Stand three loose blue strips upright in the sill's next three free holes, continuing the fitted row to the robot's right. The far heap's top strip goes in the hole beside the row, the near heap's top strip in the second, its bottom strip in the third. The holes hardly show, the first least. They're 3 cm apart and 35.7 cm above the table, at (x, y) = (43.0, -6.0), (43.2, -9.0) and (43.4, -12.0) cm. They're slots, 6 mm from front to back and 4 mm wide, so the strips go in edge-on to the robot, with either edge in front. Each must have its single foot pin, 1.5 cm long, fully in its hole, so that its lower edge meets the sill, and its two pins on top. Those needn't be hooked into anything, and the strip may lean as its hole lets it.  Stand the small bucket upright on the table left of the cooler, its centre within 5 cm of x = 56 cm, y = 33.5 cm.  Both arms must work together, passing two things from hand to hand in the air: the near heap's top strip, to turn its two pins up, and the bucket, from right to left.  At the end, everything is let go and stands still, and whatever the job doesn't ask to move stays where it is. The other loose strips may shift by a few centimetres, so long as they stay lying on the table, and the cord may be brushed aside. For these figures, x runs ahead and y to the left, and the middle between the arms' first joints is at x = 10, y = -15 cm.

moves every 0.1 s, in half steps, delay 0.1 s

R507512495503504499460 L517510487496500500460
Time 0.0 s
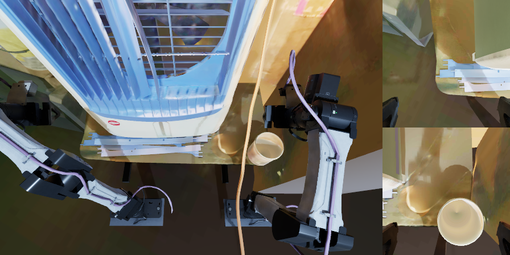C565 R576645326500588547600500500090 L382645326501588547600498502090

R514522492504506500460 L533520470490502501460
R526542483508512498469 L567532446486502504469
R537548480515516497489 L590526427487504511489
R541552480521518496494 L615512434497508514494
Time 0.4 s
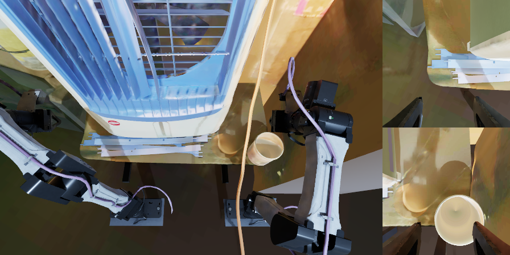C565 R578651324502589546600500496043 L388652320505592540600493503042

R544548488524518495500 L622502447508512514500
R544546495524516495500 L626498468521514512500
R545546498524516495500 L629500479527514506500
R544548495524516495500 L634494491536514502500
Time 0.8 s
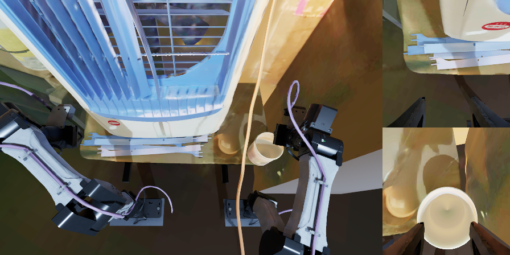C565 R585662318509586551599499484040 L409655310503591540600498496040

R542548494526514494500 L639488498540514498500
R544546495527514492500 L641486502544514495500
R544544495526514491500 L643484503546514492500
R537532503523510492500 L618486507540510490500
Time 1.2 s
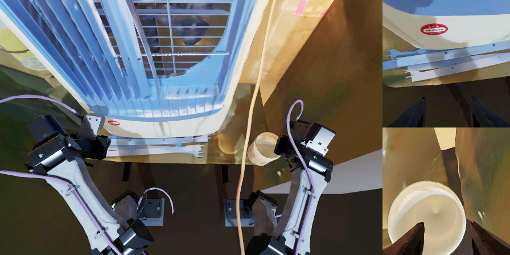C565 R592674314517582555596500472040 L433655307507584555599502484040

R531522506520506493500 L592486508532504488500
R522508510518502492500 L555484513524498491500
R516502509516500493500 L531490515516494493500
R508494509512498495500 L509490512512490495500
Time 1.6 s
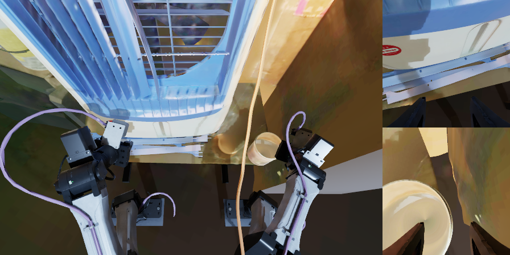C565 R597680312522578559594500465040 L450654306515574565597501476040

R506490510509496496500 L499492511510490499500
R501492510506496497500 L495492509509492500500
R501494507505496498500 L495494509508494502500
R499496506 L496494507506496501500
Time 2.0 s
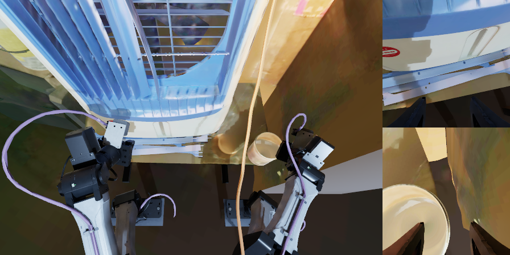C565 R598680313523576561594500465040 L450654307514573567598500479040

R500496504 L496494507506498501500
R500496504 L496494507506498501500
R500496504 L497494505506498501500
R500498504 L499494506506500501500
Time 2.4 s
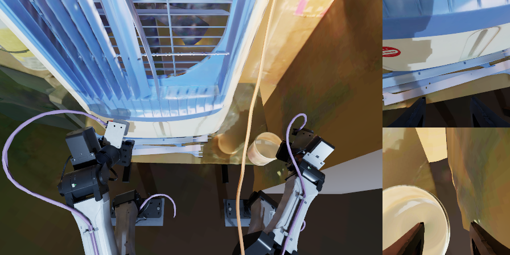C565 R598680313523575562594500465040 L450654307514573567598500480040

R500498504 L499494506506498501500
R500498504 L499494506506498501500
R498498503 L499494506506498501500
R498498503 L496494507506498501500
L496492507508498502500
L496492507508500502500
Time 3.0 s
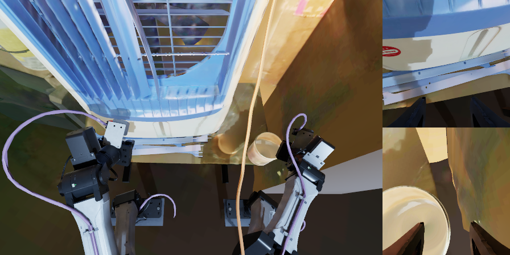C565 R598679313523575562594500466040 L450654307513573567598500480040

L499494506508500502500
L499494506506500501500
L499494506506500501500
L499492506506500501500
L499492506506500501500
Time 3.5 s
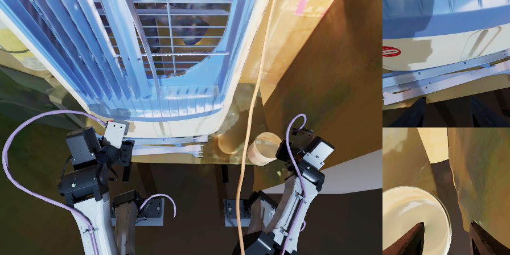C565 R597679314522575563594500467040 L450654307513573567598500480040

L499492506506500501500
L499492506506500501500
L499492506506500501500
L499492506508500502500
L499494506506500501500
R502514508 L500494504506500501500
R505530516 L500494504
R506562522 L500494504
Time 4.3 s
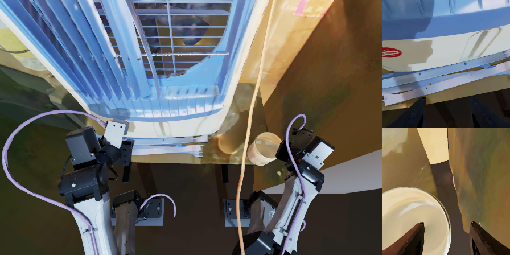C565 R598680314522574563594500467040 L450654307513573568598501480040

R509582526 L500494504
R509574524 L498494503
R514548524505504496500 L498494503506500501500
R517508523509504492500 L498494503
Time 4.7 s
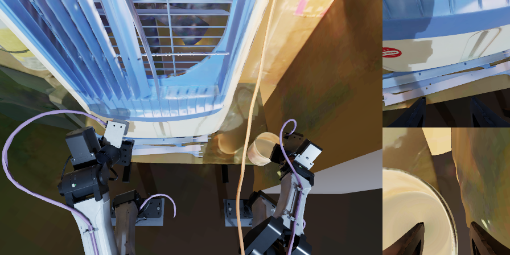C565 R597694315519577561595502468040 L450654307513573568598501480040

R511504513504504493500 L500494504
R506502506500504496460 L500494504
R503504502498504499460 L500494504
R503506499497504501482 L500494504
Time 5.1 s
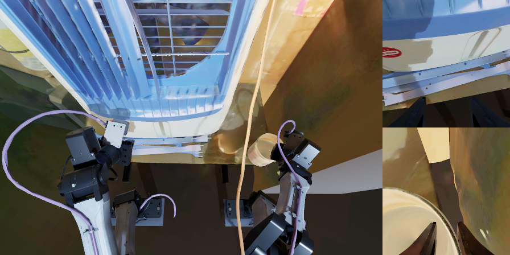C565 R598694318522574564595500468015 L450654307513573568598501480040

R503506499497504501488 L500494504
R503508499497504501488 L501496503
R503506499497504501488
R501486498
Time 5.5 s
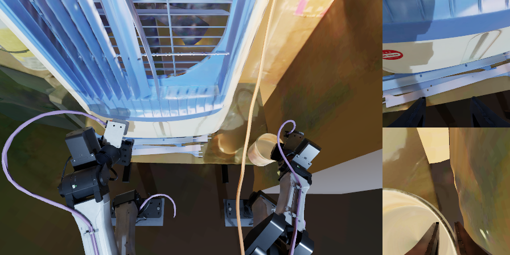C565 R598694318522573564595500468013 L450653307513571569598502480040

R499462497
R494436494
R491410495
R450402495500488500490
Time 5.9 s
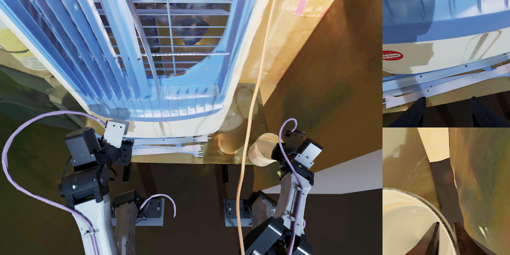C565 R598689317522574564595500468012 L450653307513571569598502480040

R408412487497474501490
R369444483494460503490 L517500503
R356468478490456506490 L535500504
R354488482488458505490 L567502508503500499500
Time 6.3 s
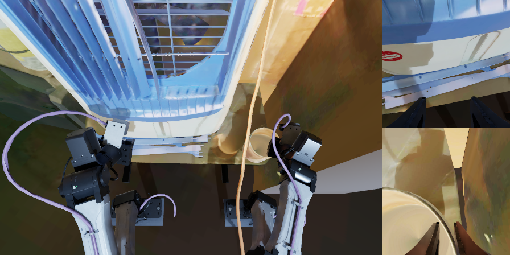C565 R583676318511571570599498486012 L452653308515571569598501478040

R359490485489464503490 L576502511504494500500
R364486492495470502490 L578500517505486498500
R374480500497476501490 L569496525508476498500
R378476509502482501490 L566496533510470499500
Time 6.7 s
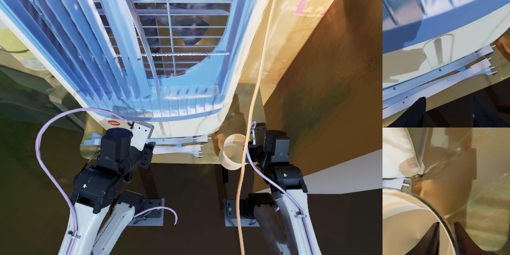C565 R555676315487575565598500520012 L470654306526570566593501463040

R379476519504486500490 L567498536510468499500
R375474526508486502490 L572502536513470498500
R371468533511486504490 L572500536514472496500
R390460536514490508490 L558502531514474496500
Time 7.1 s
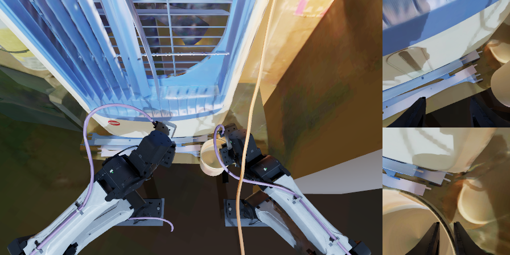C565 R533678313476579557592499540012 L486657308525570567593501464040

R405458534516492509490 L543504526514476496500
R435456530516498509490 L523500520514480496500
R450460527514500508490 L511498518512482495500
R470464524512504507490 L501498514510484499500
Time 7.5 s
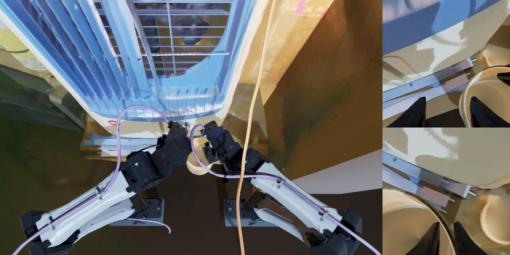C565 R519678315471578555588499548012 L495659311522569569595501469040

R482468520510506506490 L498498512508488502500
R488468516510506506490 L495498509505490503500
R491470516509506505490 L491498508505492503500
R491470516509506505490 L492498507504492505500
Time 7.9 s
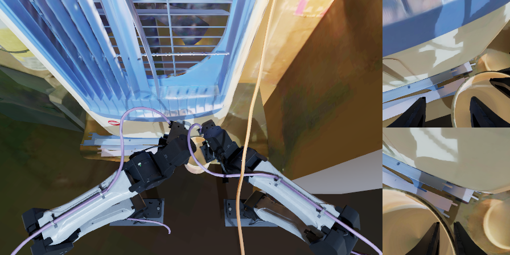C565 R517678316470578556588499548012 L496659311521567571596499472040

R491470516509506505490 L492498507504492505500
R491470516509506505490 L492498507504494505500
R491470516509506505490 L492498507506492506500
R491470516509506505490 L492498507506494506500
R492474514507504504490 L492498507506494506500
R495486509505504503490 L492498507504494505500
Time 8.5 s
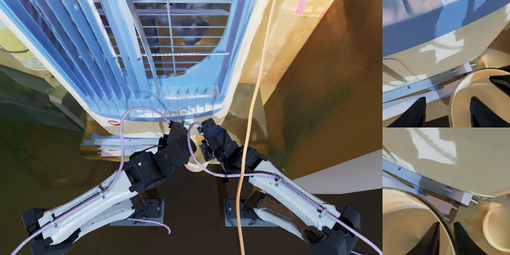C565 R516675317470576558588499547012 L496659311521567571596499472040

R498496503 L490500506504494505500
L490500506504494505500
L493500505504494505500
L493498505504494505500
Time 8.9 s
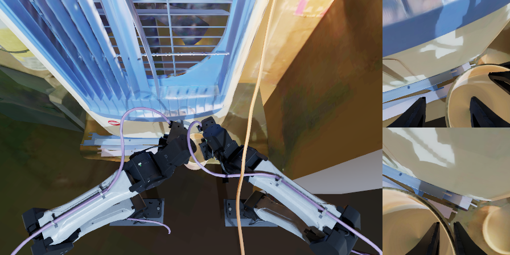C565 R516674318470574560589499546012 L496659311521567571596499472040

L493498505504494505500
L490498506504494505500
L490498506504494505500
L493498505504494505500
L493498505504494505500
L493498505504494505500
L490498506504494505500
L491498504504494505500
L493498505504494505500
L493498505504494505500
L494510506504494505500
L496520507504494505500
L500542509504494505500
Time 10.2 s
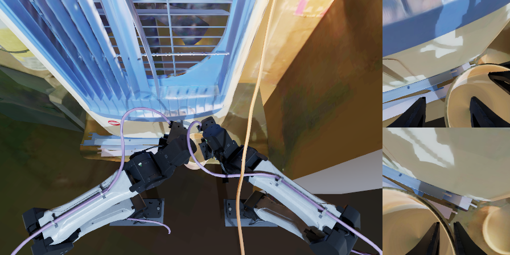C565 R516674318470574560589499546012 L496660312521567571596499472040

L504554509504494505500
L508560509505494503500
L514558512508494502500
L513540514509492500500
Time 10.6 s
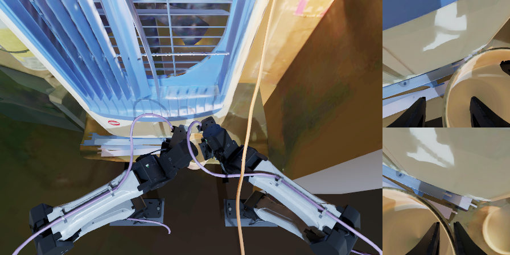C565 R516674318470574560589499546012 L497670311520569570596501472040

L506530513509492500500
L500520509505492503500
L493514505503494506500
R497496501 L490512501501494510460
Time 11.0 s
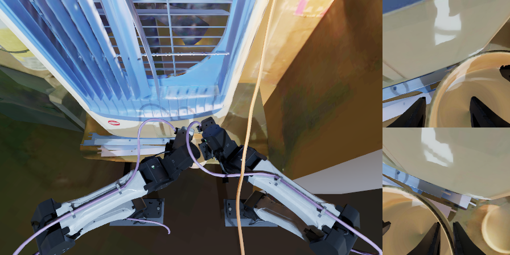C565 R516674318471575559589498546011 L500674313522566572596498473040

R497496501 L488512500501494510460
R496494502 L493514496500500509482
R496494502 L501512487497506510488
R495494502 L501512487497506510488
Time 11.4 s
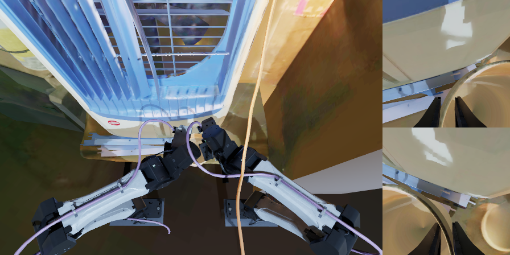C565 R516675317472575559589498545010 L498674315517564575598499479012

R495494502 L501512487497506510488
R495494502 L502502488497508510490
R495494502 L502492488497508510490
R496496502501496503531 L502492488498506508490
R496494502501496503531 L502494488498506508490
R498496503502498501523 L503492490499506506490
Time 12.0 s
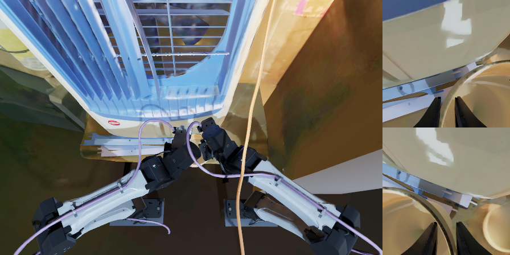C565 R515674317470575559589500546028 L498674314518566573597500477012

R503502499 L498486503
R506506497 L499484506
R505506498 L499484506
R511486493 L499484506
R516468488 L499482506
R524432479 L499482506
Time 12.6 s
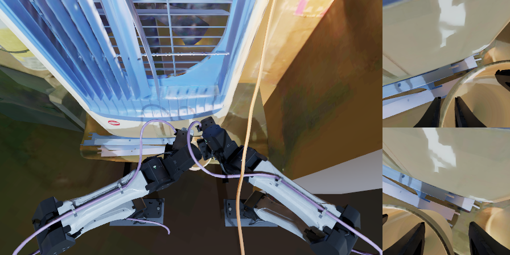C565 R515673317468574560589501546039 L498675312518567572597501474012

R530404471 L499482506
R532416468497500494500 L498482508
R535448467493500489500 L498480508
R533496470487502483500 L468480507504494500490
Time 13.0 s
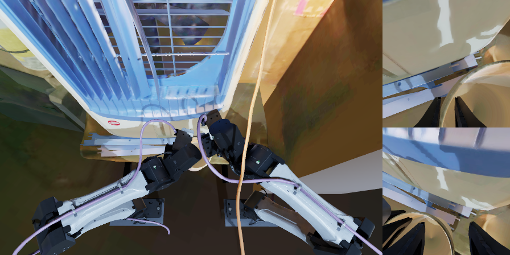C565 R516655316464568563588503547039 L498675312518568571596502474012

R526518478485502482500 L438480508505494498490
R521522484488502484500 L382480505505492498490
R516518488491502488500 L340490501503490502490
R495514481501504498500 L321496495502492505490
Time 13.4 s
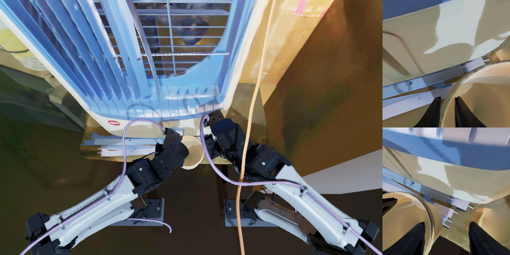C565 R518655314466571561588502547039 L487673313518566573598498478012

R476514473508508509500 L327502489499498511490
R445516455523514529500 L337508483496506511490
R428518452534524545500 L354512482492516509490
R414510453544532557500 L367510482495524504490
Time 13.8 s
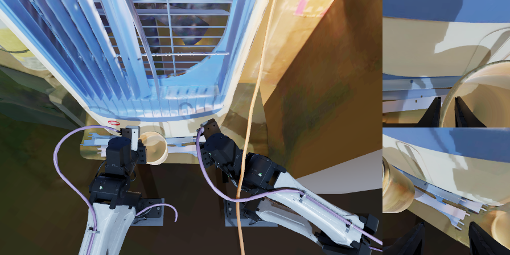C565 R510657306458565564586506550039 L450672313500565576600500500012

R411496466549540567500 L383498491502534501490
R411480475552546575500 L382478505511536501490
R413472476553548581500 L373462513519532506490
R431464484547544575500 L359458514521522512490
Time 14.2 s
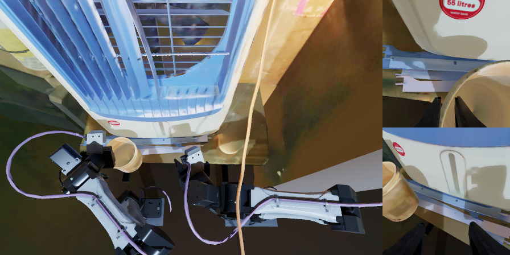C565 R491663295448537577585518549039 L423677309500572569600495504012

R451456488538540570500 L348462513518512513490
R477448496527534557500 L339464512515506513490
R492454498521526544500 L331470514512500511490
R508464502512520527500 L331474535510496510490
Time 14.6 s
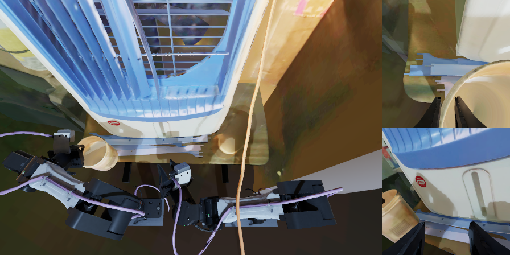C565 R480661291452507587583535543039 L397676309500570572600497503012

R513484505507514511500 L335478556509492508490
R514498503504510500500 L371478602509492505490
R510510503502506492500 L401482637508488502490
R506518501503504486500 L454484670504490500490
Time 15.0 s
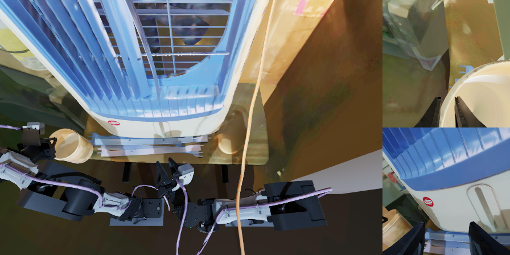C565 R480655291457497590579546539039 L372675319495568574600501506012

R504524500503504483500 L482486678503488499490
R504524500503504483500 L493488675501486498490
R504524500503502483500 L493490675503484499490
R503524499503502483500 L492504672500482500490
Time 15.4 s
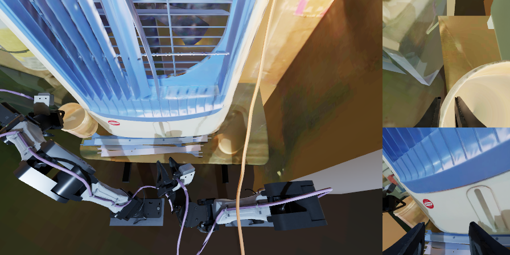C565 R481654291457497590579547539039 L373675348498567574600501502012

R503524499504502481500 L495520672498482499490
R503526499504502481500 L491546617496482500490
R503526499504502481500 L484564565493482501490
R503526499504502481500 L483566518493484501490
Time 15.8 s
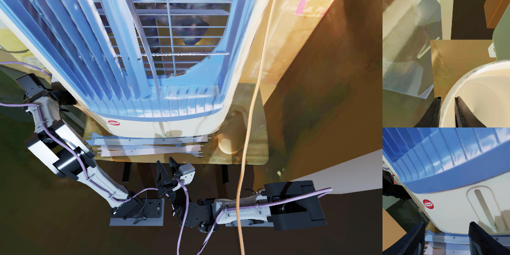C565 R481654291458497590579547539039 L377680374498568573600500503012

R503528499504502481500 L477562503493486501490
R503528499502502480500 L485554503495490502490
R503528499502502480500 L485546506496492502490
R500528500502502480500 L486530504498492503490
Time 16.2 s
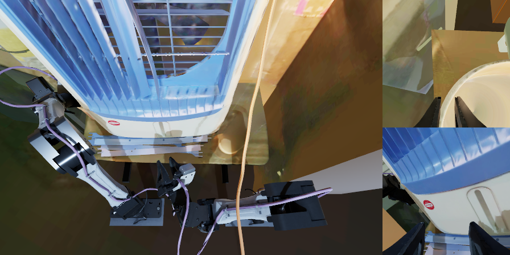C565 R481654291458496590579547539039 L376688374495571570600500507012

R500528500502502480500 L485518506499492502490
R502528501501502482500 L485512506499494502490
R503528499501502482500 L487510506
R503526499503502483500 L488510505
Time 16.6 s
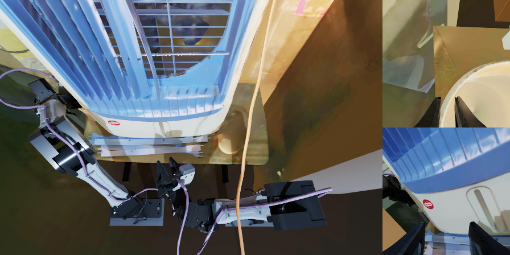C565 R481654291458497590579547539039 L376690374494572570600501507012

R502526501503502483500 L488510505
R502526501503502483500 L488510505
R501526498504502481500 L488510505
R501528498502502480500 L488510505
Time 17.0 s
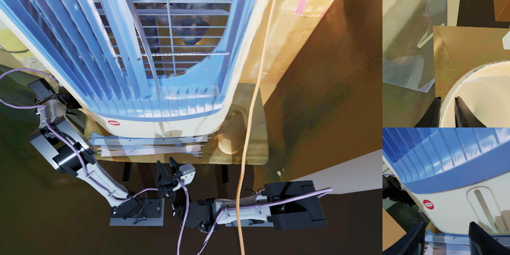C565 R481654291458497590579547539039 L376690374494572569600501507012

R500528500502502480500 L488510505
R502528501502502480500 L488510505
R500528500502502480500 L490508506
R500528500501502482500 L493500505
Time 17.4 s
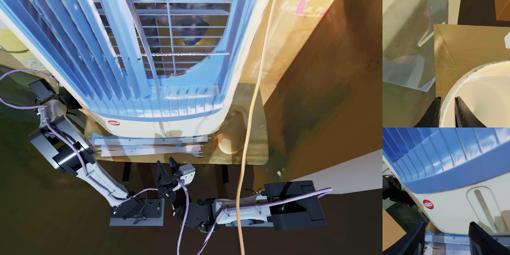C565 R481654291458497591579547539039 L375692374493572569600501508012

R502526501503502483500 L493494505
R502526501503502483500 L494494506
R502526501503502483500 L495494504
R500528500501502482500 L495494504
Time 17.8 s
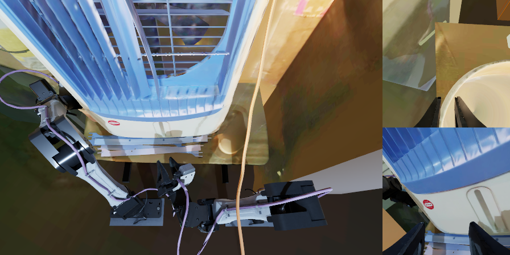C565 R481654291458497591579547539039 L375692374493572569600501509012

R500528500502502480500 L494494506
R500528500502502480500 L495494504
R502526501503502483500 L495494504
R502526501503502483500 L497494505
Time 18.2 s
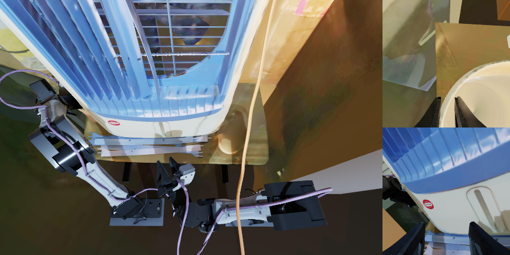C565 R481654291458497591579547539039 L375692374493572569600501509012

R502528501503502483500 L495494504
R500528500502502480500 L495494504
R500528500502502480500 L497494505
R500530500502502480500 L497494505
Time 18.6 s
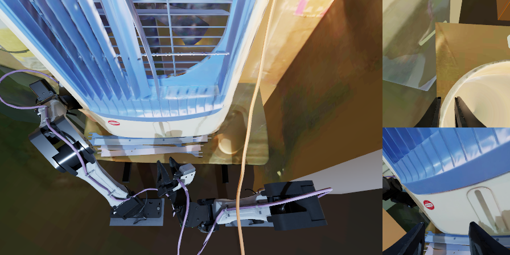C565 R481654291458496591579547539039 L375692374493572569600501509012

R500528500502502480500 L495494504
R500528500502502480500 L495494504
R500528500502502480500 L497494505502498501529
R500528500501502482500 L497494505502498501529
R502528501503502483500 L497494505502498501522
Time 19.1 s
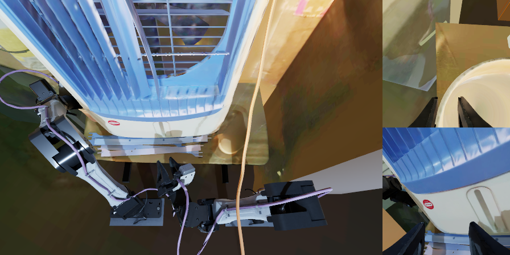C565 R481654291458497591580546539039 L375692374493572569600501510028

R502524501502502485500 L498496503
R503522499502502485500 L498496503
R502522501502502485500
R502522501502502485500 L499482497
R501522498501502487500 L499466493
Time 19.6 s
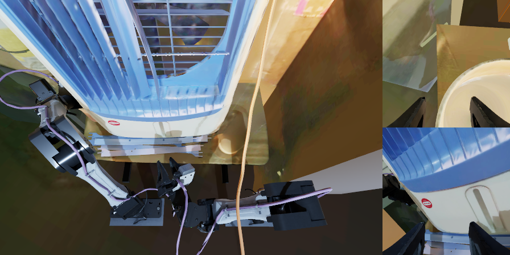C565 R481654291458497591580545539039 L375692374492572569599501510039

R501520498501502487500 L500436484
R500520500502500488500 L499406477
R500520500502500488500 L506392448492474491500
R500518500502500488500 L513384420484450479500
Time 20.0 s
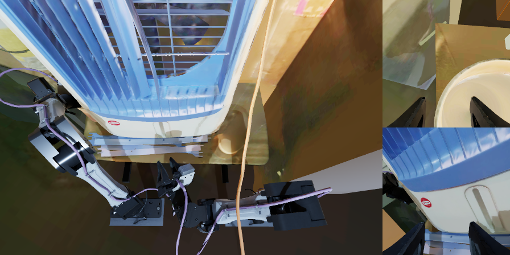C565 R481655291458497591581545539039 L375689373493573567599500511039

R502520501502502488500 L516410399475428472500
R502520501502502488500 L517444393470418464500
R502520501502502488500 L518482391464412461482
R500520500501500487500 L521506390462408458482
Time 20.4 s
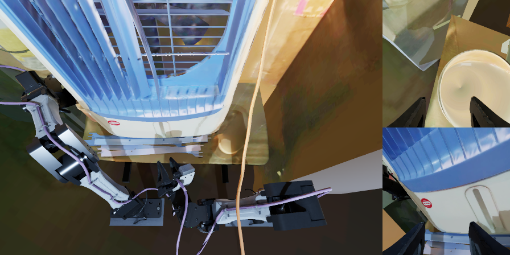C565 R481655291458497591580545539039 L376677362483581556591490541035

R500520500502500485500 L524512389461406459490
R500520500502500485500 L528508394463406460500
R502518501502502488500 L530514398463406463500
R502518501501502489500 L532526399463406463500
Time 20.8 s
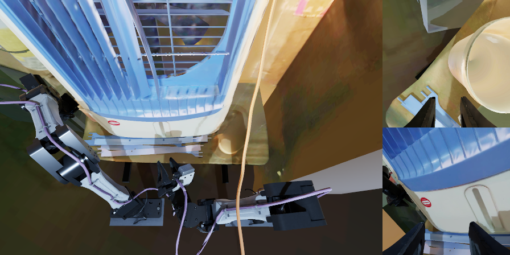C565 R481655291458498591581544539039 L379682349483593532562484577022

R502518501501500489500 L540566405462408462500
R502518501501500489500 L543602412460410461500
R502518501501500489500 L542618425462424465500
R502518501501502489500 L542616434465438469500
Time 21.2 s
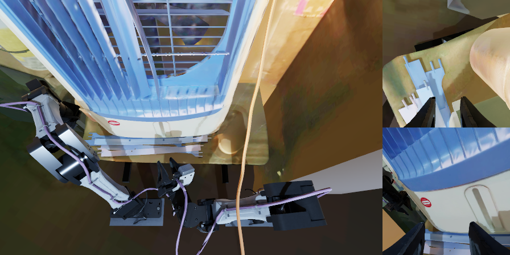C565 R481655291458498591581544539039 L383691339490599514522489597022

R502518501501502489500 L530578451474456481500
R502518501501502489500 L520548465481468489500
R500518500501500489500 L512524475487480495500
R500518500501500489500 L509514475489488496500
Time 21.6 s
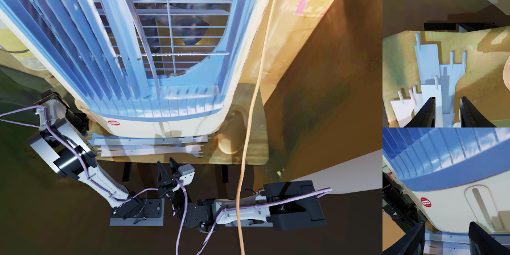C565 R481655291458498591581544539039 L386703335499600503499497600022

R500518500501500489500 L511510472487494495500
R502518501501502489500 L514510471487496495500
R502518501501502489500 L514510471487498495500
R502516501501502489500 L514510471487498495500
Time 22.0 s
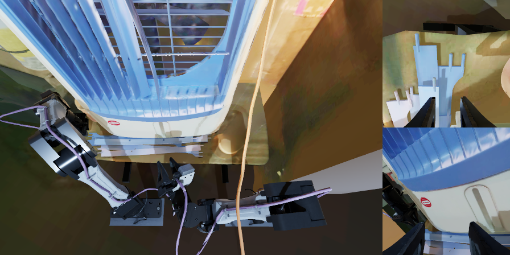C565 R481655291458498591581544539039 L386703335498600504496496600022

R500516500501500489500 L514510471487498495500
R500516500501500489500 L514508471487498495500
R500516500501500489500 L514508471487500495500
R502516501501500489500 L514508471487500495500
R502516501501502489500 L514508471487500495500
R502514501501502489500 L514508471487500495500
R500512500500500491500 L514508471487500495500
R500510500502500492500 L514508471487500495500
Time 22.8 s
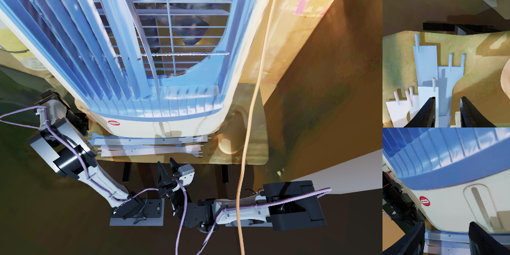C565 R481656291458498591582543539039 L386704335498600504496496600022

R500510500501500494500 L512508475489500496500
R500508500501500494500 L509506480490500497500
R500508500 L508502486492500498500
R500508500 L505502491
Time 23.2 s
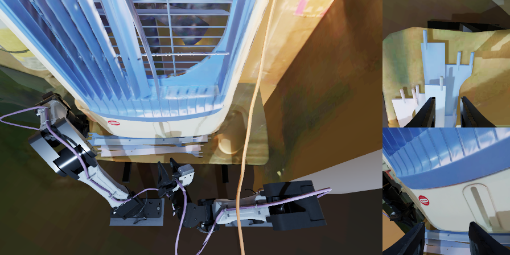C565 R481656291458498591582542539039 L387705333499600500496500600022

R500508500 L504500493
R500508500 L501502494
R500508500 L501500494
R500508500 L501500494
R500508500 L502500497
R500506500 L502500497
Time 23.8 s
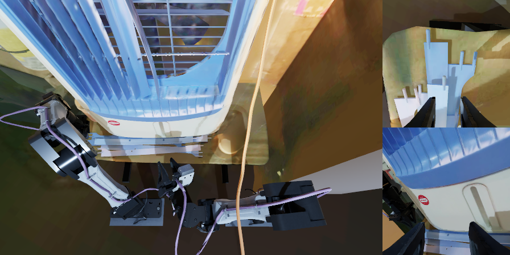C565 R481657291458499591582542539039 L387705332500600499496501600022

L502500497
L500500496
L502500497
hold
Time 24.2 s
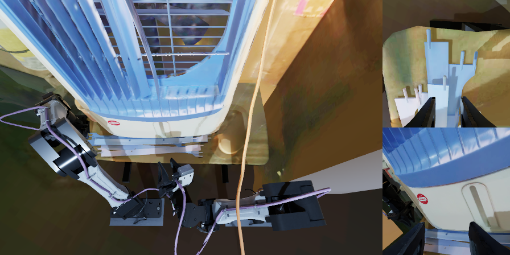C565 R481657291458499591583540539039 L387705332500600499496501600022

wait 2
L502504497
L502510497500502500500
L505512496
L505518496
L501518498
L499514502502504501500
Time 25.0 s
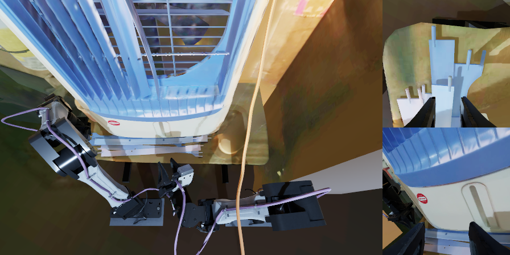C565 R481657291458499591583540539039 L388707331501600497496503600022

L498514503
L499518502
L500520500
L500522500
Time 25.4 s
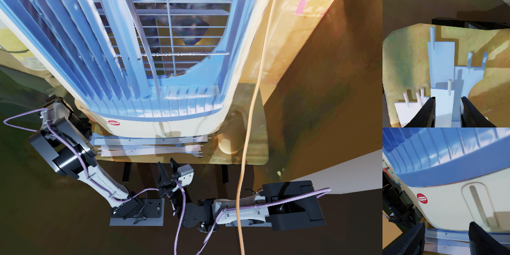C565 R481657291458499591583540539039 L388709331501600497496503600022

L498520503
L498518503
L498520503
L499520502
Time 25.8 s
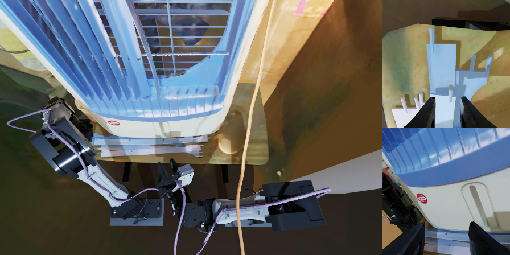C565 R481657291458499591583540539039 L388711331501600497496503600022

L499520502
L499520502
L498520503
L498520503
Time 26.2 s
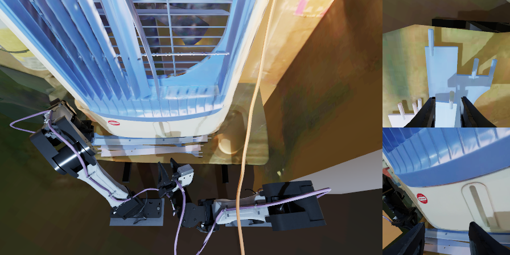C565 R481657291458499591583540539039 L389714331501600497496503600022

L498520503
L499522502
L499520502
L499520502
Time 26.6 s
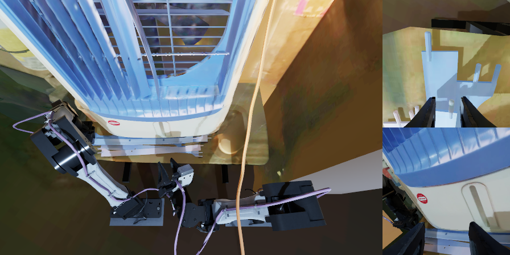C565 R481657291458499591583540539039 L388716331501600497496503600022

L498520503
L499518502
L499520502
L500524500
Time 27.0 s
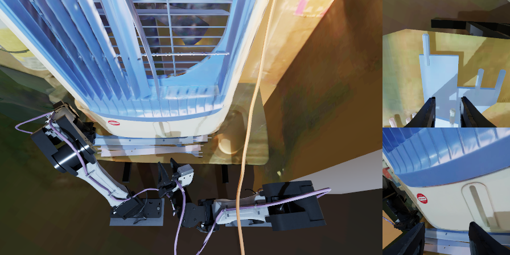C565 R481657291458499591583540539039 L388718331501600497496503600022

L500500500500500500500
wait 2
L499496502
hold
L499496502502500501478
L497496501502500501478
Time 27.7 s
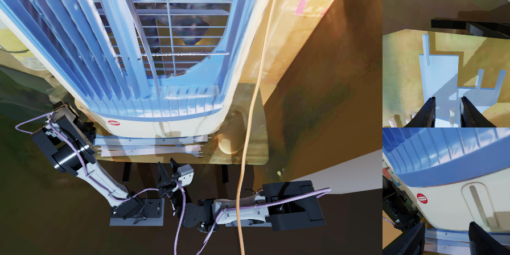C565 R481657291458499591583540539039 L388718331500600497496503600014

L498486503502500501493
L498474503501500503500
L500462500
L498452499502500505500
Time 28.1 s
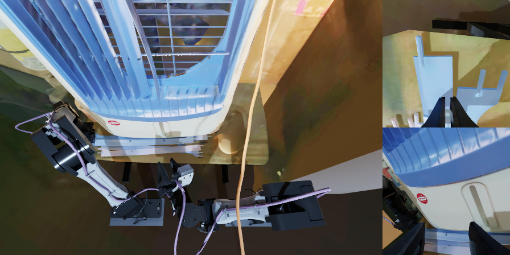C565 R481657291458499591583540539039 L388718330500600496496504600004

L498450483504500505496
L496446470507500504496
L499442437509500500496
L503444410510502494496
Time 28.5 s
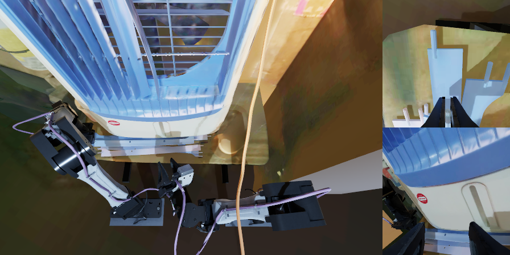C565 R481657291458499591583540539039 L389715327500600495496505600004

L523424407524504479496
L547402425538508462496
L587394460546508448496
L624398483547508437496
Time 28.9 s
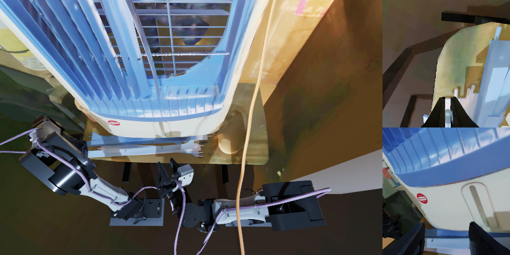C565 R481657291458499591583540539039 L390705312508600503492497600004

L660414497541504427496
L680422503538500421496
L690422506534494420496
L693418508531490421496
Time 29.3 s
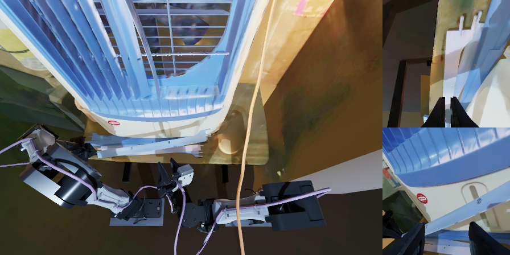C565 R481657291458499591583540539039 L409696309538590519489484598004

L695416509527486424496
L692416510522484425496
R496500507 L687418507514480427496
R492500514 L682420507510478430496
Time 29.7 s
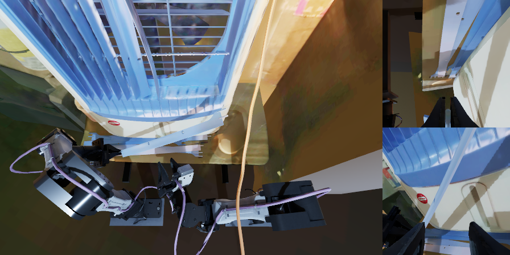C565 R481657291458499591583540539039 L437688308565571527481481596004

R486498529 L652428508507478439496
R480496539 L619434513505476447496
R478490538 L576446520505478459496
R475486527499498506500 L554456519504480465496
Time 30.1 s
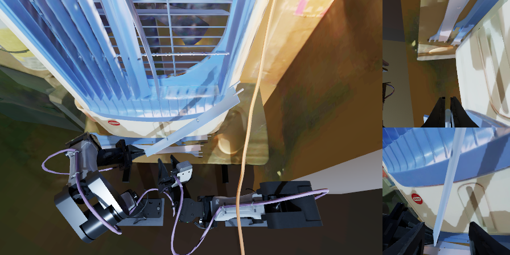C565 R481659296459500591585537538039 L461682307579554530474486595004

R478484518499496506500 L530464517503484474496
R480486514499496506500 L518470513505488480496
R485486510499498506500 L510472510507492483496
R487486506498498508500 L509476508508494486496
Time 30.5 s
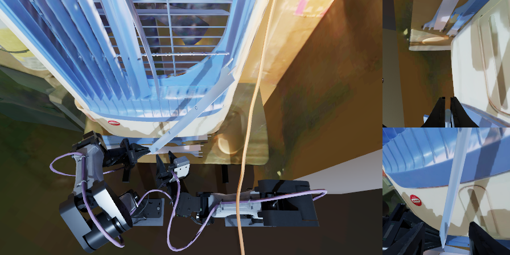C565 R479659298459500591585537538039 L464680308580549534467490594004

R491484504500498509500 L510476506508496486496
R491484504500498509500 L510478506507496488496
R493484505500500509500 L511478504507496488496
R493484505500500509500 L511478504509496489496
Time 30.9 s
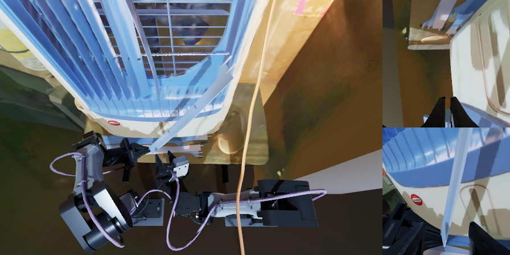C565 R478659298458500591585537539039 L464680308580549534466490594004

R494484506500500509500 L511478504509496489496
R494482506500500509500 L511478504509496489496
R494482506500500509500 L511476504509496489496
R494482506499500511500 L511476504509496489496
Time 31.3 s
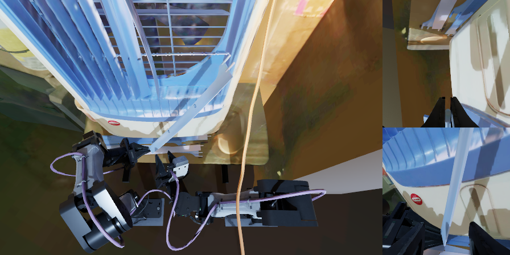C565 R478659298458501591585536539039 L464680309580549535466490593004

R494482506500500509500 L511476501509498489496
R494482506500500509500 L511476501509498489496
R494482506500500509500 L511476501509498489496
R494482506500500509500 L511476501509498489496
R494482506500500509500 L512476502509498489496
R495484504500500509500 L511476501509498489496
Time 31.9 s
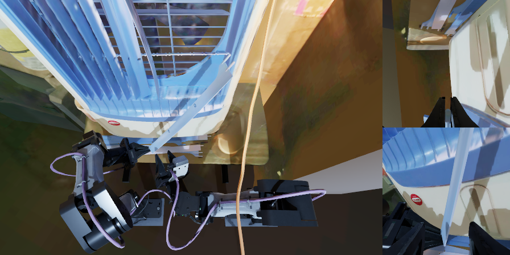C565 R478659299458500591585537539039 L464680309580549535466490593004

R495486502500500509500 L511476501509498489496
R498492499 L511476501509498489496
R498494499 L511476501509498489496
L511476501509498489496
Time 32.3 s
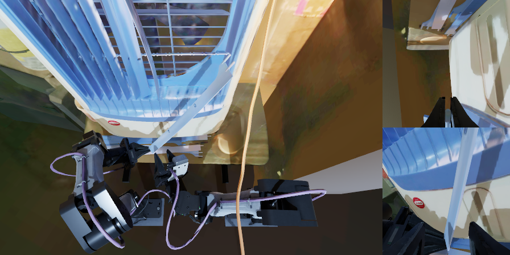C565 R478658299458499591584539539039 L464680309580548535465490593004

L511478501509498489496
L509480500508498491496
L509482500508498491496
L509482500507498492496
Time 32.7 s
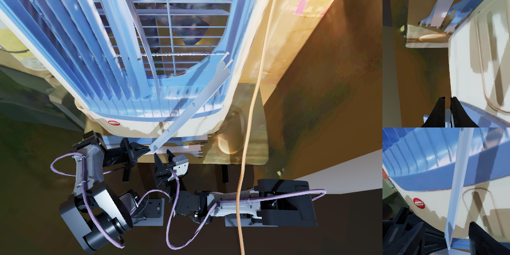C565 R478657299458499591583539539039 L464679309581547535465490593004

L509482500507498492496
L509482500507498492496
L509484500507498492496
L509484500507498492496
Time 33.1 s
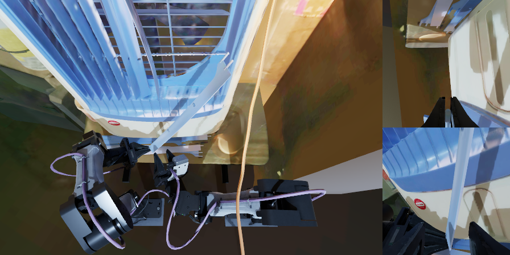C565 R477657299458499591583540539039 L464679309581547536465489593004

L509484500505498491496
L509484500505498491496
L509484500505498491496
R495504513 L504492500505500496496
R491506525499500502500 L498500499502500501496
R481510546497500505500
R474512559496500507500
R474510550496498507500
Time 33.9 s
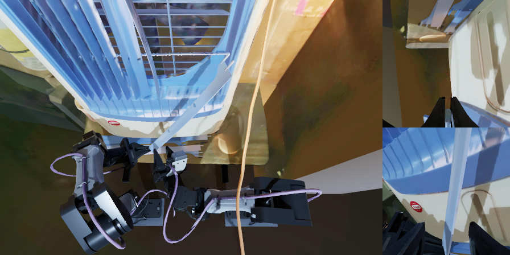C565 R476658304460499592584541536039 L464679309580548535465489593004

R480508532497494505500 L503496499
R486504513498494503500 L503496499
R491500504498494503500 L503496499
R493500501499496502461
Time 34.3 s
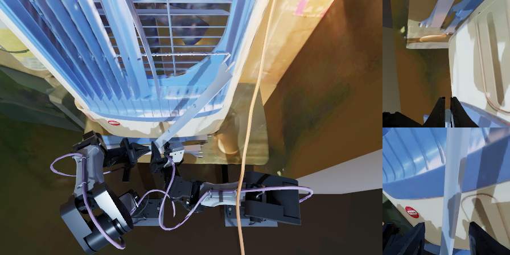C565 R474660310460500592583544536039 L464679309580548535465489593004

R496502500500496500461
R497502501500498500483
R502506501
R502506501
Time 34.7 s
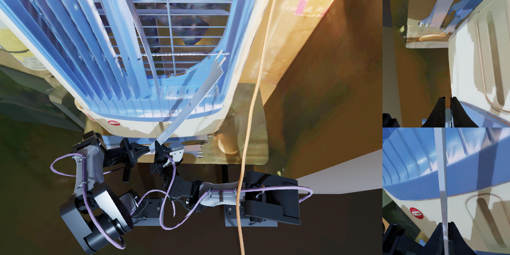C565 R473659309459499591581546537002 L464679309581547536465489593004

R502506501
R502506501
R502506501
R502506501 L500498500500500500518
R502506501 L500498500500500500518
R502506501 L500498500500500500514
R502506501
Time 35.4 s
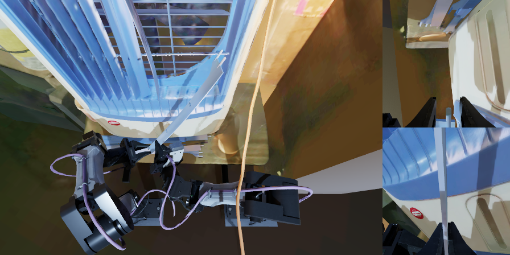C565 R473659309459499591581546537002 L465679309580547536465488593021

R502506501
R502506501
R502504501 L482492495498486499500
R500504500 L466482487500472500500
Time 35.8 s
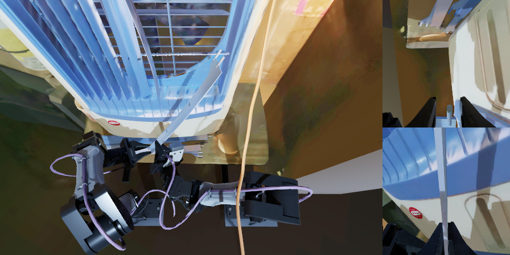C565 R473659310459499591581545537002 L464679308580547536465488593021

L457466483519478515500
L462458481532492532500
R504488500501502494499 L473454482548514553500
R508474502503506490499 L473450487562528570500
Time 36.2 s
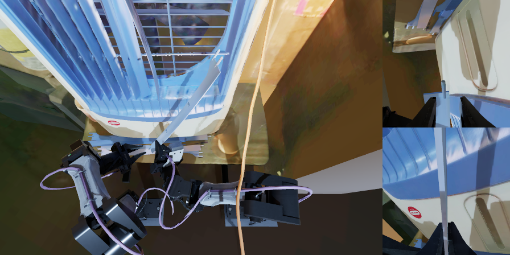C565 R473660310459500591582544537002 L459673306571549550457474586021

R516444504505514482499 L475450491569538581500
R522410506508518482499 L477454492572542584500
R535368508515528474499 L481454496572544587500
R545352510516536463499 L482454499576544589500
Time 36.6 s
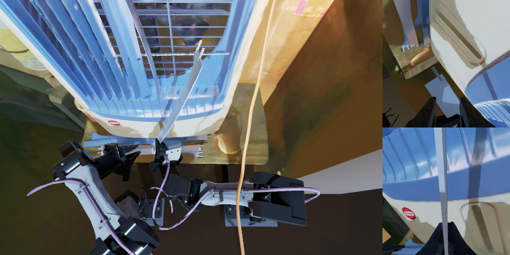C565 R474654311463501593587535534002 L456665304561554558487434574021

R550350512518540453499 L485450506579544591500
R551352511519542446499 L485448510581542592500
R548356509524538445499 L490444517585540590500
R545354510528536447499 L491438525590538588500
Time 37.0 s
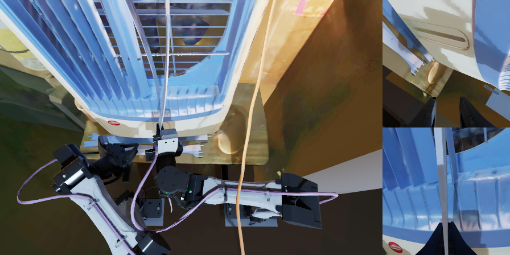C565 R478631313480496598597514521002 L457658303552554566531416544021

R536346518536526456499 L497430533596536587500
R523336524545518466499 L503424539601536585500
R517380547541512477499 L511422545604536580500
R510420559533504487499 L515418550606534576500
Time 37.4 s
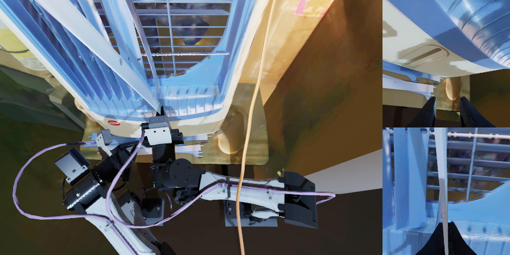C565 R482611318491483598599489507002 L460650304546541579568426500021

R505462556524500495499 L515410555609532576500
R498480547516496500499 L517398556614528574500
R492484530512492507499 L511398550603522565500
R494484522508492509499 L504402541590514556500
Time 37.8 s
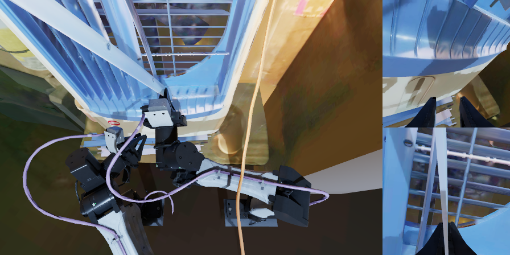C565 R485608328494475597598480501002 L465645309554520582581461457021

R494484515507492511499 L498412531574506544500
R496484511506492513499 L495430525559502534500
R494484506505492512499 L494450519542498524500
R496482500505492512499 L491462516530496517500
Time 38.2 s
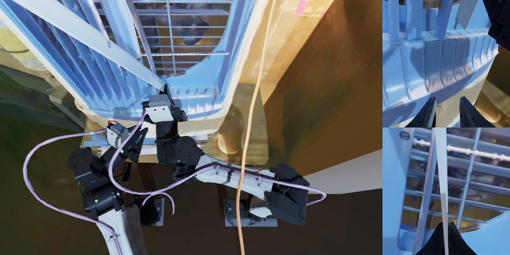C565 R484608331493473596598480501002 L467637312558505582582489443021

R496480495505494512499 L490468513523494513500
R496482495504494509499 L491474511517494510500
R498482496504494509499 L491476511516494509500
R498480496503494511499 L491478511515494506500
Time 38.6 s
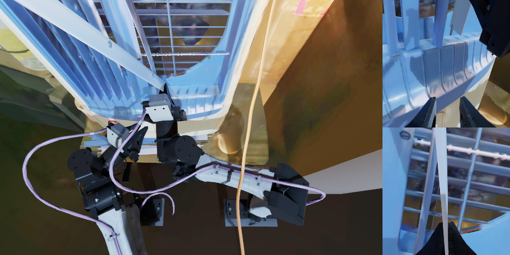C565 R484608332493473596598480502002 L467636313558503581581495442021

R498480496503494511499 L490478510515494506500
R498482496503496511499 L489478512515494506500
R498480496504496509499 L490478510513494505500
R500480496504496509499 L490478510513494505500
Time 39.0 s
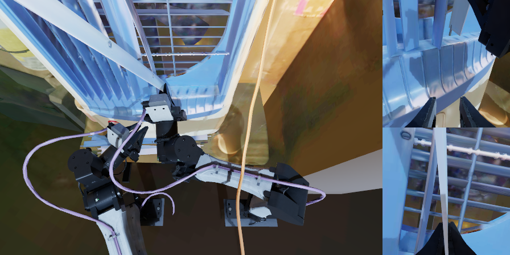C565 R484608332493473596598480502002 L467636313558503581581496442021

R500480496503496511499 L490478510511494504500
R500478496503496511499 L490478510511494504500
R500478496503496511499 L491478511511494504500
R500480496503496511499 L491480511511494504500
R500478496503496511499 L490480510511494504500
R500478496503496511499 L490480510511494504500
R500480496503496511499 L490480510511494504500
R500480496503496511499 L491480511511494504500
R500480496504496509499 L490478510511494504500
R500478496503496511499 L490478510511494504500
R500478496503496511499 L490478510511494504500
R500478496503496511499 L491480511511494504500
R500478496503496511499 L490480510511494504500
R500478496503496511499 L490478510511494504500
R500482496504496509499 L490480510511494504500
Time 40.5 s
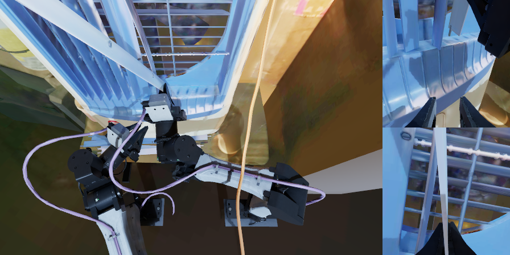C565 R484608332493473596598481502002 L467635313558503581581496442021

R500488496503496506499 L491478511513494505500
R499492497 L490480510511494504500
R500492496 L490480510511494504500
R500492496 L490480510511494504500
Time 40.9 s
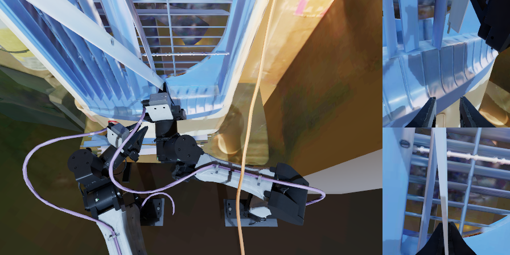C565 R484607332492472596599483503002 L467635313558502581581496442021

R500506496 L491480511510494506500
R500520496 L490480510510494506500
R500538496 L490480510511494504500
R498556496 L490480510511494504500
R493558496 L491480511511494504500
R494546494 L490480510511494504500
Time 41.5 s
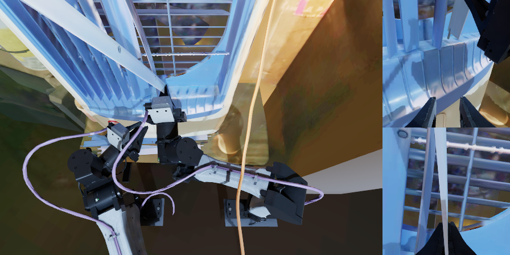C565 R484610331493471595599486503002 L467635313558503581581496442021

R491540492498498496499 L490480510511494504500
R484540488496496491499 L490480510511494504500
R478540485495494488499 L490480510511494504500
R475540483495494488499 L490480510511494504500
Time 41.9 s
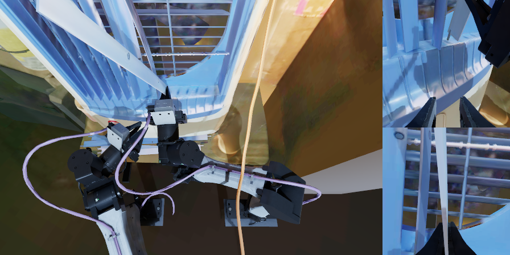C565 R485610330493468595599490504002 L467635313558503581581496442021

R475540483495494488499 L490480510511494504500
R477540484494494490499 L491480511511494504500
R478538485494496490499 L491480511511494504500
R478536485494496490499 L492482509510496506500
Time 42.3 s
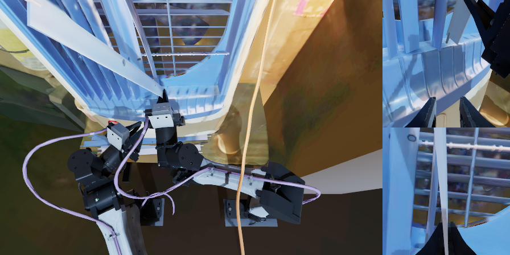C565 R483611329491468594599489506002 L467635313558502581581497442021

R476536482494494490499 L491484508509494505500
R472536480494494490499 L491484508510494503500
R472536477494492490499 L493482508510496503500
R470536476494492490499 L493482508510496503500
R470538476494492490499 L493482508509496505500
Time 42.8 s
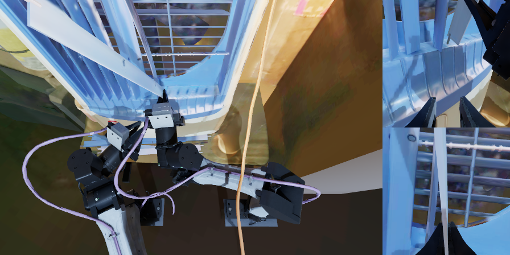C565 R483611329491468594599489506002 L467635313558502581581497442021

R471538479494492490499 L492484507509496505500
R473538487494494490499 L492484507510494503500
R476540493494496490499 L494482506510496503500
R478540499494498490499 L494482506510496503500
R482542504494500490499 L493482505509496505500
R486542508493500489499 L493482505509496505500
R490540513494502487499 L494484506510496503500
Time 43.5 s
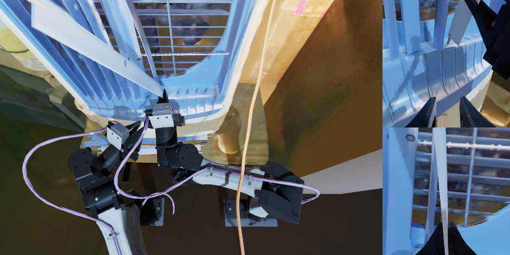C565 R483611329491468594599490506002 L467635313558502581581497442021

R494538515494502487499 L494482506510496503500
R496536516494504487499 L494482506510496503500
R497536517494504487499 L494484506509496505500
R502536522495504488499 L494484506509496505500
R501536519492504491499 L494484506510496503500
R500538516491502492499 L493484505510496503500
R500536512487502495499 L493484505510496503500
R498534508481500496499 L494482506509496505500
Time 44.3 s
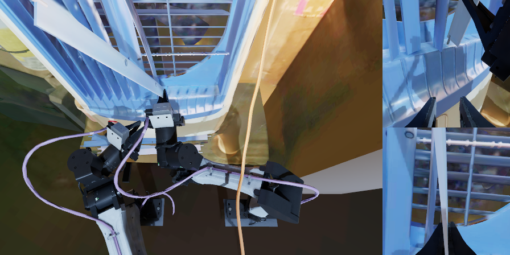C565 R483611329492468594599491505002 L467635313558502581581497442021

R500530512474500497499 L494484506509496505500
R501530514469500498499 L494482506509496505500
R504534518462502499499 L494482506508496502500
R504538521459502500499 L494482506508496502500
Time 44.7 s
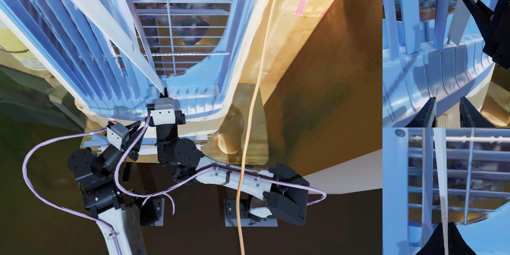C565 R484611331492476597600494507002 L467635313558502581581497442021

R504540525455502495499 L494482506508496502500
R501544526454502492499 L493482505509496505500
R498544524459500491499 L493482505509496505500
R498544520465500492499 L494484506507496504500
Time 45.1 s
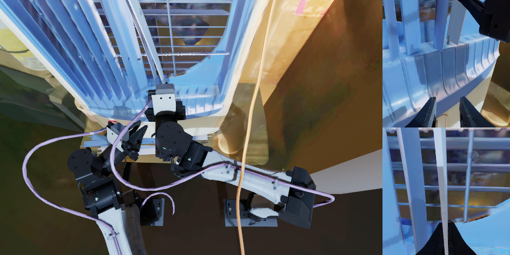C565 R484610334493493600600498507002 L467635313558502581582497442021

R498544512475500491499 L495484504508496502500
R496540507483500490499 L495482504508496502500
R499534502489500491499 L495484504507496504500
R497534501492500491499 L495484504507496504500
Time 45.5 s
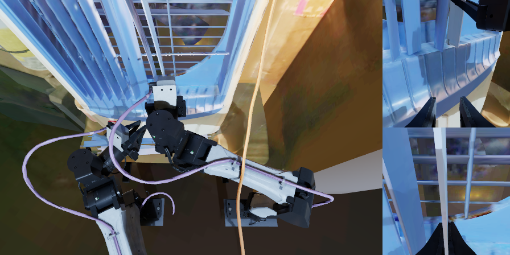C565 R484612336493503600600499507002 L467635313558502582582498442021

R497534501493500489499 L495484504507496504500
R496532500493500489499 L495484504508496502500
R496532500493500489499 L495484504508496502500
R496532500494500487499 L495484504507496504500
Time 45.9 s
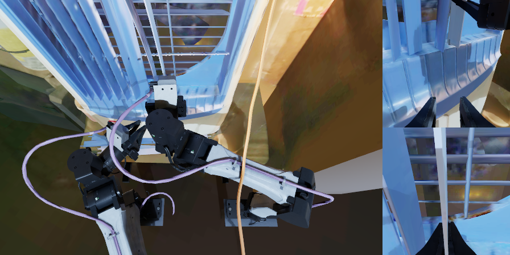C565 R485612337493504600600500507002 L466635314557502582582498443021

R496532500494500487499 L496486502507496504500
R497532501494500487499 L496486502507498504500
R497532501494500487499 L496486502506498501500
R497532501494500487499 L496486502507498504500
R496532500494500487499 L496486502507498504500
R496532500494500487499 L496486502507498504500
R496532500495500488499 L498486503505498503500
R497532501495500488499 L498486503505498503500
R497532501495500488499 L496486502505498503500
R497532501494500487499 L496486502508498502500
R497532501495500488499 L496486502508498502500
R497532501495500488499 L499486502507498504500
R497532501495500488499 L498488503505498503500
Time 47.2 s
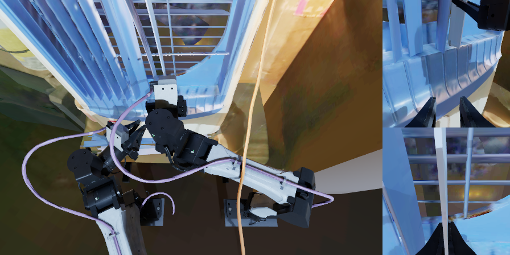C565 R485612337493504600600501507002 L466634314557501582582499443021

R496532500494500487499 L496488502505498503500
R496532500495500488499 L496488502505498503500
R497532501495500488499 L496488502505498503500
R497532501495500488499 L499488502
R499516502497500494521 L486498501495488497523
R500500500500500500521 L473508499484480491523
R498498499502500501515 L454524492466464483512
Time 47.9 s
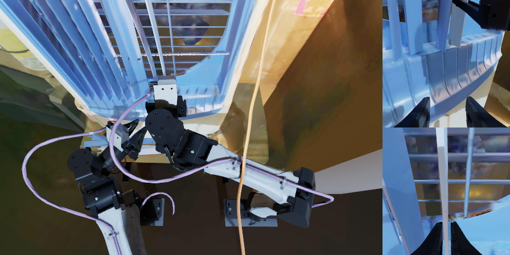C565 R484613337492505600600499508014 L466635314556503583583496444038

R498492499 L436534487454450476500
R498492483502502505500 L428544482442442472500
R501490466502502505500 L426558481435438465500
R500490436502502505500 L426570481429438462500
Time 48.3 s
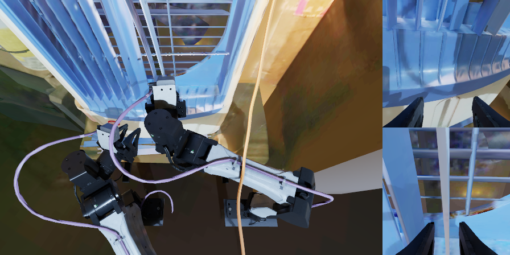C565 R484613336491506599600498509022 L457640312536517592592477468044

R507488410503504506500 L423576482428438461500
R534496400498496495514 L420582482428436461500
R558502402491488483514 L420582482428434464500
R586528409488484464508 L421584485430434465500
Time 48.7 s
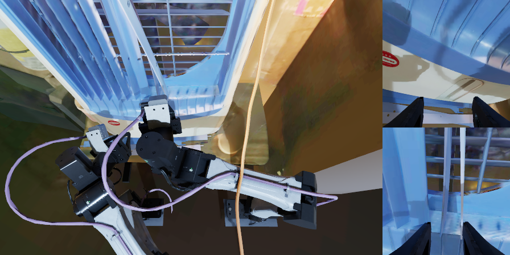C565 R481615322485508599599494516031 L446652311515546588588454509044

R593556410488480447500 L419582489432434466500
R575606425495480428500 L419584493432434466500
R557636445502482416500 L420584496434434467500
R542654466512486410500 L422586504437434469500
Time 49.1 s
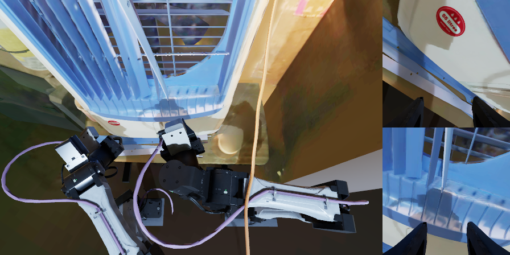C565 R493625308476518595591471528035 L435668310505575566568449553044

R534648476518486411500 L422590508439434470500
R530634483523488419500 L424594517439436470500
R525616489527490428500 L423594523441436471500
R520608493530490432500 L419594530444436473500
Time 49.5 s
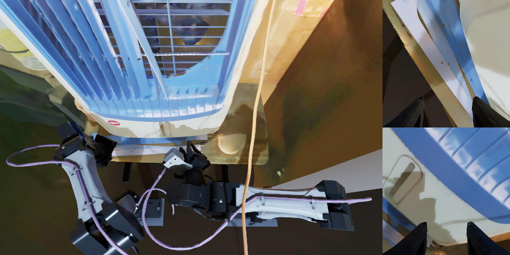C565 R499656303478527594561429535035 L426686310509594533537466586044

R516610495531490433500 L420596531444436473500
R513612494532490431500 L431582525453444478500
R512610495533490434500 L442564518461452484500
R506580497530492448500 L461538508471464490500
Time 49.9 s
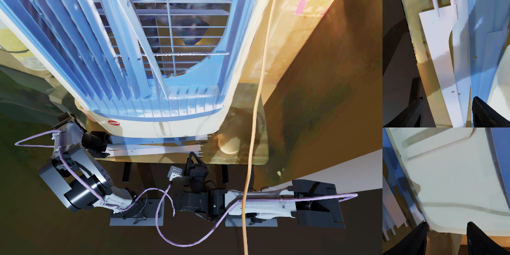C565 R503681302480527594519407530035 L415703316521597509508489599044

R503554499527494465500 L474524501477474492500
R496516500522498485500 L485512494484482496500
R496500500519500495500 L493506489488488498500
R497484501516502504500 L496500486489492499500
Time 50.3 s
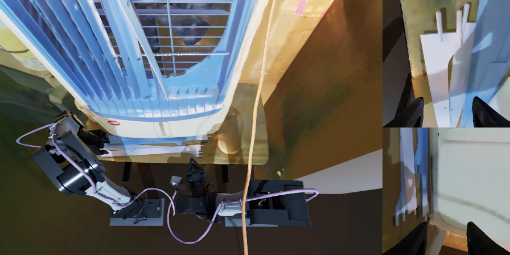C565 R505696301481524595490403523035 L412708318523597504496497600044

R502478501512504507500 L495500488491494500500
R504476500510506506500 L495500488491496500500
R504478500510506506500 L495500488491496500500
R504478500509506505500 L495500488491496500500
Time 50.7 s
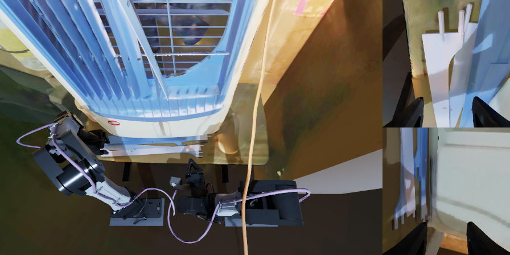C565 R504696301480522595490403520035 L412708318524597504495497600044

R506480501508506507500 L495500488491496500500
R506480501508506507500 L495500488491496500500
R506480501508506507500 L495500488491496500500
R506480501508506507500 L496500491494496499500
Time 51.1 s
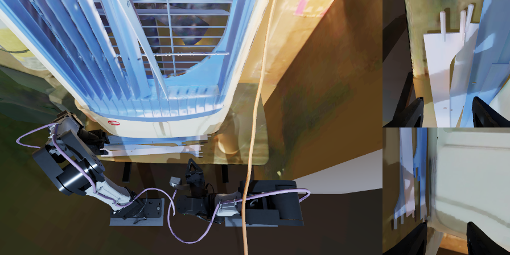C565 R504696301480522595490403520035 L411707318523597503495498600044

R506480501509506505500 L498502492494498499500
R506480501508506507500 L498500495
R504482500506506506500
R504484500506504506500
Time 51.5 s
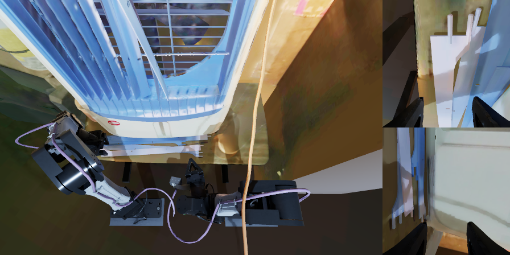C565 R504696301480521596490402519035 L411707317524597501494501600044

R504486500506504506500
R503486502506504506500
R504486500506504506500
R504488500505504503500
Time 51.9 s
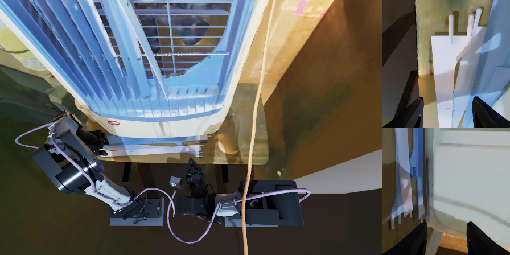C565 R504695301480520596491402519035 L411707317524597500494501600044

R506490501505504503500
R506490501505504503500
R506490501505504503500
R506490501505504503500
R506490501503504502500
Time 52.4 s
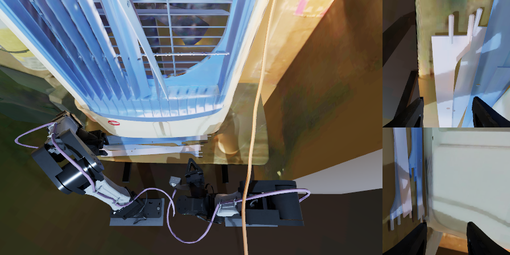C565 R504695301480520596492402518035 L411707317524597500494501600044

R507490499504504500500
R507490499504504500500
R506490501505504503500
R504488500504504505500
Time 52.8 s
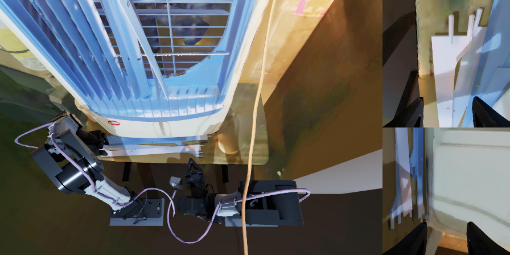C565 R504695301480520596490402518035 L411707317524597500494501600044

R504488500504504505500
R504488500504504505500 L504506498
R504488500504504505500 L506510494
R504488500504504505500 L507512492
R504488500504504505500 L509516489
R504488500504504505500 L511520488
R504490500504504505500 L508518491
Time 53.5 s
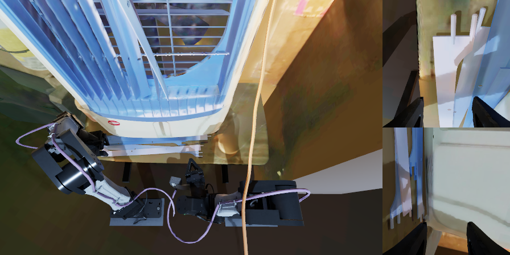C565 R504695301481520596491402518035 L411709316524597500494502600044

R502492501 L507518495
R502494501 L506520497
R500494500 L506520497
R500496500 L509522496
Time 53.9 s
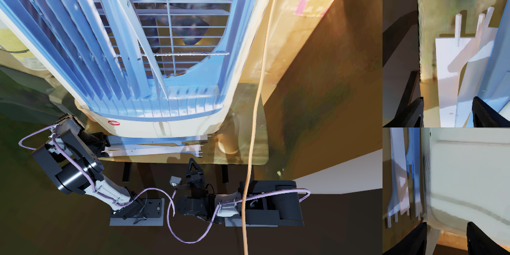C565 R505694301482518597491402517035 L412710315524597500494502600044

L508524498
L511524497
L511526497
L512524500
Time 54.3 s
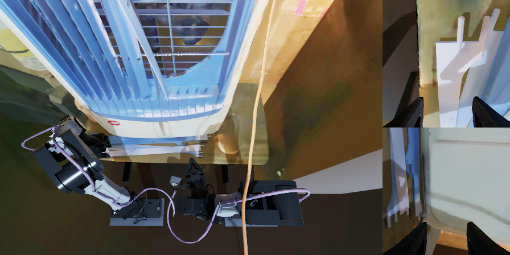C565 R505694301482518597491402517035 L412713315524597500493501600044

L513524498
L513524498
L513524498
L513524498
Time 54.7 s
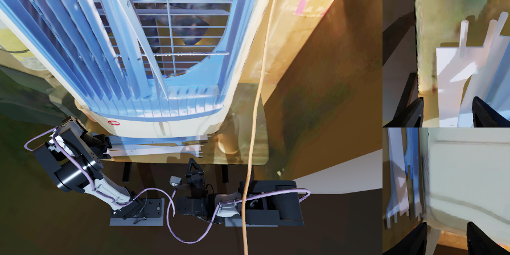C565 R505694301482518597493402517035 L412715315524597500493501600044

L513524498
L514524499
L514522499
L516524500
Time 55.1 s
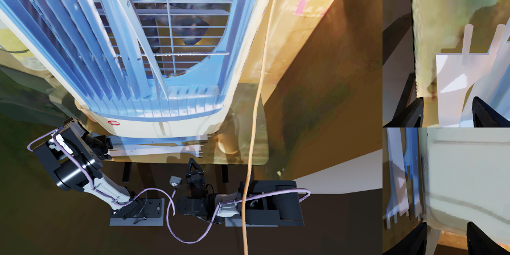C565 R504694301482518597493402517035 L413717315524597500492501600044

L514526499
L514524499
L514526499
L500500500
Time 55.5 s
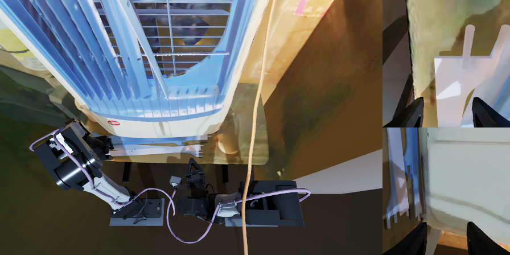C565 R505694301482518597493402517035 L413719315523597500492501600044

L500500500500500500500
L500498500
hold
hold
L503500502500502500460
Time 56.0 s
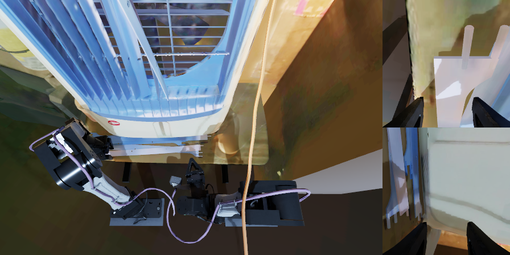C565 R505694301482518597493402517035 L413718315523597500492501600044

L503500502500502500460
L503492499500502500475
L504486498500502500475
L503472495500502500475
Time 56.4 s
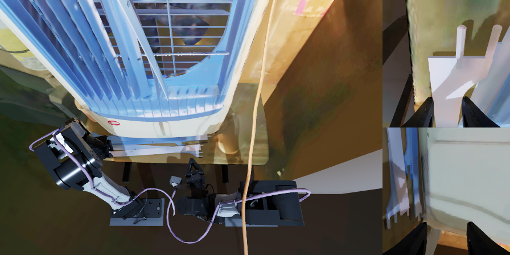C565 R505694301482518597493402517035 L413718315523597500493502600025

L504458493
L507440483502498501490
L509424473502496501490
L520416449496488500490
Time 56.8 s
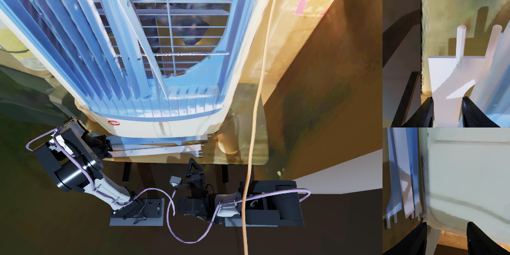C565 R505694301482518597493402517035 L413714314524597499492503600025

L530418427488482498490
R498502508 L542426409481476494490
R497502517 L552436396475472491490
R494506531 L554454402475474488490
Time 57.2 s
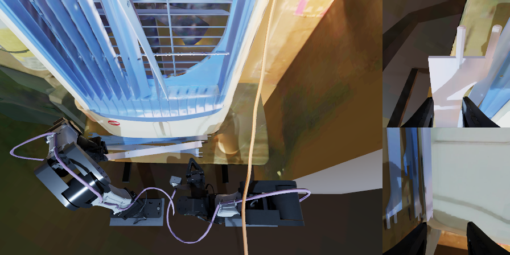C565 R505694302482517597494402516035 L415702305522598499483505598025

R490512542 L548464415476478489490
R484514539498496496500 L538474437483484490490
R480510530498492499500 L532482452488488493490
R477504519498490499500 L525488468491492495490
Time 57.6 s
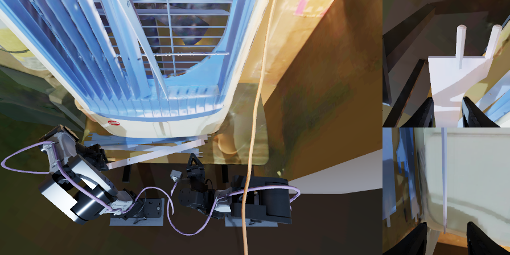C565 R505695307485517597494401516035 L419696295526596492473515595025

R482506515498492499500 L520494477495496497490
R485506510498492499500 L516496484
R487508506498494496500 L515496486
R491510504498494496500 L515496486
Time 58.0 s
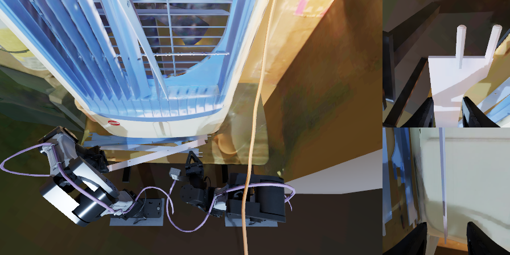C565 R504694309483516597495401516035 L420696293527596491472517594025

R491510504498496496500 L514496487
R491510504498496496500 L514498487
R493510505498496496500 L514498487
R493510505498496496500 L514498487
R493510505498496496500 L514498487
R493510505498496496500 L514498487
R493510505498496496500 L512498491
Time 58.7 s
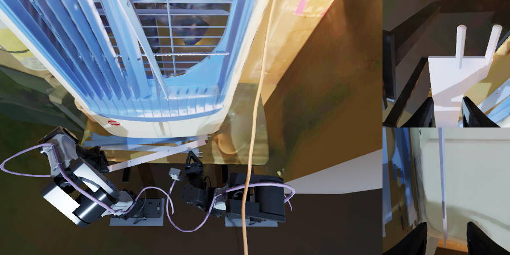C565 R504694309483516597494401516035 L421696292527596490472517594025

R492508502 L507498495
R493504501 L504498498
R494500499
R496498500
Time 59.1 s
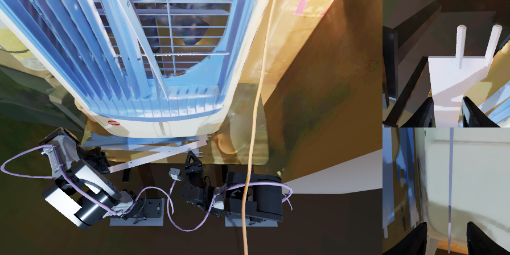C565 R503695309482518597492402517035 L421695292527596490471518594025

R496498500
R496498500
R496498500
R496498500
R496498500
R496498500
R496498500
R497498501
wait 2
R496500511 L502500501
R495500520 L502500501500502500490
R492502539
R488500550501500503500
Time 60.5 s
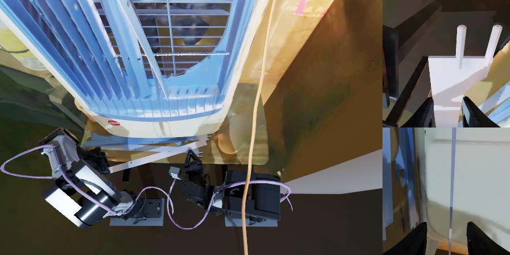C565 R503696312482518597492402517035 L422695291527596490471518594025

R485498542
R483494530502496505500
R484494512502496504500
R488496505
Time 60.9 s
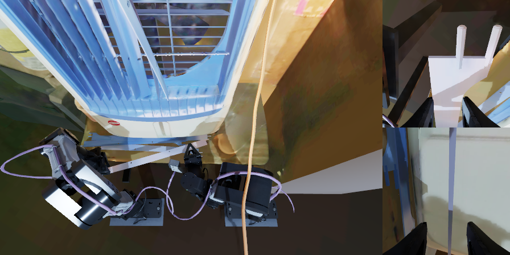C565 R503697318484518597492402517035 L422695291527596490471518594025

R494496503501498503464
R497496501501498503464
R497496501501498503485
hold
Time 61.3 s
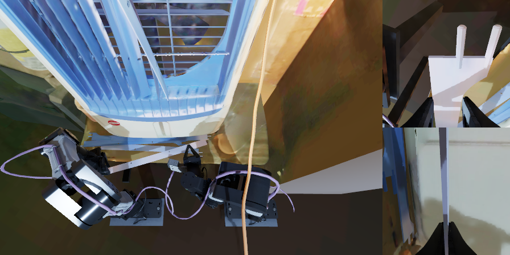C565 R501696318482517597494402517002 L422695291527596489471519594025

hold
hold
hold
hold
L499500502502500501519
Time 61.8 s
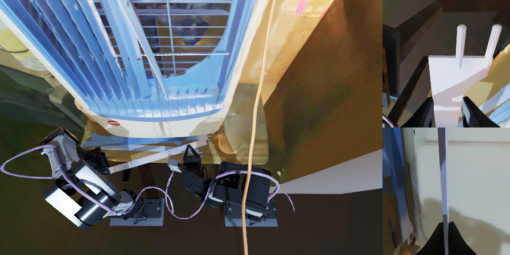C565 R501696318482517597494402516002 L422695291527596489471519594025

L499500502502502501519
L499500502502500501517
hold
R504500500
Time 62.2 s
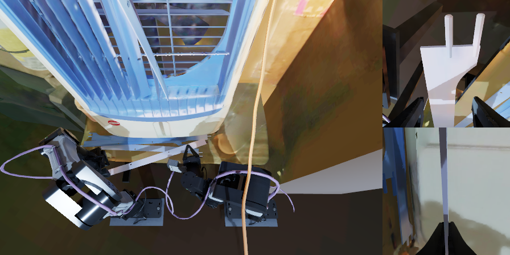C565 R501696318481517597492402516002 L422695291527596490471518594043

R504500500
R504500500 L493480501
R504500500 L488458500
L454436513513518514500
L418422523526534526500
L398432525535548536500
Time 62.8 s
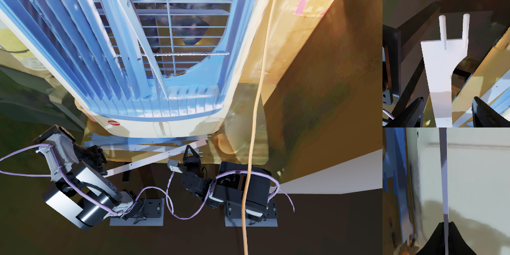C565 R501696318481518597492402516002 L419689293524597493474514596043

L389446525536558541500
L387462528536564546500
L378464537540568550500
R505484498500504509499 L371462544545570555500
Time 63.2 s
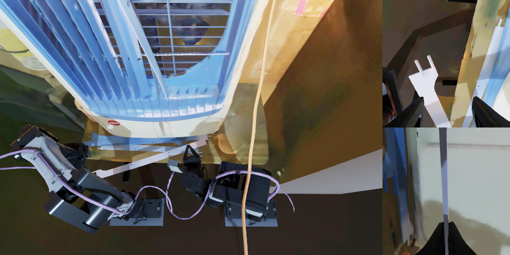C565 R501696318481518597493402517002 L405682295509599507497493600043

R510468499499504513499 L367458551550570558500
R516438495499504527499 L378458553547564554500
R520416493498504536499 L390458552543558550500
R519394490495504550499 L428450549540552543500
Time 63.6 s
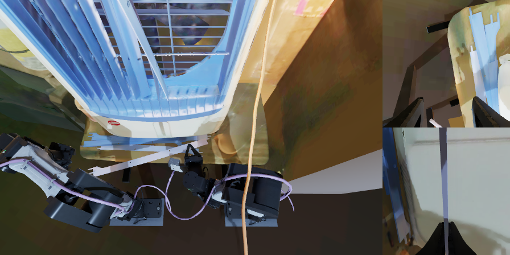C565 R502690318481516597502401517002 L391679298494596526528477593043

R514388487491504560499 L461446545537548537500
R508392486489504565499 L497428542544556541500
R494396487488504567499 L518408540552566546500
R486398488488504567499 L536396539557574549500
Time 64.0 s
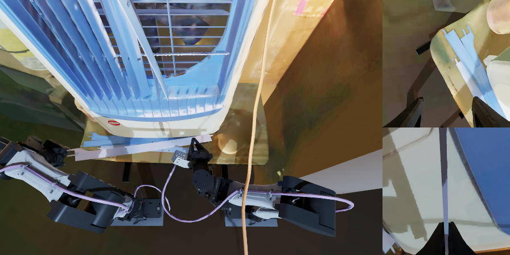C565 R505670317479510597538409517002 L388672302489589544553468579043

R483398486487502568499 L543396543559578550500
R483390486489504572499 L563404543561580546500
R482380487492504576499 L582406542562582544500
R476364489498504577499 L608408541564580541500
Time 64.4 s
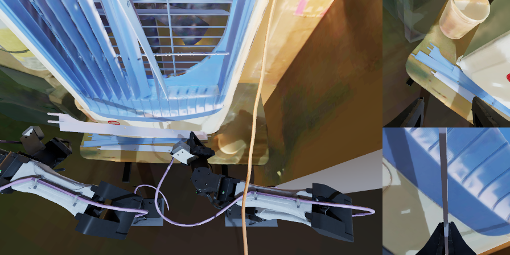C565 R503653315478506597569430520002 L396659305491572569582466546043

R475350491503504575499 L628406538568580538500
R472336493512504569499 L644416534569574532500
R467330497519504564499 L655422531569568525500
R461328508529506553499 L662432527565560519500
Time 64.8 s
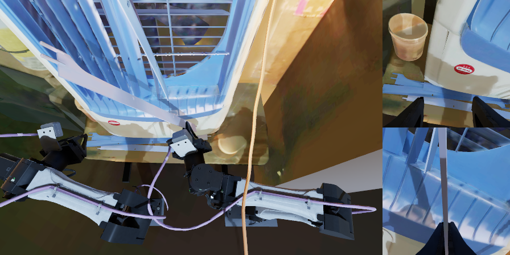C565 R498631315481496598590460516002 L416648309510550586596473505043

R460324514537506544499 L661436525561554514500
R470354533534508533499 L656438522559548510500
R486384549532506525499 L647438521556544507500
R499430555524504514499 L638436523554540503500
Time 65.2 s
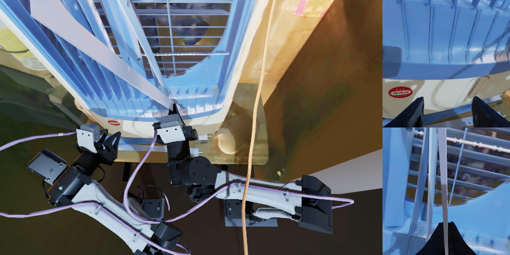C565 R491610320489480597598479507002 L445644311533529590594485470043

R497464549519498504499 L632426527553536500500
R490482534513494498499 L595426531545520498500
R485486526511492497499 L564424534541504496500
R483486518508490498499 L524428534537490496500
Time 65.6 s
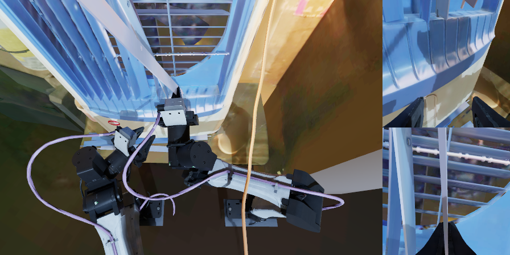C565 R493607329495473596599484500002 L471642310560513579580493440043

R480486514508490498499 L510438531531486497500
R483484506506490497499 L495446525527486497500
R483484502505492496499 L489454519522488498500
R482482499505492496499 L488460514519490499500
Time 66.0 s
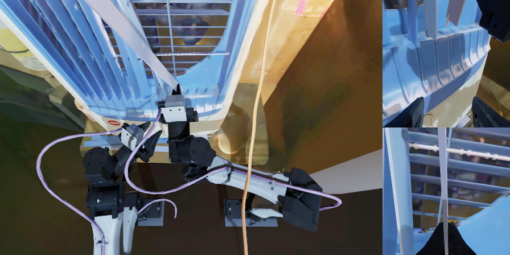C565 R493608331495472596599484501002 L475638312560506580580497440043

R483484497505492496499 L491464511517492498500
R485484498505492496499 L492466509514494499500
R485484498505494496499 L493466508514496499500
R485484498506494494499 L493466508514496499500
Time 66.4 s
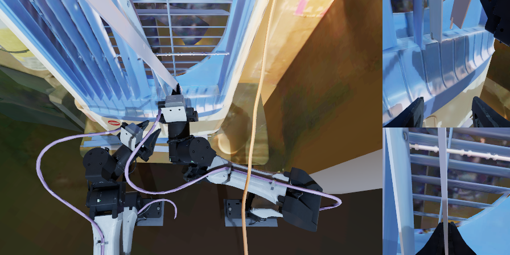C565 R492608331494472596599485501002 L475637313558506581581498442043

R485484498506494494499 L496466507514498499500
R485482498506494494499 L497466505514498499500
R485482498505494496499 L496466507514498499500
R487482499505494496499 L496466507514498499500
R487482499506494494499 L496466507514498499500
R488482498505494496499 L496466507514496499500
R486482497505494496499 L496466507514496499500
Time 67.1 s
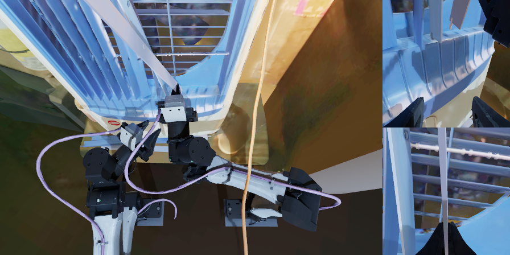C565 R492608331494472596599485501002 L475637313558505581581498442043

R486482497505494496499 L497468505514498499500
R488482498505494496499 L497470505514498499500
R488482498505494496499 L497472505513498498500
R486482497505494496499 L498474503512498500500
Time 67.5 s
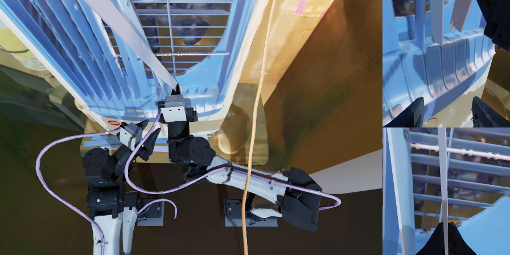C565 R492608331494472596599485501002 L474636313558504582582498442043

R486482497505494496499 L498474503512498500500
R488482498505494496499 L498476503512498500500
R488482498505494496499 L497476505512498500500
R486482497505494496499 L497476505512498500500
R488482498505494496499 L497476505512498500500
R488482498505494496499 L500476504512498500500
R488482498505494496499 L500476504512498500500
R486482497505494496499 L498480503509498500500
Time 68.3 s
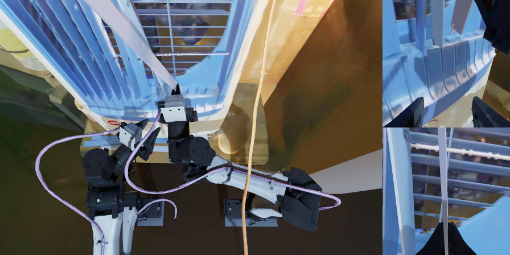C565 R492608331494472596599485501002 L474636314557503582582499443043

R486482497506494494499 L498482503507500499500
R488482498503494495499 L498482503507500499500
R489484499503496495499 L501482503507500499500
R489484499503496495499 L501482503507500499500
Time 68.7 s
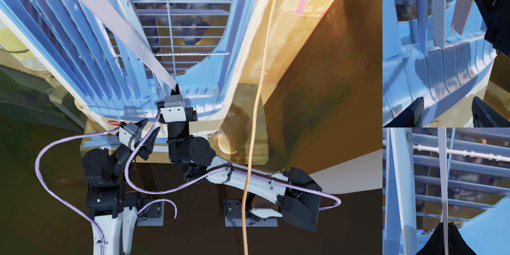C565 R492608331493471596599484502002 L474635314557503582582499443043

R490484497503496495499 L501482503507500499500
R490484497503496495499 L499482502507500499500
R489500496503496495499 L499482502507500499500
R485514494503496495499 L499482502507500499500
R485532494503496495499 L501482503507500499500
R486548497503496495499 L501482503507500499500
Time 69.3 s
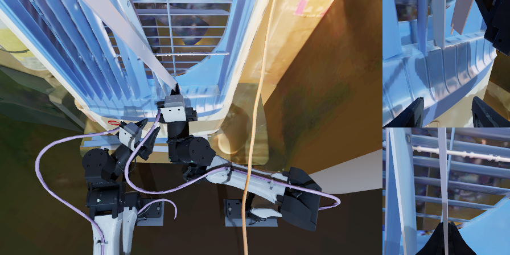C565 R492608331494471595599485502002 L474635314557503582582499443043

R487546495502496492499 L501482503507500499500
R485542494500496491499 L499482502507500499500
R476540493496496486499 L499482502507500499500
R471540490495496484499 L499484502507500499500
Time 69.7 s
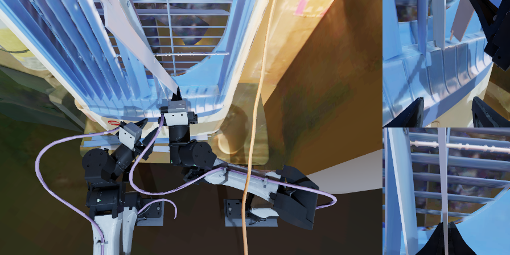C565 R493610330494467594599490503002 L474635314557502582582499443043

R467540488493494480499 L502486501507500499500
R464540486493494480499 L502486501506500501500
R466540487493494480499 L499488502
R466540487493494480499 L499488502
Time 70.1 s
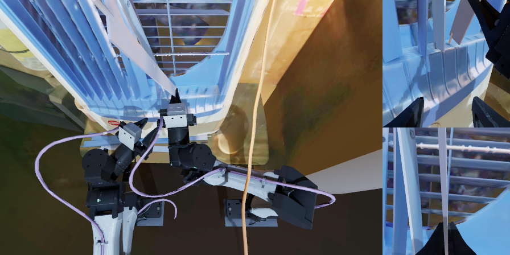C565 R491610329492466594599490505002 L474635314557502582582500443043

R467538488492496482499 L499488502
R467534488492496482499 L502488501
R467532486494494483499 L499488502
R463532484494492483499 L499488502
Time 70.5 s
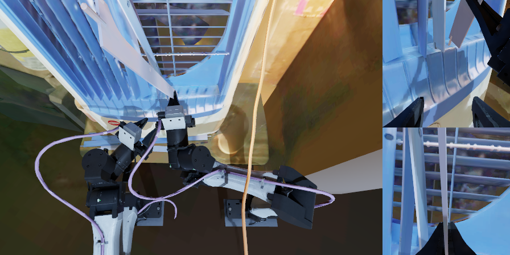C565 R490611328491466594599489506002 L474635314557502582582500443043

R462532481494492483499 L499488502
R461532480494490483499 L500488500
R461534483494492483499 L500488500
R461534483494492483499 L499488502
R464534491494494483499 L502488501
R467536497494496483499 L502488501
R471536502494498483499 L500488500
R473538508494498483499 L499488502
R477536512492500482499 L499488502
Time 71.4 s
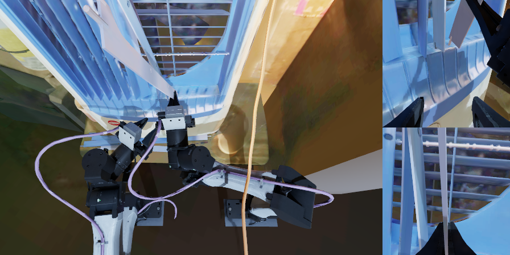C565 R490611328491466594599490505002 L474635314557502582582500443043

R482536515492502482499 L500488500
R485536519492502482499 L499488502
R488536521492504482499 L500488500
R491536525492504482499 L500488500
R493536528492506482499 L500488500
R492536526491504483499 L500488500
R493536521487504486499 L502488501
R492536518484502488499 L502488501
R491532516480500491499 L502488501
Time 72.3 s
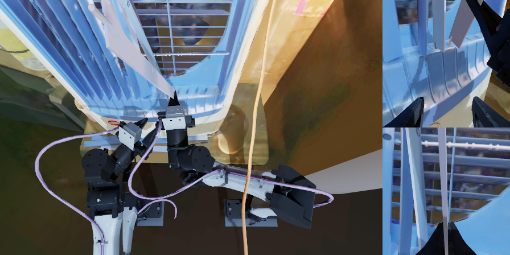C565 R490611328492466594599491506002 L474635314557502582582500443043

R490530517473500491499 L499488502
R491528520466502490499 L499488502
R491530525460502489499 L499488502
R490536526455502486499 L499488502
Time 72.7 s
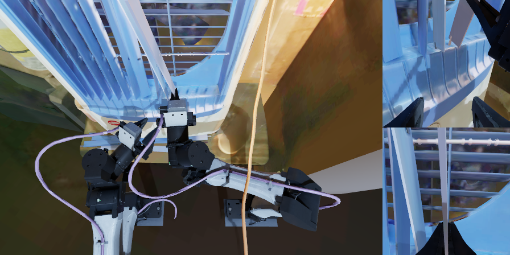C565 R491610330493474596600495506002 L474635314557502582582500443043

R491538527453500485499 L499488502
R493542528451500481499 L499488502
R492542526457498483499 L499488502
R492544523463498484499 L499488502
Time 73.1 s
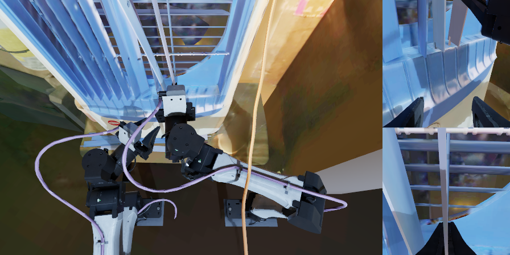C565 R491610334494493600600495505002 L474635314557502582582500443043

R492542514474498485499 L499488502
R492538507482498487499 L500488500
R494534503487496486499 L500488500
R492534502490496485499 L500488500
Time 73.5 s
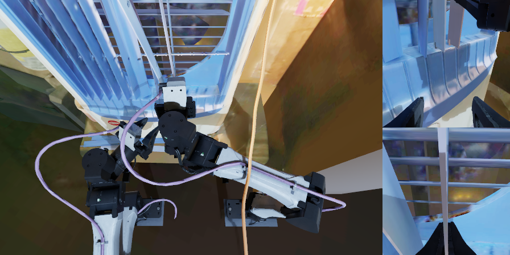C565 R491611336495502600600497505002 L474635314557502582582500443043

R490534501491496483499 L500488500
R490534501491496483499 L500488500
R490534501491496483499 L500490500
R490534501491496483499 L500490500
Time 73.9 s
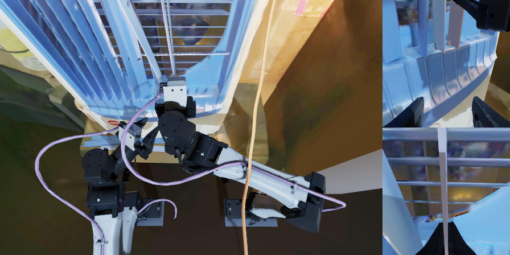C565 R491611336495503600600497505002 L474634314557501582582500443043

R490534501489496482499 L500490500
R490534501491496483499 L500490500
R490534501491496483499 L500490500
R490534501491496483499 L501490498
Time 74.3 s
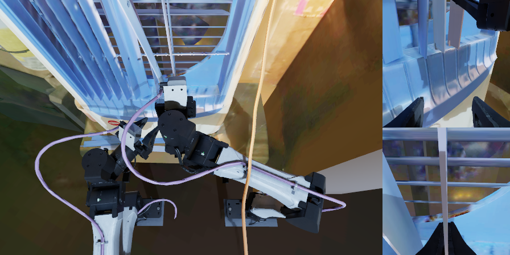C565 R491611336495503600600497506002 L474634314557501582582500443043

R490534501491496483499 L501490498
R490534501492496482499 L501490498
R490534501492496482499 L501492498
R490534501492496482499 L501492498
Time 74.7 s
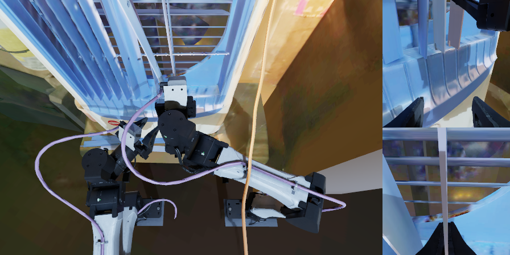C565 R491611336495503600600497506002 L474634314557501582582500443043

R490534501492496482499 L501492498
R490534501492496482499 L501492498
R490534501492496482499 L500492500
R490534501492496482499 L498492499
R490534501492496482499 L498492499
R490534501492496482499 L501492498
R490532501492496482499 L501492498
R490532501492496482499 L501492498
R491532500491496483499 L500492500
R491534500491496483499 L500492500
R491532500493498484499 L498492499
R491532500493498484499 L498492499
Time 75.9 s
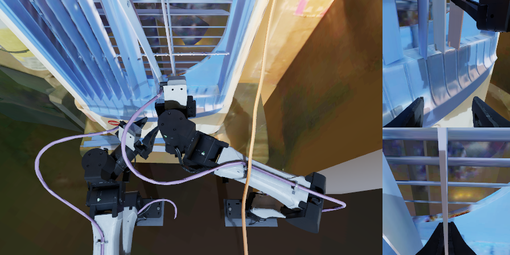C565 R491611336494504600600497506002 L474634314557501582582500443043

R496516500498498492521 L480504495489494499478
R500500500500500500521 L464516491479488497478
R498498499502500501515 L428538485455474495488
R501488498 L411562475436470491500
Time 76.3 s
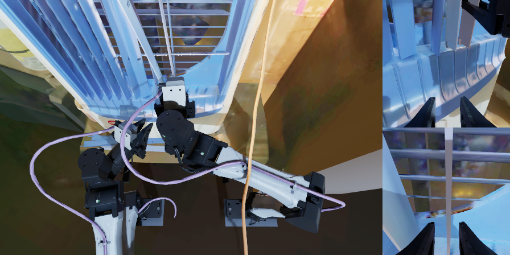C565 R490613336494505600600495507021 L469635315550505586586497450022

R502486480503502506500 L402582470423468486500
R502486464503502506500 L409602467416470478500
R503486435503502506500 L420610464418472470500
R508486408502502504500 L422606463424468468500
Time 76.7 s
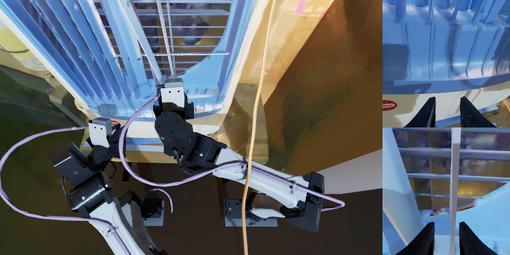C565 R489613334493505600600495508022 L447643314526534591596480480022

R526492397496494495514 L419596468431462468500
R543498400489486487514 L411588475436454471500
R551524402484480484508 L401584480439446470500
R542552397481474485500 L392578484441438471500
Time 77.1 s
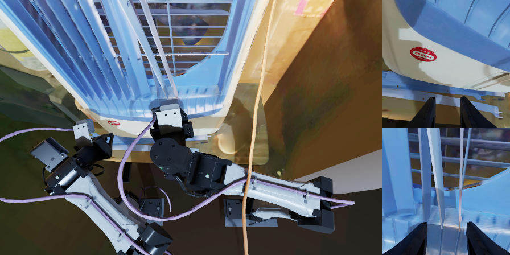C565 R488614318484509598598491517035 L431658312516561578592461512022

R517590406484476500500 L387576489441432471500
R496612422487478518500 L385576492444430473500
R480620443493486540500 L386576498445426476500
R468606452497490563500 L390580500444424477500
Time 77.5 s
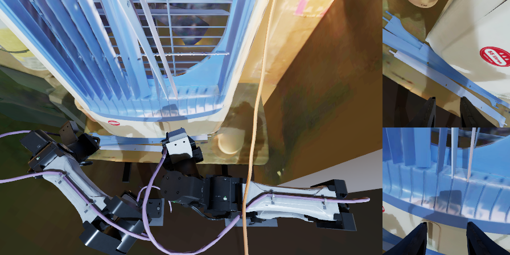C565 R490631304471519594594488532035 L414671313506581559575457551022

R457582457499492582500 L402586507442422481500
R454564460500494594500 L413590511441422483500
R460540468500498590500 L433602517440422484500
R471516474499500582500 L443608520436422487500
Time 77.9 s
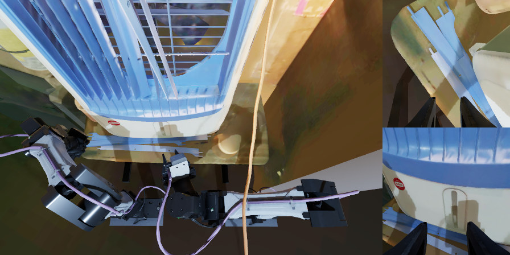C565 R484656296460514591592507539035 L398687316500594533547470583022

R484484484498502572500 L460594514445432492500
R494470487499504562500 L471574507453440494500
R502462492498506547500 L482546492464454498500
R507468495500506532500 L488528489471464498500
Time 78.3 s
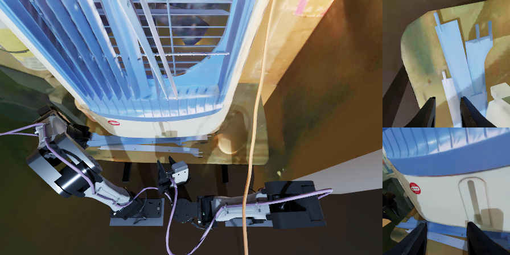C565 R479661294456504590586530541035 L391702323499600509519491598022

R511472497500504521500 L501516482477478496500
R511478497499504513500 L510508478482486495500
R511486497500504509500 L514504476485492494500
R510486499501504507500 L515504474485494494500
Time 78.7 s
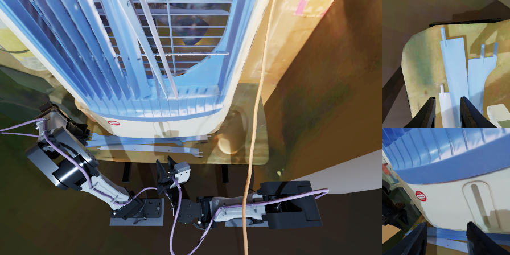C565 R479659294457501590584537540035 L388705324497600505508496600022

R510488499501504507500 L516504477487496495500
R509486496501504507500 L516504477488498493500
R509488496501504507500 L516504477488498493500
R508488498500502504500 L516504477488498493500
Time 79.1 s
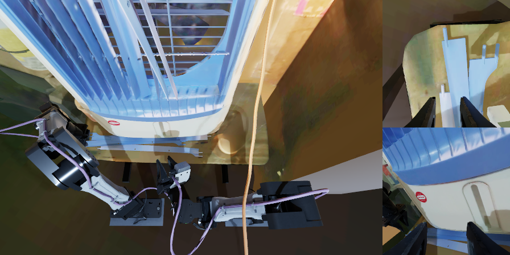C565 R479658294457500590583538540035 L388705324497600504507496600022

R508490498 L516504477488498493500
R508490498 L516504477488498493500
R508490498 L516504477488498493500
R508488498 L514504480488498493500
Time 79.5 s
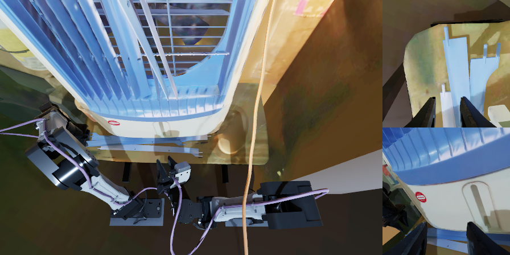C565 R479658294457500590584538539035 L389705323498600503507497600022

R508488498 L511502485491500495500
R509488496 L505502491495500497500
R508488498 L503500495
R508488498 L502500497
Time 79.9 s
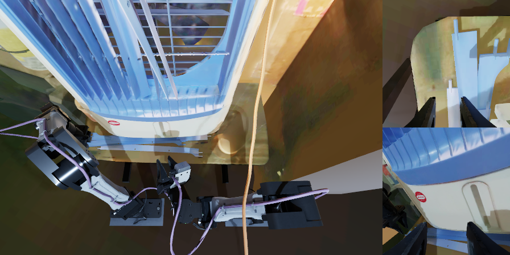C565 R479659294457500590584538539035 L390705321500600500506500600022

R508488498
R508488498
R508488498
R508488498
R506490497
R504494498
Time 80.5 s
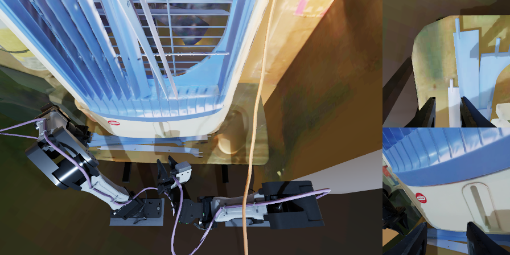C565 R480658294457500590583539539035 L390705321500600499506501600022

hold
hold
hold
L498506499500500500485
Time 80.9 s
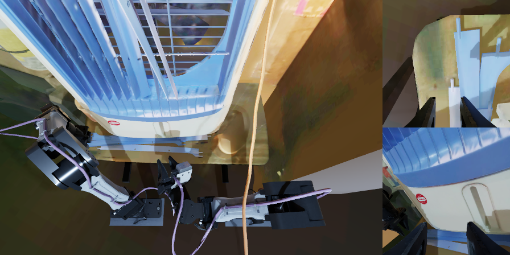C565 R480657293458500591583540539035 L390705321500600499506501600022

L497512498500500500485
L497514498500500500494
L496518495
L496522495
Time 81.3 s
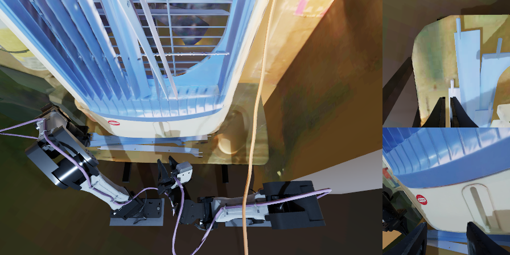C565 R480657293458499591583540539035 L390706321500600499506501600004

L497522494
L500528491
L500530488
L500528488
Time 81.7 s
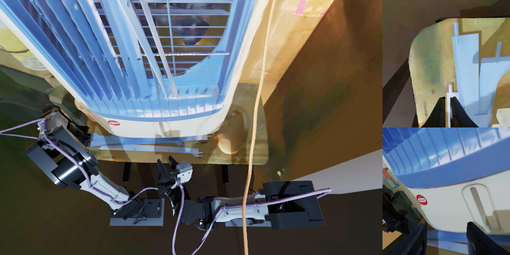C565 R480657293458499591583540539035 L390707321500600499506501600004

L499528490
L499528490
L499526490
L500528488
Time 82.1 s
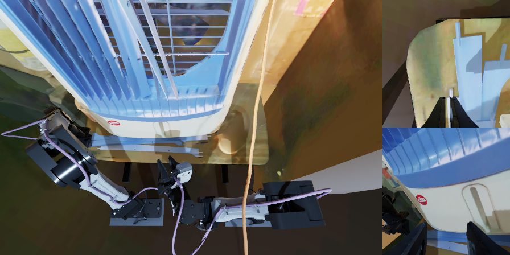C565 R480657293458499591583540539035 L390710321500600499506501600004

L499528490
L500526488
L500528488
L500528488
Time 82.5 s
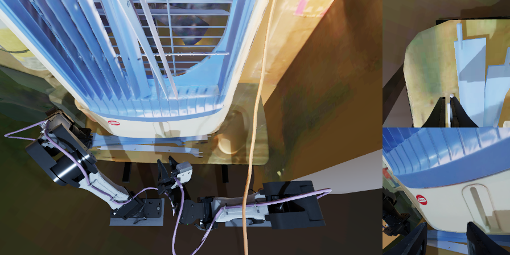C565 R480657293458499591583540539035 L390712321500600499506501600004

L499528490
L500528491
L500528491
L501526489
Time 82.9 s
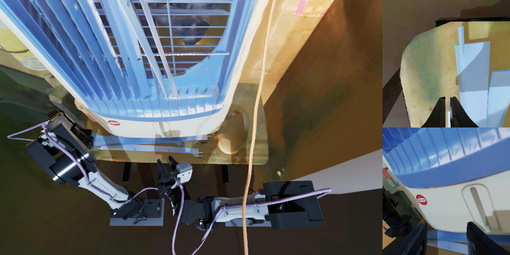C565 R480657293458499591583540539035 L390715321500600499506501600004

L501528489
L501528489
L501528489
L501528489
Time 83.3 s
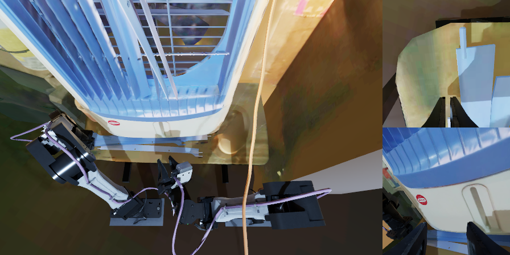C565 R480657293458499591583540539035 L390718321500600499506501600004

L501528489
L501526489
L501528489
L500500500500500500500
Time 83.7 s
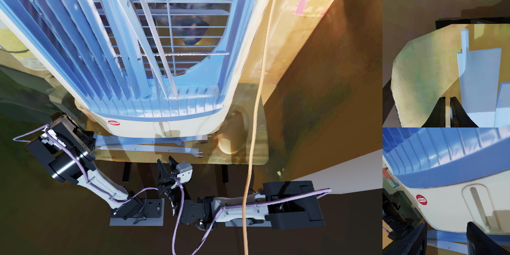C565 R480657293458499591583540539035 L390719321500600499506501600004

hold
L500498500
hold
L498500499502500501522
L501500498500500500522
L511502497500500500512
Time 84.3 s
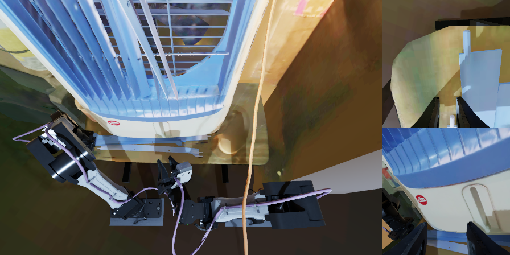C565 R480657293458499591583540539035 L389719321499600500506500600020

L521502496
L527504492
L534504492
L542504491
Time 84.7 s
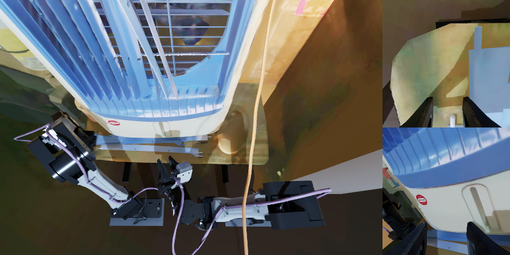C565 R480657293458499591583540539035 L390719321498600499506501600026

L545504489
L541504489
L536504488501498494500
L529508489501498494500
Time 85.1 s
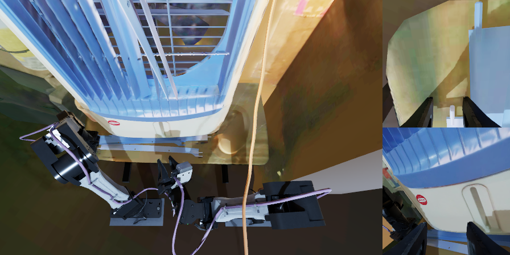C565 R480657293458499591583540539035 L393719321496600499506501600026

L527512490499498493500
L525512489499500493473
L525512489499500493473
L524512491499500493490
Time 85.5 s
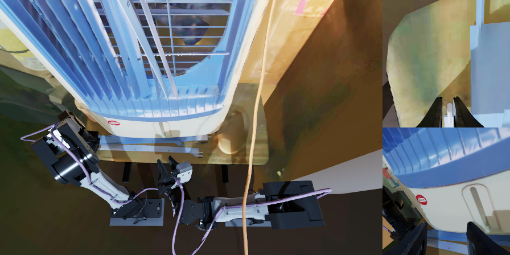C565 R480657293458499591583540539035 L394719321496600499505501600007

L523512492499500493500
L523510492501500494500
L523510492502500492500
L523508483502500492496
L522502473501500494496
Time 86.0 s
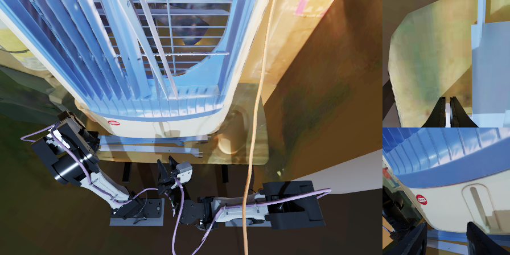C565 R480657293458499591583540539035 L394719321496600499505501600004

L522490457501502494496
L523478444499502493496
L523448435502500488496
L519416437510500487496
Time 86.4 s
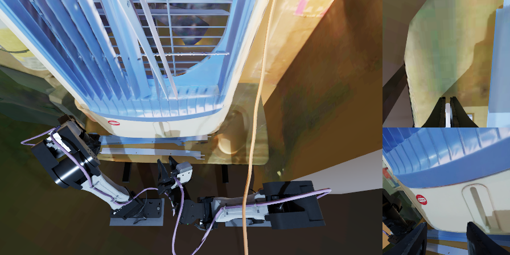C565 R480657293458499591583540539035 L396719316498600498505502600004

L538392453523496472496
L566388461530494455496
L597404475533492438496
L616412490533492429496
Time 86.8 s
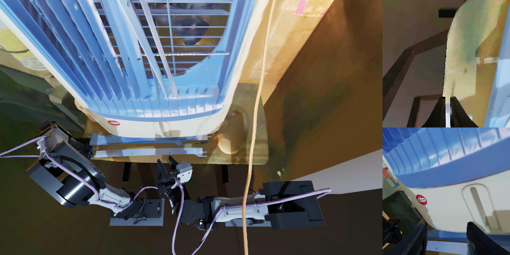C565 R480657293458499591583540539035 L398704308507600507499493600004

L633422500534494423496
L640422504534492420496
L651420505531490421497
L662418502529486420497
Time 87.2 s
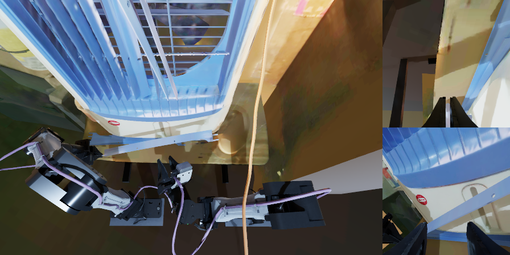C565 R480657293458499591583540539035 L413695307538590519490483598004

L681420497525486420497
L690420493519484421497
R498500508 L692420494513484425497
R494500515 L686422493508480429497
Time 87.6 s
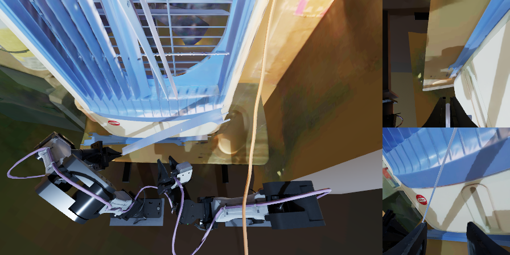C565 R480657293458499591583540539035 L437687305564571528480480596004

R489500528 L654430496503478437497
R482496540 L623440498501478445497
R480492539 L582450505499478453497
R477486533499498506500 L561462507498482462497
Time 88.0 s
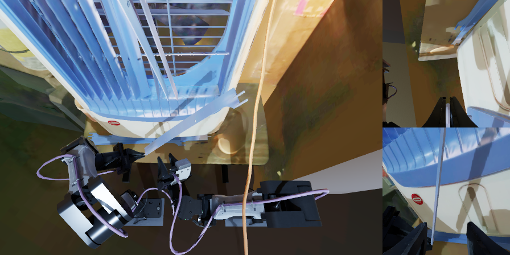C565 R480659297459500591585537538035 L460680303578555531473483595004

R479482520500498509500 L536472509501484470497
R482482515500498509500 L523478508503488479497
R487482511500498509500 L513482505503490483497
R490480510500498509500 L511484504503492486497
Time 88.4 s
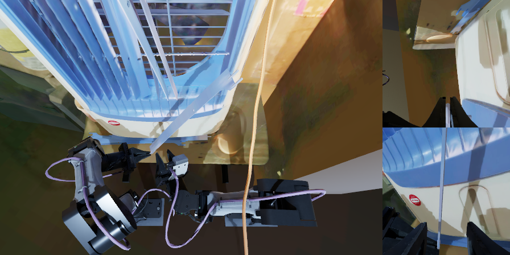C565 R478660300458501591585536539035 L464678304580549534468488594004

R491478508500500509500 L512484502503492486497
R492478507500500509500 L512484502505494487497
R492478507500500509500 L513484501505494487497
R493480508500500509500 L513484501505494487496
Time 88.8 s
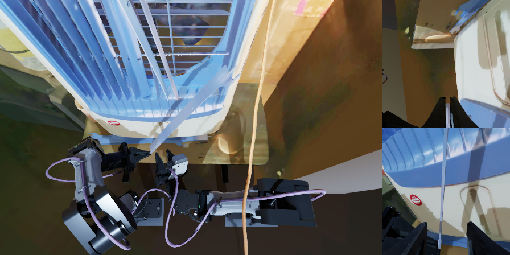C565 R478659300458501591585537539035 L464678304580549535467488594004

R493480508500500509500 L513484501505494487496
R493480508500500509500 L513484501505494487497
R493480508500502509500 L514484499505496487496
R493480508500502509500 L514484499505496487497
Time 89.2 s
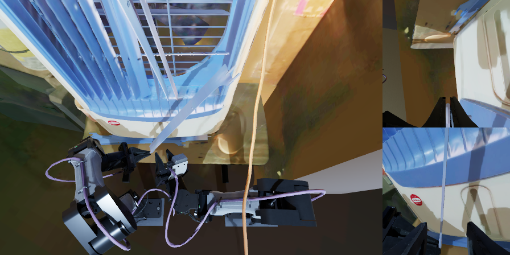C565 R477659300457501590584537539035 L464678304580549535466488593004

R495480509500502509500 L514486499505496487496
R496482507500502509500 L514484499505496487496
R496482507500502509500 L514484499505496487496
R496480507500502509500 L514484499505496487497
R496482507500502509500 L514484499505496487497
R496482507500502509500 L513486498505496487497
R496482507500502509500 L512486500504496489497
R496482507500502509500 L509488500503496490497
R496480507500502509500 L507490499504498493496
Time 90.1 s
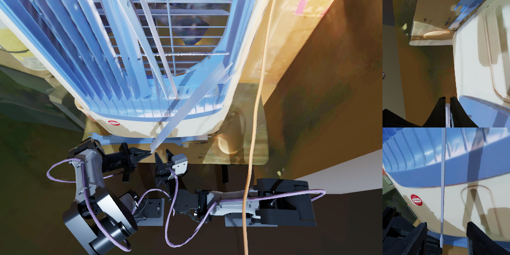C565 R477659300457501590584537539035 L465677304581546536465488593004

R496482507500502509500 L505492498501498494496
R497488505501500507500 L505494498501498494496
R500492504 L505494498501498494496
R500492504 L505494498501498494496
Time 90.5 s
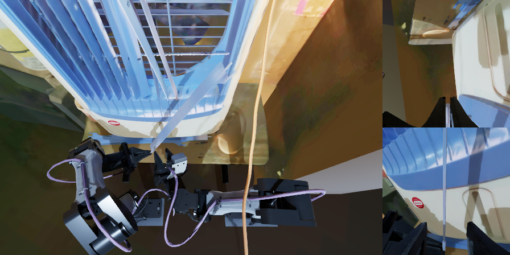C565 R477658300458500591584538539035 L465677304581545537465488593004

R498492503 L505494498501498494496
R498494503 L505494498501498494497
R498494503 L505494498501498494497
R498494503 L504494498
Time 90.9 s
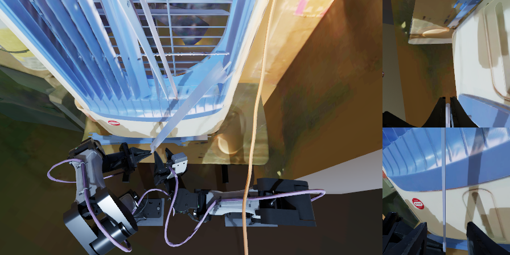C565 R477658300458500591584539539035 L465677304582544537465488593004

R499494502 L503494499
R499494502 L503496499
R499494502
R499494502
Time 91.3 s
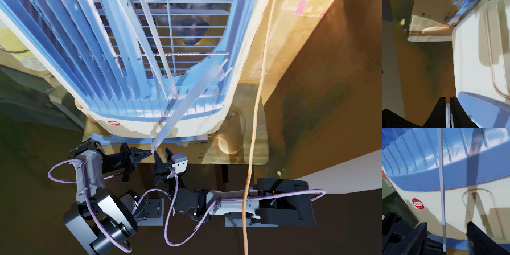C565 R477658301458500591584539539035 L466676304582543537464488593004

R499494502
R499494502
R499496502
hold
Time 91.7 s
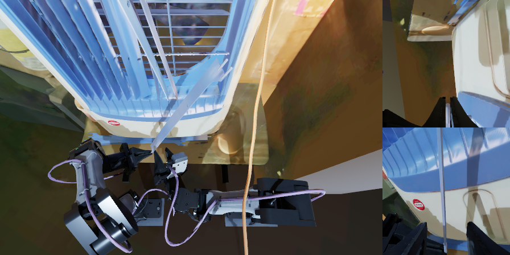C565 R477657301458499591583539539035 L466676304582543538464488592004

hold
R493498512 L498500499
R487498523 L498502499
R476496542
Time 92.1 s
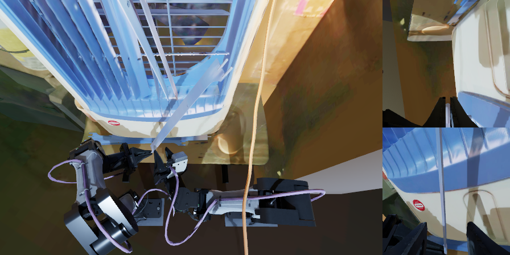C565 R477657302458499591583540539035 L466676304582543538464488592004

R466494552
R469496542
R474500529
R483504509
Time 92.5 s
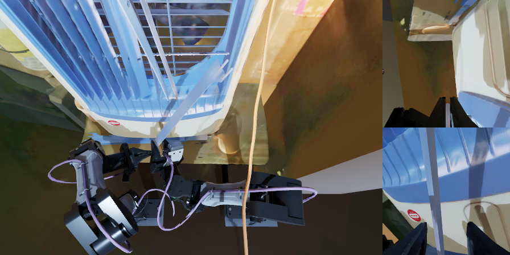C565 R473656310460498592584540537035 L466676304582543537464488593004

R487502502
R491502500499498497465
R494502499499498497465
R496504500499500497485
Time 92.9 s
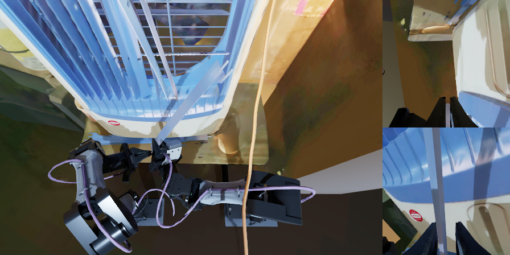C565 R472656311458498591583540539009 L466676304582543537464488593004

R497504501
R497504501
R497504501
R497504501
R497504501
L500500500502500501519
L501500498502500501519
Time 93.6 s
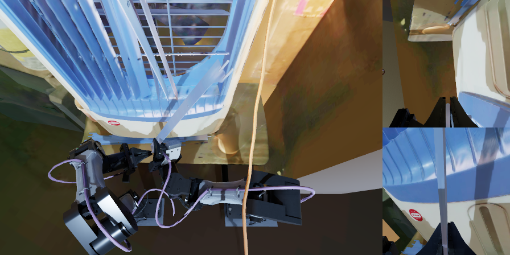C565 R472656311458499591583540539002 L466676304582543537464488593005

L501500498500500500514
hold
R501496498
R501496498
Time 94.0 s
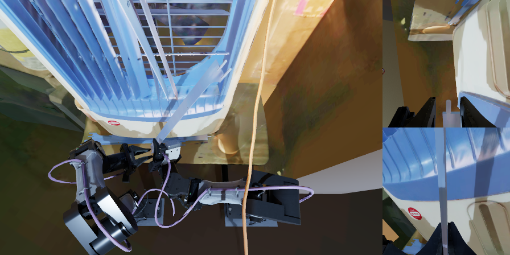C565 R471657311458500591583539539002 L466676304583543537464489593021

R501494498 L482490495503486502500
R501496498 L464482486502472504500
R501496498 L456468484520478521500
R501494498 L464462482534494538500
R508484502501502498499 L473458487551518561500
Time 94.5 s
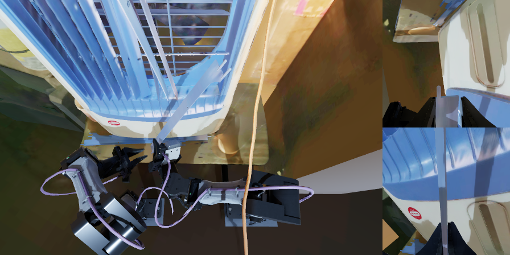C565 R471658311458500591584539539002 L460673303575543551452482586021

R516474504503506495499 L473454494562530577500
R531452511504510489499 L477456496568540587500
R547428515506516485499 L478460499569542592500
R567400524510524478499 L482462504573542594500
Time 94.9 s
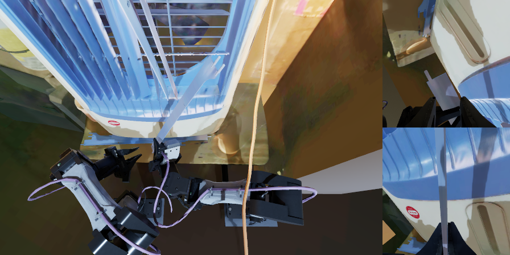C565 R472656311459501591585536538002 L457665302566549557474443578021

R581390528512532467499 L484462507574542597500
R589390530512534459499 L490458513578542597500
R591394531512536451499 L493454521582540599500
R589398530513536448499 L500448528587538598500
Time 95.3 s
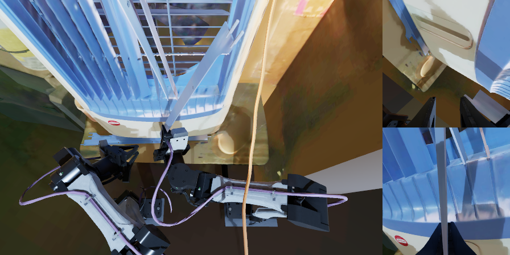C565 R482637316471498596592527528002 L458659302556552564516417553021

R583398529514534446499 L505442535593534596500
R571390524518530448499 L515436543596530594500
R562378521523526451499 L521434549599528589500
R543370525534518457499 L525424560603522582500
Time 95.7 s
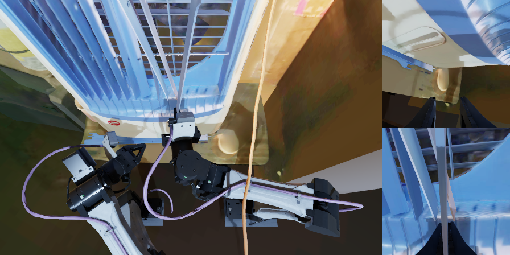C565 R493620321486495599599505514002 L465653302552544573560420507021

R527362529542512462499 L526408572611514577500
R517398544538508473499 L530392577619510570500
R504436558531502481499 L531376580626504565500
R497478554521500487499 L519374573618496551500
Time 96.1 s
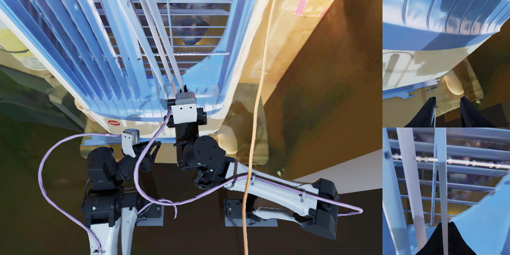C565 R498603328493481598599487504002 L477650306559531574577451459021

R495494545514496492499 L510376563607492542500
R493492528510494499499 L499390550585490528500
R495490520508494502499 L496404539569490521500
R499488513507494504499 L492420526553490512500
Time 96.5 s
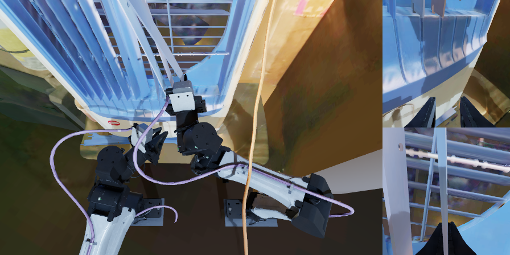C565 R497605337493477597598480502002 L482643312560515579580486442021

R499488511509496505499 L491430516543490506500
R500484504508496507499 L489440512534490501500
R500484500506496506499 L490446510529490498500
R500484496506496506499 L491448508527492497500
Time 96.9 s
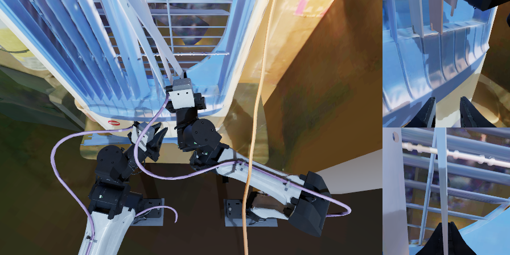C565 R497605339493476597598480503002 L482640314559510580581495441021

R503482495506496506499 L491448508525492496500
R503482495506498506499 L491448508524492498500
R505484496505498507499 L492448507524492498500
R505484496505498507499 L492450507524492498500
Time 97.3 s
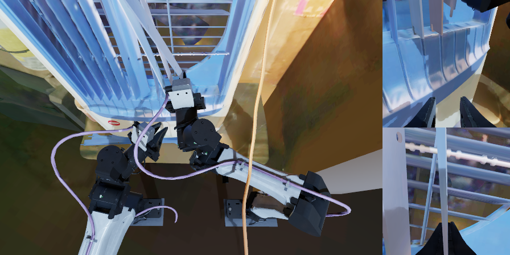C565 R497605339492476597598480503002 L482640314559509580581496441021

R505484496506498506499 L491450508523492497500
R505484496506498506499 L491450508524492495500
R505484496504498505499 L491450508524492495500
R504486498504498505499 L492450507524492495500
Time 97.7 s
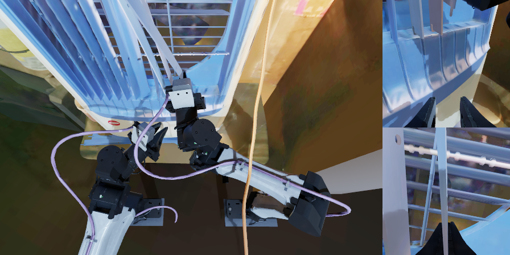C565 R497605339492476597598480503002 L482640314559509580581496441021

R504486498504498505499 L492450507523492497500
R504486498504498505499 L491450508523492497500
R502486497504498505499 L491450508523492497500
R502486497504498505499 L492450507523492497500
R503486495504498505499 L492450507523492497500
R505486496504498505499 L492450507523492497500
R504486498504498505499 L491450508523492497500
R502486497504498505499 L489450507523492497500
R505486496504498505499 L492452507521494496500
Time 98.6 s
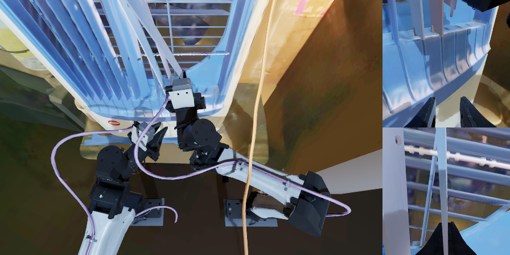C565 R497605339492476597598480503002 L482639314558509581581497442021

R505486496504498505499 L493454505521494496500
R505486496504498505499 L495454504521494496500
R505486496504498505499 L493454505521494496500
R505488496504498505499 L493456505521494496500
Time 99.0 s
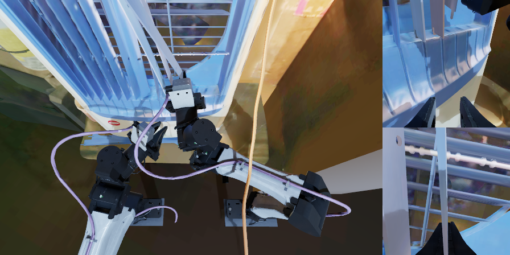C565 R497605339492475597598480503002 L482639314558508581582497442021

R505488496 L493456505519494495500
R505490496 L494458503518496496500
R505490496 L493458505518494496500
R505490496 L494458503518496496500
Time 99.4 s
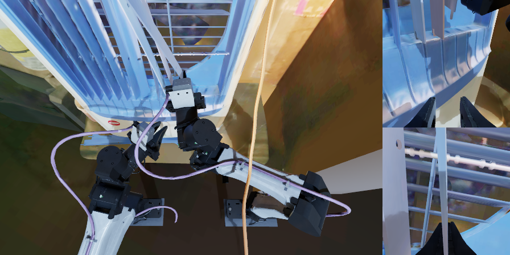C565 R497605339491475596598481504002 L482638314558507581582497442021

R505512498 L495458504518496496500
R506534501 L494458503518496496500
R504552500 L494458503518496496500
R502564501 L494458503518496496500
R497552498 L494460503518496496500
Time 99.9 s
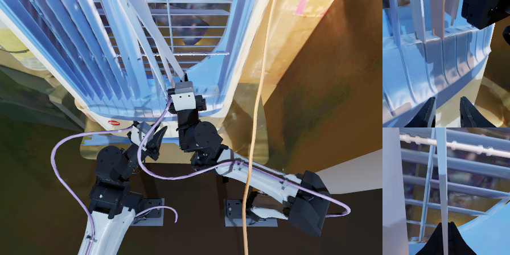C565 R498608339492474596598482503002 L482638314558507581582497442021

R496542495 L494460503518496496500
R487542495495498497499 L494460503518496496500
R482542492492496493499 L494458503518496496500
R477542492492496491499 L494458503518496496500
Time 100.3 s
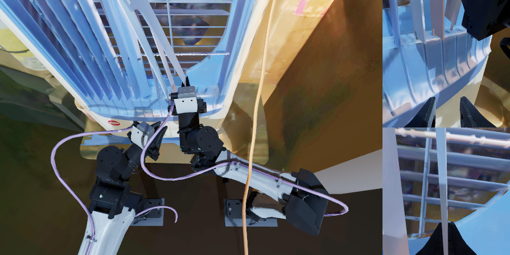C565 R498609338493470595599486503002 L481638314558507581582498442021

R475542488492494491499 L495462504518496496500
R473542487493494489499 L495464504515496497500
R475542488493494489499 L496466502515496497500
R476542489493494489499 L496468502515496497500
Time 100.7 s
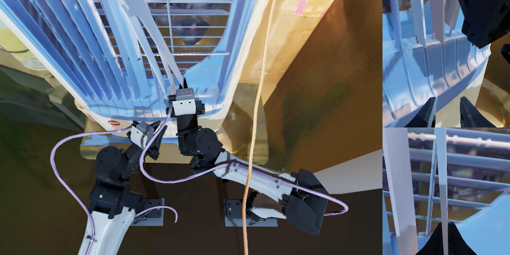C565 R496609337490470595599487506002 L481637314558506581582498442021

R476540489493494489499 L496468502515496497500
R473540487493494489499 L494468503514496496500
R470540483493492489499 L494468503514496496500
R467540481493492489499 L495470502513496498500
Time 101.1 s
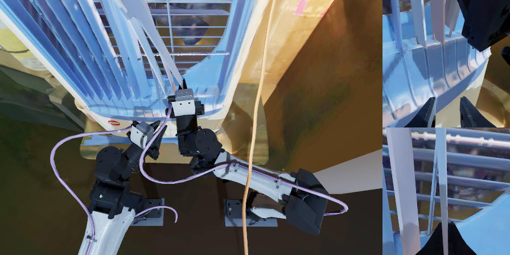C565 R496609337490470595599486506002 L481637315558505582582498442021

R466540479493490489499 L496468502513496498500
R467540481493492489499 L496468502514496496500
R468542484493492489499 L496468502514496496500
R471542490493494489499 L495470502513496498500
R474544497493496489499 L495470502513496498500
R478544502493498489499 L495470502513496498500
R483546506493498489499 L495468502514496496500
R488544509493500489499 L495468502514496496500
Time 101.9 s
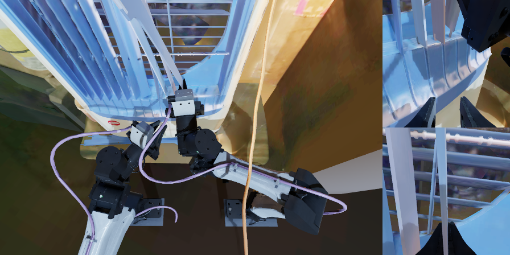C565 R496610337491470595599487505002 L481637315557505582582498443021

R493542512493500489499 L496470502513496498500
R497540514493502489499 L497472501513498498500
R498540515493502489499 L497474501511498497500
R501540519493502489499 L496474500511498497500
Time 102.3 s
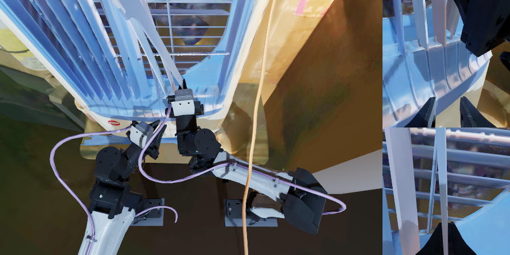C565 R496610337491470595599487505002 L481636315557504582582499443021

R506540522493504489499 L497476501511498497500
R505540519491504492499 L498476499511498497500
R503540515488502493499 L498476499510498499500
R502540513486500497499 L497476501510498499500
R500540509480500498499 L496476500510498499500
R500540512474500497499 L497476501510498499500
R499540513468500496499 L498476499510498499500
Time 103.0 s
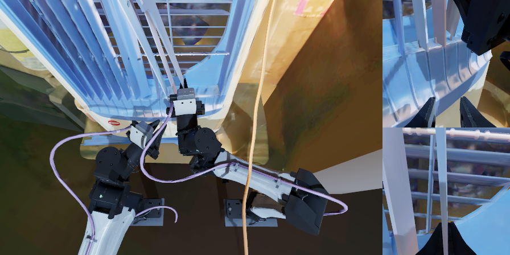C565 R497610338492472596599490506002 L481636315557504582582499443021

R500544516462502494499 L498476499510498499500
R501548519458502492499 L497476501508498498500
R500552521457502491499 L497476501508498498500
R499554522455502490499 L497476501509498496500
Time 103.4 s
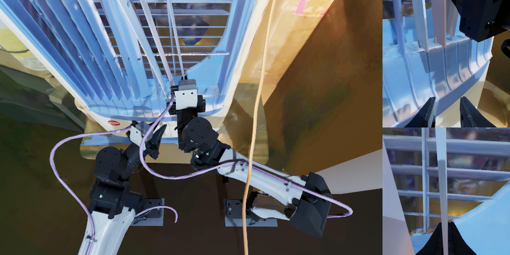C565 R497611340493485599600493506002 L481636315557504582582499443021

R497554521458502490499 L497476501509498496500
R496552519465502489499 L497476501508498498500
R496548511474500490499 L497476501508498498500
R497542505483500490499 L498476499508498498500
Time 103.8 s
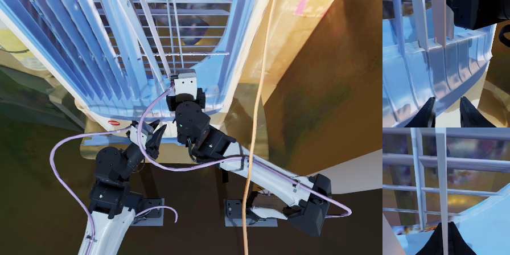C565 R497613344493501600600493507002 L481636315557504582582499443021

R497534501489500491499 L498476499509498496500
R496534500490500490499 L497476501509498496500
R496534500490500490499 L496476500508498498500
R496534500490500490499 L497476501508498498500
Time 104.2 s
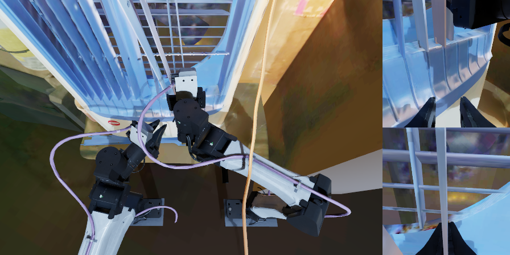C565 R498613344493504600600494507002 L481636315557504582582499443021

R496534500493500489499 L498476499508498498500
R496534500493500489499 L498476499509498496500
R496534500493500489499 L497476501509498496500
R496534500493500489499 L496476500508498498500
R496534500493500489499 L497476501508498498500
R496534500493500489499 L498476499509498496500
R497532501493500489499 L498476499508498498500
R497532501493500489499 L497476501508498498500
R497532501493500489499 L496476500509498496500
R497532501493500489499 L497476501508498498500
R497532501493500489499 L498476499508498498500
R499532502493500489499 L498476499508498498500
R499530502493500489499 L497476501509498496500
R497530501494500490499 L496476500509498496500
R497528501494500490499 L497476501508498498500
R497528501494500490499 L498476499508498498500
R499530502494500490499 L498476499508498498500
R499530502493500489499 L497476501509498496500
R499530502493500489499 L496476500509498496500
R500514500496500495521 L497476501508498498500
R500498500500500500521 L498476499508498498500
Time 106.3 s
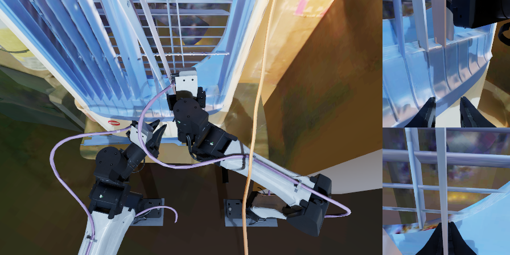C565 R498614344493505600600494507004 L481636315557504582582499443021

R498494499501500503515 L498476499509498496500
R499470497507500511500 L497476501509498496500
R502464485508500514500 L497476501508498498500
R501460473510500515500 L497476501508498498500
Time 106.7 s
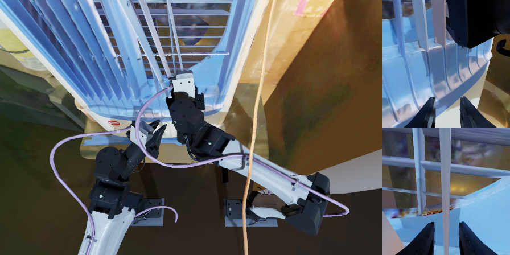C565 R497619344494510599599488507022 L481636315557504582582499443021

R504458449510500515500 L497476501509498496500
R506456428510500515500 L497476501509498496500
R512450415512500516500 L497476501508498498500
R517446413511502518500 L498476499508498498500
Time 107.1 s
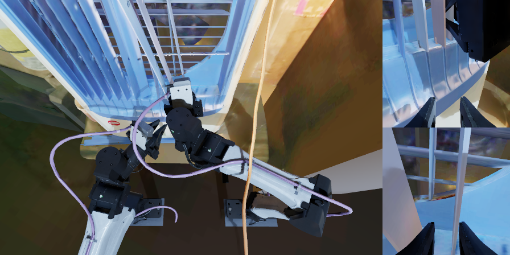C565 R496620338493510599599486509022 L481636315557504582582499443021

R522448429511504518500 L498476499509498496500
R525452443508506518500 L497476501508498498500
R532456463508510518500 L496476500508498498500
R529458473508508518500 L497476501509498496500
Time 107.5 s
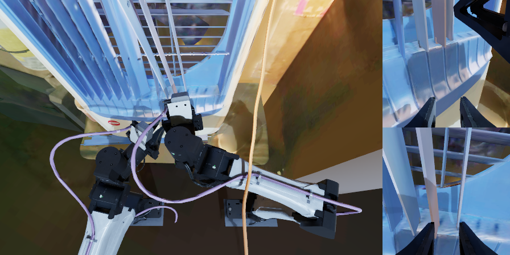C565 R495618327490509599598486511022 L481636315557504582582499443021

R526460483508508518500 L498476499508498498500
R525460489508508518500 L498476499508498498500
R522458490508506518500 L497476501508498498500
R521458491507506520500 L496476500509498496500
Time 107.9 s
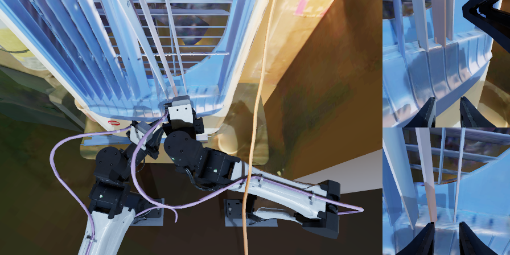C565 R496618325492509599598485510022 L481636315557504582582499443021

R519458490507504520500 L497476501509498496500
R518458492507504520500 L498476499508498498500
R518456492509504521500 L498476499508498498500
R518456492509504521500 L497476501509498496500
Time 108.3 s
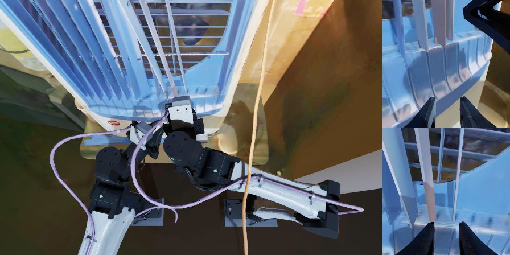C565 R496618325492509599598485509022 L481636315557504582582499443021

R518456492509504521500 L497476501509498496500
R518454492509504521500 L497476501508498498500
R518454492509504521500 L497476501508498498500
R518454492509504521500 L497476501509498496500
R518454492509504521500 L497476501509498496500
R518454492509504521500 L498476499508498498500
R516456493509504521500 L498476499508498498500
R512466495507502516500 L497476501508498498500
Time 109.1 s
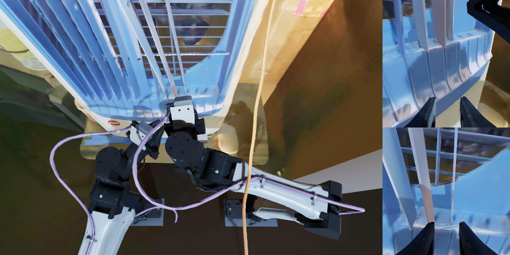C565 R497616325493507599599488508022 L481636315557504582582499443021

R505478498506502510500 L496476500508498498500
R500488500503500506500 L497476501509498496500
R498492499 L498476499509498496500
R498494499 L498476499508498498500
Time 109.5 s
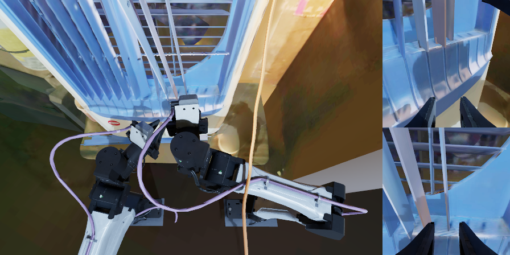C565 R498613324493505600600493507022 L481636315557504582582499443021

R498494499 L497476501508498498500
R498496499 L497476501508498498500
R498494499 L497476501508498498500
R498496499 L497476501508498498500
R498496499 L497476501509498496500
R498496499 L497476501509498496500
R498496499 L498476499508498498500
R498496499 L498476499508498498500
R498496499 L497476501508498498500
L496476500509498496500
L497476501509498496500
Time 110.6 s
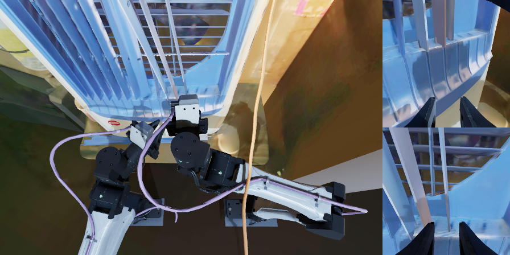C565 R498613324493504600600495507022 L481636315557504582582499443021

L498476499508498498500
L498476499508498498500
L497476501508498498500
L497476501509498496500
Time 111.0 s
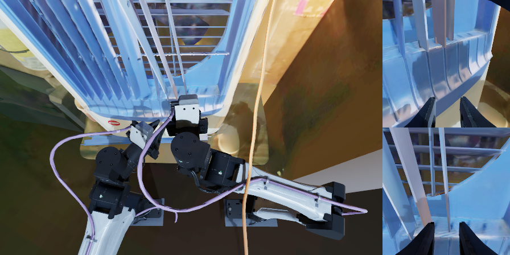C565 R498613324493504600600494507022 L481636315557504582582499443021

done
